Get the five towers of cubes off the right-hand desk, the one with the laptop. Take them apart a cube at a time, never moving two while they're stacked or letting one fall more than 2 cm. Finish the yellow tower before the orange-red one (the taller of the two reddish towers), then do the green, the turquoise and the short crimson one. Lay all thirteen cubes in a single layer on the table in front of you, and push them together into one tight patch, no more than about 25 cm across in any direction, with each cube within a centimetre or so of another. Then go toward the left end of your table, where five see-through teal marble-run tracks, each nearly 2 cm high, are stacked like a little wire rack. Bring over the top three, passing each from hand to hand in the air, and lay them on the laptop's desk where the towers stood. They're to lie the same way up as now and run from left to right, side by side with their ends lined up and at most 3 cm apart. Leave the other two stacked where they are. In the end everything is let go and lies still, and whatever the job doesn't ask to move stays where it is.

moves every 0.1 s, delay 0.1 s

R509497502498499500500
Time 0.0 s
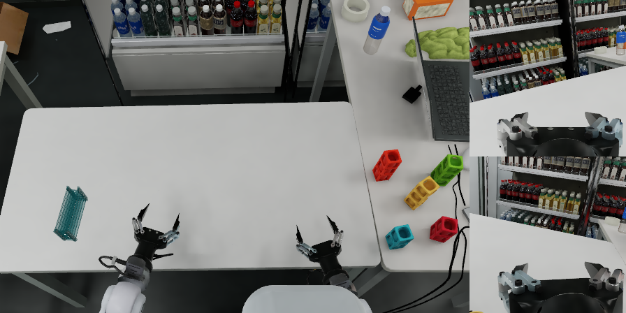C561 R554797363478526594595484526090e605780210 L449792371522528594596513474090e407771215

R519495503497499499500
R538487507495498498500
R549485508491496498500
R562477512491496496500
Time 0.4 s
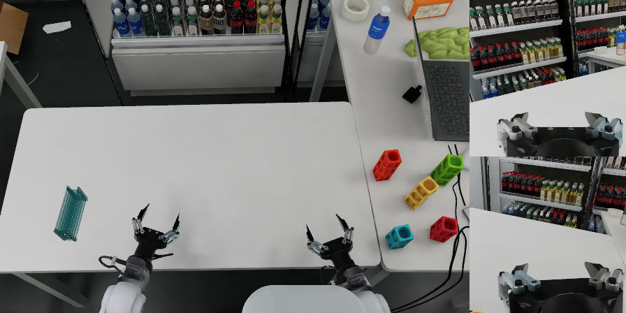C561 R566795364474536590594487532090e614776212 L449792371522528594596513474090e407771215

R566475512491496496500
R569475513491496496500
R570478514490496496500e555457524
R571479514490497496500e556447525
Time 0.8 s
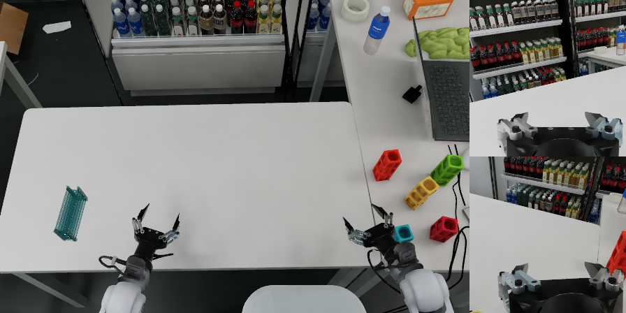C561 R591786368468550581590491542090e631764220 L449792371522528594596513474090e407771215

R571481513489496495500
R570483512489496496500
R572481513489497496500
R572483512488497497500e530439530
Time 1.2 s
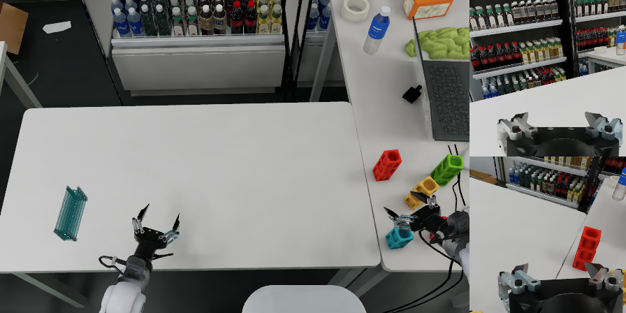C561 R617779372465564568586494550090e649743231 L449792371522528594596513474090e407771215

R572481513489497497500e526437533
R567487512489498496495
R562491512490498497495
R541501511493499498500
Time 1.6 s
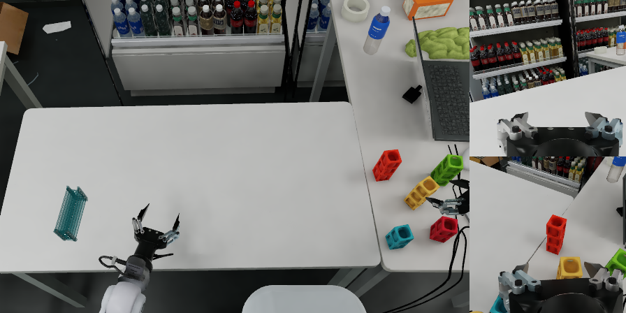C561 R642772376463574555582499557086e657723243 L449792371522528594596513474090e407771215

R526510509496501498500
R510511502
R505504501
hold
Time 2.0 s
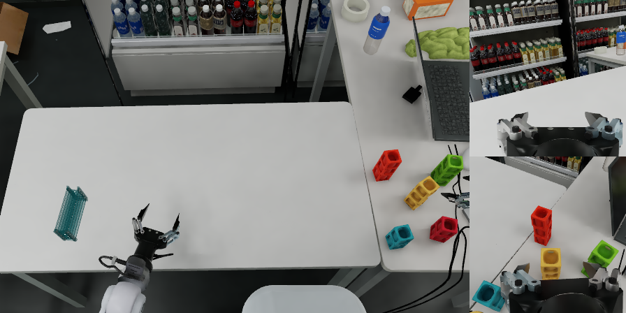C561 R648775379464577553583500556086e658715250 L449792371522528594596513474090e407771215

hold
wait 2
R496514503500501500500
R492527505500502500500
R487538503498501500482
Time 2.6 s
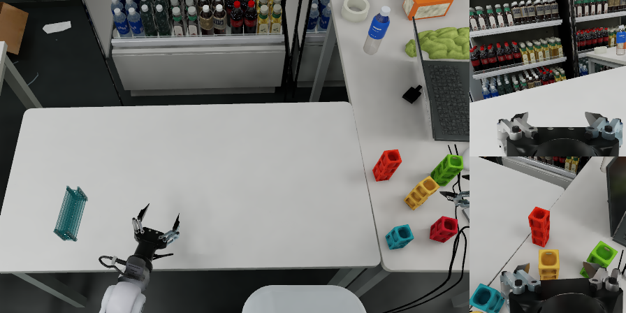C561 R647779380465576555584499554086e658714252 L449792371522528594596513474090e407771215

R486540505498501500482
R487534507499500500488
R489528509
R494519508499500499493
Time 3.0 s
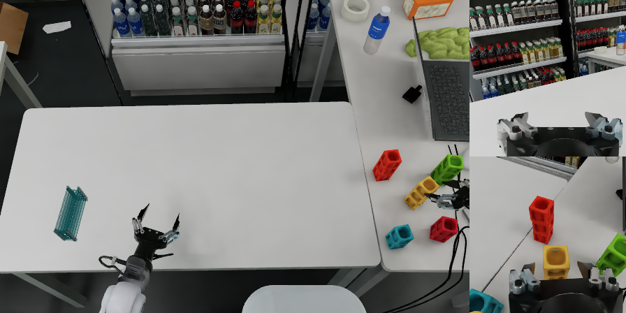C561 R642792385465576555584500554069e658709258 L449792371522528594596513474090e407771215

R497514505498500499493
R499508502499500500468
R500504502500500500471
R500501500500500500481
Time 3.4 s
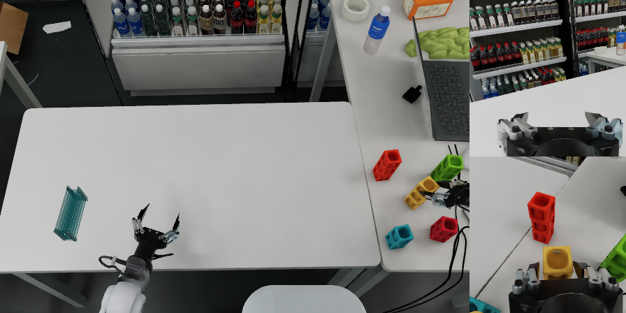C561 R641795386465577554584500554049e657706263 L449792371522528594596513474090e407771215

R500498500500500500492
R495487500500501500492
R488477501500501500492
R464483506501504500490
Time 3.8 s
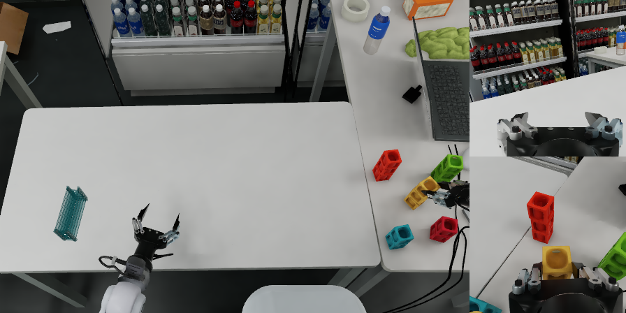C561 R640792386467578553585501552044e658706262 L449792371522528594596513474090e407771215

R444496509501508500490
R427508505500507501490
R425512504500506501490
R425514503499507501490
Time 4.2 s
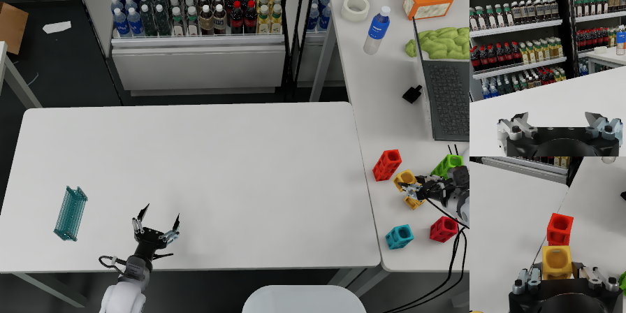C561 R617793391475576559592500539044e656704266 L449792371522528594596513474090e407771215

R427515503499507500490e486477547
R426515503499507500490e480478555
R428516502499507500490
R427516502499507500490
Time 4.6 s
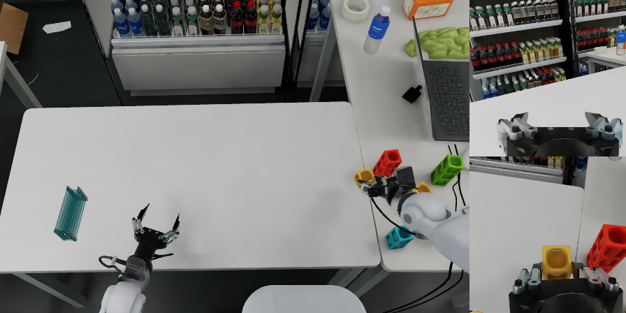C561 R589798395484576562597500525044e649697286 L449792371522528594596513474090e407771215

R428515503499507500490
R427515503499507500490
R429515504499508500490
R429514506500508501490
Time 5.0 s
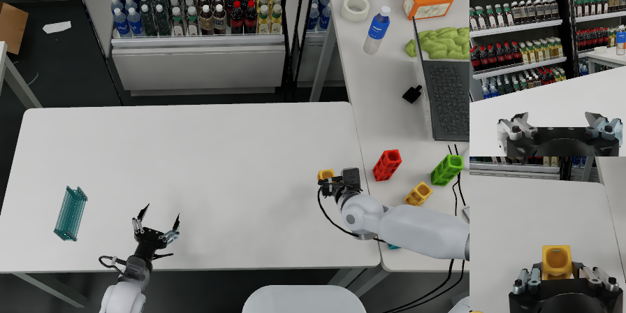C561 R561804397493577563599500512044e632699310 L449792371522528594596513474090e407771215

R431514508500509501490
R439518510500507500490
R446521513500504500490
R467519512
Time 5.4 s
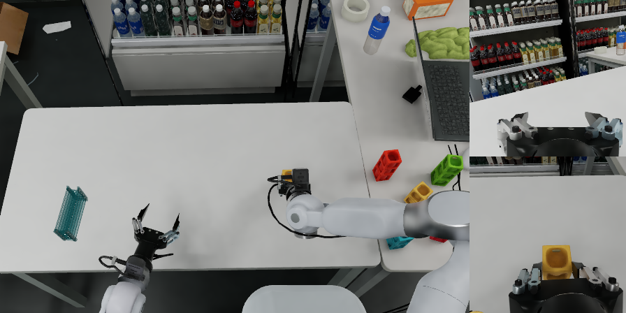C561 R536811401499577564600500501044e611705327 L449792371522528594596513474090e407771215

R481514510
R495507507
R497502502
R499499501
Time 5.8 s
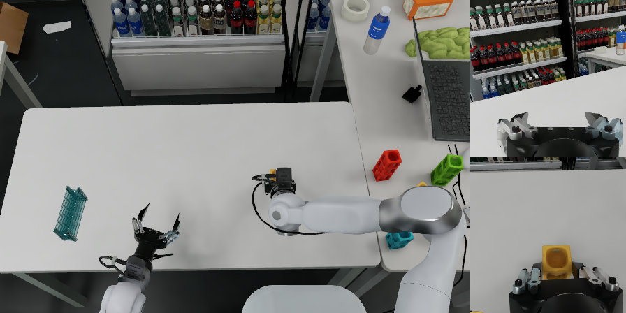C561 R532815404500577564600500501044e603710331 L449792371522528594596513474090e407771215

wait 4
R499505504500501500504
R498511507
R499509505500500500514
R501504502500500500513
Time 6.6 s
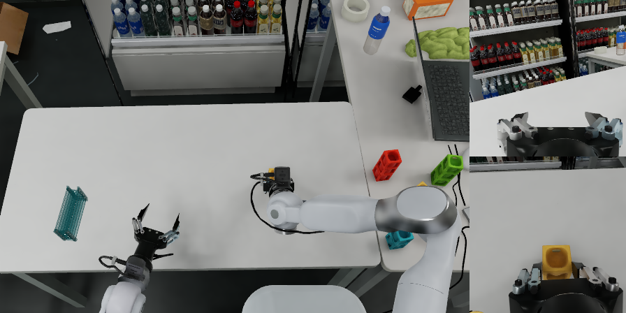C561 R531817405500577564600500500046e602711332 L449792371522528594596513474090e407771215

R501499500500500500509
R501497498e498491501
R501485495e501484499
R500474492
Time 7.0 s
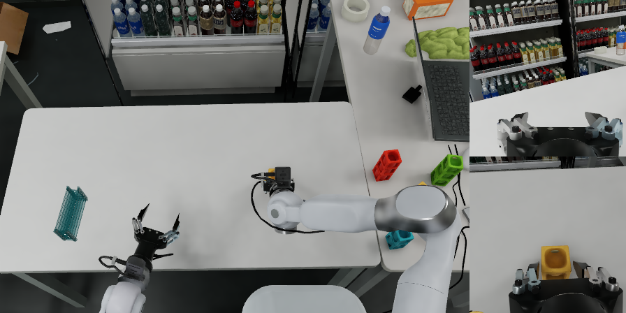C561 R531815405500577563600500500055e604708331 L449792371522528594596513474090e407771215

R516466487501497500500
R531463484501495500500
R552476484501493500500
R559488484501491500500
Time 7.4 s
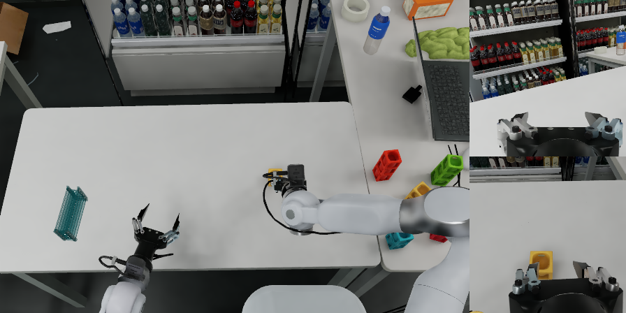C561 R542802400494576565600501507055e617700322 L449792371522528594596513474090e407771215

R570496482500492500500
R566494483501492500500
R568494484501492500506
R566495484501492500506
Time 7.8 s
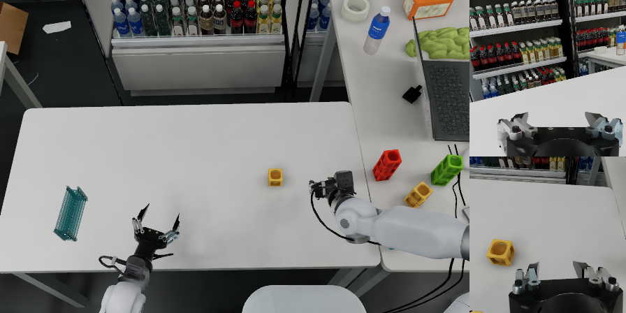C561 R569800394485575565598501521056e640696300 L449792371522528594596513474090e407771215

R569494486501493500506
R567494486501493501500
R570493489502494501500
R570494489502493500500
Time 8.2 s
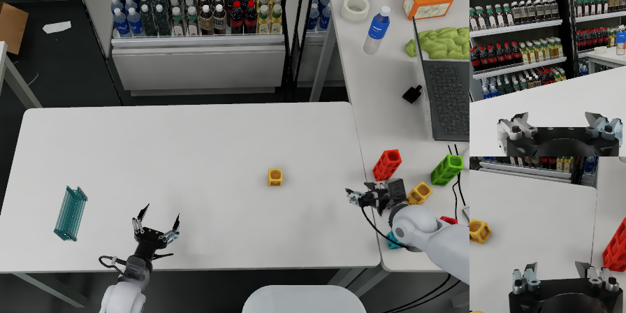C561 R595798387476574563594501534062e654701273 L449792371522528594596513474090e407771215

R570493489501493500500
R571492490501494501500
R571491492502494501500
R571492491503494501500
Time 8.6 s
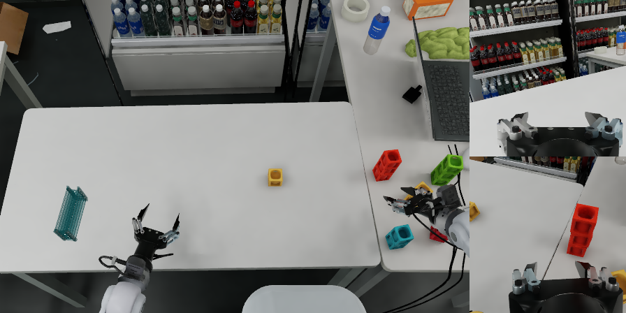C561 R621795381467573560588501547062e658712253 L449792371522528594596513474090e407771215

R566494493502495500506
R562498494501496500506
R541505499501497500500
R525514502500499499500
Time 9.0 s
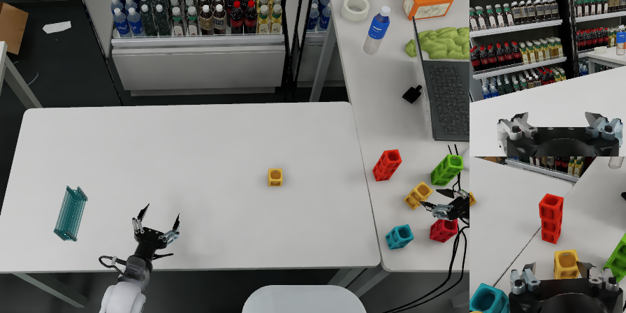C561 R643793379461570560584500554067e658716249 L449792371522528594596513474090e407771215

R509513499
R505507497
R500502498
hold
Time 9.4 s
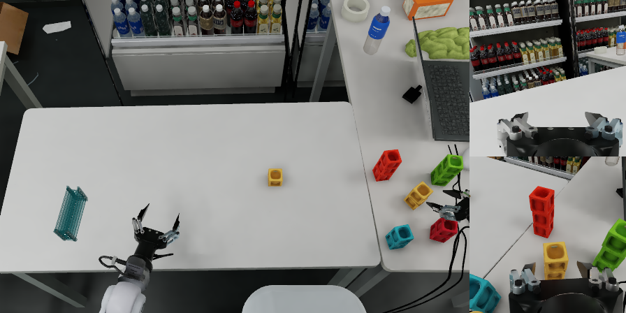C561 R646796379461571559584500555067e658711255 L449792371522528594596513474090e407771215

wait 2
R497508506500496500500
R495516513500492500500
R496525513498495498500
R496529509498499498500
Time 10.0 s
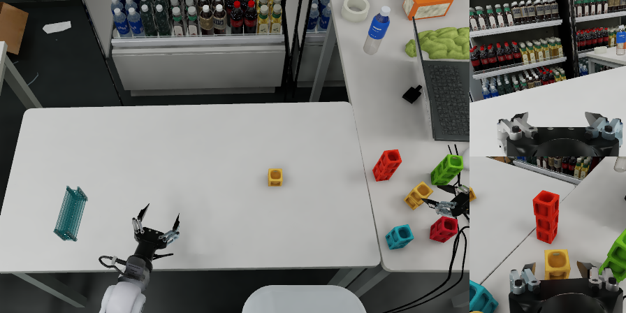C561 R643800384457570557580500560067e657705265 L449792371522528594596513474090e407771215

R494522506498500499495
R496514506499500499495
R498506505500500500469
R500504502500500500471
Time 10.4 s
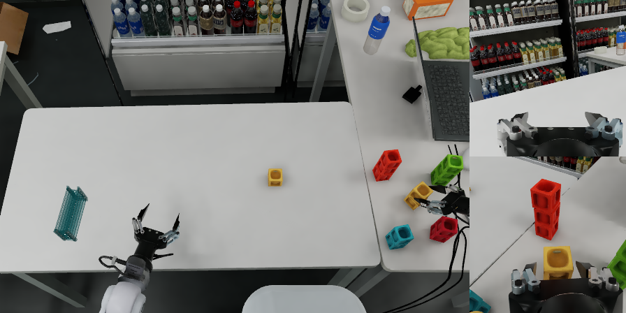C561 R641806387457571556580500560055e655703274 L449792371522528594596513474090e407771215

R500500501500500500481
R500497501500500500492
R496486501500501500492
R490477500500502500492
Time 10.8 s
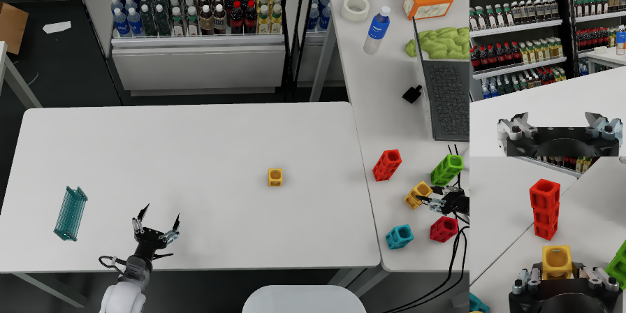C561 R641805387458571556580500560044e655703272 L449792371522528594596513474090e407771215

R466482501501505500490
R445492502501508500490
R427500498500508502490
R425502498500509502490
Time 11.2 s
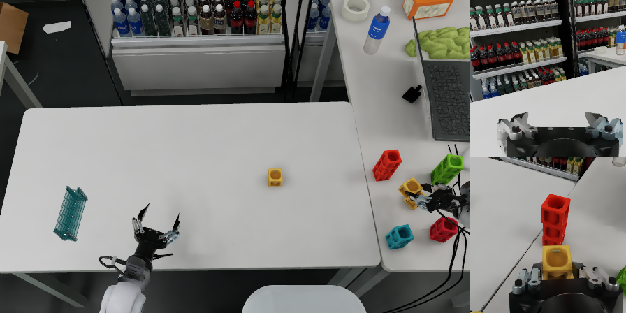C561 R625801388467571562587499549044e656703267 L449792371522528594596513474090e407771215

R424505496500509502490
R424507495499509501490
R424508494499508501490
R424508494499508501490
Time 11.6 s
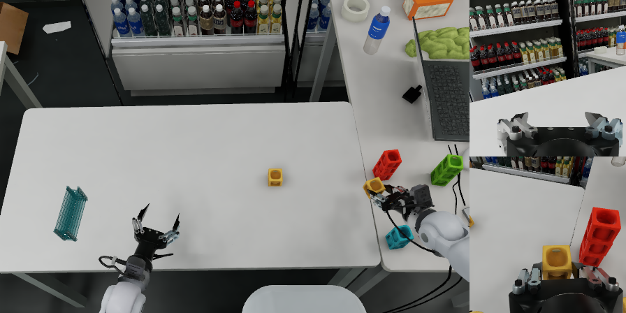C561 R597802389477570567594500533044e653701277 L449792371522528594596513474090e407771215

R426510494498509500490
R425510494499509500490
R426509495499509501490
R427510494499508501490
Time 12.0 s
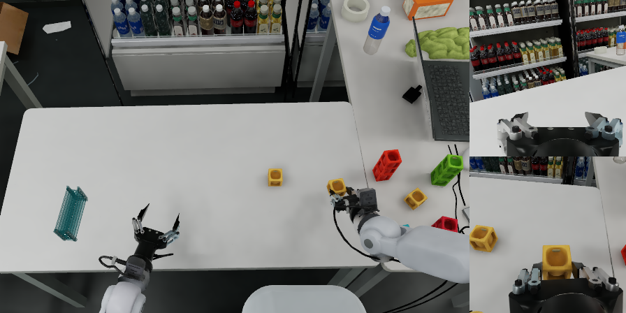C561 R569805389488571570599500516044e639700301 L449792371522528594596513474090e407771215

R427509496499509500490
R428510496499509500490
R436513503500507501490
R447519507500506501490
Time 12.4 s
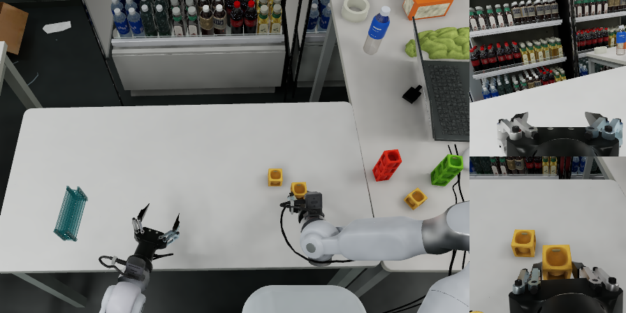C561 R541809389497571570600500504044e619706323 L449792371522528594596513474090e407771215

R467519509500504500490
R480515508
R495509506
R498503502
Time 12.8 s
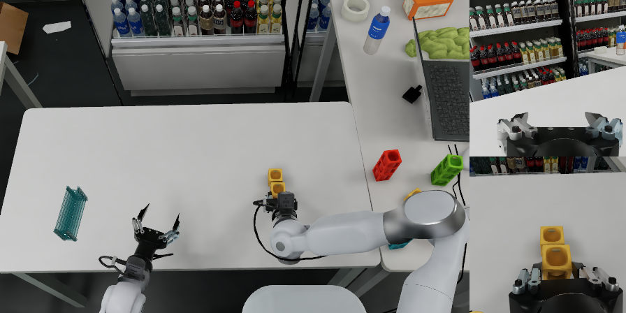C561 R532814392500571571600500500044e606712330 L449792371522528594596513474090e407771215

hold
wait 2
R499507503500500500504
R498513506
R500511504500500500514
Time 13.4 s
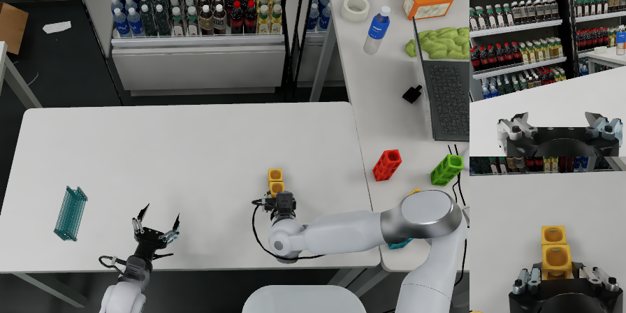C561 R531817393500571571600501500044e605713331 L449792371522528594596513474090e407771215

R501505502500500500513e493495503
R500499500500500500509e493490503
R500495500
R500485496
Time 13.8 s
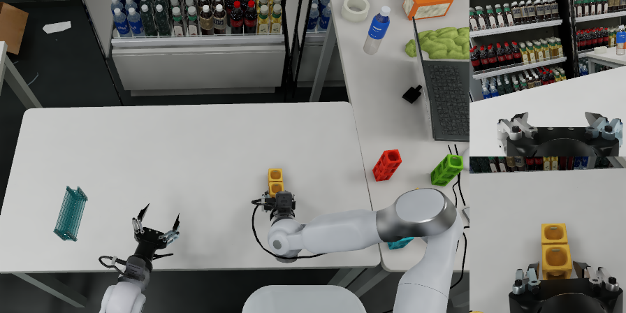C561 R531817394500571571600501500055e604711331 L449792371522528594596513474090e407771215

R501477492
R515467490499504500500
R530464487499508500500
R548477490499513501500
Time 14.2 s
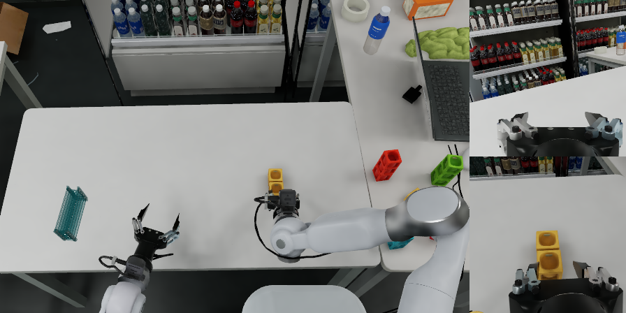C561 R538806390505572570600500493055e609706328 L449792371522528594596513474090e407771215

R559492493499516501500
R567500494498518500505
R566500494498518501505
R566499494499518501505
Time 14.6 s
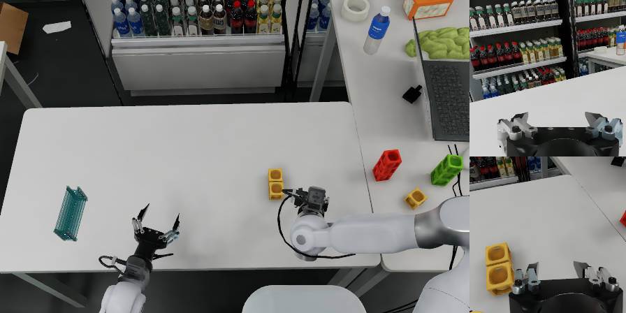C561 R563804387520573565595501469059e622703321 L449792371522528594596513474090e407771215

R566499494499518500500
R566500494498518500500
R567499495498518501500
R568498496499519501500
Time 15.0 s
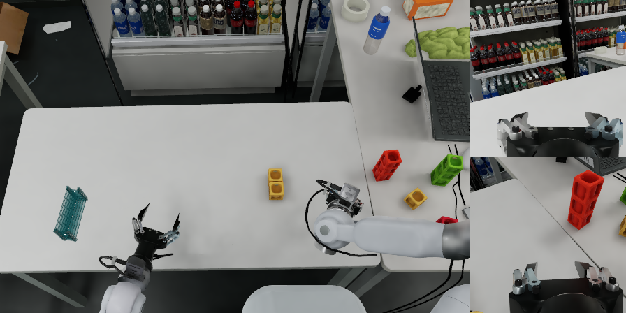C561 R590803385535575556584501445061e633703311 L449792371522528594596513474090e407771215

R568499496499519500500
R568499496499518500506
R569499496499518501506
R562502497499517501505
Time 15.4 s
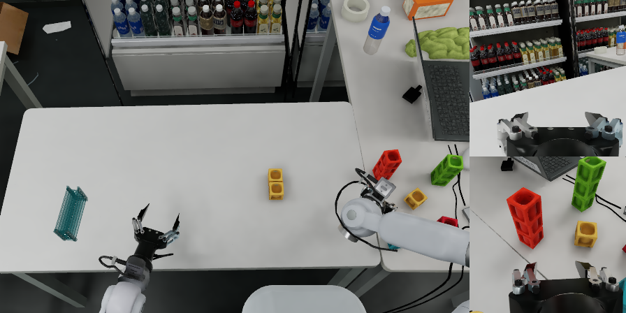C561 R618803382547576544567501426065e641703302 L449792371522528594596513474090e407771215

R555505499499515500500
R536508501499509500500
R523512502500505500500
R510508501
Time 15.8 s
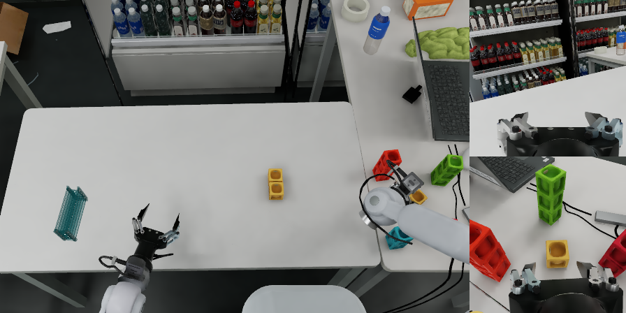C561 R633806383553577536556501417067e644704298 L449792371522528594596513474090e407771215

R504503499
hold
hold
R506510502499499500500
R511519505
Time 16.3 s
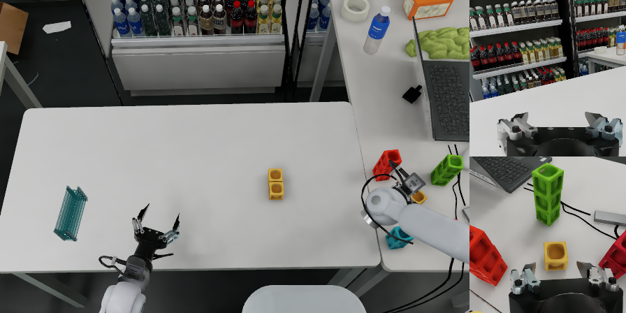C561 R634807383553577536555501417067e644705298 L449792371522528594596513474090e407771215

R516523506
R515522508
R512517507500500500495
R509512505500500500495
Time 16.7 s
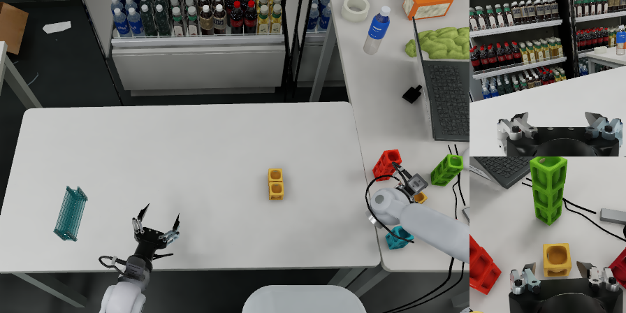C561 R640816386553577536556500417066e643708299 L449792371522528594596513474090e407771215

R505507502500500500469
R502503501500500499472
R500499501500499500481
R500497501500499500492e503504496
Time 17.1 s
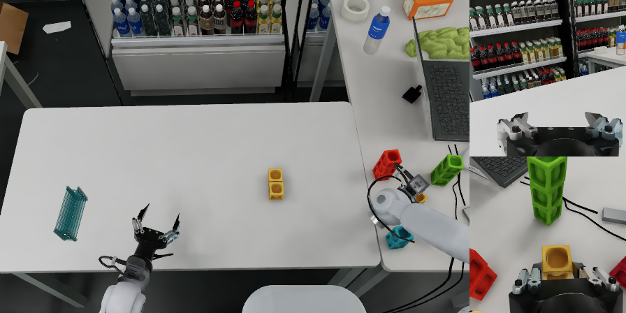C561 R641818387553577536556500417044e643709299 L449792371522528594596513474090e407771215

R496486500500499500492e505500492
R490478498500498500492
R468480498500491500490
R448487495500486500490
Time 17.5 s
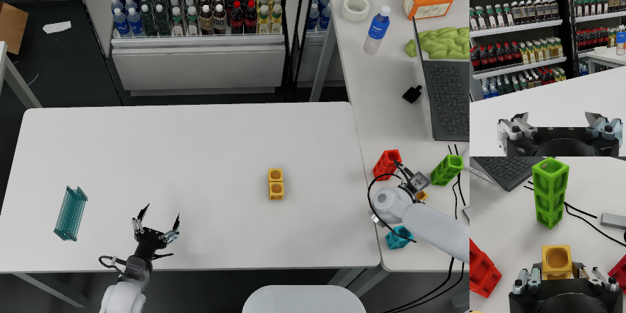C561 R637811387551577539560500420044e644708298 L449792371522528594596513474090e407771215

R435496491499483501490
R431498492500482501490
R431499492500482500490
R430500491499481500490
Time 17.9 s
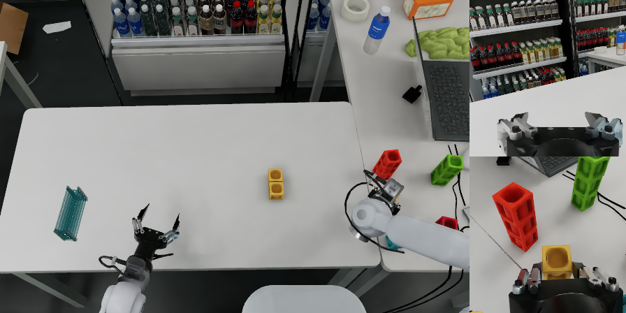C561 R610809385540577550578500437044e641707302 L449792371522528594596513474090e407771215

R431501490499481500490
R432501489499482500490
R432501489500482500490
R432500490500482500490
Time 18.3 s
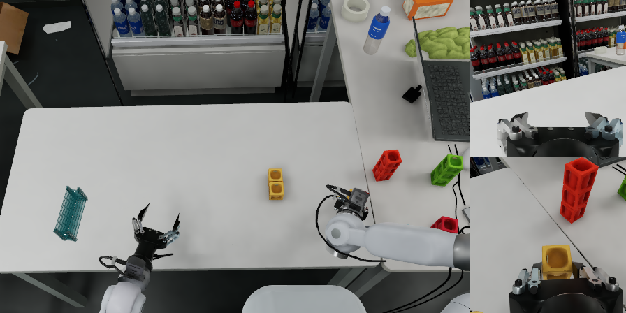C561 R582809382526577559591500459044e634706310 L449792371522528594596513474090e407771215

R432501490499482500490
R431500491500482500490
R431500491500482500490
R431500490499481500490
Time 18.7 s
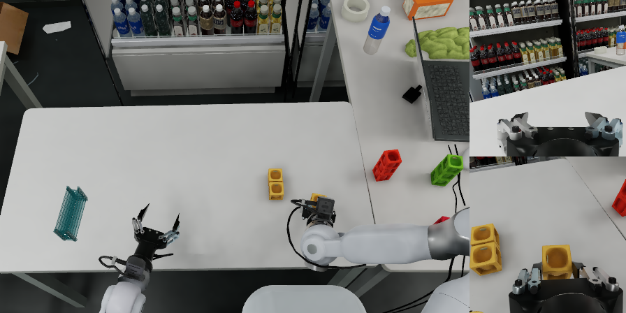C561 R555809378511577563599500483044e622707320 L449792371522528594596513474090e407771215

R440506497500485500490
R448513503500489500490
R466516506500495500490
R481513507
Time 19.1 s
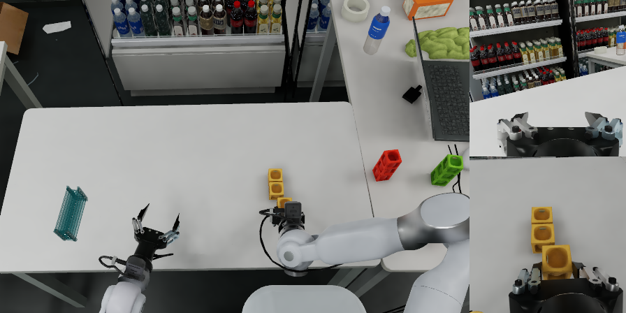C561 R533813378500577564600500500044e611709328 L449792371522528594596513474090e407771215

R493508505
R497502502
hold
hold
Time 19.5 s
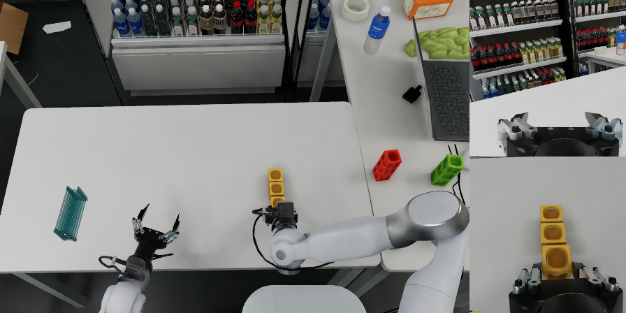C561 R532815380500577564600500499044e608712329 L449792371522528594596513474090e407771215

hold
R499506503500499500504
R498511507
R500509505500500500514
R501504502500500500513
R500499500500500500509e495491502
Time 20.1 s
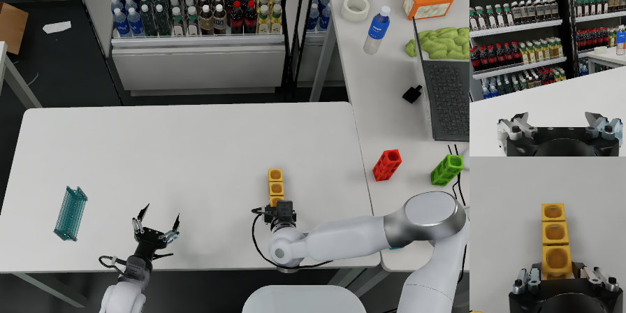C561 R531817381500577564600501500054e607712330 L449792371522528594596513474090e407771215

R501497499e495488503
R500484497
R501474492
R516463495501499500500
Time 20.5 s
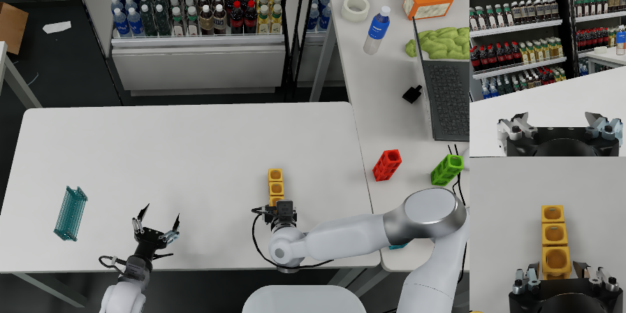C561 R531812380500577564600500500055e610707328 L449792371522528594596513474090e407771215

R532458499501498500500
R551467508502498500500
R561478513502497500500
R569484515501498500505
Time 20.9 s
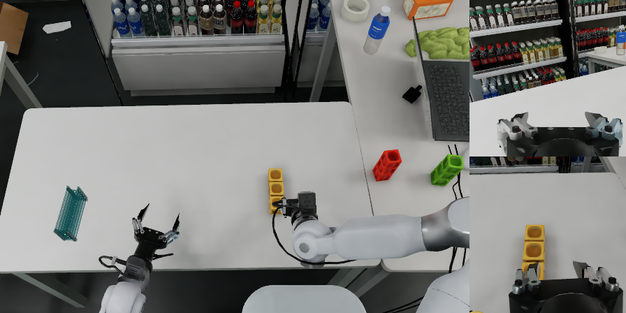C561 R549799382497576565600500504055e626698316 L449792371522528594596513474090e407771215

R567483516502499500505
R567482517502499500506
R567483517502499500500
R569482519503499500500
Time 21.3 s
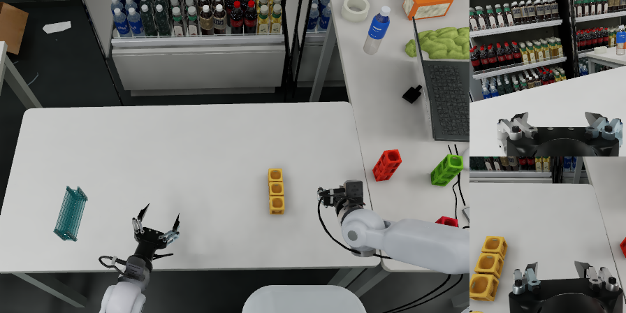C561 R576793389494574567600500508061e644695294 L449792371522528594596513474090e407771215

R569483518
R570482519502500500500
R569481520503499500500
R565486519503500500506
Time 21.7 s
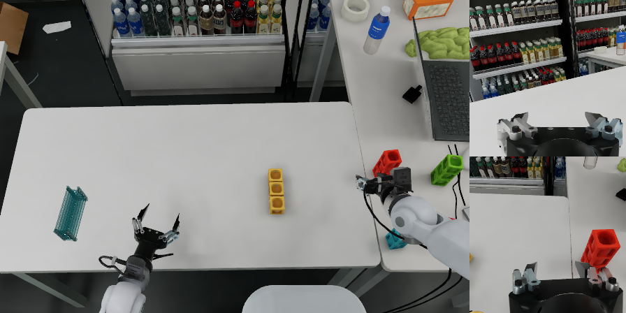C561 R602786395491573568599500513062e653698276 L449792371522528594596513474090e407771215

R561489518502500500506
R541499515
R525507513
R508509506
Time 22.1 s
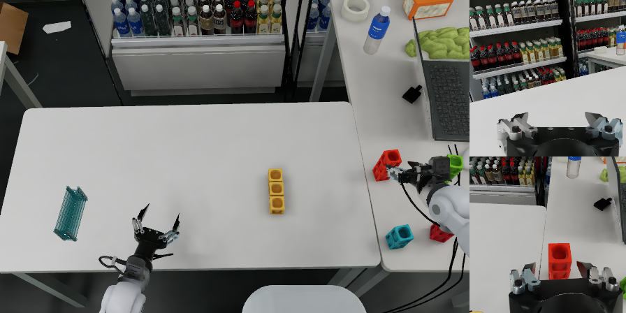C561 R618784402491571570599500513067e656700270 L449792371522528594596513474090e407771215

R505505501
hold
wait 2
R500509505
R500516510500501500500
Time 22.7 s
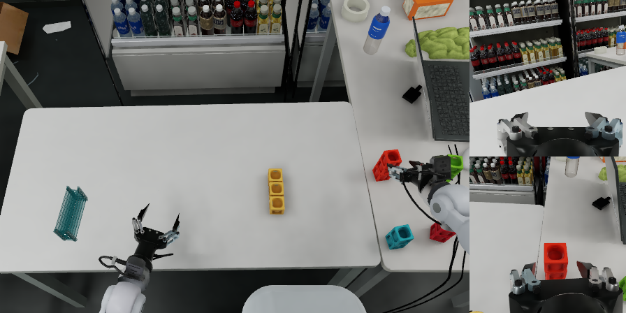C561 R619786403491571570599500513067e654699273 L449792371522528594596513474090e407771215

R499521514
R499521516
R499516514500500500495
R500512510500500500495
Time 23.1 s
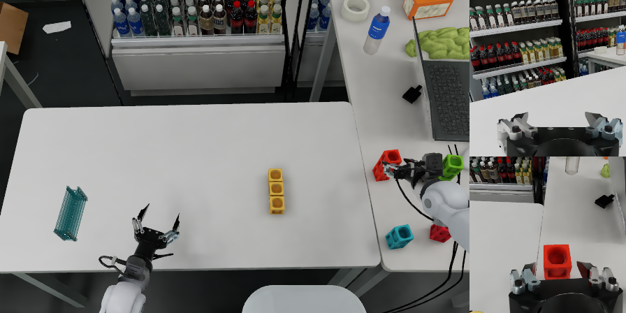C561 R618794409491571570599500512066e652698281 L449792371522528594596513474090e407771215

R500507506500500500469
R500503503500500500471
R500499501500501500481
R499496501500500500492
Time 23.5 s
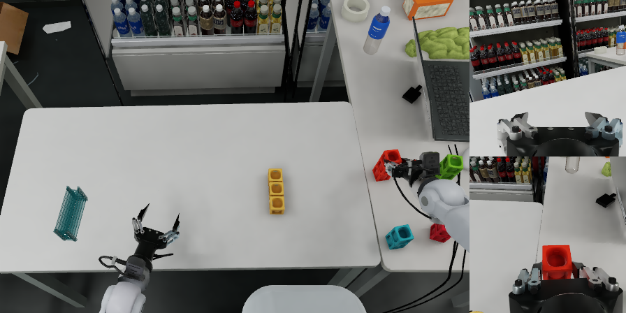C561 R619796410492571570599500511044e651697284 L449792371522528594596513474090e407771215

R493485496500500500492
R489475493500500500492
R471485478501501501490
R456499464
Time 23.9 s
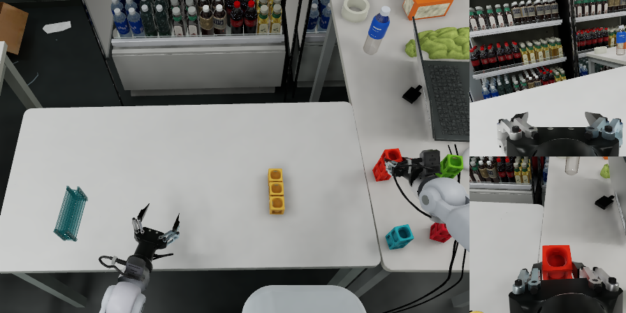C561 R616790408493571570599499510044e652697281 L449792371522528594596513474090e407771215

R442512452499500502490
R441513451
R439515451499500501490
R440517452499501501490
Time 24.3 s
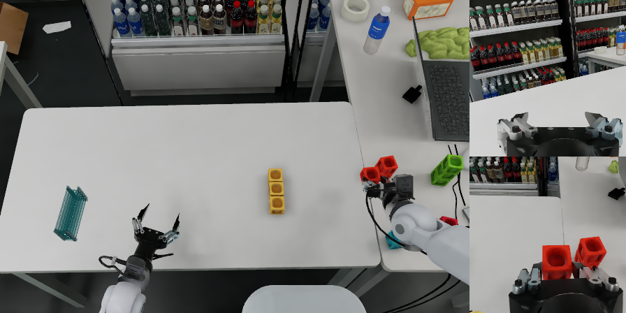C561 R594794389496570571600500506044e652699281 L449792371522528594596513474090e407771215

R435518456499500501490
R435518459498500501490
R432518464498500500490
R431518468499501500490
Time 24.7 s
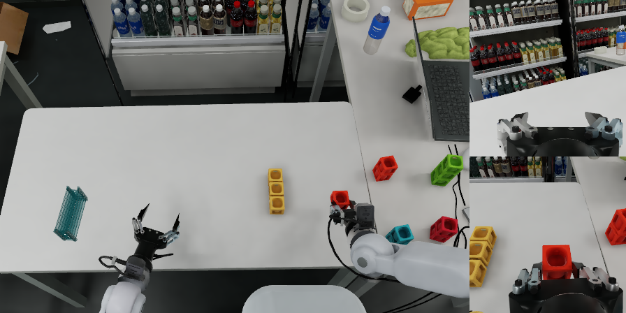C561 R570800375498570571600500503044e641701299 L449792371522528594596513474090e407771215

R429520473
R429521476498500501490
R437522486499501501490
R443525494500501500490
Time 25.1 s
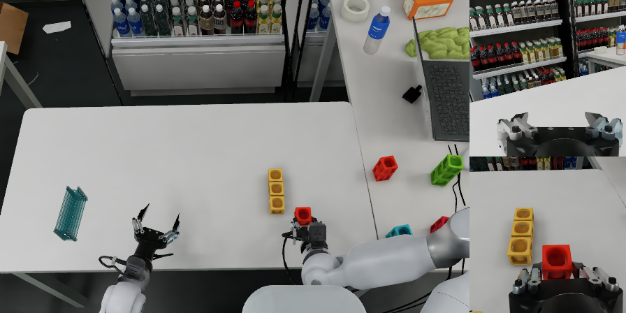C561 R542808366499571571600501501044e621708321 L449792371522528594596513474090e407771215

R464523502
R478517505
R493509505
R497503501e495498502
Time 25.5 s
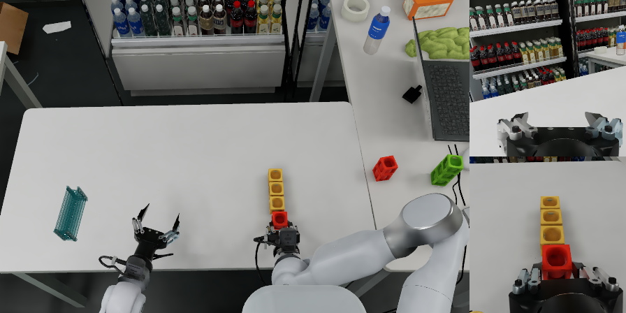C561 R532815367500571571600500501044e607716330 L449792371522528594596513474090e407771215

Re498496501
hold
hold
hold
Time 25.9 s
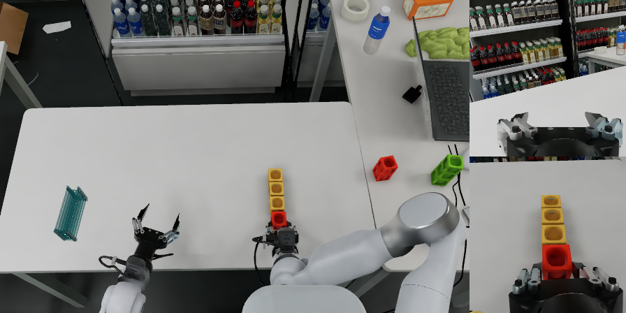C561 R532815367500571571600500500044e606716330 L449792371522528594596513474090e407771215

R499505504500500501504
R499510507
R501509505499500500514
R501505501499500499512
R501500500500501500509e494494503
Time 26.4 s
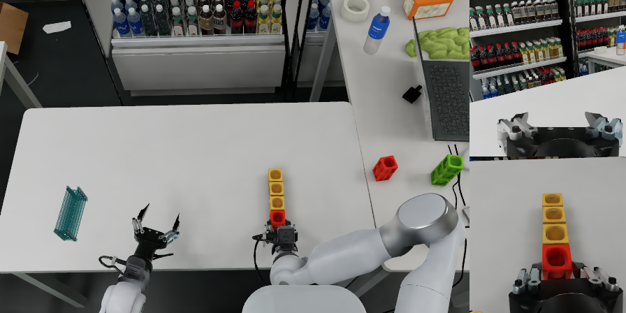C561 R531817369499571570600500501053e605716330 L449792371522528594596513474090e407771215

R500497499e494492503
R500483496
R500473491
R517465497500498500500
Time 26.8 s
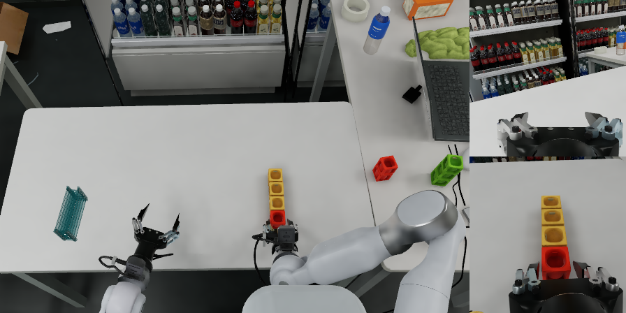C561 R532812368500571570600500500055e608711328 L449792371522528594596513474090e407771215

R535463503
R555474514500499500500
R561485521500497500500
R569491525500498499506
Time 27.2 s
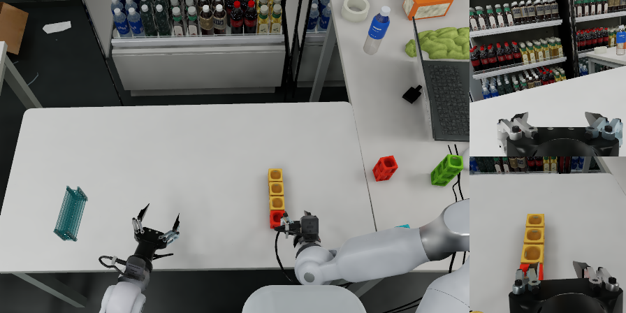C561 R550802373496571570600500505055e626701316 L449792371522528594596513474090e407771215

R568491525501499500506
R570490527501499500506
R570491527
R571490529501500500500
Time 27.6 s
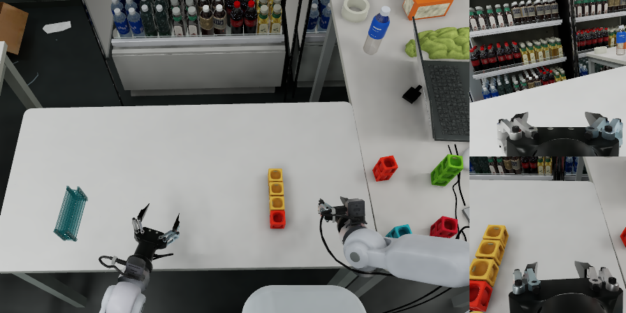C561 R576798382493572569600501509061e645697293 L449792371522528594596513474090e407771215

R570490528501499500500e525509449
R572490528501499499500
R571490528501499500500
R567493528501500500506
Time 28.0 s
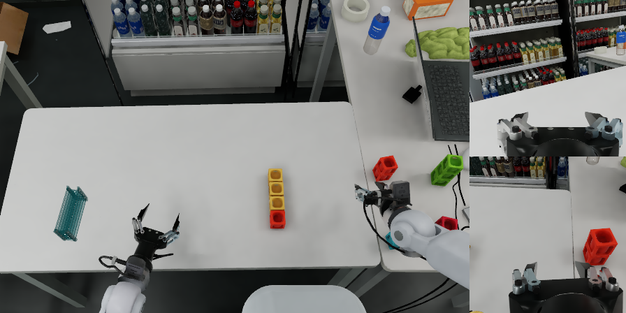C561 R602795393489571569599501515062e653699277 L449792371522528594596513474090e407771215

R562497527501500499506
R541504521
R526510515
R508509506
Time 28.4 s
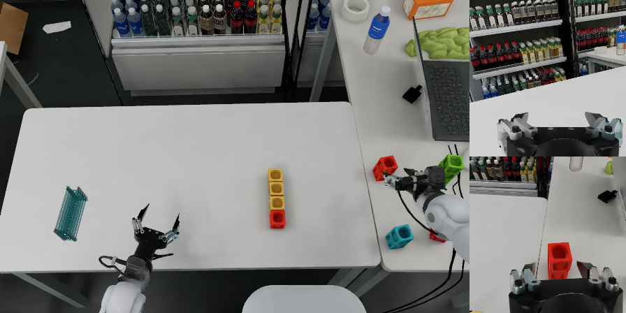C561 R619796401489571570599500515067e654699274 L449792371522528594596513474090e407771215

R504505501
hold
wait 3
R500508507499497500500
R500515513499494500500
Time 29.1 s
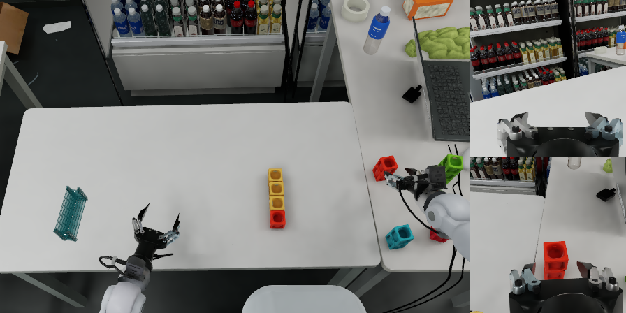C561 R619798403487571569599501517067e653699279 L449792371522528594596513474090e407771215

R502519517500496499500
R502521518
R499517513500500500495
R500512509500500500495
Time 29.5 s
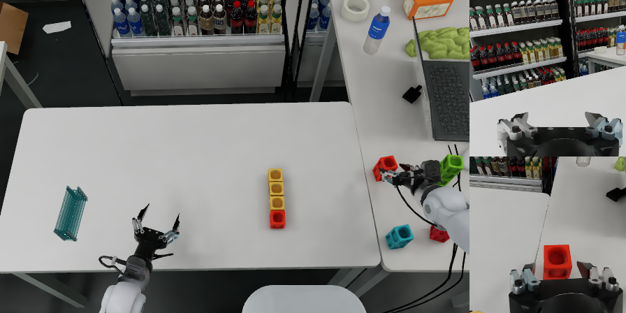C561 R619805409485571569598500521066e649699287 L449792371522528594596513474090e407771215

R501507505499500500469
R500503503500500500471
R500498502500500500481
R500497500500500500492
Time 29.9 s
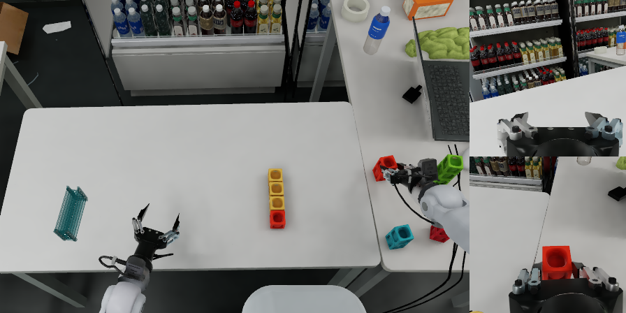C561 R619806411485571569598501521044e648699290 L449792371522528594596513474090e407771215

R495486499500501500492
R489476498500501500492
R464484495500503500490
R444497491501505500490
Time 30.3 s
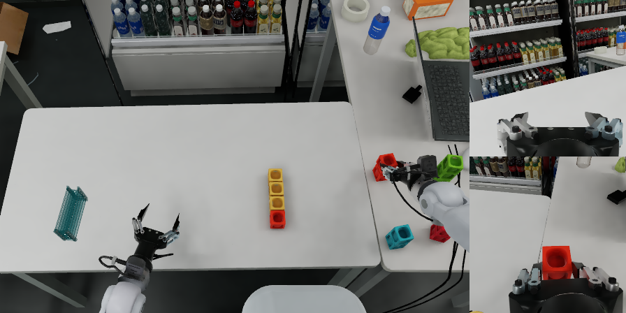C561 R615800411489571570599499516044e647698291 L449792371522528594596513474090e407771215

R425508485500503501490
R425512484499503501490
R425512484499503501490
R425512485499504501490
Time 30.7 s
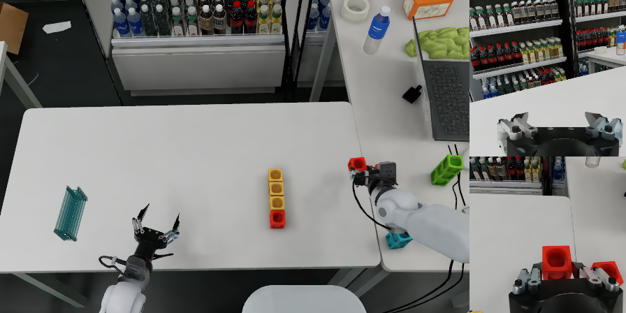C561 R587803407494570571600500508044e640698302 L449792371522528594596513474090e407771215

R426513484499504500490
R426512485499503500490
R434517491499503501490
R442521498499502501490
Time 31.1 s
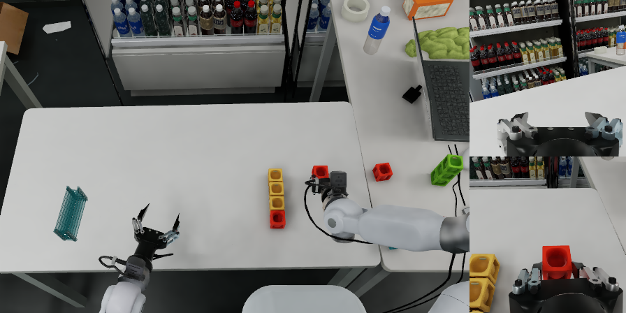C561 R558808402498571570600500502044e625702317 L449792371522528594596513474090e407771215

R464520503
R480515506
R495508505
R499503502
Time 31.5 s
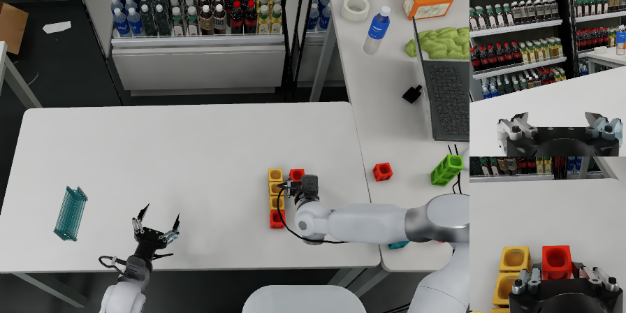C561 R547815404499572570600501501044e615707325 L449792371522528594596513474090e407771215

hold
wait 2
R500505504501501500504
R499510508
R499508505500500499514
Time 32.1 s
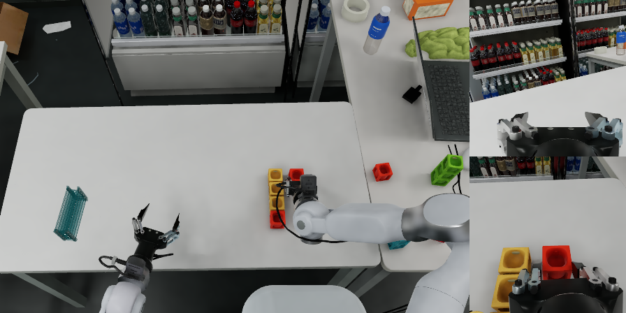C561 R548817405500571570600501500044e614709326 L449792371522528594596513474090e407771215

R500503503500500499513
R500498500500500500509
R500496499
R500485495
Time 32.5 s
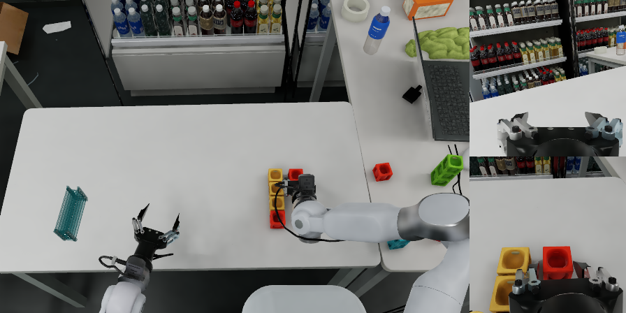C561 R547817406500571570600500500055e614708326 L449792371522528594596513474090e407771215

R501476493
R514467491500499500500
R529465489499498500500
R549478494499497500500
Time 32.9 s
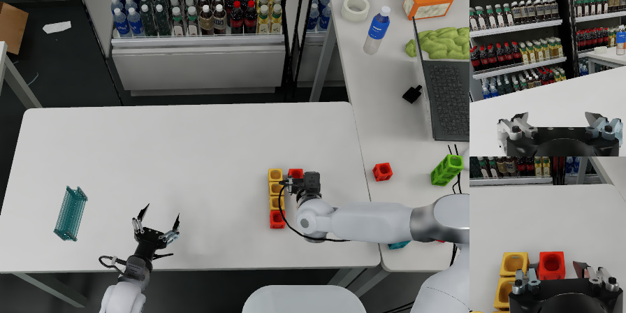C561 R553806402499572570600500501055e622703320 L449792371522528594596513474090e407771215

R559491497498496500500
R569500497497498499506
R566498499498498500506
R567498500498497500507
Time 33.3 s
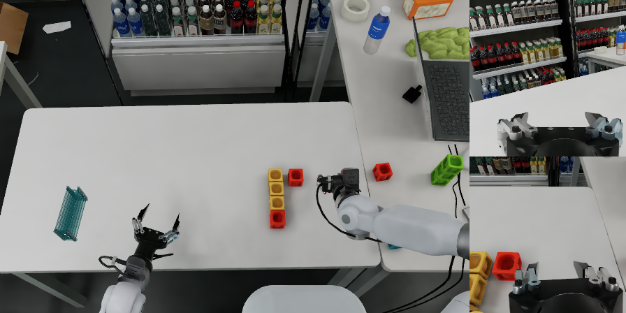C561 R577804401495574567600501507059e638698304 L449792371522528594596513474090e407771215

R569498501498498499500
R569498501499498499505
R568497501499498500500
R564501502498499500500
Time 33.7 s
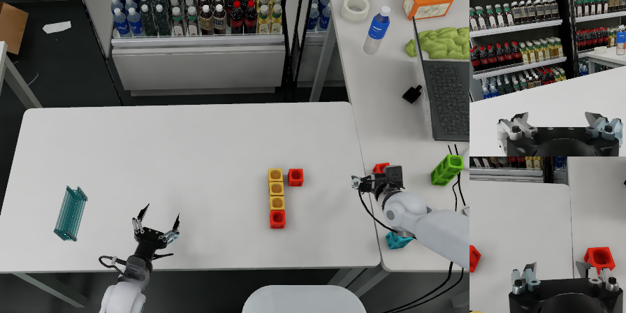C561 R604803400491576564599501513065e648697290 L449792371522528594596513474090e407771215

R556503505499499499500
R537508506
R522513505
R507510502
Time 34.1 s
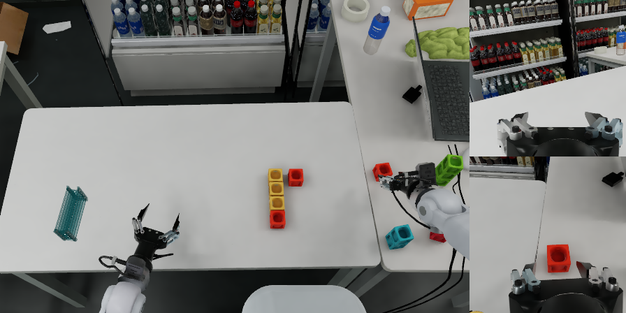C561 R619806403491576564599500514065e651698284 L449792371522528594596513474090e407771215

R503504500
hold
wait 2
R499509505499499500500
R499518510
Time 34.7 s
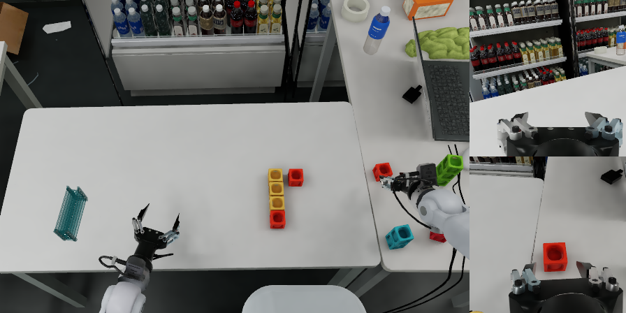C561 R619808403490577563599500515065e649699287 L449792371522528594596513474090e407771215

R499522513
R499522514
R499517512
R500512509
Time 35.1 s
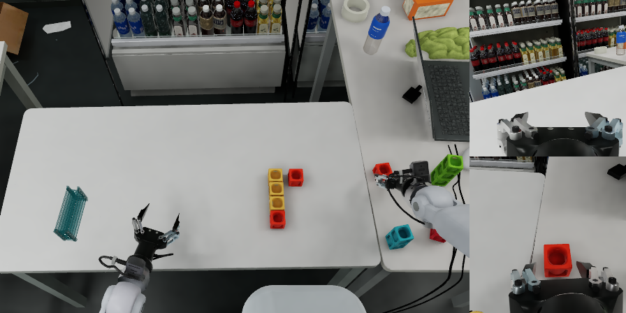C561 R618815408490577563599500515065e646701294 L449792371522528594596513474090e407771215

R501507505500500500469
R500504503500499500469
R501499501500500500479
R500497500500500500492
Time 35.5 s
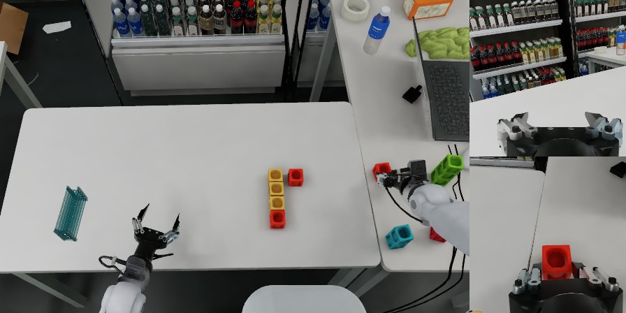C561 R619818410490577563599500515044e644702297 L449792371522528594596513474090e407771215

R496487499500500500492
R494478497500501500492
R474479492
R456486485500502501490
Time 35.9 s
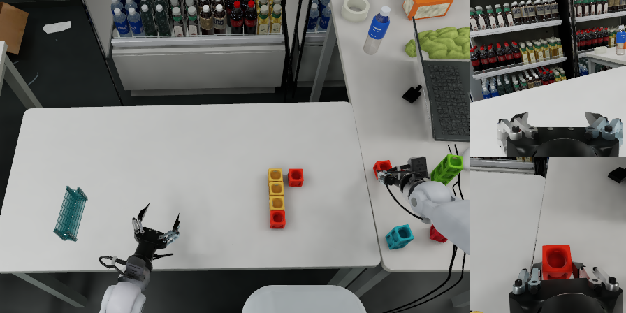C561 R616811409492577563599499513044e645700296 L449792371522528594596513474090e407771215

R440493479500502502490
R436496479500503501490
R434499477499502501490
R434500476500501501490
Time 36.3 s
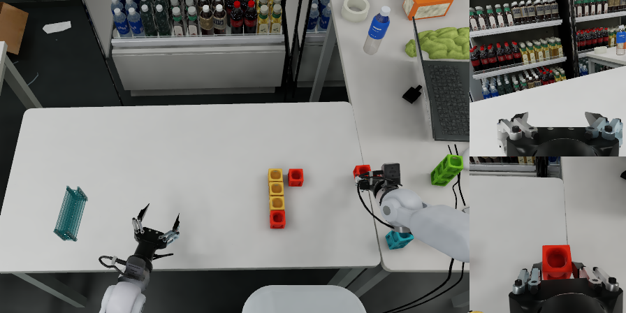C561 R593809402495577564600499508044e642698300 L449792371522528594596513474090e407771215

R436500476500502501490
R435501474499502501490
R435501476499502501490
R436502477499502501490
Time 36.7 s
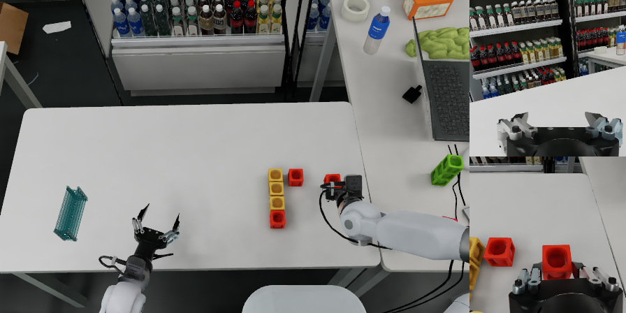C561 R569809394499577564600500502044e633700311 L449792371522528594596513474090e407771215

R444508485499501500490
R452514493499501500490
R470515501e477518519
R483513505e486515510
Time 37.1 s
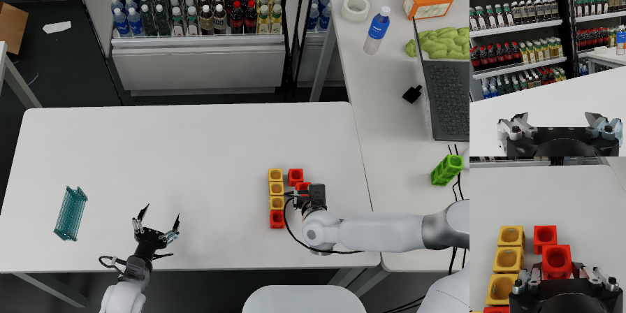C561 R549813390499577564600500501044e621704321 L449792371522528594596513474090e407771215

R496508504
R499503501
hold
hold
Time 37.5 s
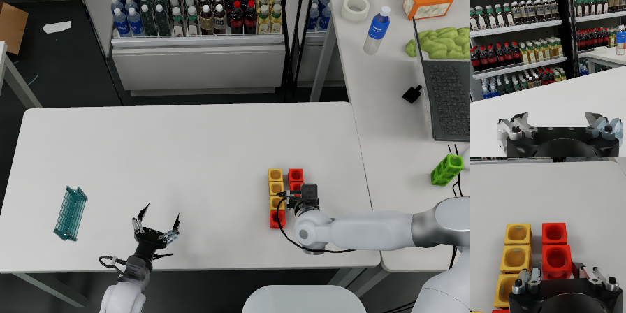C561 R548815391500577563600500500044e618707324 L449792371522528594596513474090e407771215

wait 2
R499505504500500500504
R499510507
R499508505500500500514
R500504501500500500512
R499499499500500500509
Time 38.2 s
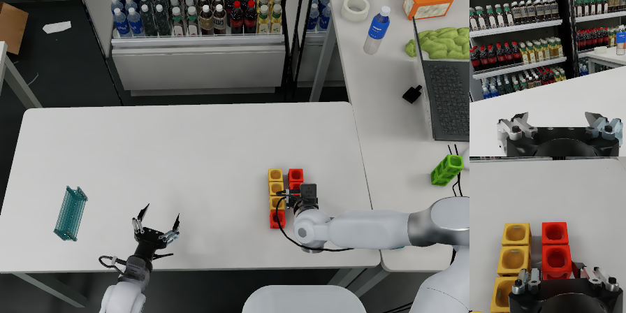C561 R548817393500577564600500500053e617708324 L449792371522528594596513474090e407771215

R499497499
R499485495
R500474492
R514464491
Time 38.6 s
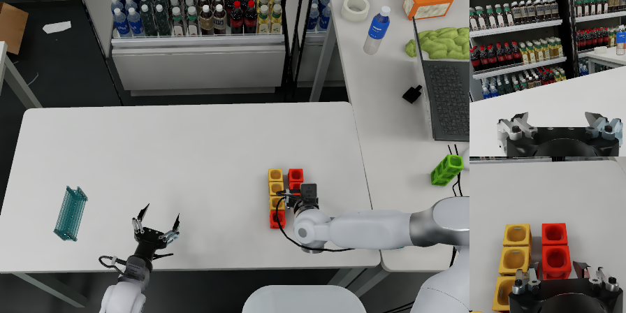C561 R548812392500577563600500500055e621705321 L449792371522528594596513474090e407771215

R529459491501501500500
R550469496502503500500
R559481500
R568489501501503500505
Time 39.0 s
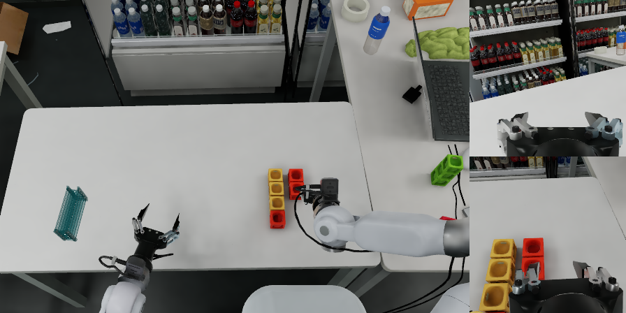C561 R566800390501576565600500498055e634698309 L449792371522528594596513474090e407771215

R567487503502504500505
R566487502501504500505
R566486503501504500500
R567486505502504500500
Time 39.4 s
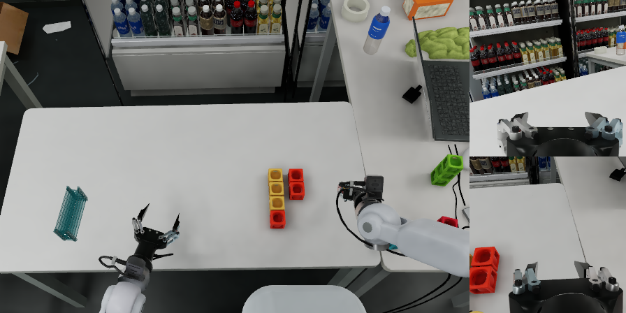C561 R592795391504575566600500494060e648698288 L449792371522528594596513474090e407771215

R568486505502504500500
R569486504502504500500
R568486505502504500500
R568486505502504500505
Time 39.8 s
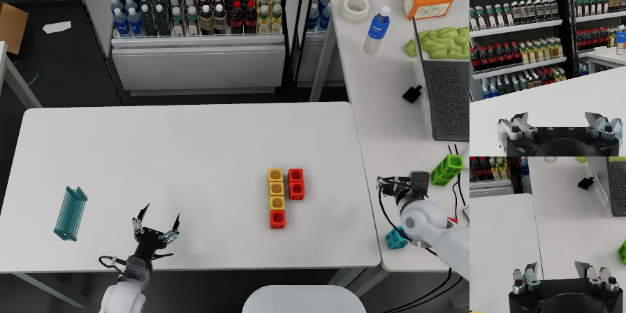C561 R619790393507574567600500490060e656703269 L449792371522528594596513474090e407771215

R569486505502504500505
R569486504502504500500
R570485505502505500500
R564488506502505500500
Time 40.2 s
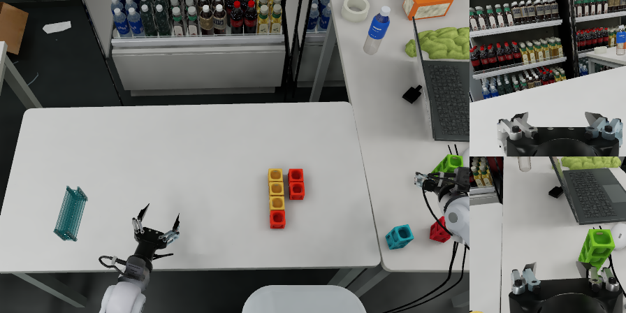C561 R646785394509572568599500486065e658709258 L449792371522528594596513474090e407771215

R558492507502504500500
R539502507
R524508507
R508508503
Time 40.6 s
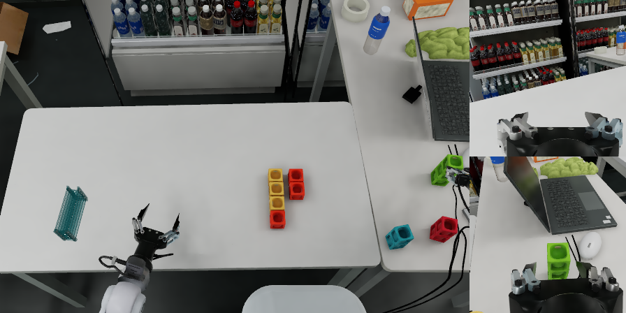C561 R663784397512571570599501483065e658710256 L449792371522528594596513474090e407771215

R504504500
R500502499
hold
hold
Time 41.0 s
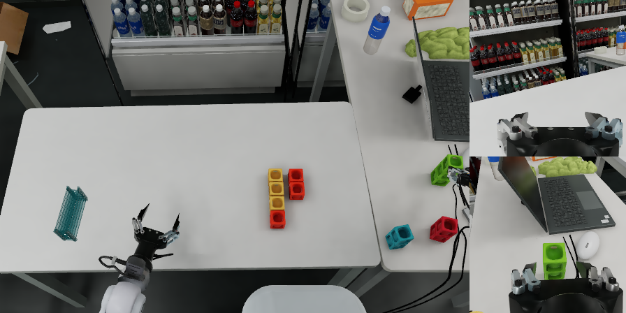C561 R663785397512571569598500483065e658708260 L449792371522528594596513474090e407771215

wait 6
R501509507
R502518513
R504522516
R506521516
R506516513
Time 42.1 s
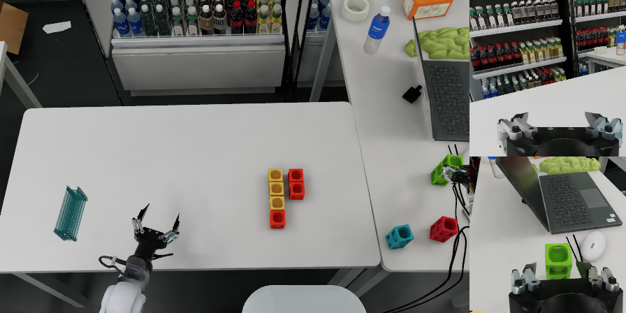C561 R663792404511571570599501483065e656705268 L449792371522528594596513474090e407771215

R506512509
R504507505499501499470
R502503503500501499470
R501498502500501500479
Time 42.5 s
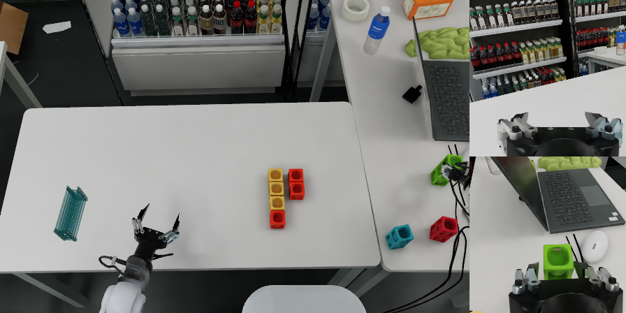C561 R665796406512571569598500482044e655703273 L449792371522528594596513474090e407771215

R501496501500500500492
R497485500500500500492
R492476498500500500492
R469482495501498500490
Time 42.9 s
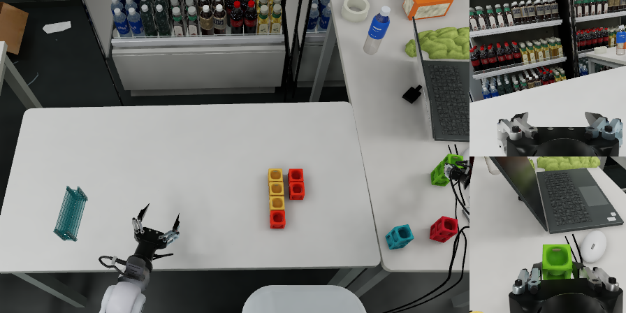C561 R664792405513572568598499482044e655703271 L449792371522528594596513474090e407771215

R449494490501497501490
R435506484500496501490
R433508484501496501490
R430511483500496501490
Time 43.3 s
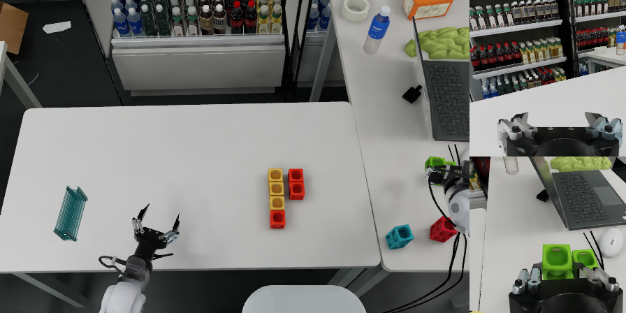C561 R642792400511571570599500485044e656704269 L449792371522528594596513474090e407771215

R432513481499496501490
R431512482500495501490
R433512481500496500490
R432513481499496500490e488489533
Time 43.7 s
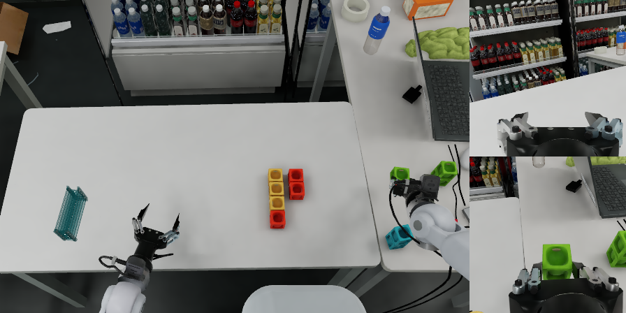C561 R616797393508571570599500488044e654702275 L449792371522528594596513474090e407771215

R431512481499495501490e485489538
R433513480499495500490
R434515480499496500490
R433513481499496500490
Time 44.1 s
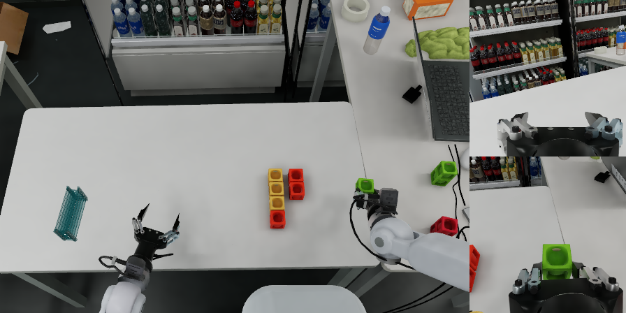C561 R590802386505571571600500493044e647700291 L449792371522528594596513474090e407771215

R433513480499495500490
R433513481499495500490
R434514481499496500490
R440517489500497501490
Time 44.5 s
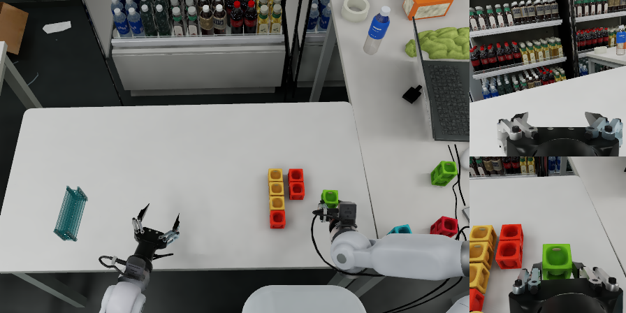C561 R567806380502571570600499497044e636702308 L449792371522528594596513474090e407771215

R447521496
R468519503500499500490
R481514507
R494508506
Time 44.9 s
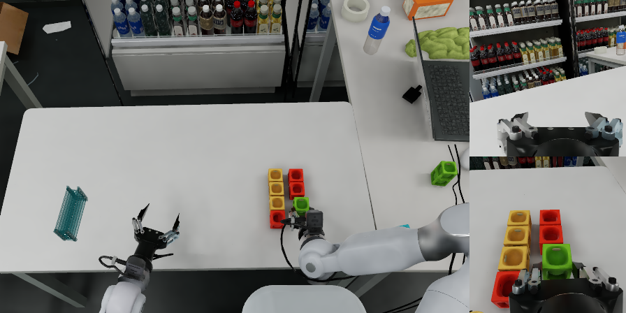C561 R549814379500571570600500500044e621709321 L449792371522528594596513474090e407771215

R496502503
R499499502
R499499502
R500499502
R500499502
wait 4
R499506503500500500504
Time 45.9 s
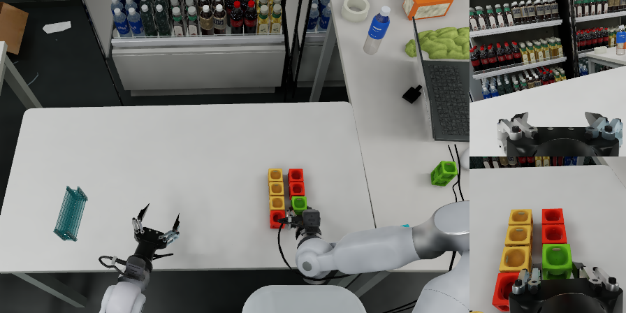C561 R548815379500571570600500500044e620710323 L449792371522528594596513474090e407771215

R498512506
R500511504499500500514
R501505501500500500512
R501499499500500500509
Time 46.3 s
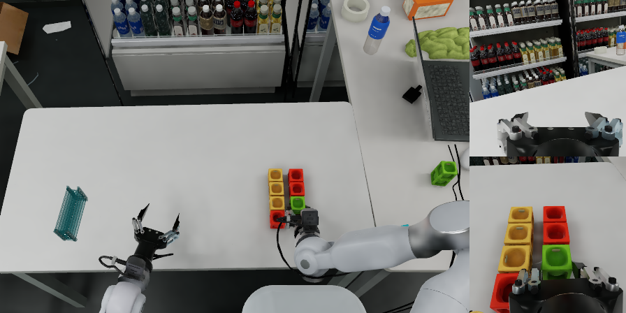C561 R547817381499571570600501500053e619711323 L449792371522528594596513474090e407771215

R501498498e497492502
R502486494e501485500
R500474492
R516466492
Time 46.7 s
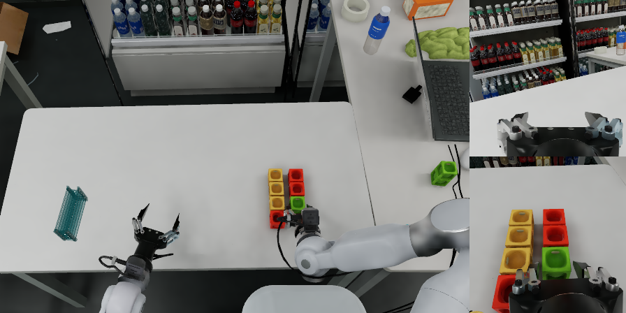C561 R548812380500571570600500500055e621706321 L449792371522528594596513474090e407771215

R531462494500501500500
R551474501500503500500
R560487506500503500500
R569494509500504500500
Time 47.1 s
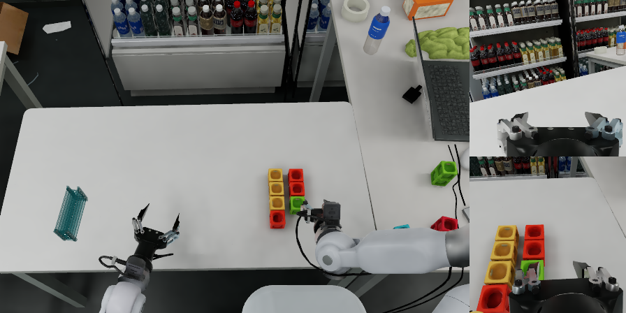C561 R565802380501571570600500498055e635699308 L449792371522528594596513474090e407771215

R568494510500504500505
R570493511501505500506
R570493512501504500505e531507445
R570494511500504499500
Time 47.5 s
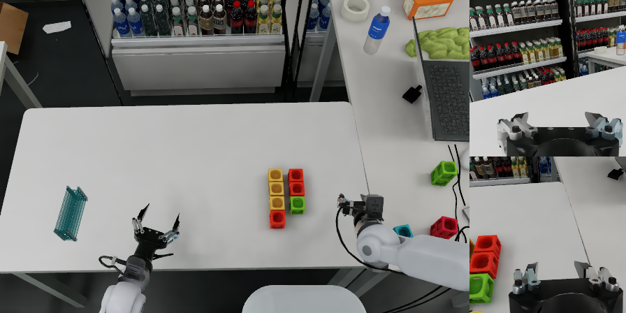C561 R592799384503571570600501495060e649698287 L449792371522528594596513474090e407771215

R571493512500505500500
R569492512501505500500
R571492512501505500500
R570493512500504500505
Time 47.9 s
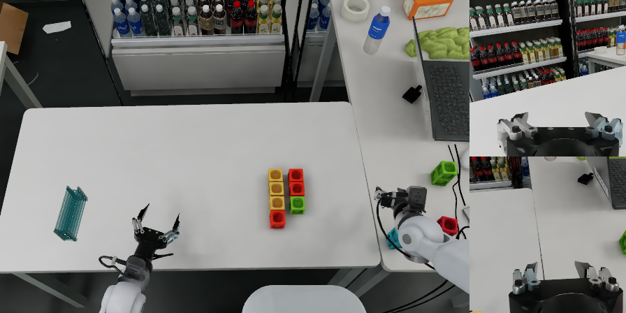C561 R619797388506572569600501491060e656703269 L449792371522528594596513474090e407771215

R572493512501505500505
R572493512501505499505
R571494511500504499500
R565496512500504500500
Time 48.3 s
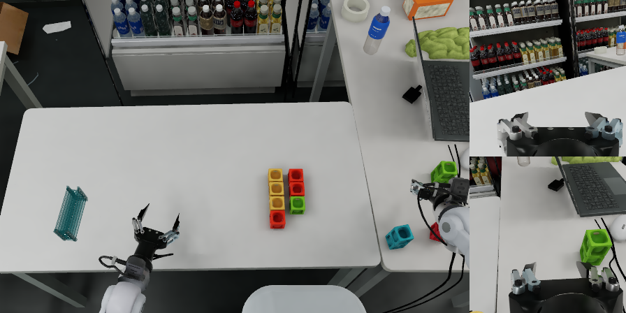C561 R646794393509572569599500487066e658707261 L449792371522528594596513474090e407771215

R560499512501505500500
R541506510500503499500
R523513507
R509511502
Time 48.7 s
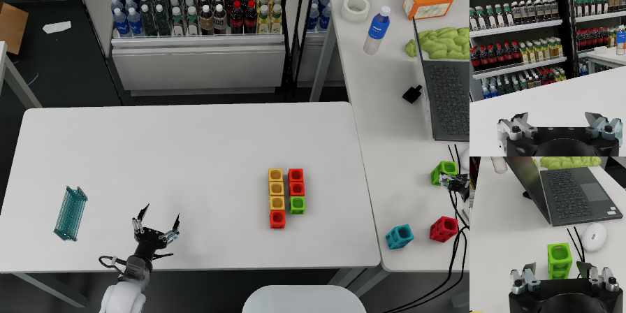C561 R662795398511571570599501483066e657706263 L449792371522528594596513474090e407771215

R505506498
R501503498
R501502499
R501502499
R500502499
R500502499
hold
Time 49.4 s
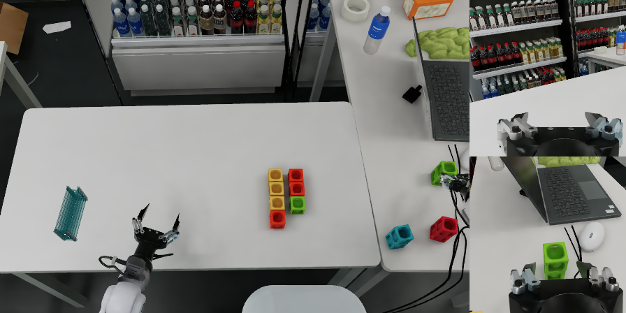C561 R663796398512571569598500483066e657704265 L449792371522528594596513474090e407771215

hold
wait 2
R502509506500495500500
R504517513500491500500
R510522515500495498500
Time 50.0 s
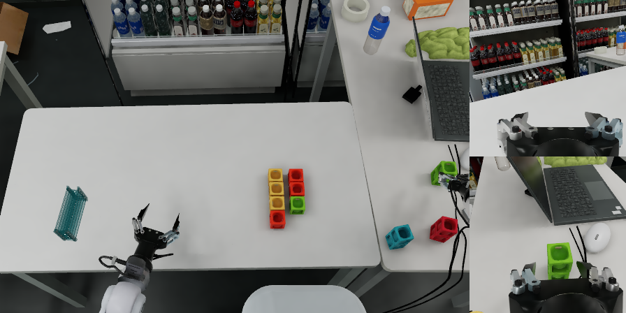C561 R662798400507571570599502488066e656704268 L449792371522528594596513474090e407771215

R509522516
R504518512499500499496
R504511509
R504506505500501500469
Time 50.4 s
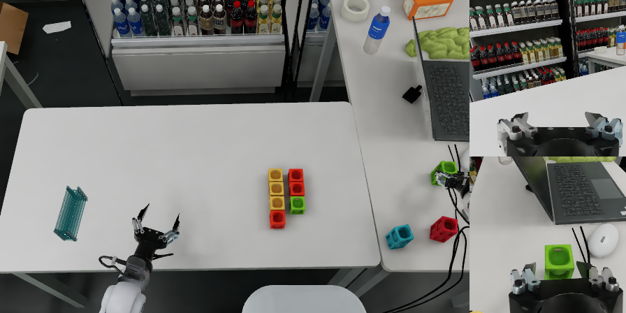C561 R665806406507571570600500491064e653702280 L449792371522528594596513474090e407771215

R502502503500500500471
R501498502500500500481
R501495501500500500492
R496484499500500500492
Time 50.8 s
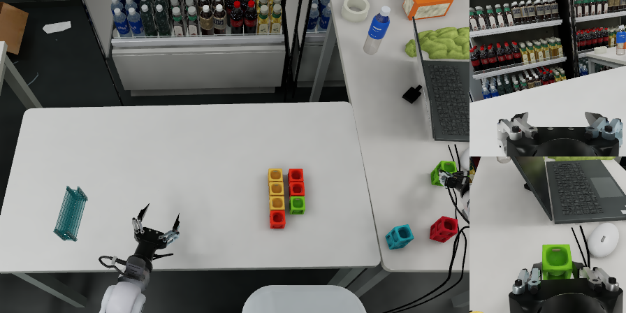C561 R665807407506571570600500491044e653702280 L449792371522528594596513474090e407771215

R492475495500500500492
R471481484
R453492474501499501490
R437502466500497502490
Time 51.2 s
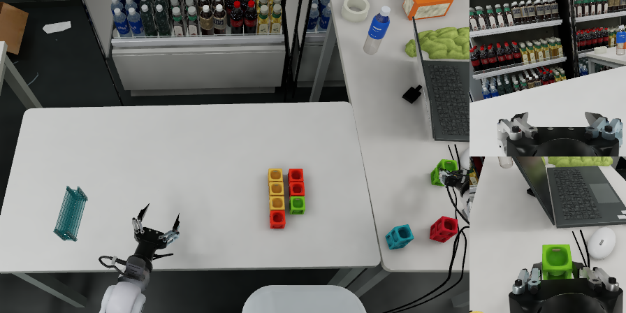C561 R656800400508571570599499490044e655703271 L449792371522528594596513474090e407771215

R435503465500497501490
R433503465500497501490
R433503465500497502490
R433503467501497501490
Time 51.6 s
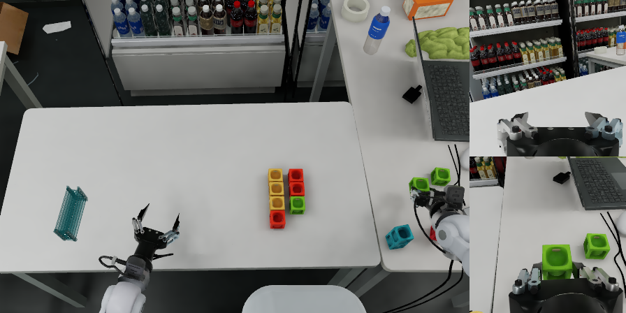C561 R632802386506572570600499492044e657706262 L449792371522528594596513474090e407771215

R433504469501497501490
R431507470499497501490
R431507472499497501490
R429507475499496500490
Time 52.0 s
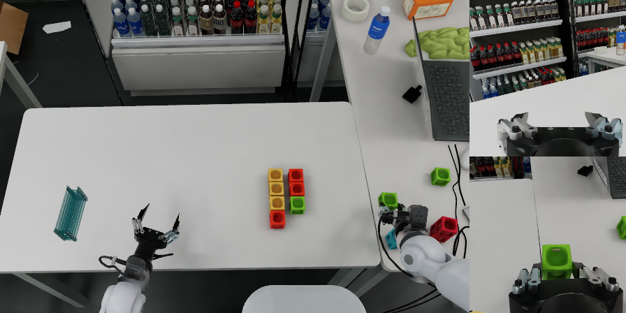C561 R606804376504570571600500494044e655705269 L449792371522528594596513474090e407771215

R429508476499496500490
R428507481499496501490
R429508482499497501490
R429506486499497500490
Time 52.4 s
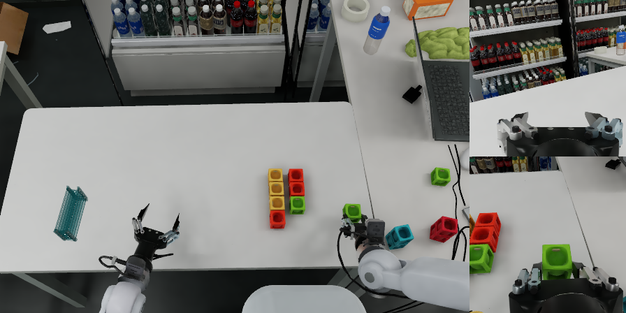C561 R579806369503570571600500496044e645702294 L449792371522528594596513474090e407771215

R428507486499496500490
R435512493500497501490
R443518498
R464517505
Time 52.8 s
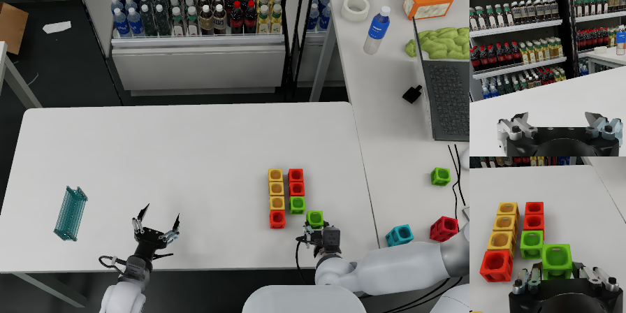C561 R553811366500571570600500500044e628707316 L449792371522528594596513474090e407771215

R479514508
R494508506
R498502502
hold
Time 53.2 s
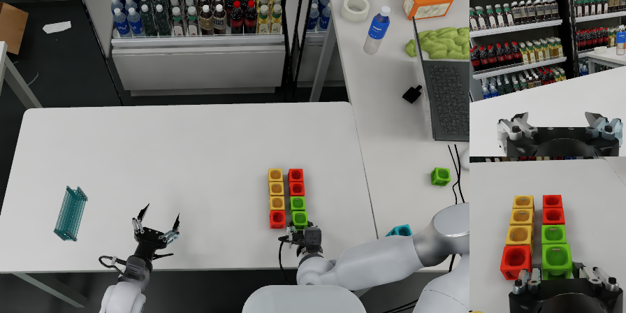C561 R548815367500571570600500500044e620712322 L449792371522528594596513474090e407771215

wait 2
R500505504500500500504
R499511507
R500509506500500500514
R500504502500500500513
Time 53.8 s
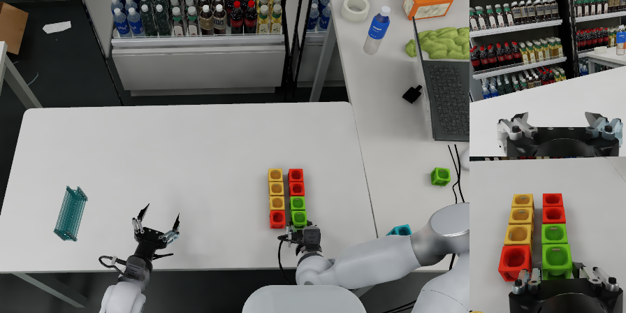C561 R547818369500571570600500500046e620713323 L449792371522528594596513474090e407771215

R500499500500500500509
R500496499
R500484496
R500473493
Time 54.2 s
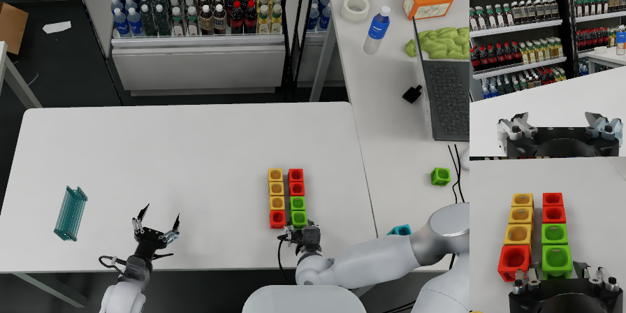C561 R548816368500571570600500500055e622711321 L449792371522528594596513474090e407771215

R516466496
R533465499500501500500
R554478508499503500500
R560491515499503501500
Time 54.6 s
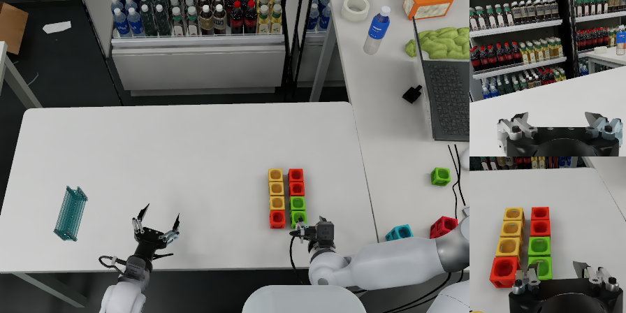C561 R559804368500572569600500500055e633703310 L449792371522528594596513474090e407771215

R570498519499504500500
R569498520499504499500
R571497521499505499506
R569497521500504500506e526507447
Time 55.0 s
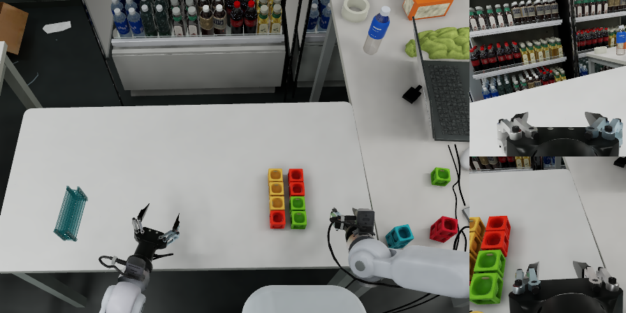C561 R586804375503574567600500496057e648701288 L449792371522528594596513474090e407771215

R570497521500504500506e521510450
R570498520499505500500
R570497522500505500500
R571497521500504500500
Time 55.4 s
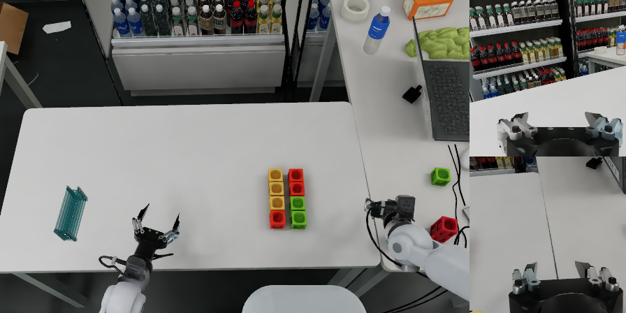C561 R612803383505575566600501492062e655703272 L449792371522528594596513474090e407771215

R572498520499504500500
R572497521499505499500
R572497520500505499505
R572498519500504500505
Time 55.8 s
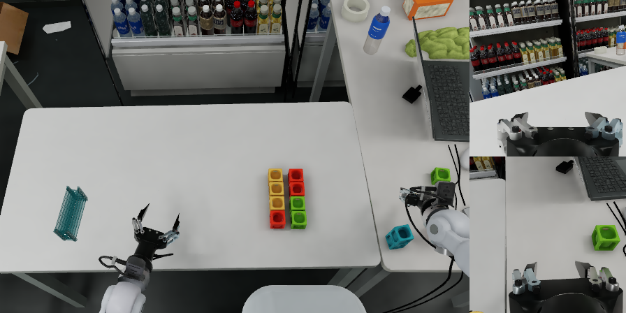C561 R639803391507576564599501488063e657705267 L449792371522528594596513474090e407771215

R567502518499504499500
R561504518499504498500
R539510513
R525514509
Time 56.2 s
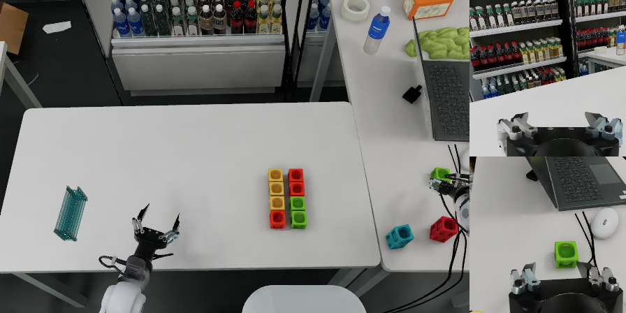C561 R661804398511576564599500483066e656703271 L449792371522528594596513474090e407771215

R509511503
R504504500
hold
hold
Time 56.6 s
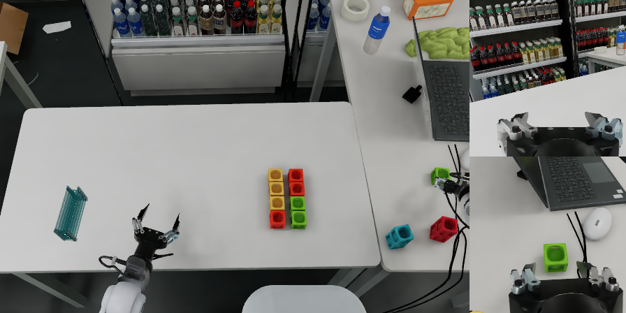C561 R663807399511577563599500483066e654703276 L449792371522528594596513474090e407771215

hold
R502510504499499501500
R503519509499498501500
R505522512
R505522514
R504517513500500499495
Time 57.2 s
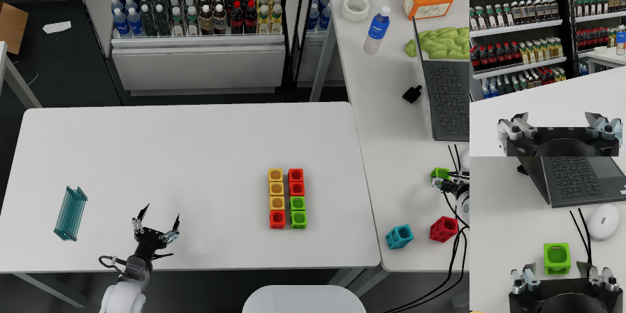C561 R664815404509577563599501485066e651704284 L449792371522528594596513474090e407771215

R504512509500500499495
R503507504500500500470
R501503503500500500472
R501498502500500500481
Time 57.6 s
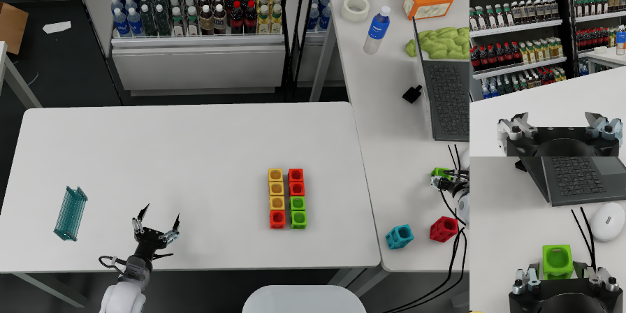C561 R665818406509577563599500485044e649705289 L449792371522528594596513474090e407771215

R499496501500500500492
R495484500500499500492
R490475498500499500492
R466478497501499500490
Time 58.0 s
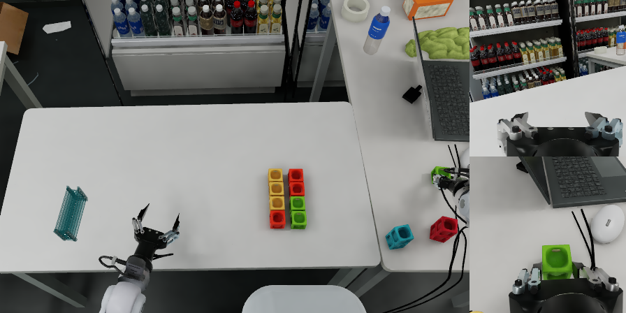C561 R664813406509577563599500486044e650704287 L449792371522528594596513474090e407771215

R443487494501497501490
R425495491500495502490
R426497490500496501490
R423498490500496501490
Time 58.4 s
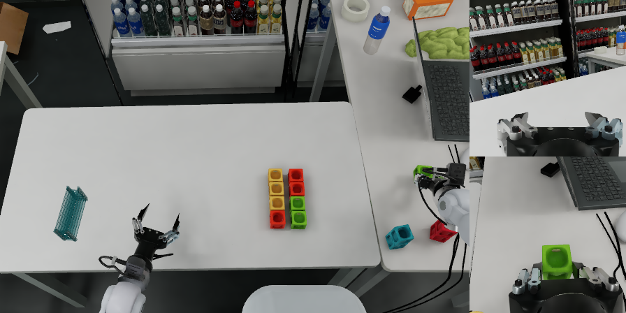C561 R640810403508577563599499488044e651701285 L449792371522528594596513474090e407771215

R423497491500495501490
R423498490500495501490
R425500489500496501490
R424500489500495501490
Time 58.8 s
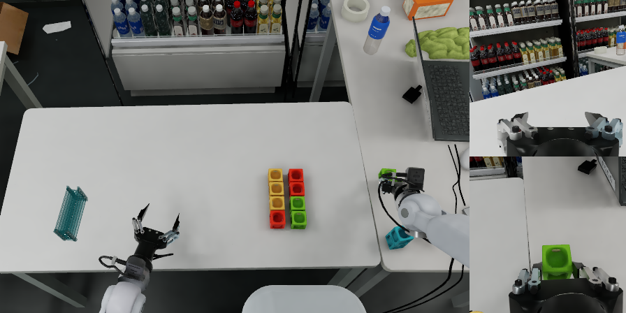C561 R611809400505577564600500492044e647699292 L449792371522528594596513474090e407771215

R425499489500495501490
R425499488499496501490
R425499488499496500490
R432505494500496500490
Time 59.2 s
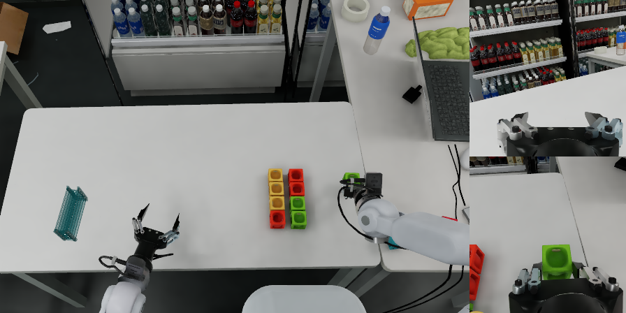C561 R582809396502577564600500497044e638700304 L449792371522528594596513474090e407771215

R439513499500496501490
R461516503
R478514507
R494508505
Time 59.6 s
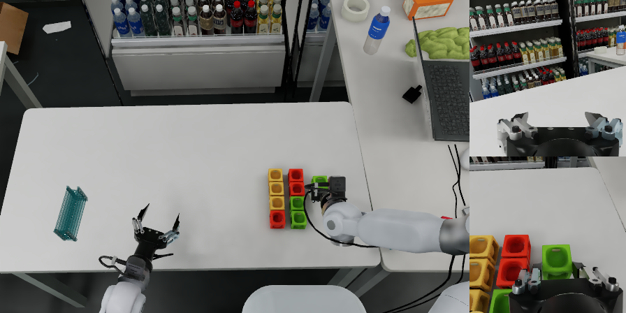C561 R564814397499577564600501500044e629702315 L449792371522528594596513474090e407771215

R498502502
R501499501
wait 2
R500504504500500500504
R500508508
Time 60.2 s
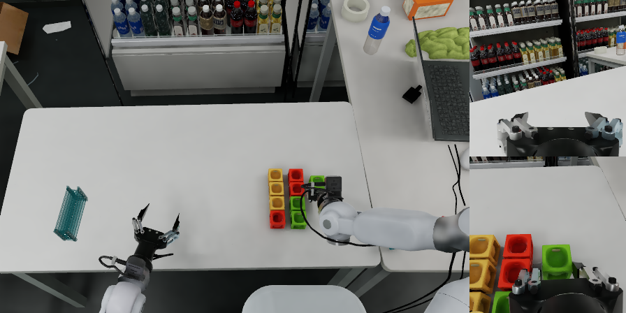C561 R564815398499577564600501500044e627704317 L449792371522528594596513474090e407771215

R499507505500500500514
R499503502500500500513
R499499500500500500509
R499496499
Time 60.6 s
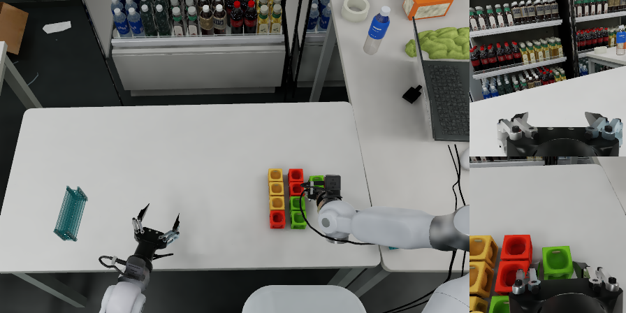C561 R564817399500577564600500500055e626704317 L449792371522528594596513474090e407771215

R499484495
R499473492
R511464481501499500500
R522461470501497500500
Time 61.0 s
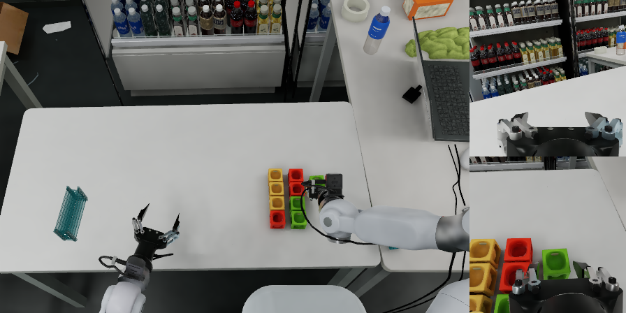C561 R565808396500577564600500501055e632700311 L449792371522528594596513474090e407771215

R537474459501496500500
R544484455502495501500
R548493450501496501506
R548491451501496501506
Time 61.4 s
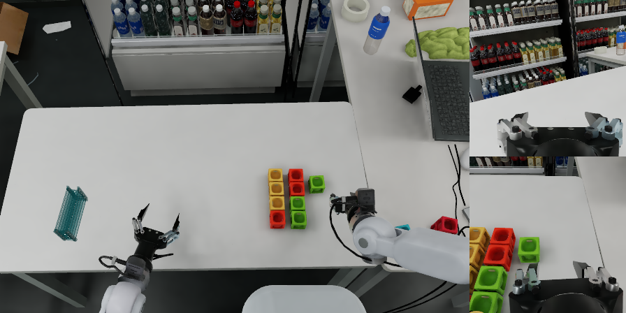C561 R584800379496575566600499507056e648702282 L449792371522528594596513474090e407771215

R546490452501495502507
R547489455502496502500
R546488456503498503505
R548485458504498503500
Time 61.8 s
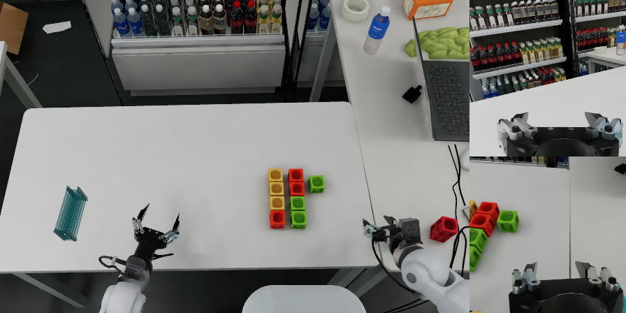C561 R603797359489574567599500516063e655722235 L449792371522528594596513474090e407771215

R549489461503498501500e471500422
R547493463502498500500e480475445
R534504476
R523513489499500499500
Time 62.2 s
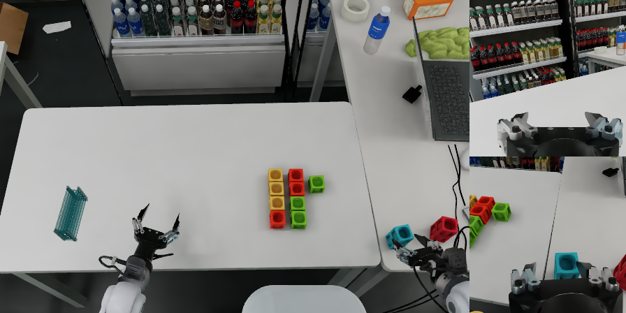C561 R619794346486571569598500519065e645727207 L449792371522528594596513474090e407771215

R507509497e504487502
R503504498e504489503
hold
hold
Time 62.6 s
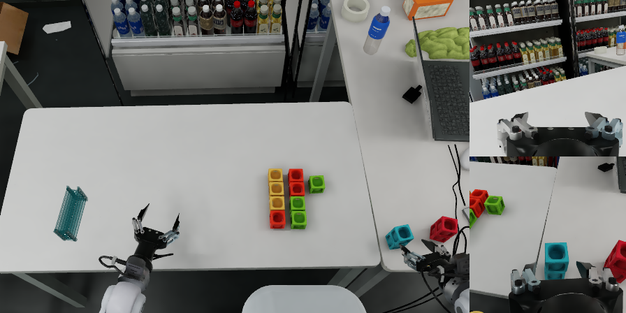C561 R621796345486571568598500520065e646724207 L449792371522528594596513474090e407771215

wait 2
R500509507
R500518514
R499522516
R498521517e516490532
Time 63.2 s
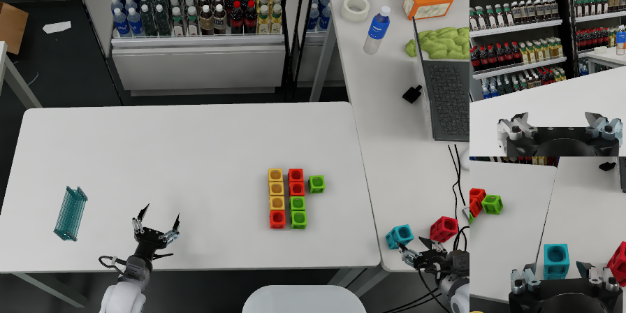C561 R621801350486571569598500520065e649723212 L449792371522528594596513474090e407771215

R498516514e513488528
R499514507
R500509503500500500470
R500505502500500500470
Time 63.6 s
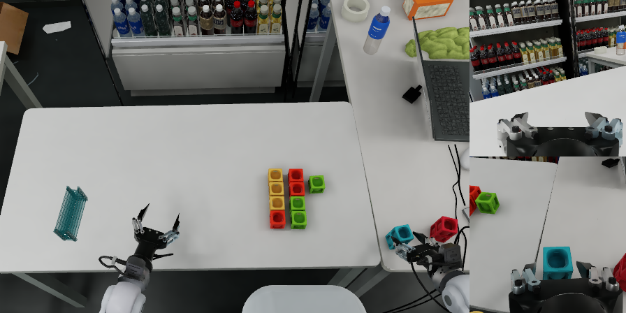C561 R620806354485571569598500521057e653721221 L449792371522528594596513474090e407771215

R501501501500500500479
R501497501500500500492
R498487502500501500492
R493477504500501500492e500496498
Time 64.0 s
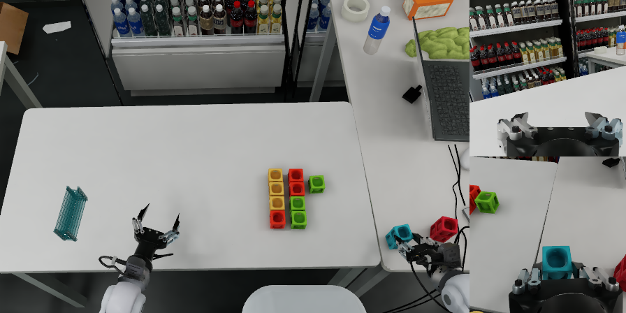C561 R620805354486572568598500520044e654720224 L449792371522528594596513474090e407771215

R472483516501503500490e508494522
R456496524501504500490
R440505526500503501490
R441509527499504500490
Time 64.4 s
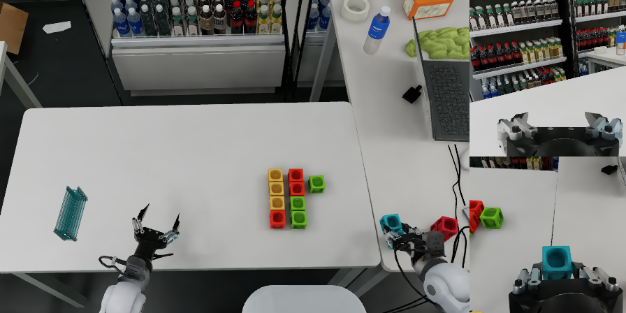C561 R606801364491570570599500512044e655716241 L449792371522528594596513474090e407771215

R439511526499503500490
R441512526499504499490
R443515526499504499490
R442514528500504499490
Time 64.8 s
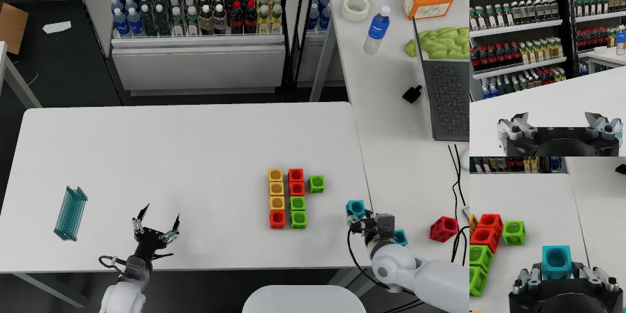C561 R582805375497571570600501504044e651707282 L449792371522528594596513474090e407771215

R451517526500503499490
R457520524500501500490
R476518517
R485514511
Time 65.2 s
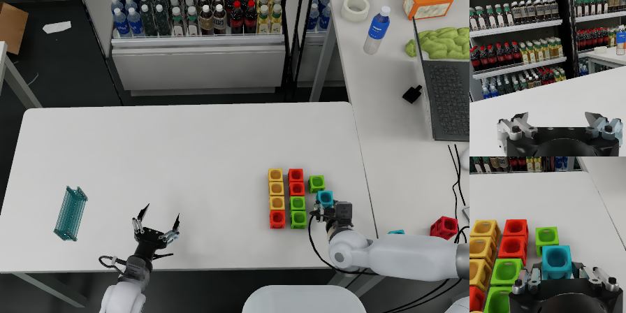C561 R565812385499571570600501501044e637709307 L449792371522528594596513474090e407771215

R496508506e489501511
R499503502e494498506
R501499502
hold
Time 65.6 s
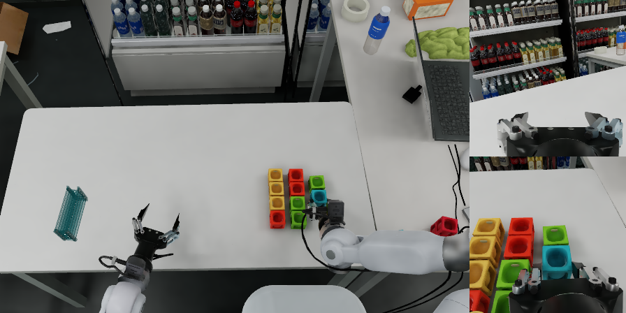C561 R564814386500571570600500500044e633710311 L449792371522528594596513474090e407771215

hold
hold
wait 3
R500505503500500500504
R499511507
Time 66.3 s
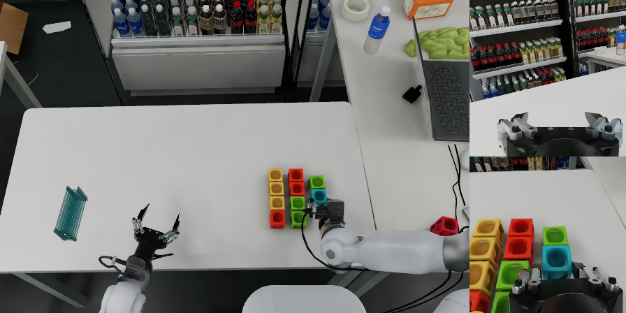C561 R564814387499571570600500501044e633710312 L449792371522528594596513474090e407771215

R500509505500501500514
R500504502500501500513
R500499499500500500509
R501497498
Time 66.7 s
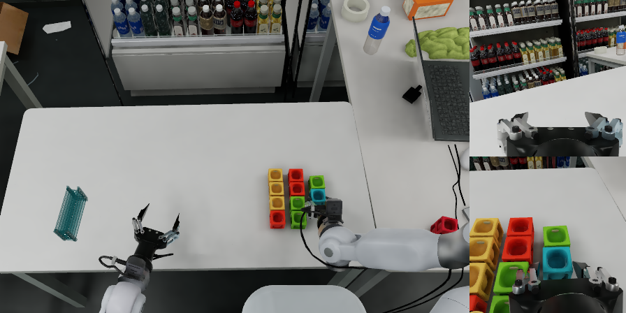C561 R563817388500571570600500500055e632710313 L449792371522528594596513474090e407771215

R501486495e503488497
R501477492e506484494
R510468484
R520466475499499500500
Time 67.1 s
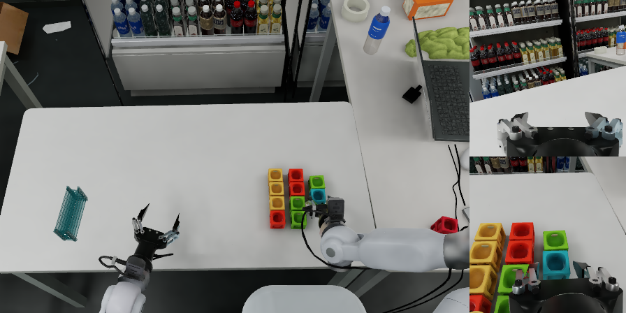C561 R565809385500571570600500500055e637706306 L449792371522528594596513474090e407771215

R536478468498497500500
R545490465498496501500
R554500461497498500506
R551499463498498500506
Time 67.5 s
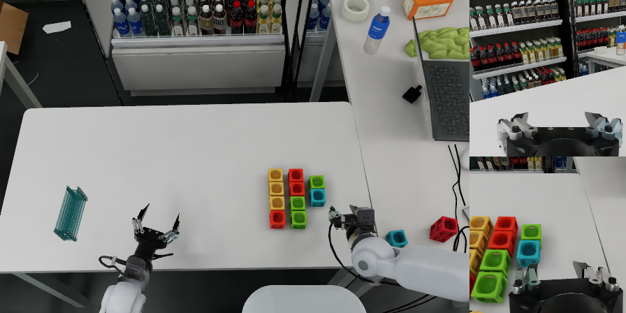C561 R583803371497573568600499506057e651706279 L449792371522528594596513474090e407771215

R550499463498498501507
R551498464498498501500
R551497466498499502505
R552495468499499502500
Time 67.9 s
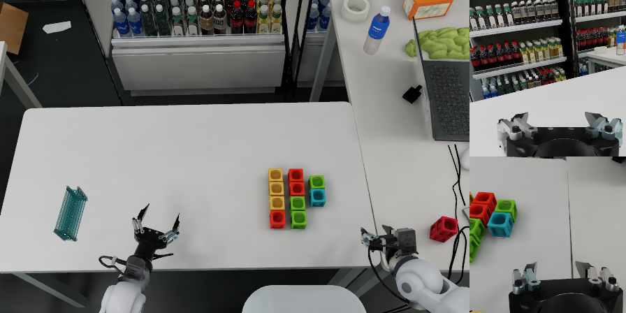C561 R603803355492576564599500512064e656719237 L449792371522528594596513474090e407771215

R551498472499499500500
R548504475e487488459
R531509486499500499500e498480486
R518515494
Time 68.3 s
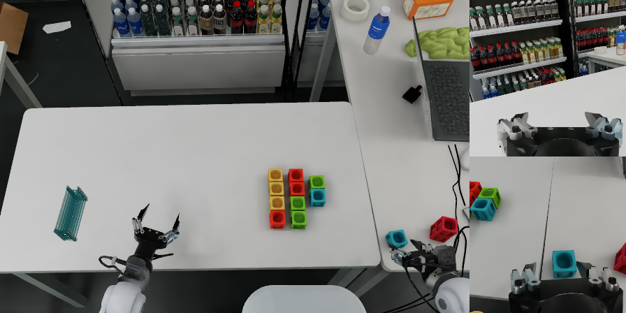C561 R619804346491577564599501514065e650724215 L449792371522528594596513474090e407771215

R507509499
R503504498
hold
Re501495501
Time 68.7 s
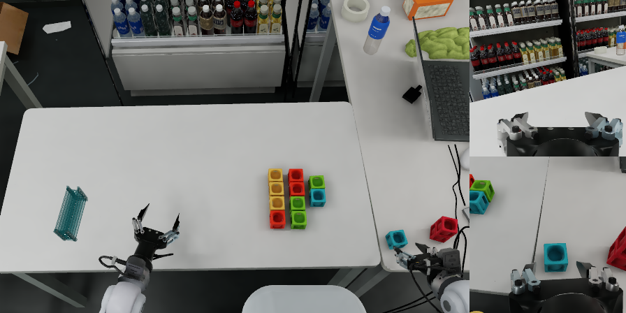C561 R621806346491577563599500514065e650721215 L449792371522528594596513474090e407771215

Re501495501
hold
hold
hold
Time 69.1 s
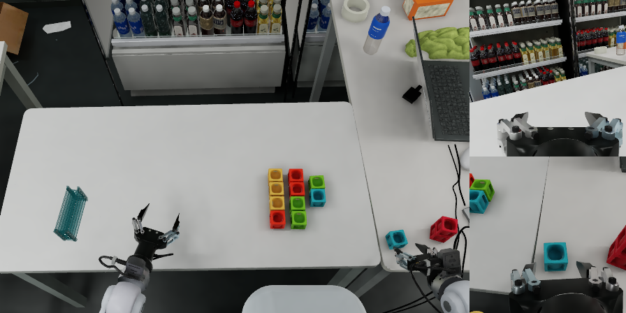C561 R621807346491577563599500514065e651721217 L449792371522528594596513474090e407771215

R500509505
R499518510
R499523513
R499523515
R499518512e509491531
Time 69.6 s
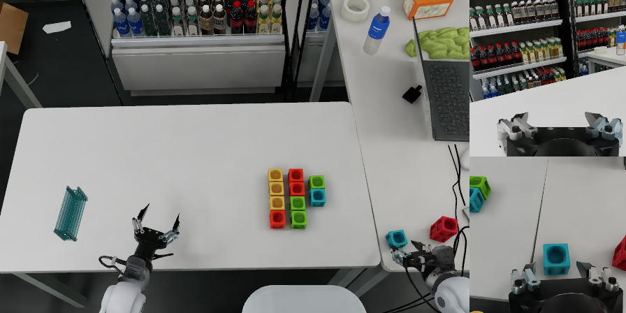C561 R620814351491577564599500514065e654719225 L449792371522528594596513474090e407771215

R500513508e507492524
R500509503499499500470
R500505501499500500470
R500501500500500500478
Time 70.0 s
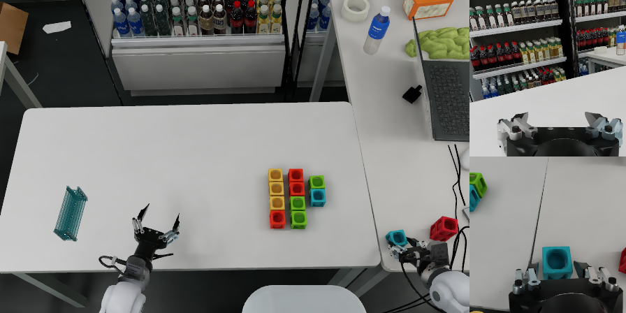C561 R620817354491577563599500515044e656718232 L449792371522528594596513474090e407771215

R500498500500500500492
R495486501500500500492
R489474503500501501492
R465476513501503501490
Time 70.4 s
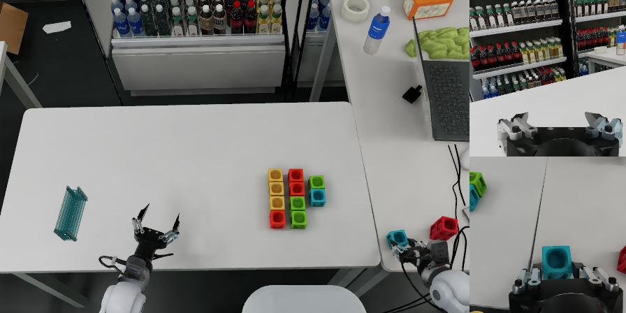C561 R619813354491578562599500514044e657717236 L449792371522528594596513474090e407771215

R445485519501504500490
R426493519500502501490
R427498518500502501490
R427500517500502500490
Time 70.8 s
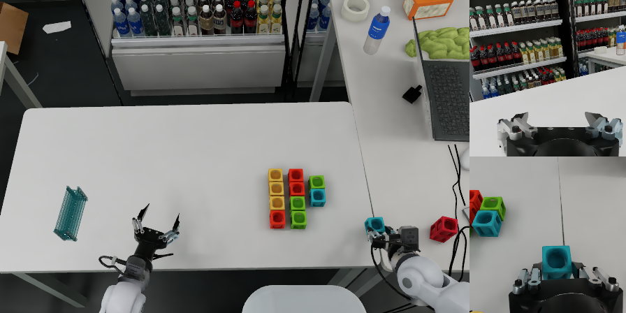C561 R595808363496576564600501505044e655711261 L449792371522528594596513474090e407771215

R429501516499503499490
R434507516499502500490
R441513518
R463517514499501500490
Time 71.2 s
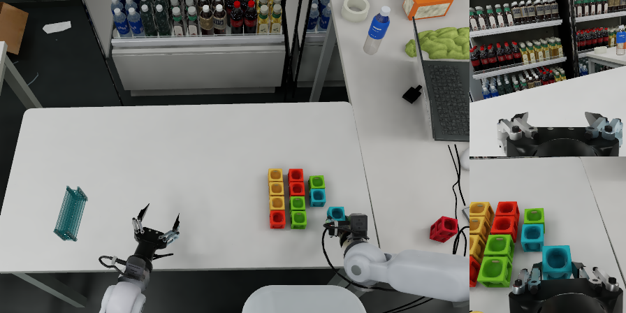C561 R569810371499577564600500501044e644706297 L449792371522528594596513474090e407771215

R478515511e476507531
R492510505
R497504501
R500502499
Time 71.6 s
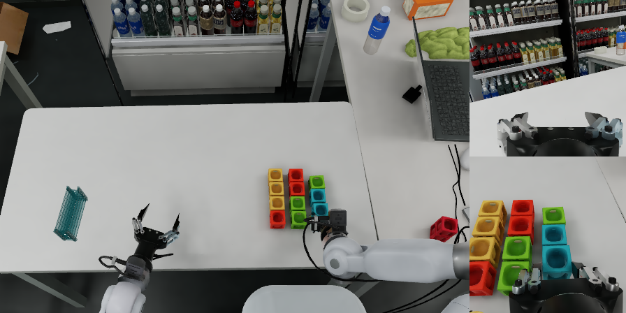C561 R564814374500577564600500500044e636708308 L449792371522528594596513474090e407771215

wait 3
R499506503500500500504
R498511507
R499509506500500500514
R500503503500500500513
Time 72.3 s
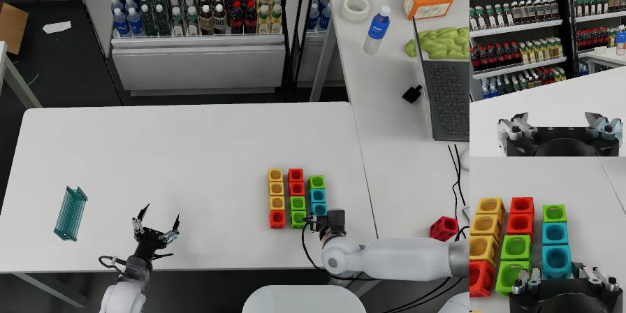C561 R564817375500577564600500500046e635709309 L449792371522528594596513474090e407771215

R500498500500500500509
R499496499
R499484495
R500473492
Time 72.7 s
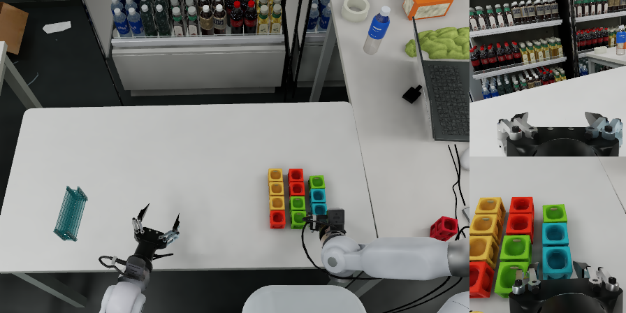C561 R564815374500577563600500500055e637708306 L449792371522528594596513474090e407771215

R515464488501501501500
R530461484501502501500
R549473482500504500500
R558483483501505500500
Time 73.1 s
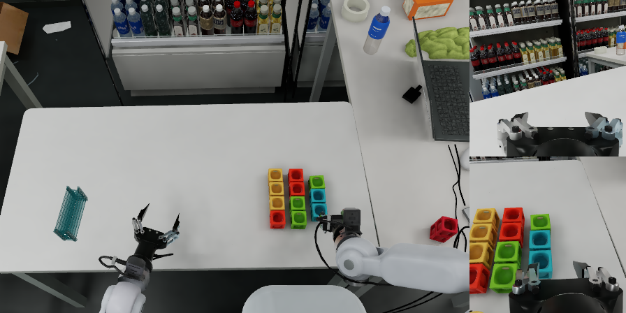C561 R575802369502577564600500498055e647705289 L449792371522528594596513474090e407771215

R565490483500506501506
R564490483500506501506
R565489485501506501506
R563489485501506501500
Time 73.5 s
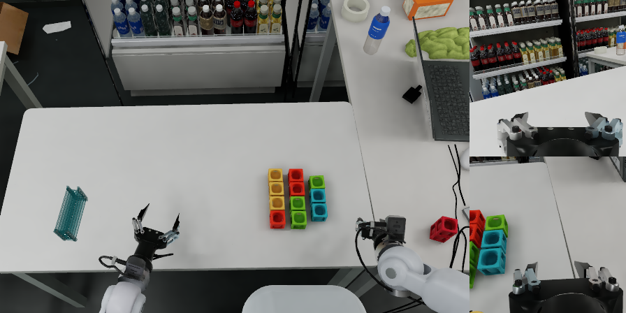C561 R602799361506577563600500491061e657712255 L449792371522528594596513474090e407771215

R566488486501507501500
R567487488501507500500
R569488488501507500500
R569489486501506500500
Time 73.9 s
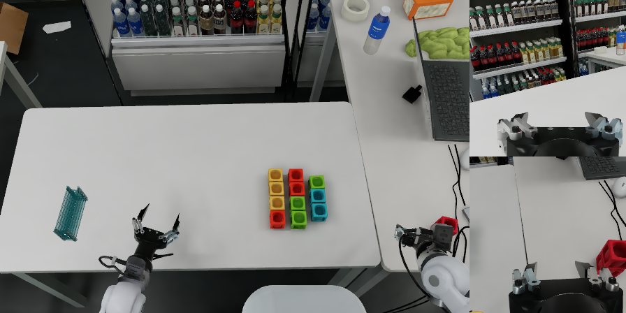C561 R628795355510577562599500484062e653725225 L449792371522528594596513474090e407771215

R565493487501507500506
R560496489501506500506
R540504496500504500500e501484495
R526510500500503499500e507478506
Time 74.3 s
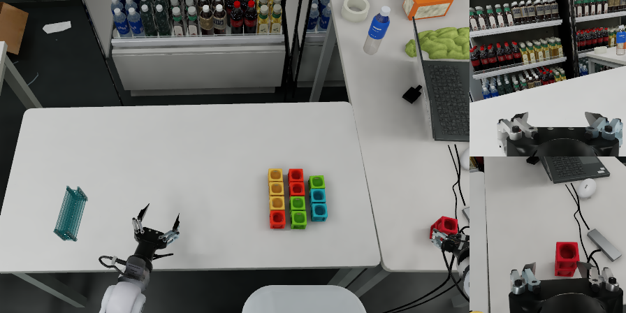C561 R651793352515576563597501476067e649727215 L449792371522528594596513474090e407771215

R508509500
R504504498
hold
hold
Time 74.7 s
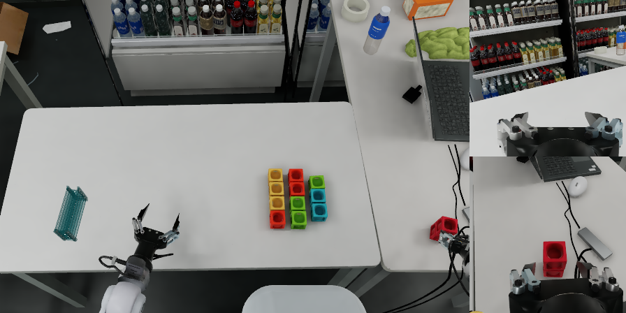C561 R652796352515577562597500476067e651722217 L449792371522528594596513474090e407771215

hold
R501509507500501500500
R502518513500502500500
R504523514
R506523515e511486529
R505518511499501500495e509486525
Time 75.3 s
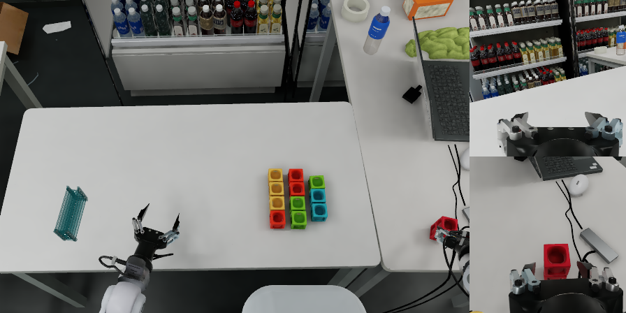C561 R654803358516576563597501474067e654720224 L449792371522528594596513474090e407771215

R503514506498500500495
R503508503499500500469
R502505502500500500471
R500501500500500500481
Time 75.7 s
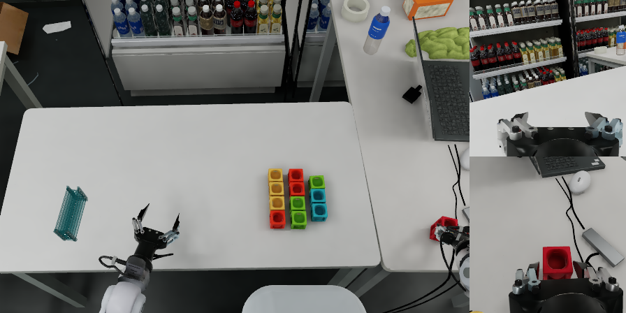C561 R655806360516577562597500474044e656718230 L449792371522528594596513474090e407771215

R500498499499500500492
R496487500499500500492
R491477503500499500492
R470482514502497500490
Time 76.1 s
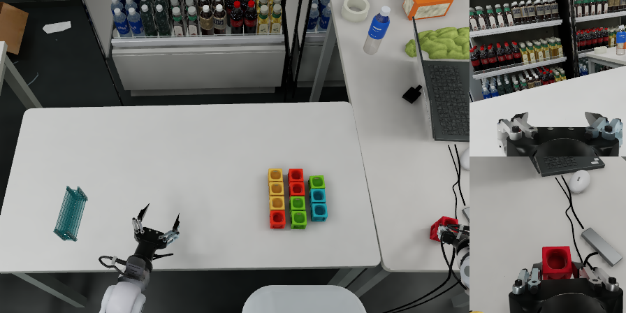C561 R653802360516578561597500475044e656717232 L449792371522528594596513474090e407771215

R452493520501495500490e506491528
R437503523500492501490
R437507523500492500490
R436511521499493500490
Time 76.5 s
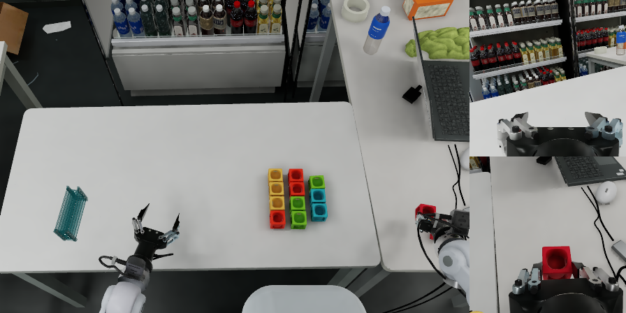C561 R632801370512577563598500482044e657714245 L449792371522528594596513474090e407771215

R435511521499493500490
R437510521499492500490
R438510521499492500490
R440510523500493500490
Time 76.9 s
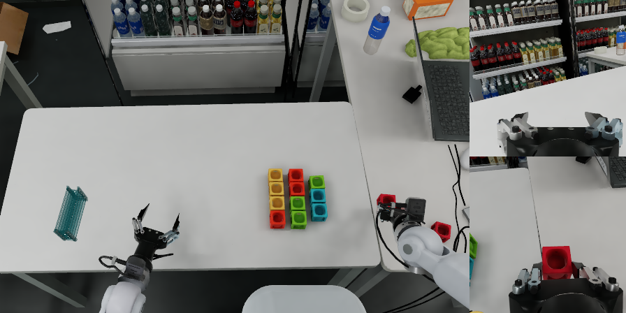C561 R606805380505577564600500492044e655710270 L449792371522528594596513474090e407771215

R440511523500494500490
R449515521500495500490e474495560
R456519521500496499490e472498554
R474518514
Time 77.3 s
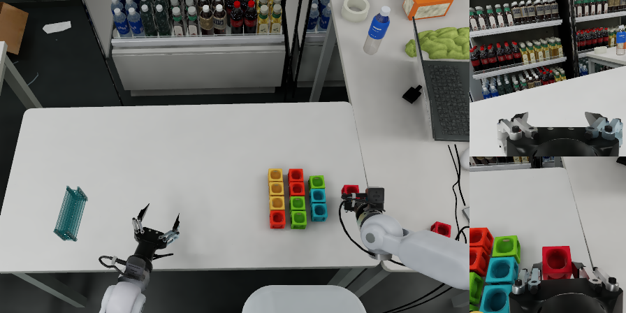C561 R584811389500577564600501500044e648709292 L449792371522528594596513474090e407771215

R484515509
R496509505
R499503502
hold
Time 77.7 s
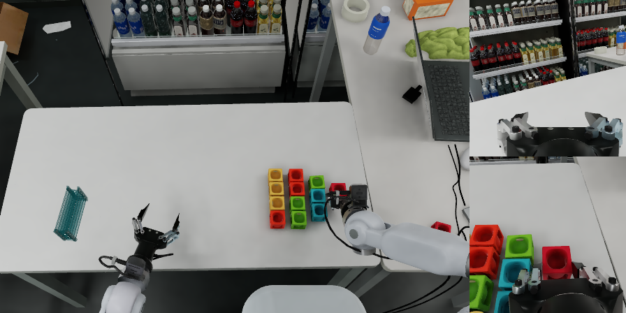C561 R580814392500577564600500500044e642710300 L449792371522528594596513474090e407771215

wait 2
R500504504500500501504
R499508508
R501507506500500500514
R500503502500500500513
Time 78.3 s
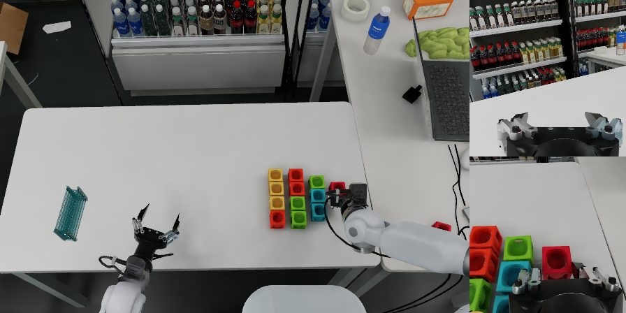C561 R580816394500577564600501500046e642711301 L449792371522528594596513474090e407771215

R500499500500500500509
R500496499
R500483495
R501472492e508485488
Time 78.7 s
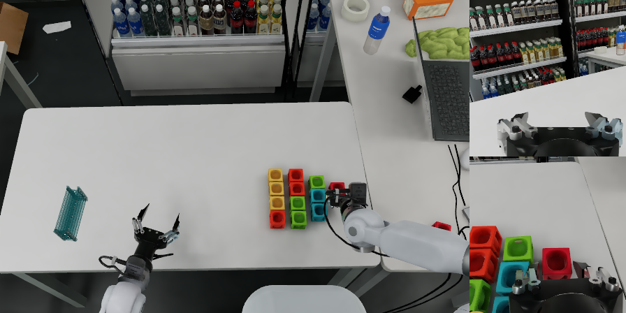C561 R580815393500577564600500500055e643710299 L449792371522528594596513474090e407771215

R516467483500502500500e518485471
R532468473500503500500
R549481467500505500500
R556492466500506501500
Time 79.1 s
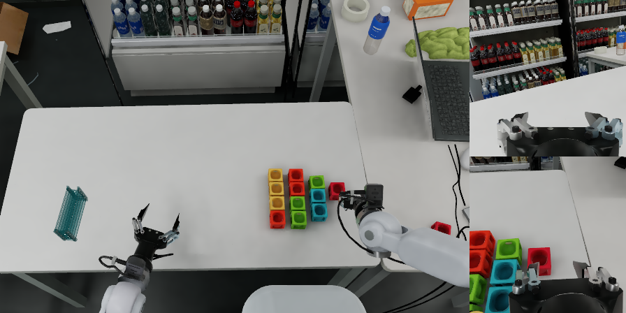C561 R592803384503577564600500496055e651707282 L449792371522528594596513474090e407771215

R560500464500506501506
R560499465500506500506
R559499465500507501507
R559498467501507501500
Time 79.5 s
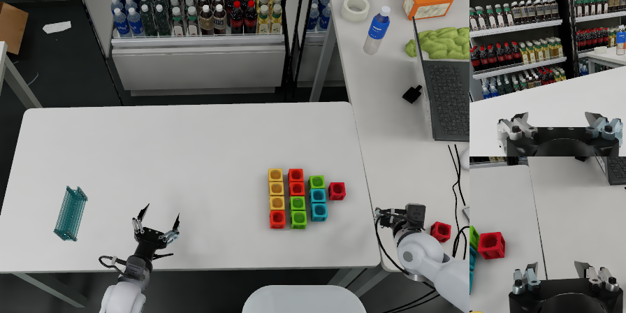C561 R617803369508577563599500487061e657713252 L449792371522528594596513474090e407771215

R560498467500507501505
R560497468500507501500
R559499472501507500500
R556503474500507500500
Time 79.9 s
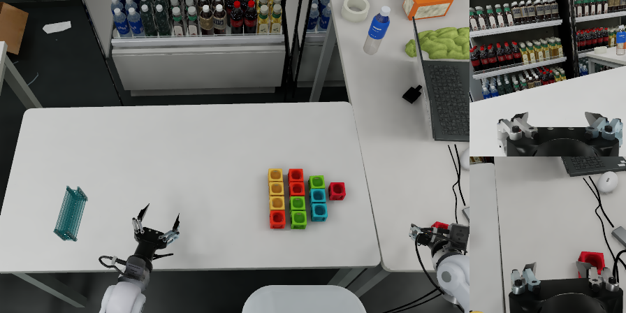C561 R641802356513577562598501479065e655720228 L449792371522528594596513474090e407771215

R538510484500505500500
R523513495
R508510498
R503504499
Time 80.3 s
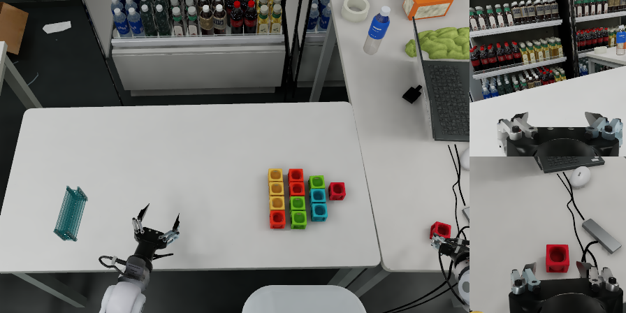C561 R652806352516577562597501474065e653721221 L449792371522528594596513474090e407771215

hold
hold
R501511504500503500500
R503520509500506500500
R503524512499504500500
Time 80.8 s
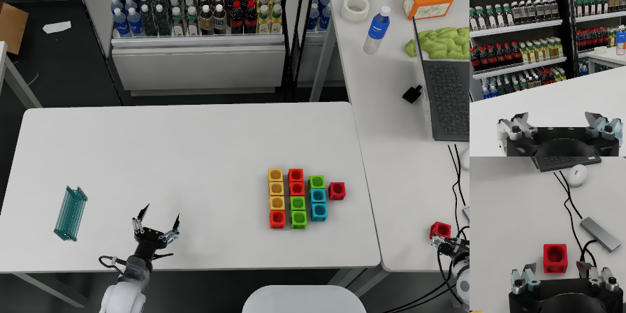C561 R652809354518577562596501471065e654720224 L449792371522528594596513474090e407771215

R505522514
R506517511
R505513508
R503507504500500500470
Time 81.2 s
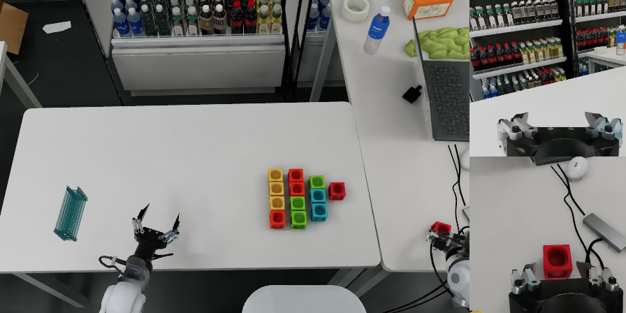C561 R654817359519577561595500469065e657718235 L449792371522528594596513474090e407771215

R501503502500500500470
R500499501500500500478
R500496501500500500492
R497486501500500500492
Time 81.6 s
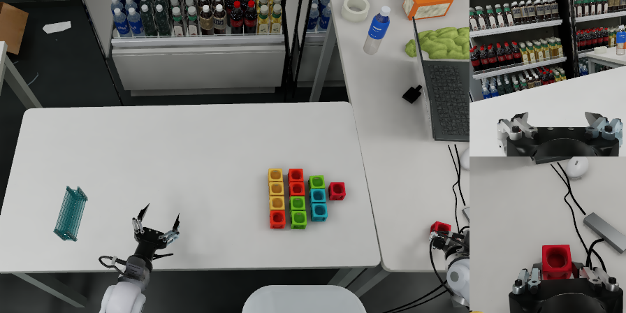C561 R654817360519577561595500469044e657717236 L449792371522528594596513474090e407771215

R493477502500499500492
R471478509501496500490
R454483513501494500490
R438491514500492501490
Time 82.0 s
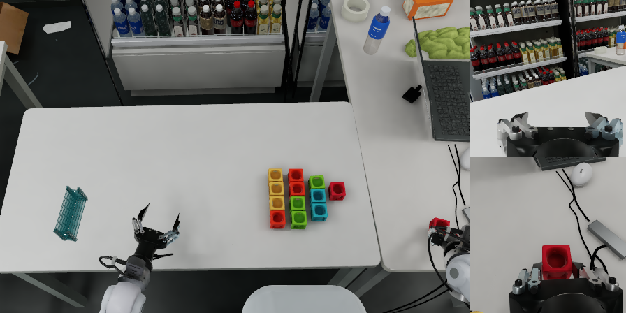C561 R645810362517577561596499473044e657717238 L449792371522528594596513474090e407771215

R435496514501492501490
R433498514500491501490
R434500512499491500490
R436499513500491500490
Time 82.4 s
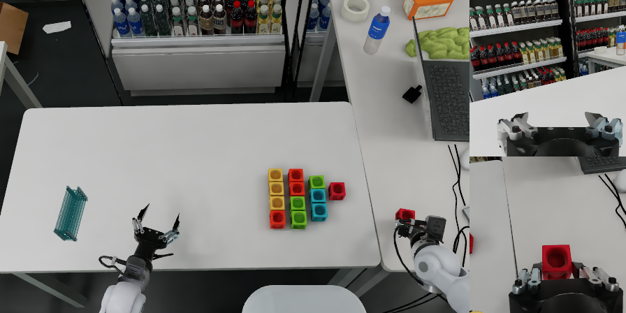C561 R620808369510577563599500484044e658712255 L449792371522528594596513474090e407771215

R435500511499491500490
R436500511499491500490
R435500513500491500490e480481565
R446507513500493500490e476485563
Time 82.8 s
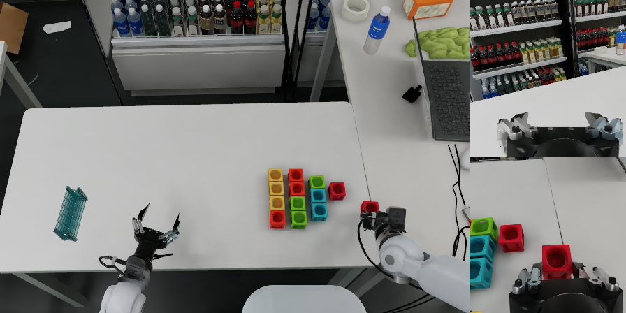C561 R594808375502577564600501495044e653707278 L449792371522528594596513474090e407771215

R455513514500495499490
R473516511
R483513507
R495508503
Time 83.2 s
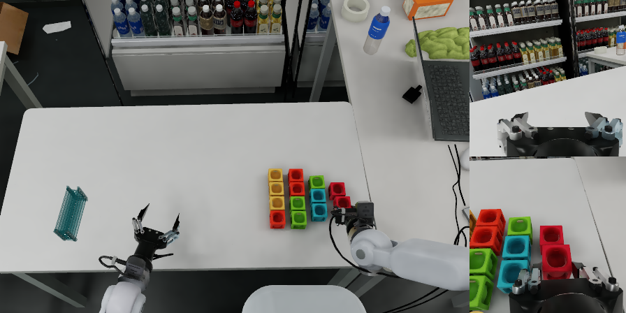C561 R580813379500577564600500500044e645704296 L449792371522528594596513474090e407771215

R499502501
hold
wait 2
R501505504500500500504
R500511508
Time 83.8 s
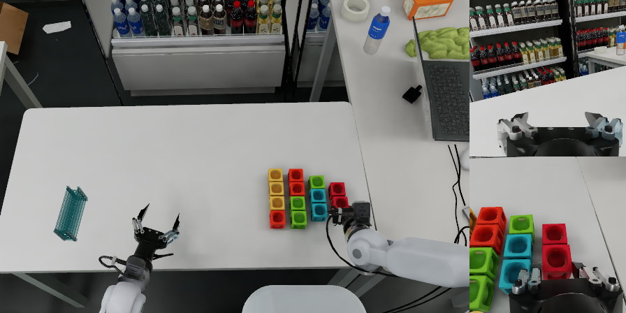C561 R580815380500577564600500500044e644705298 L449792371522528594596513474090e407771215

R499509505499500500514
R500504501499500500513
R499499500500500500509
R499497499
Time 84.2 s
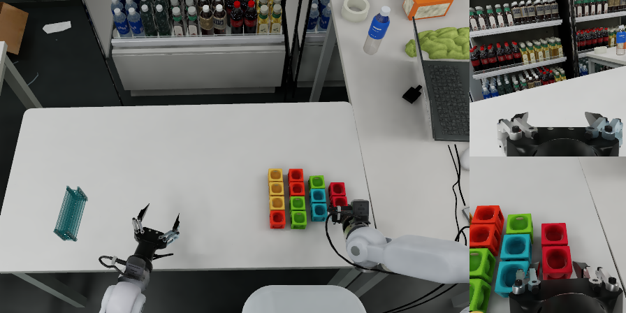C561 R580817381500577563600500500055e643705299 L449792371522528594596513474090e407771215

R499485496
R499475492
R500468493500492501500
R501466493500485500500
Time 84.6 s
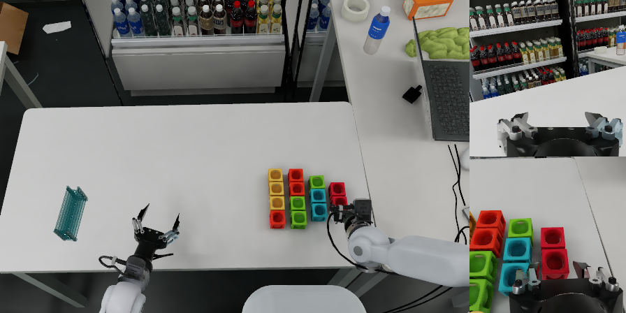C561 R579809379497578563600500505055e647703293 L449792371522528594596513474090e407771215

R508478500500481499500
R507492505500476500500
R515500508499476499496
R517501509499477498500
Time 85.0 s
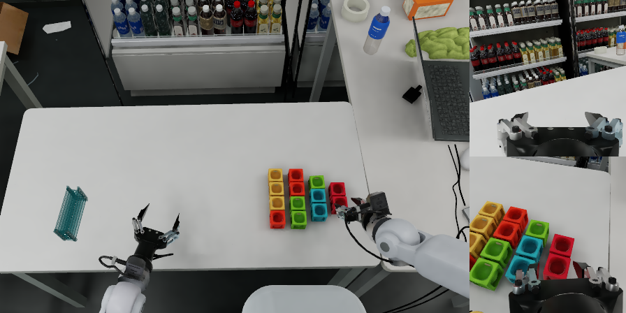C561 R581804379476578557592500540054e652701280 L449792371522528594596513474090e407771215

R515500510500477498495
R515501509499477499500
R515502509499476498500
R515501511500476498500
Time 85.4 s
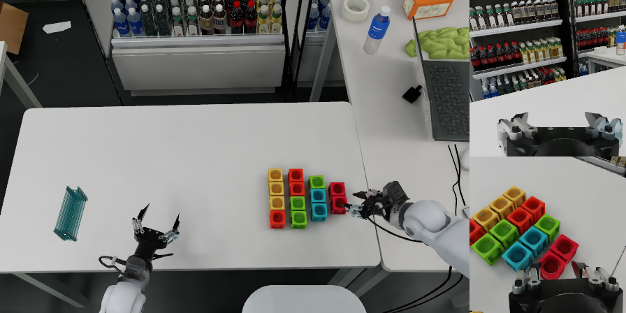C561 R584804381457579544571499571050e652698281 L449792371522528594596513474090e407771215

R515502510499476498500
R516503510499476497500
R516503510499476497494
R515504510499476497494
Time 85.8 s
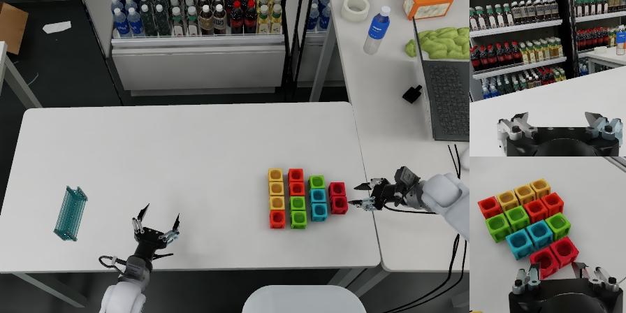C561 R588804383445580524539500592048e645696294 L449792371522528594596513474090e407771215

R514506510499475497494
R513507510499475498500
R506523509500482498500
R499539508500488498500
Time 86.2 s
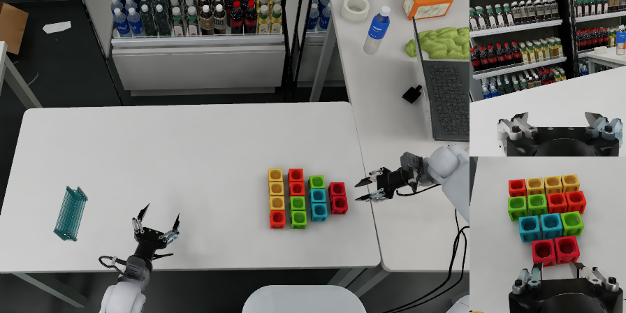C561 R591807387442582504506499600043e635699308 L449792371522528594596513474090e407771215

R494537499498493499500
R495525500
R499511501
R499504500
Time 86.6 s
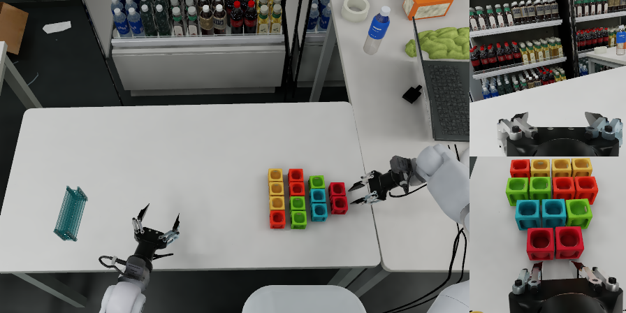C561 R589818387443582499500501600043e629706315 L449792371522528594596513474090e407771215

hold
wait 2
R492500500
R485500500
R480500498
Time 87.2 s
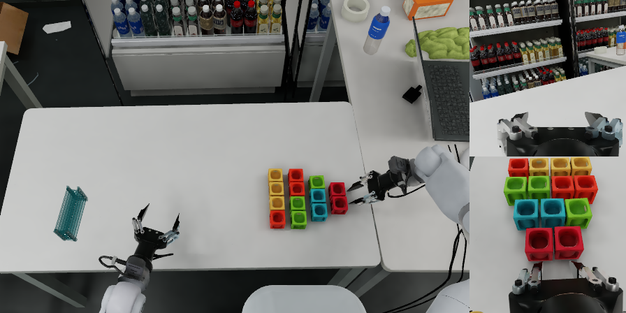C561 R587818387443582500501500600043e629706316 L449792371522528594596513474090e407771214

R480500498
R480500498 L491499497498499500500
R480500498 L483499495497499500500
R480500498 L467496490494498500500
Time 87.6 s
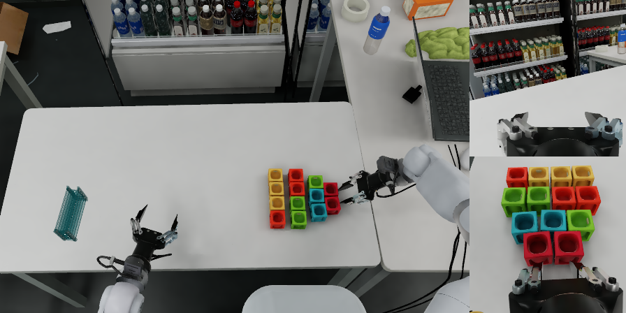C561 R579818388443582500501500600043e627705317 L445791370522530593596512474090e406769213

R479500497 L454496486491496500500
R481499498 L443491484490495500500
R483499498 L439491483489495500500
R497495499 L434491483489494501494
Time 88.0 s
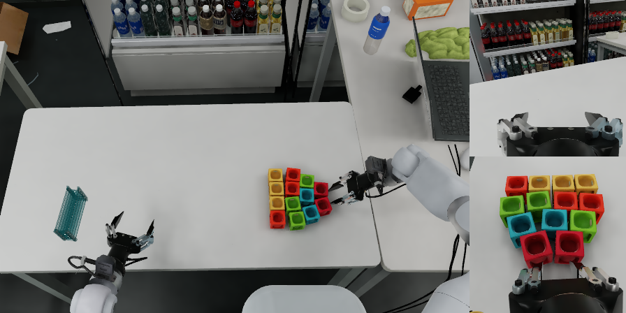C561 R572818387443582500500501600043e626703318 L428791365518542589597507477090e402762208

R510490499 L434492482489494501494e481466490
R514472500 L433493482489494500494e478461493
R511457500 L433494482488495501500
R501448501 L432495481488494501500
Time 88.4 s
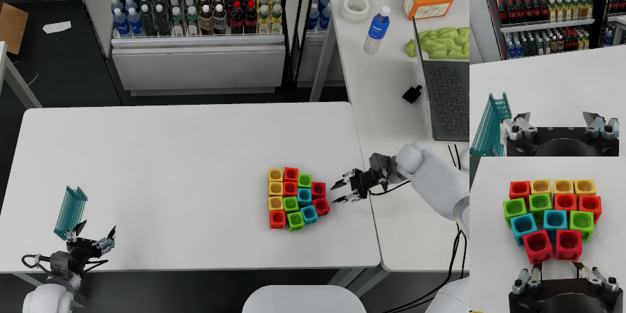C561 R575808387443582499500501600043e628698315 L399788356512558580599503484083e395747206

R497450500 L433493482489494500500e482465501
R497463499 L440499489490495500500e479462507
R499475499e507491490 L445505495490495501500
R500490497e506498494 L468511502494496500500
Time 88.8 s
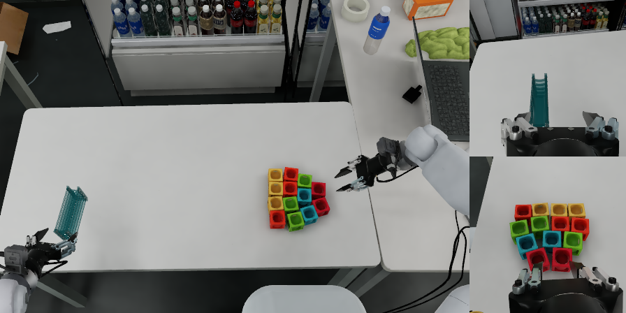C561 R574793387443582499500501600043e630690311 L376787352506570571600501490083e388736208

R500496499 L486512509e487480513
R500500498 L497509507e490483508
L497506500
L498501499
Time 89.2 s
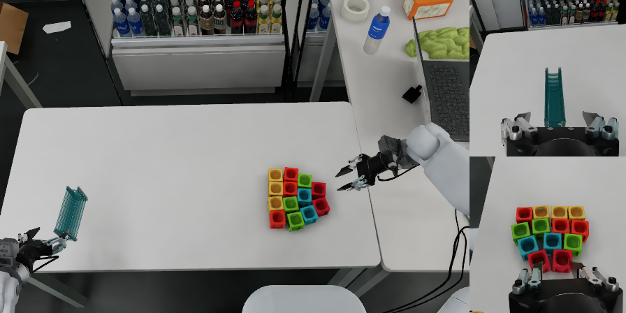C561 R574792387443582500500500600043e631690310 L373790354505571570600500492083e384731212

hold
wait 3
L500507504
L501515509
L502522513499500500481e488485518
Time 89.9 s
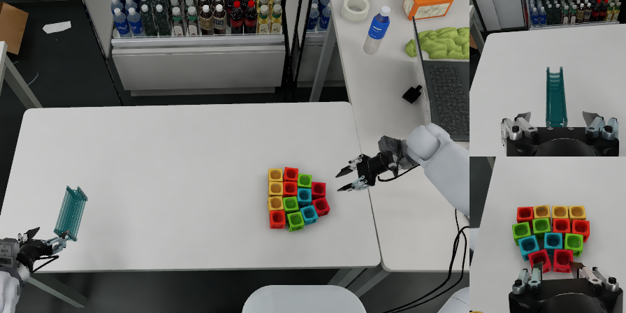C561 R574792387443582499500501600043e631690310 L372793356505571571600501492083e383730214

L502524515499500500481e486481522
L501525513498500500487
L500523512
L500515510
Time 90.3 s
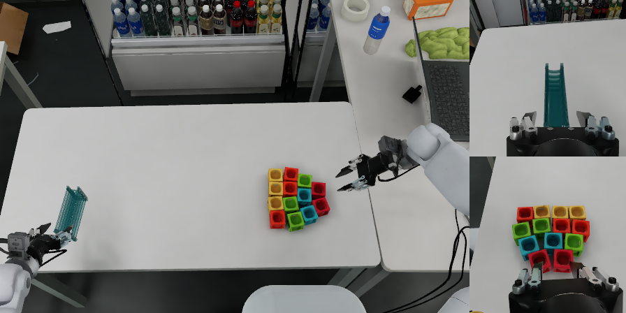C561 R574792387443582499500501600043e631690310 L373801362505571570600500493064e379725221

L500510507
L499505504500500500491e496491508
L500501502500500500491e497491505
L499501499500500500467
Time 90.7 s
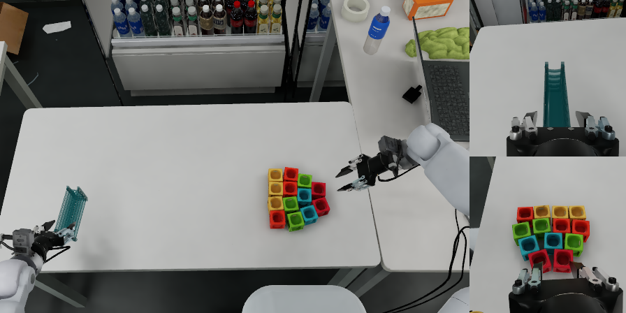C561 R574792387443582499500501600043e631690310 L373804364505571570600500493057e377723225

L500500500500500500471
L500499500500500500481
L500497500500500500490
L503485500500501500490
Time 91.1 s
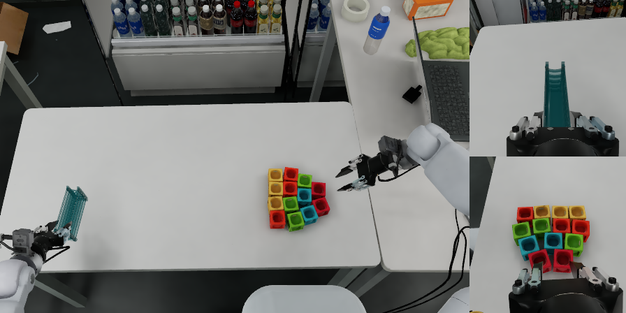C561 R574792387443582499500501600043e631690310 L373803364505571570600501493040e377722225

L507474500500501500490e502496493
L531477501501504500490e501494494
L553487499500507500490
L568497497500508499490
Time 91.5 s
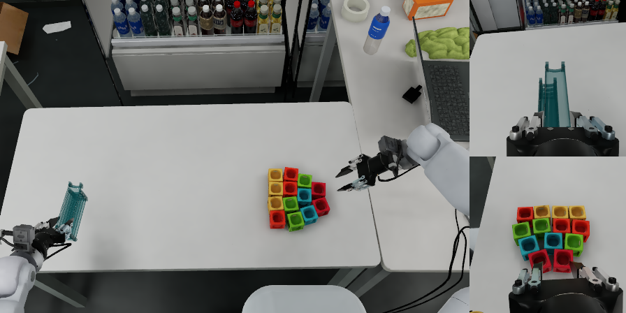C561 R574792387443582499500501600043e631690310 L383796364508571570599501488040e377721224

L571499498500509500490
R493500499501497498500 L574502496499510499490
R487499498502494496500 L575501497500510499490
R472497497504488493500 L574502497500509499490
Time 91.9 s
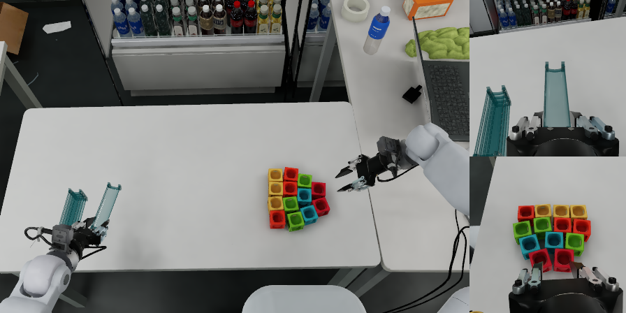C561 R572792386445584498496500600043e629688312 L410796363515571569597501477040e376720228

R463496496506484491500 L574502496500509499490
R453495495506480489506 L573501496500510500490
R451495494506479488506 L574501496500510500490
R449494495507479488509 L574501496500509499490
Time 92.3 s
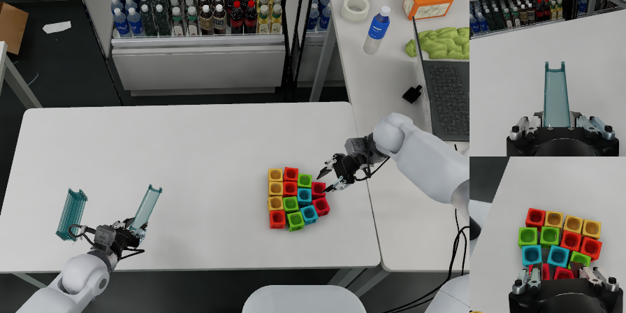C561 R556791385461592493469494595047e617682318 L439796363523571567594501466040e374716242

R450495494507479488506 L573503494499509499490
R450495494507478488507 L572504493499510500490
R450495494507478488505 L571503494499510500490
R450495494507478488507 L571503493499509500490
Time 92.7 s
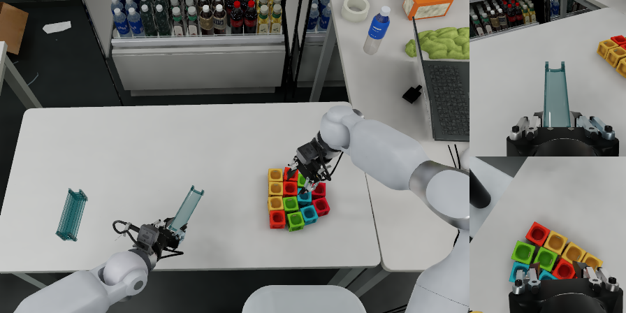C561 R537789383481598494441494580055e598675325 L467797361531571563589501455040e376710268

R450495493507478487505 L571502494500509500490
R453497492506481489506e458501509 L566501494500509500490
R456499490505484491500e467508508 L558501496500508500490
R467503487502491496500 L541500498500506500490
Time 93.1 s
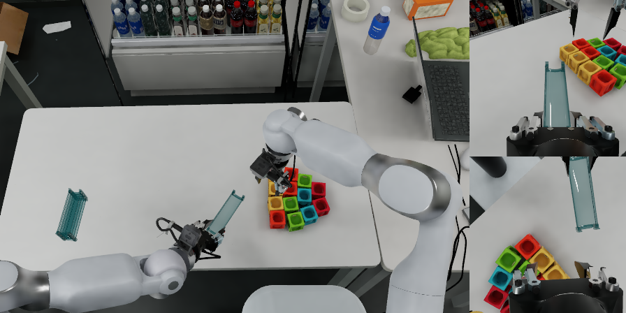C561 R519787380499600499421500561062e581672328 L494798359538571559584501445040e384708293

R477505486501495498500 L527501500500504500490
R492504494 L512500501
R496502497e504508503 L504500500
Re507508503
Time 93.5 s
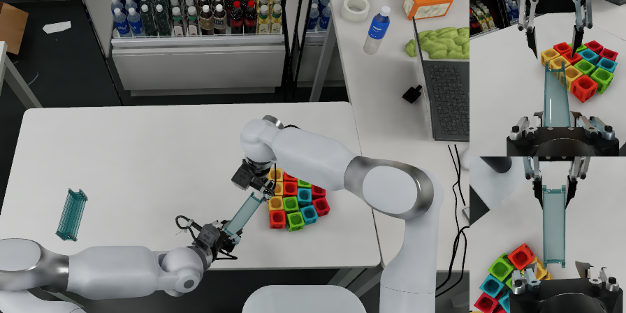C561 R514788377502600501418501557062e576674329 L500798359540571558582501442040e390708302

R497501498
R498501499
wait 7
R498505496500501500500
R496510492500502500500
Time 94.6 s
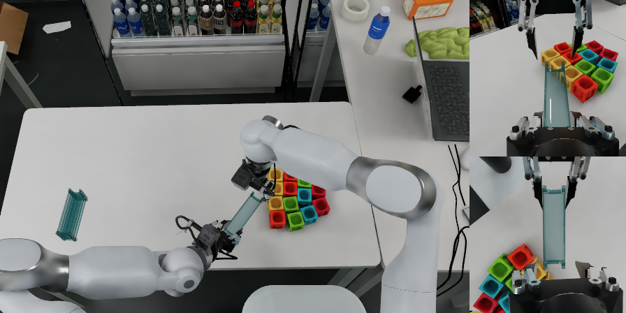C561 R513789377501600501418500558062e578676331 L501798359540571558582501442040e390708302

R495517487e507517506
R495522487e509523508
R496519490498500501496
R499512495
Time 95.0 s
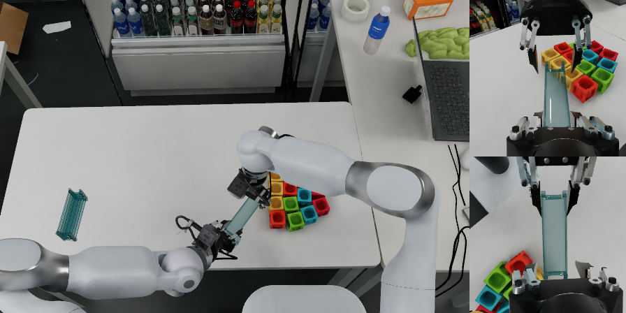C561 R511797373501600500419501558062e579681332 L501798359540571558582501442040e390708302

R501505500500500500467
R502502501500501500469e510513503
R501501501500501500479e510512503
R500501499500501501490
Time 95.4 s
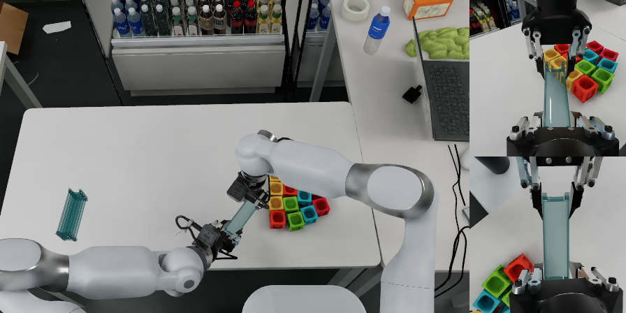C561 R511798373501600500419501558040e581684333 L501798359540571558582501442040e390708302

R501500500500501500490
R501500500500500500490
hold
hold
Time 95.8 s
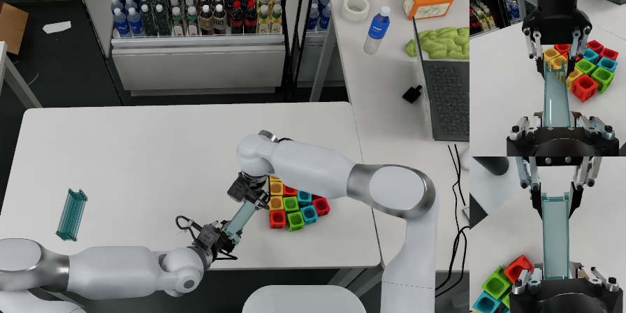C561 R511798373501600500419500558040e581685333 L500798359540571558582501442040e390708302

L500499501500500499525
L500499500500500499525
L497498499500500500518
Re507510502 L497496497500500500505
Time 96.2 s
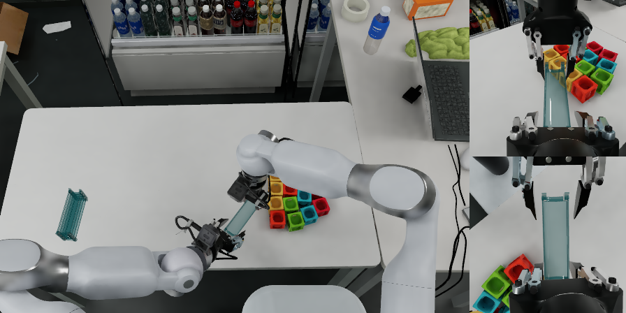C561 R511798373501600500419500558040e582686333 L500797359540571558582500443062e389708301

R507500507e511512502 L494490491
R511500513499501501490 L490485485
R533499523500505500490 L472482482500498500500
R549499525501508500490 L456482481500496500500
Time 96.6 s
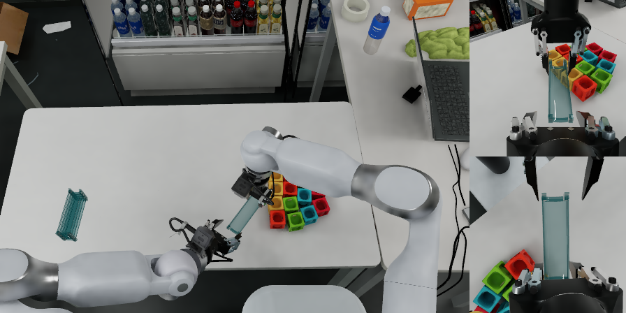C561 R517798377500600499420500560040e588688333 L494792355539571559583501444063e383708288

R564499520501512499490 L442491487499493500500
R567498514501514499490 L435499494499492499500
R569498510500514499490 L430504497500491499500
R570498509500514500490 L428505499500490500500
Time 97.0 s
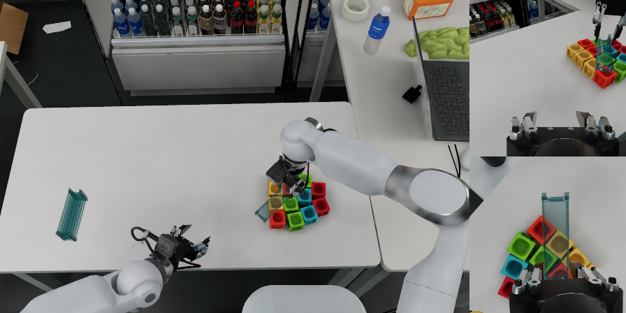C561 R544798383500600500433500574040e603688328 L468790352534571562587501452063e374713255

R570499509500514500490 L428505499499490500500
R570501509500514499490 L427503501500490500500
R569503510500514499490e528498482 L426503501500489500500
R571504511500515499490e525499483 L426505500500489500500
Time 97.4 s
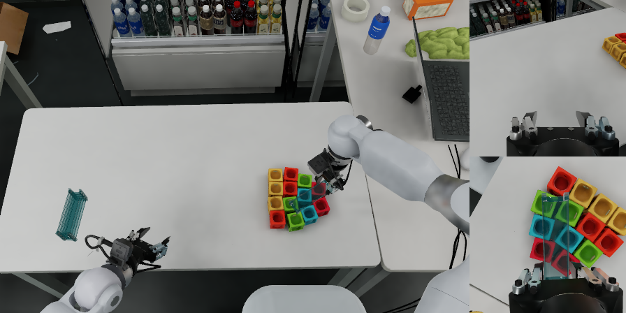C561 R571798386500600499449500586040e618688320 L440791352525571566593500463063e377721226

R572506511501515499490 L426505499500490500500
R571507511501515499490 L425506498499490500500
R571509510500514499490 L424506499499490500500e506490484
R571512510500514499490 L424506498499490500500e503487490
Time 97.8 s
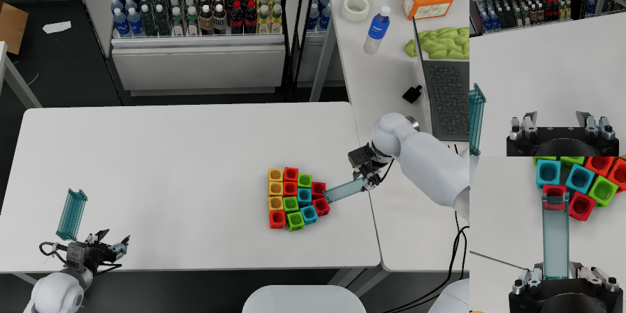C561 R596800390500600500465500594040e626690315 L415792352518571568597500474063e382723214

R572514509500515499490 L424506497499490501500
R571515509500515499490 L424505497500490501500
R572515509499515499490 L432509502500491500500
R572516508499515499490 L439515506499492500500e492493515
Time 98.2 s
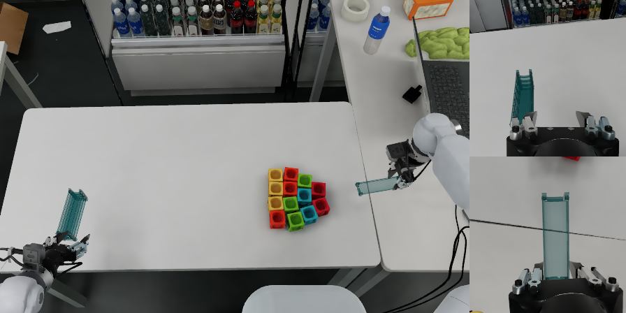C561 R626807394499600500487500599040e630698313 L382795352508571570599501488063e382720213

R565522507500512499490 L465517511499496500500e489492521
R555528505500509499490 L484518511
R536526501499505498490e488526512 L496512505
R523520499499503498490 L498506499
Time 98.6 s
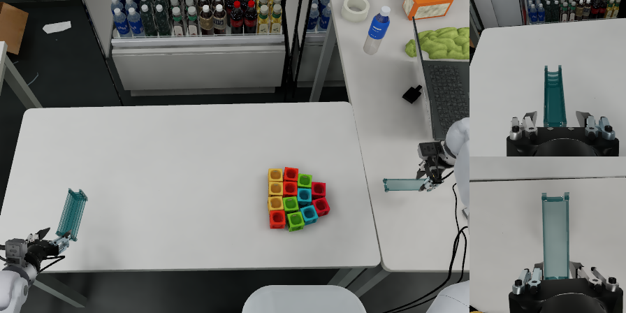C561 R647816396499600500500500600040e628708316 L373800357505571570600501492063e379718218

R511510500 L499502499
R505504499 L500502499
hold
hold
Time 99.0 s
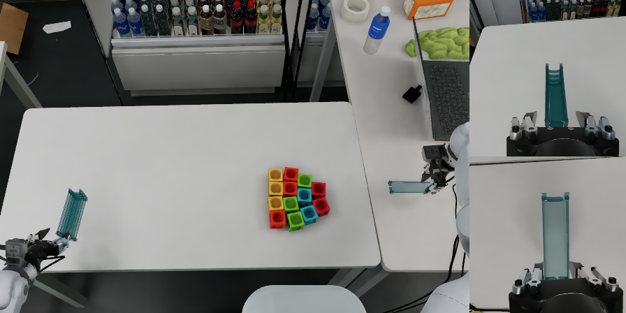C561 R650819396500600500500500600040e626712318 L373800357505571570600501492063e379718219

hold
hold
hold
R501501498
hold
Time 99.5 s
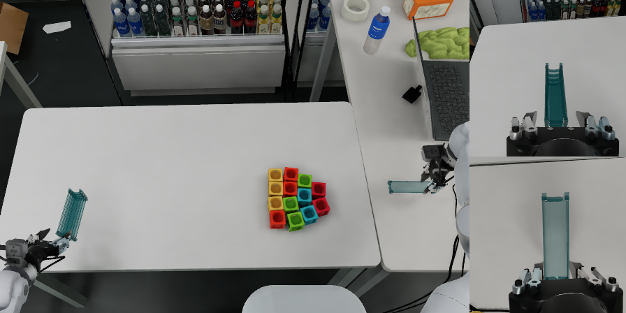C561 R650819396501600500500500600040e626712318 L373800357505571570600501492063e379718220

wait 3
R501505500 L500506505
R501509500 L500512510
R499509500500499500504 L501516513
R498505501 L501517514
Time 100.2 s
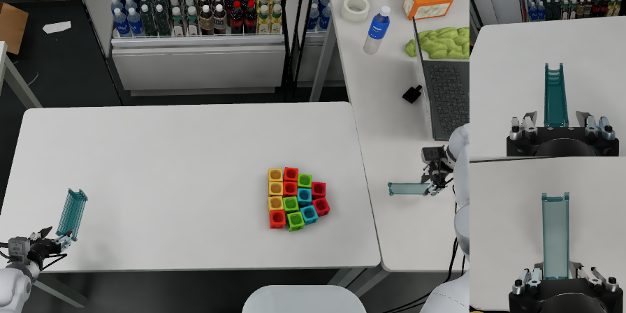C561 R650821395501600499500501600040e626713318 L373804360506571570600500492063e377718224

R499502502501500500515 L500514511
R499501502501500500515 L499510507
R499499500500500500511 L499505503500499500492
R501496500 L500502501500499500492
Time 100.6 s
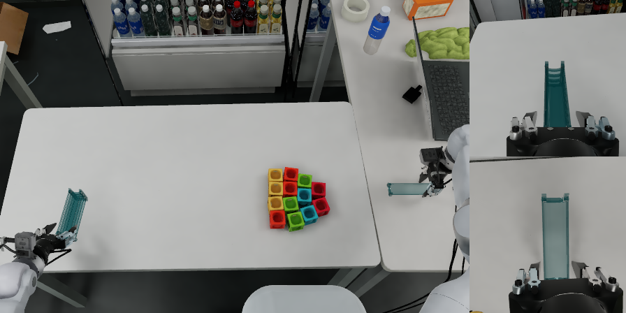C561 R650822396501600500500500600053e626712318 L373808364505571570600500492061e376717229

R500483500 L501501500500500500468
R499472499 L501500501500500500472
R478467499500495500500 L501498501500500500481
R457468496500491501500 L501496500500500500489
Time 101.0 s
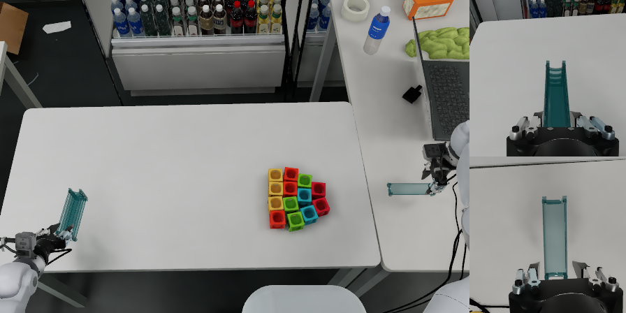C561 R648813395502600499499501600053e628706316 L373808364505571570600500493040e376717229

R436476494500487502500e503460492 L504484500500501500489
R431484491500485501500e497465496 L507473500500501500489
R429489488499485500500 L530475502501504500490
R429488490500485500500 L553484501501507500490
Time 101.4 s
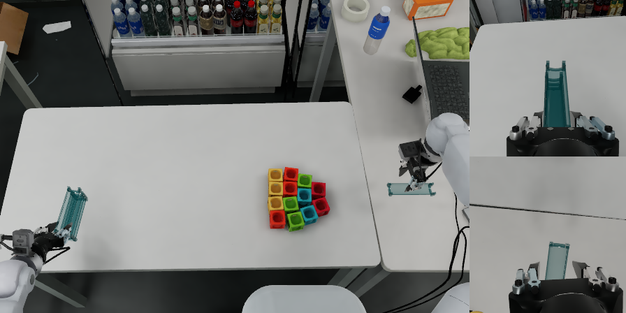C561 R622805393501600500481500598053e628693314 L377801364506571570600500491040e376718226

R429488491500485500505 L568492499500509500490
R429488491500485500505 L571496498500509500490
R429488491500485500500 L574500497500509499490
R430487491500485501500 L575501496499509499490
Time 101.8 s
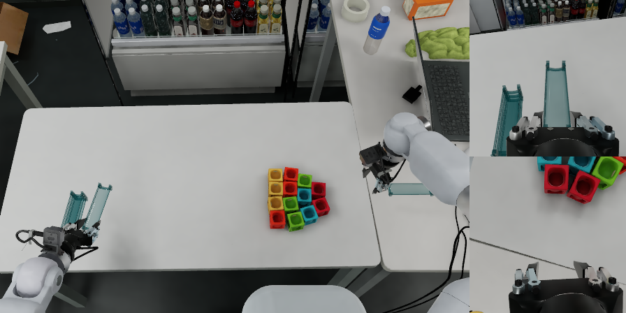C561 R594800389501600500461501592057e622686316 L403799364513571569598501480040e376718228

R430487491500485501500 L574500496499509500490
R431488492500486500500 L574500496500510500490
R430488491500486500500 L574500495500510499490
R430488490500486500500 L573501494499509499490
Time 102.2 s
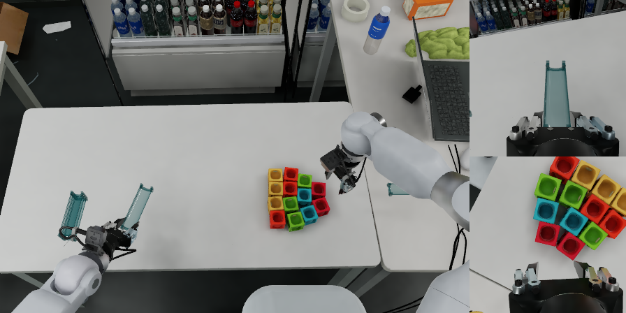C561 R566795387501600500443500582057e611681322 L432798363521571567595501469040e374716239

R431487491500486500505 L573501494499509500490
R431488491500486500505 L573501494499510500490
R432488491500486500500 L572501494499510499490
R432489491500486500500 L571501494500510500490
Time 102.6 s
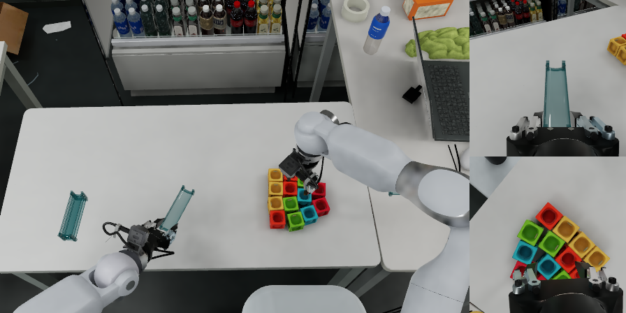C561 R538790383501600500428501569061e596679327 L460798362529571564591500458040e374712261

R437491490500488500500 L571501493500509500490
R443495488500489501500 L571500493499509500490
R462500487500493501500 L566499495499509500490e528492568
R477503487 L560499496500508499490e531493561
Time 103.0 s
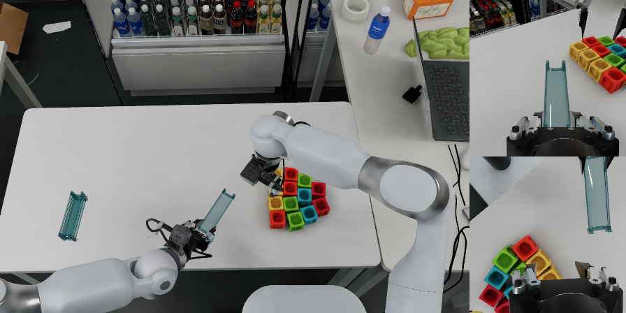C561 R516788379500600501418500558062e584679331 L488798360537571560585500448040e381710287

R491503492e501510504 L540500498500506500490
R496502496e504512504 L525501499500504501490
R499501498 L511500501
L504500500
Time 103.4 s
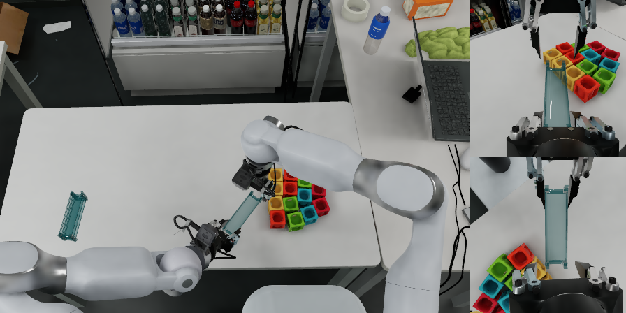C561 R514789377500600501418500557062e583681332 L500797359540571558582501442040e389708301

hold
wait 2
R499505496499501499500
R497509493499503499500
R495516491
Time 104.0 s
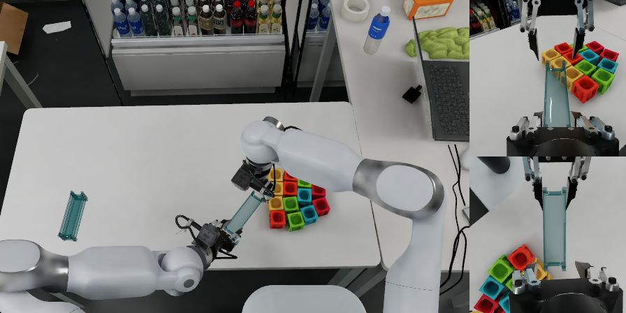C561 R513790376501600500420501559062e583682332 L500798360540571558582501443040e389708302

R494522490
R497519493500499500496e503517505
R499513496e506517504
R498506498500500501468
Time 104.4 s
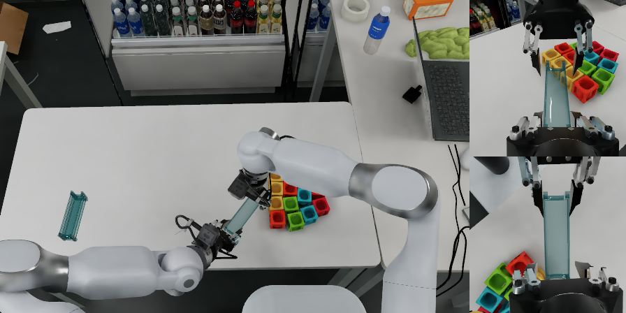C561 R512797374501600500419501559059e582686333 L500798360540571558582501443040e389709302

R498502499500500500470
R499500500500500500480
R500500500500500500490
R500500500500500500490
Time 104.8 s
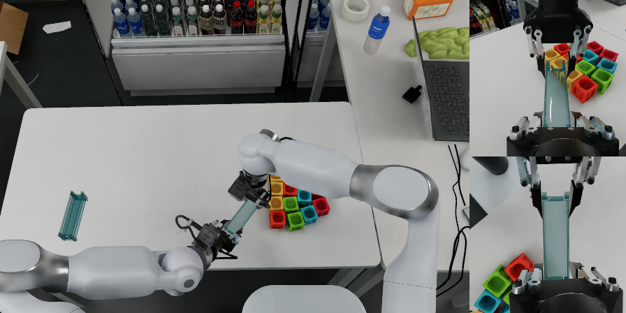C561 R512797373501600500419500559040e583687334 L501798359540571558582501442040e389709302

R500500500500500500490
L499500500500499500524
L499500500500499500524
L500498497500500499518
L500496495500501499505
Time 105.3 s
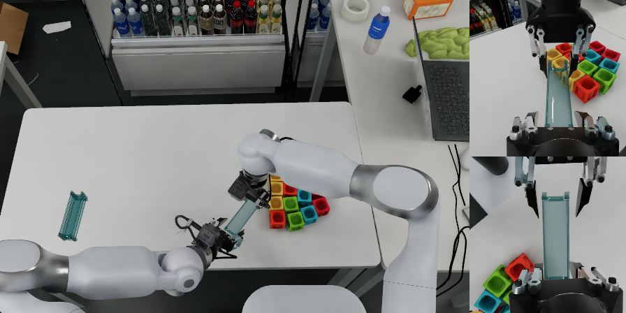C561 R512797373501600500420500559040e584688334 L500798360539571558582501443062e388708300

R506500507e507509501 L496489490
R513500515e510510501 L492483486
R532500519499505501490 L474481482500498500500
R548499520500509500490 L457482480500496500500
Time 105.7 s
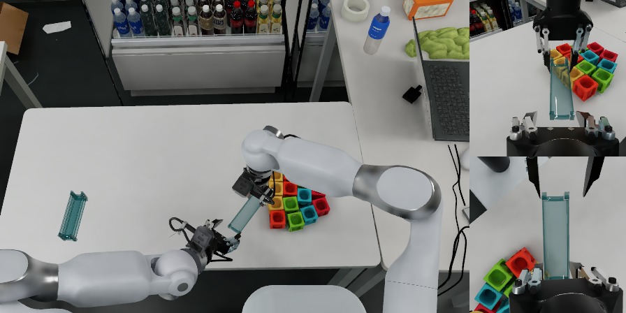C561 R518797377500600500420500560040e589690333 L494793355539571559583501444062e383708288

R563499514500513500490 L443491487500494499500
R566498505500513500490 L436500494500492499500
R568498501500514500490 L431505497500490500500
R567498501501514500490e543489477 L430505499500490499500
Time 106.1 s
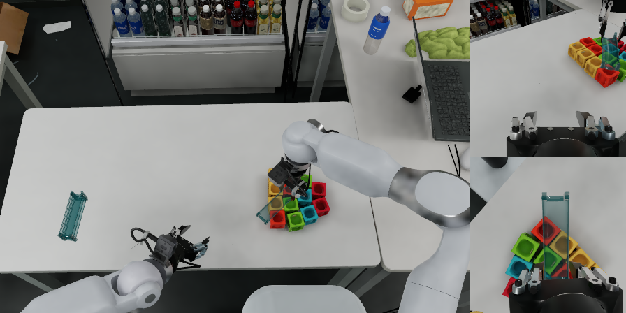C561 R545797381501600499433501575040e606688327 L468791352533571562588501452062e374713255

R568500501501514500490e539490476 L429505500500490499500
R569501501500514499490 L428505501500490500500
R568503501500514500490 L428504501500491500500
R568504502500514500490 L427505501500490500500
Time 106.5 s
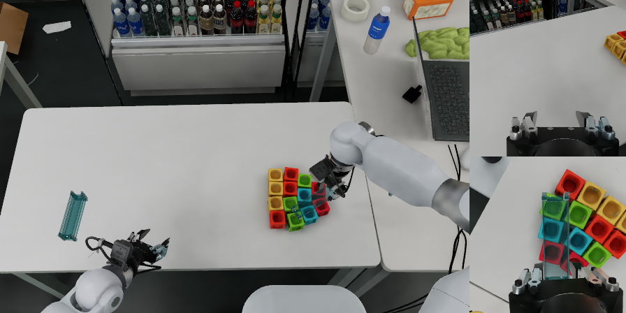C561 R573798381501600500450501586040e622687317 L440794351526571565593500463062e377720227

R568506502500514500490 L426506501501490501500
R569507503501514500490 L427506499500491501500
R569509503501515500490 L426506499500490500500
R569511503500515499490e517506483 L425505500500490500500
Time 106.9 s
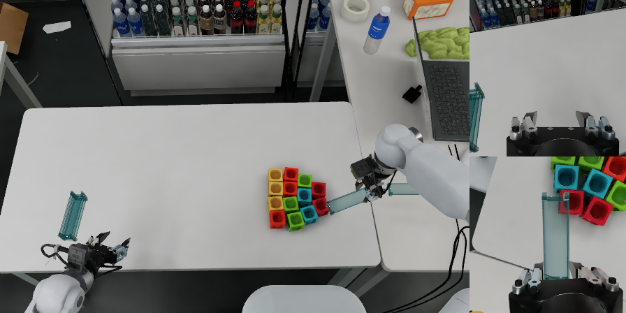C561 R600801381500600500468501595040e633690308 L410796351517571568597500476062e381721214

R569513504500514499490e513507487 L426506499500490501500
R570513504501514500490 L426506500500491501500e499492499
R570515502501515500490 L434510503500492500500e495492509
R570516502500515500490 L440514508500492501500
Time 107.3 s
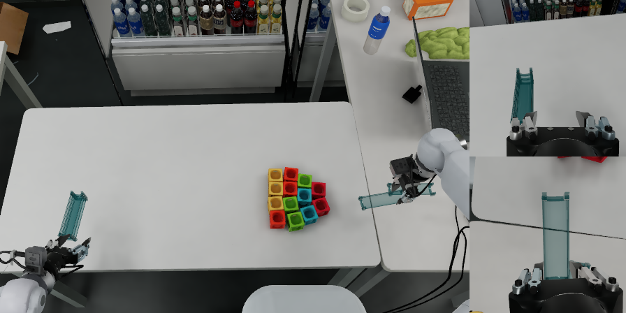C561 R628807381500600500487500599040e639694303 L382799352508571570599500488062e381720214

R560522502500512500490 L466516512500495501500
R554527501500509499490 L486517514
R535525500500505499490 L499509509
R522519501 L499503503
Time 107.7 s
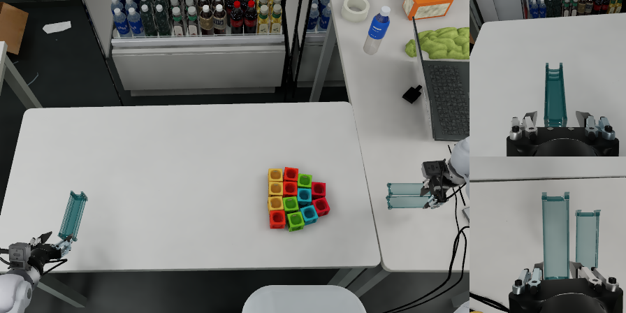C561 R648816381500600499500501600040e640700303 L373805356505571570600501493062e379719219

R507509503
R502503502 L501499501
R499499503 L502498502
R499499502 L502498502
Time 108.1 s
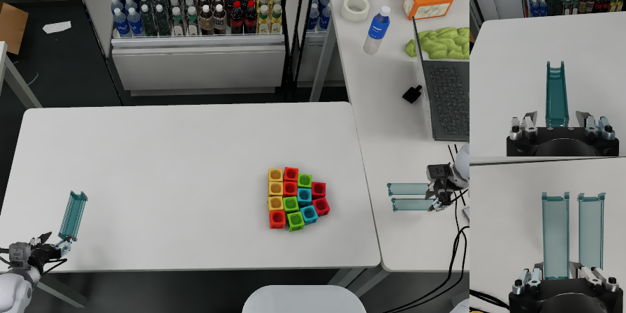C561 R650819381501600499500501600040e639703304 L372805356504571570600501493062e379719220

R499499502 L502499501
R499499502
R499500502
hold
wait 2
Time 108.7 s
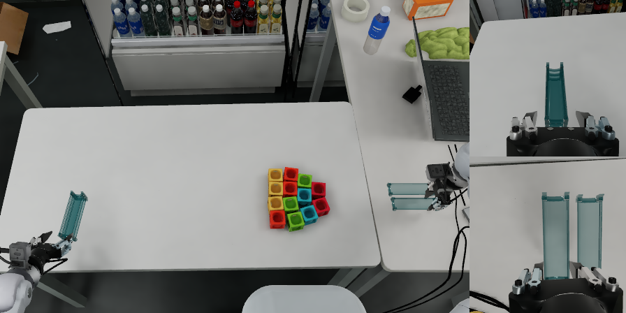C561 R650819382501600500500500600040e639703305 L373805356505571570600501493062e378719221

hold
R500505500 L500506506
R499510500 L501512511
R499509499499500500504 L500516513
R500505499 L498518514
R501502500500500500514 L498514511
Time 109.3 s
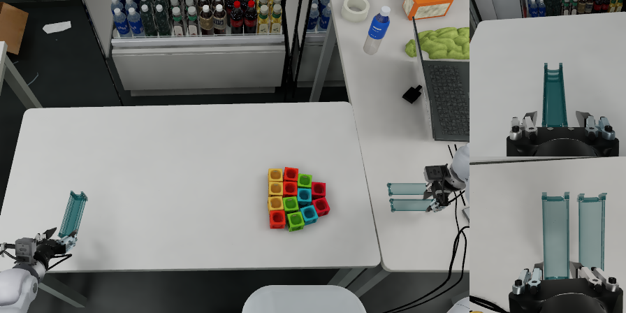C561 R650821382501600499500501600040e638704305 L374810362505571571600500492062e376719227

R500501500500500500514 L498510506
R500499500500500500511 L497506502499500500493
R500496499 L497502501500500500493
R499484499 L498501500500500500468
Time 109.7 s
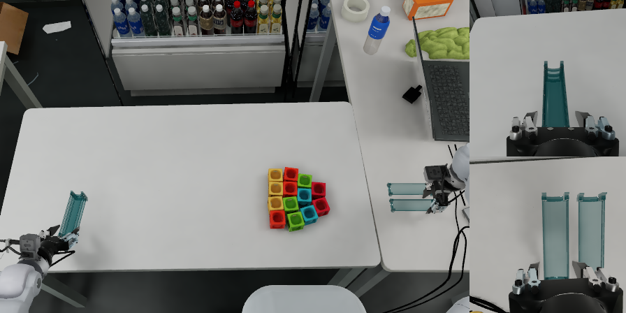C561 R650821382501600500500500600053e639703305 L374812364505571570600500492057e375718231

R499473499 L499501500500500500471
R479468500500495500500 L499499500500500500481
R458468499500491500500 L499497500500500500490
R438476498500487501500 L501485499500500500490
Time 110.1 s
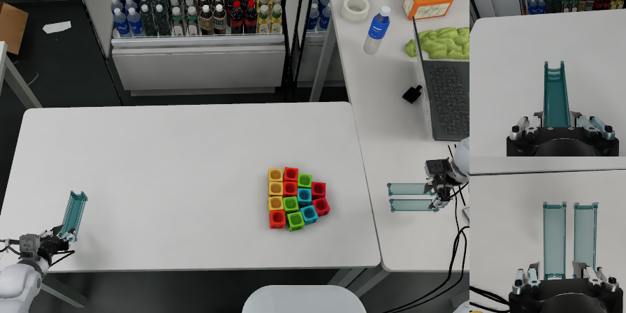C561 R642809382501600499495501600053e639698303 L373812364505571570600500492040e375718230

R433484497500486501500 L505473500500501500490
R429488496500485500500 L530474502501504500490
R429488498500485500500 L552481502501506500490
R429488498500485501505 L567490499500509499490
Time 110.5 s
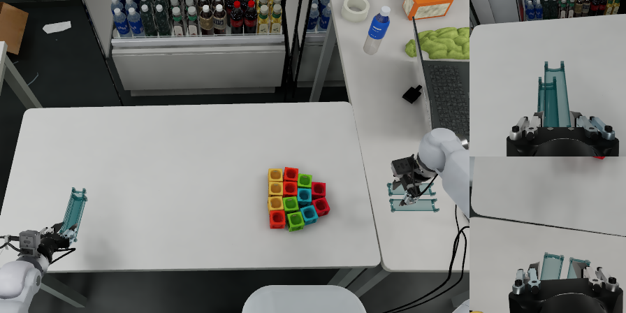C561 R615804382501600500476500597053e636691305 L383804363507571570599501489040e376719227

R431488497500485500505 L571493499500509499490
R431488497500485500500e475484520 L571497497500509500490
R430487498500485500500e471484522 L574498496500509500490
R433488497500486500500 L573498496500509499490
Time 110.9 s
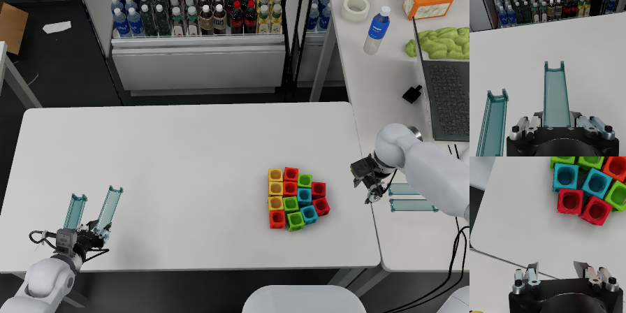C561 R587799382501600500456500590057e627686313 L410802363515571569597501478040e375718231

R433488497499486500500 L574498496499510499490
R432488497499485500500 L572498495499509500490
R432489497500485500500 L573497495500509500490
R434489498500486500505 L573498495500510499490
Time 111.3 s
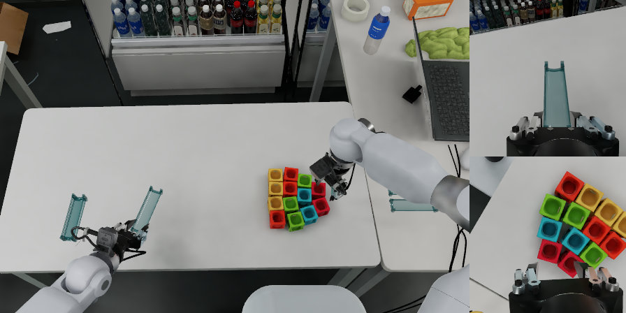C561 R559794381501600500439500579057e612682322 L439800363523571567594501466040e374715244

R433489498500486500505 L572499494499510499490
R433488499500486500500 L571499494499509500490
R434488499500487500500 L571498494500509500490
R439491497500489500500 L571498494500510500490
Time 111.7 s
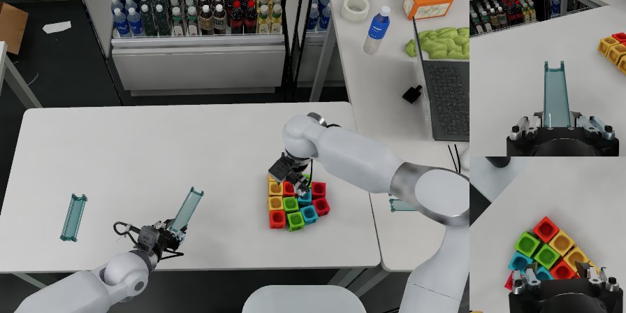C561 R531789381501600500424500565061e595681329 L467799361531571563590501455040e376710269

R445495493500490500500 L570498495499509500490e526485577
R464500490500493500500 L565497496500508500490e530487570
R478503488500497500500 L558497496500508500490
R492503493 L541498497500506500490
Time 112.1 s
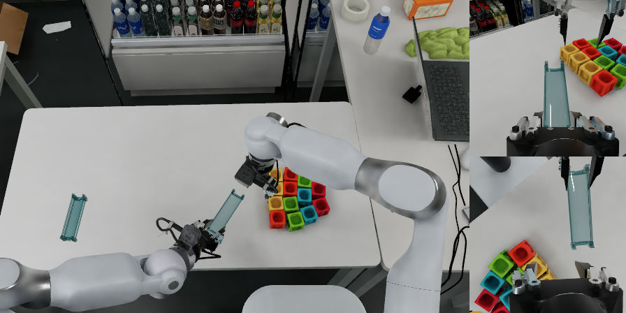C561 R514788378500600501419500558061e583681332 L494798359538571559584500446040e385706294

R497502496 L526499500500504500490
L511500501
L504500501
hold
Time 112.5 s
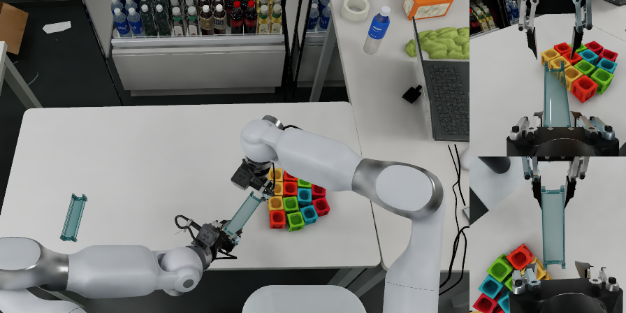C561 R513789377500600500418500558061e583681332 L500797359540571557582500443040e390706302

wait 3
R499505496
R496509492
R495517489
R495522489
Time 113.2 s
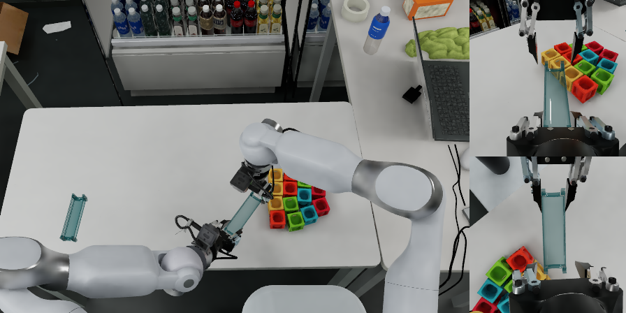C561 R512792375500600501419500558061e583683332 L501798359540571557582500443040e390706303

R497519492e502517505
R499512496e504516504
R498505498499500500467
R500501500500500500467
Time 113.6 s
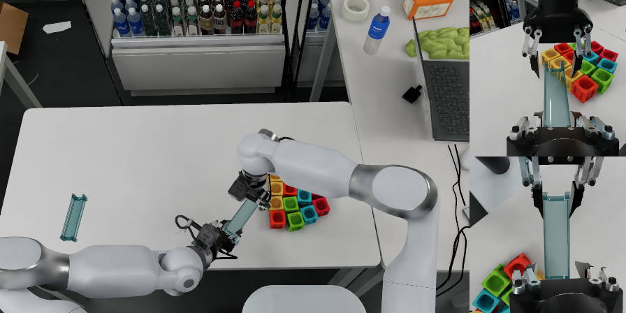C561 R512798373501600500418501557052e583687334 L501798359540571557582500443040e390706303

R499499501500500500477
R500500500500500500490
R500500500500500500490
R500500500500500500490
L499500501500500500525
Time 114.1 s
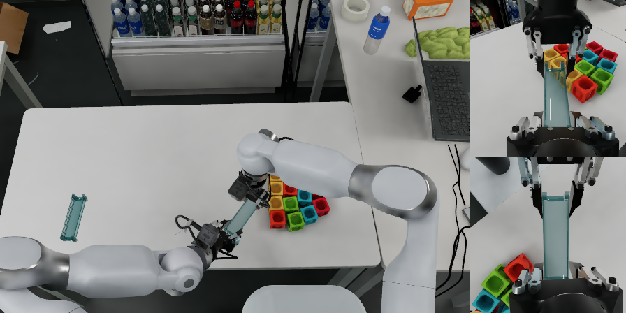C561 R512798373501600500418500557040e583688334 L501798359540571557582500443040e390706302

L499500500500500500525
L498498498500500500518
L498496496500500500505
R507499507e507508501 L493488490
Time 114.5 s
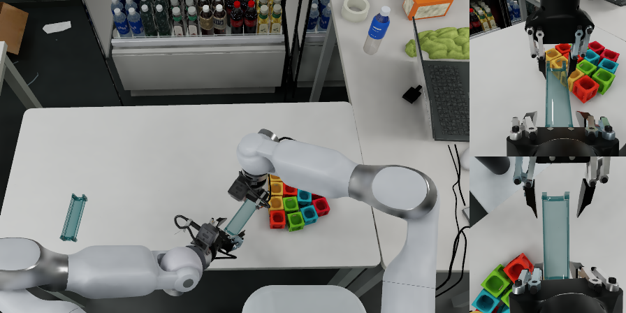C561 R511798373501600500418500557040e584688334 L500797359540571558582500443062e388706299

R514500514500501500490e510509501 L488482485
R532500517500506501490 L478479483
R548499515500509500490 L470478483
R564499507500512499490 L473484490
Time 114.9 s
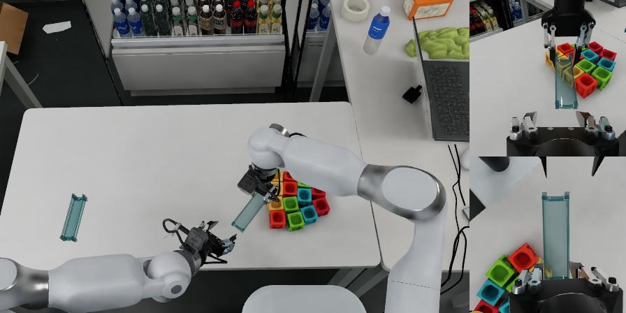C561 R524798379500600500422500563040e593689332 L490790353540572557582500443063e382705288

R566498497500513500490 L481491495
R568498493500513500490 L491496498
R568498492500514500490 L498498499
R567500492500514500490 L502499498
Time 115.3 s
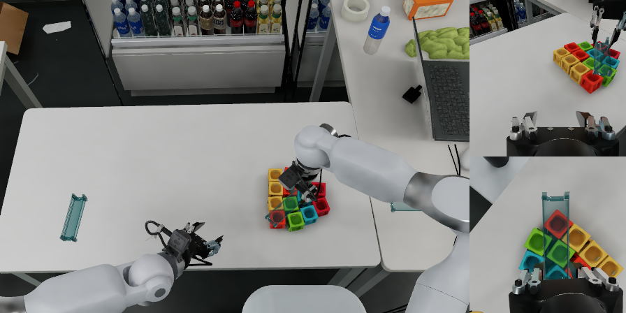C561 R552797377501600500436501577040e612687323 L485788353540571558582500443063e377706275

R567501493500514500490e540492470 L502499498
R567503493500514500490e536493470 L502499498
R568504494500514500490
R569507493500514500490
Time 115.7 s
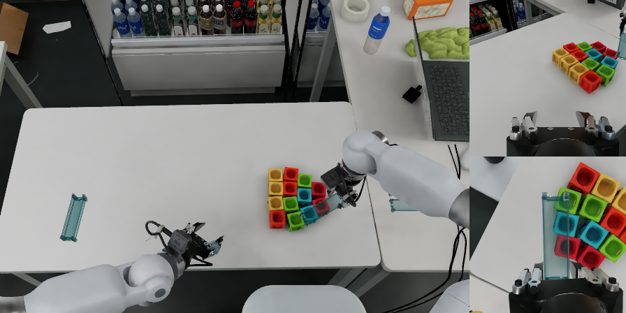C561 R580798374500600500454501589040e629686311 L485788352540571558582500443063e376706275

R568508494500514500490
R567509494500514500490
R568510495500515500490
R568512495500515500490
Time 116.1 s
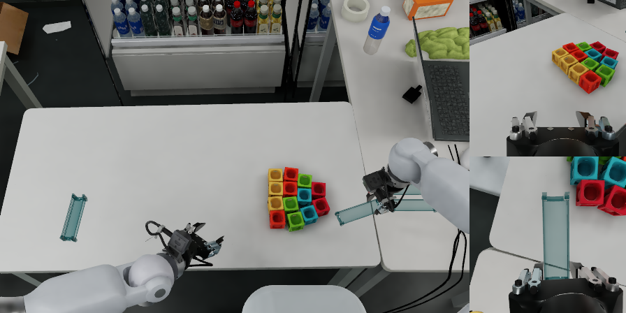C561 R607802371500600499472501596040e641690299 L485788352540571558582500443063e376706275

R569513495500515499490
R568514495500514499490
R568515495501514500490
R561522496501512500490
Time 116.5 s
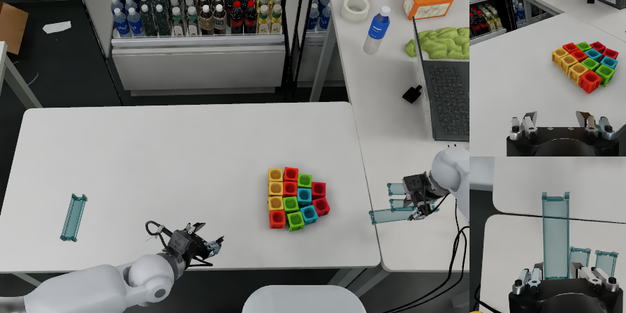C561 R634808369500600500492500600040e646695291 L485788352540571558582500443063e376706275

R553528497500509500490e500510503
R534525498499505499490e497507508
R523519499
R507509501
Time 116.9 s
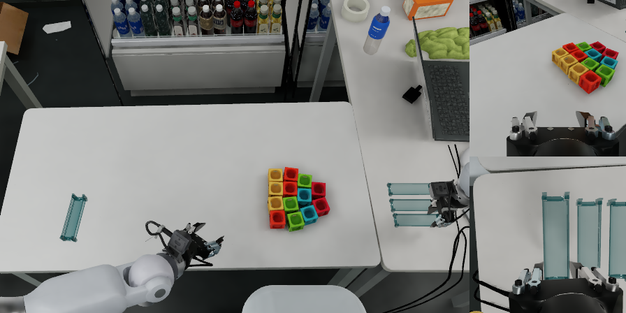C561 R649818367501600499500501600040e647698291 L485788352540571558582500443063e376706275

R502503501
R500500502
hold
R499499502
R499499502
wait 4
R499505500
R499510501
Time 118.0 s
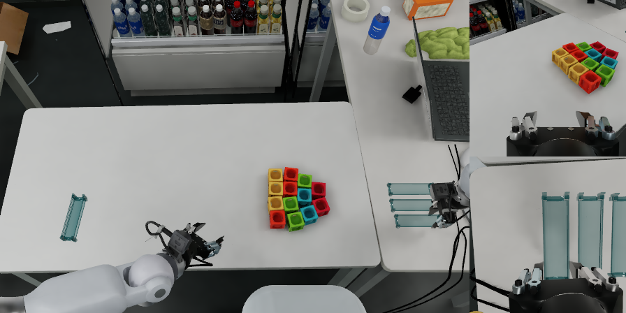C561 R650819368501600500500500600040e647699292 L485788352540571558582500443063e376706275

R500510499500500501504
R501506498
R501502499500500500514
R501502498500500500514
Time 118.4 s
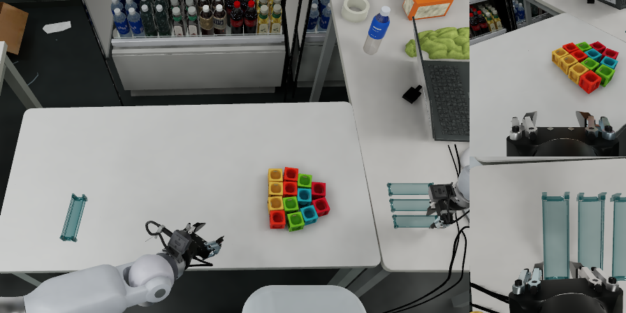C561 R650821368500600500500500600042e647700293 L485788352540571558582500443063e376706275

R501499498500501500511
R501497498
R500485499
R500474499
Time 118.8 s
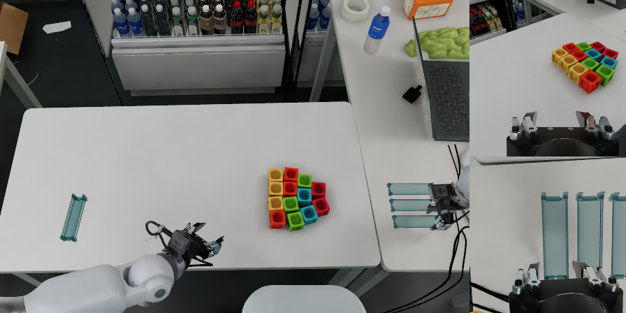C561 R650819368500600500500500600053e647699292 L485788352540571558582500443063e376706275

R501463509
R500458517
R500466520
R500478518
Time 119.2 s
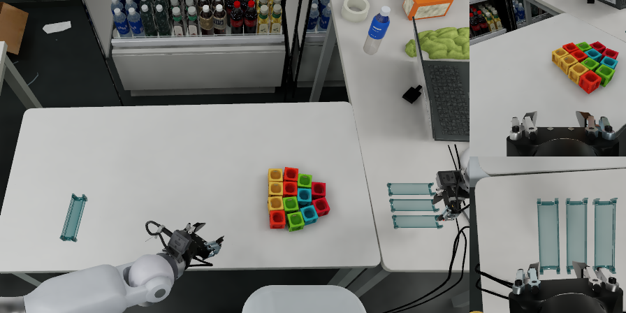C561 R649804374500600500500500600053e647695291 L485788352540571558582500443063e376706275

R502492507
R502498502
R501501498
R500501498
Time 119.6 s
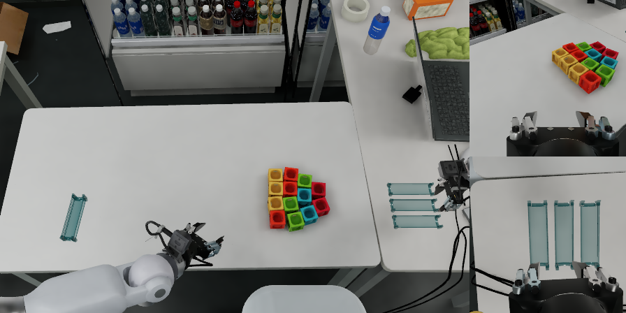C561 R650802376500600500500500600053e645694293 L485788352540571558582500443063e376706275

R500501498
R500501498
hold
hold
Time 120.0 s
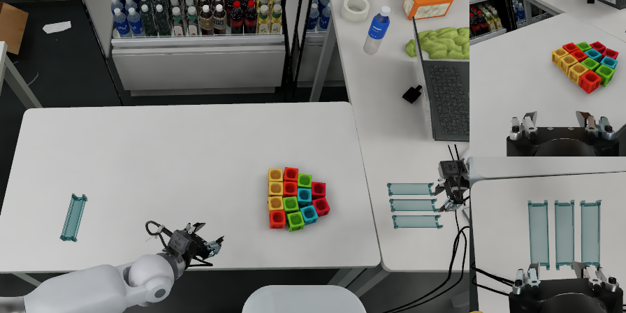C561 R650802376500600500500500600053e645694293 L485788352540571558582500443063e376706275

hold
hold
hold
hold
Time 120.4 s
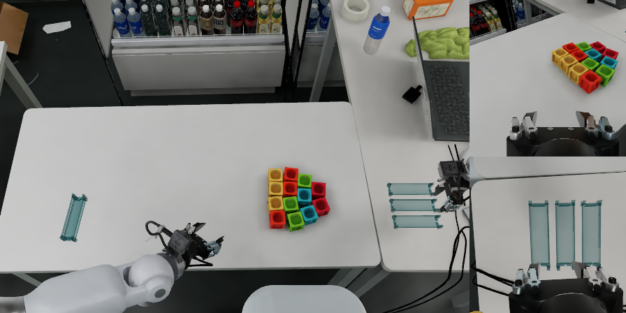C561 R650802375500600500500500600053e645694293 L485788352540571558582500443063e376706275

hold
hold
hold
hold
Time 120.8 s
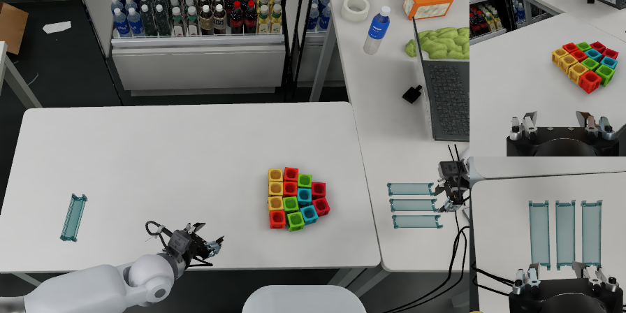C561 R650802375500600500500500600053e645694293 L485788352540571558582500443063e376706275

done
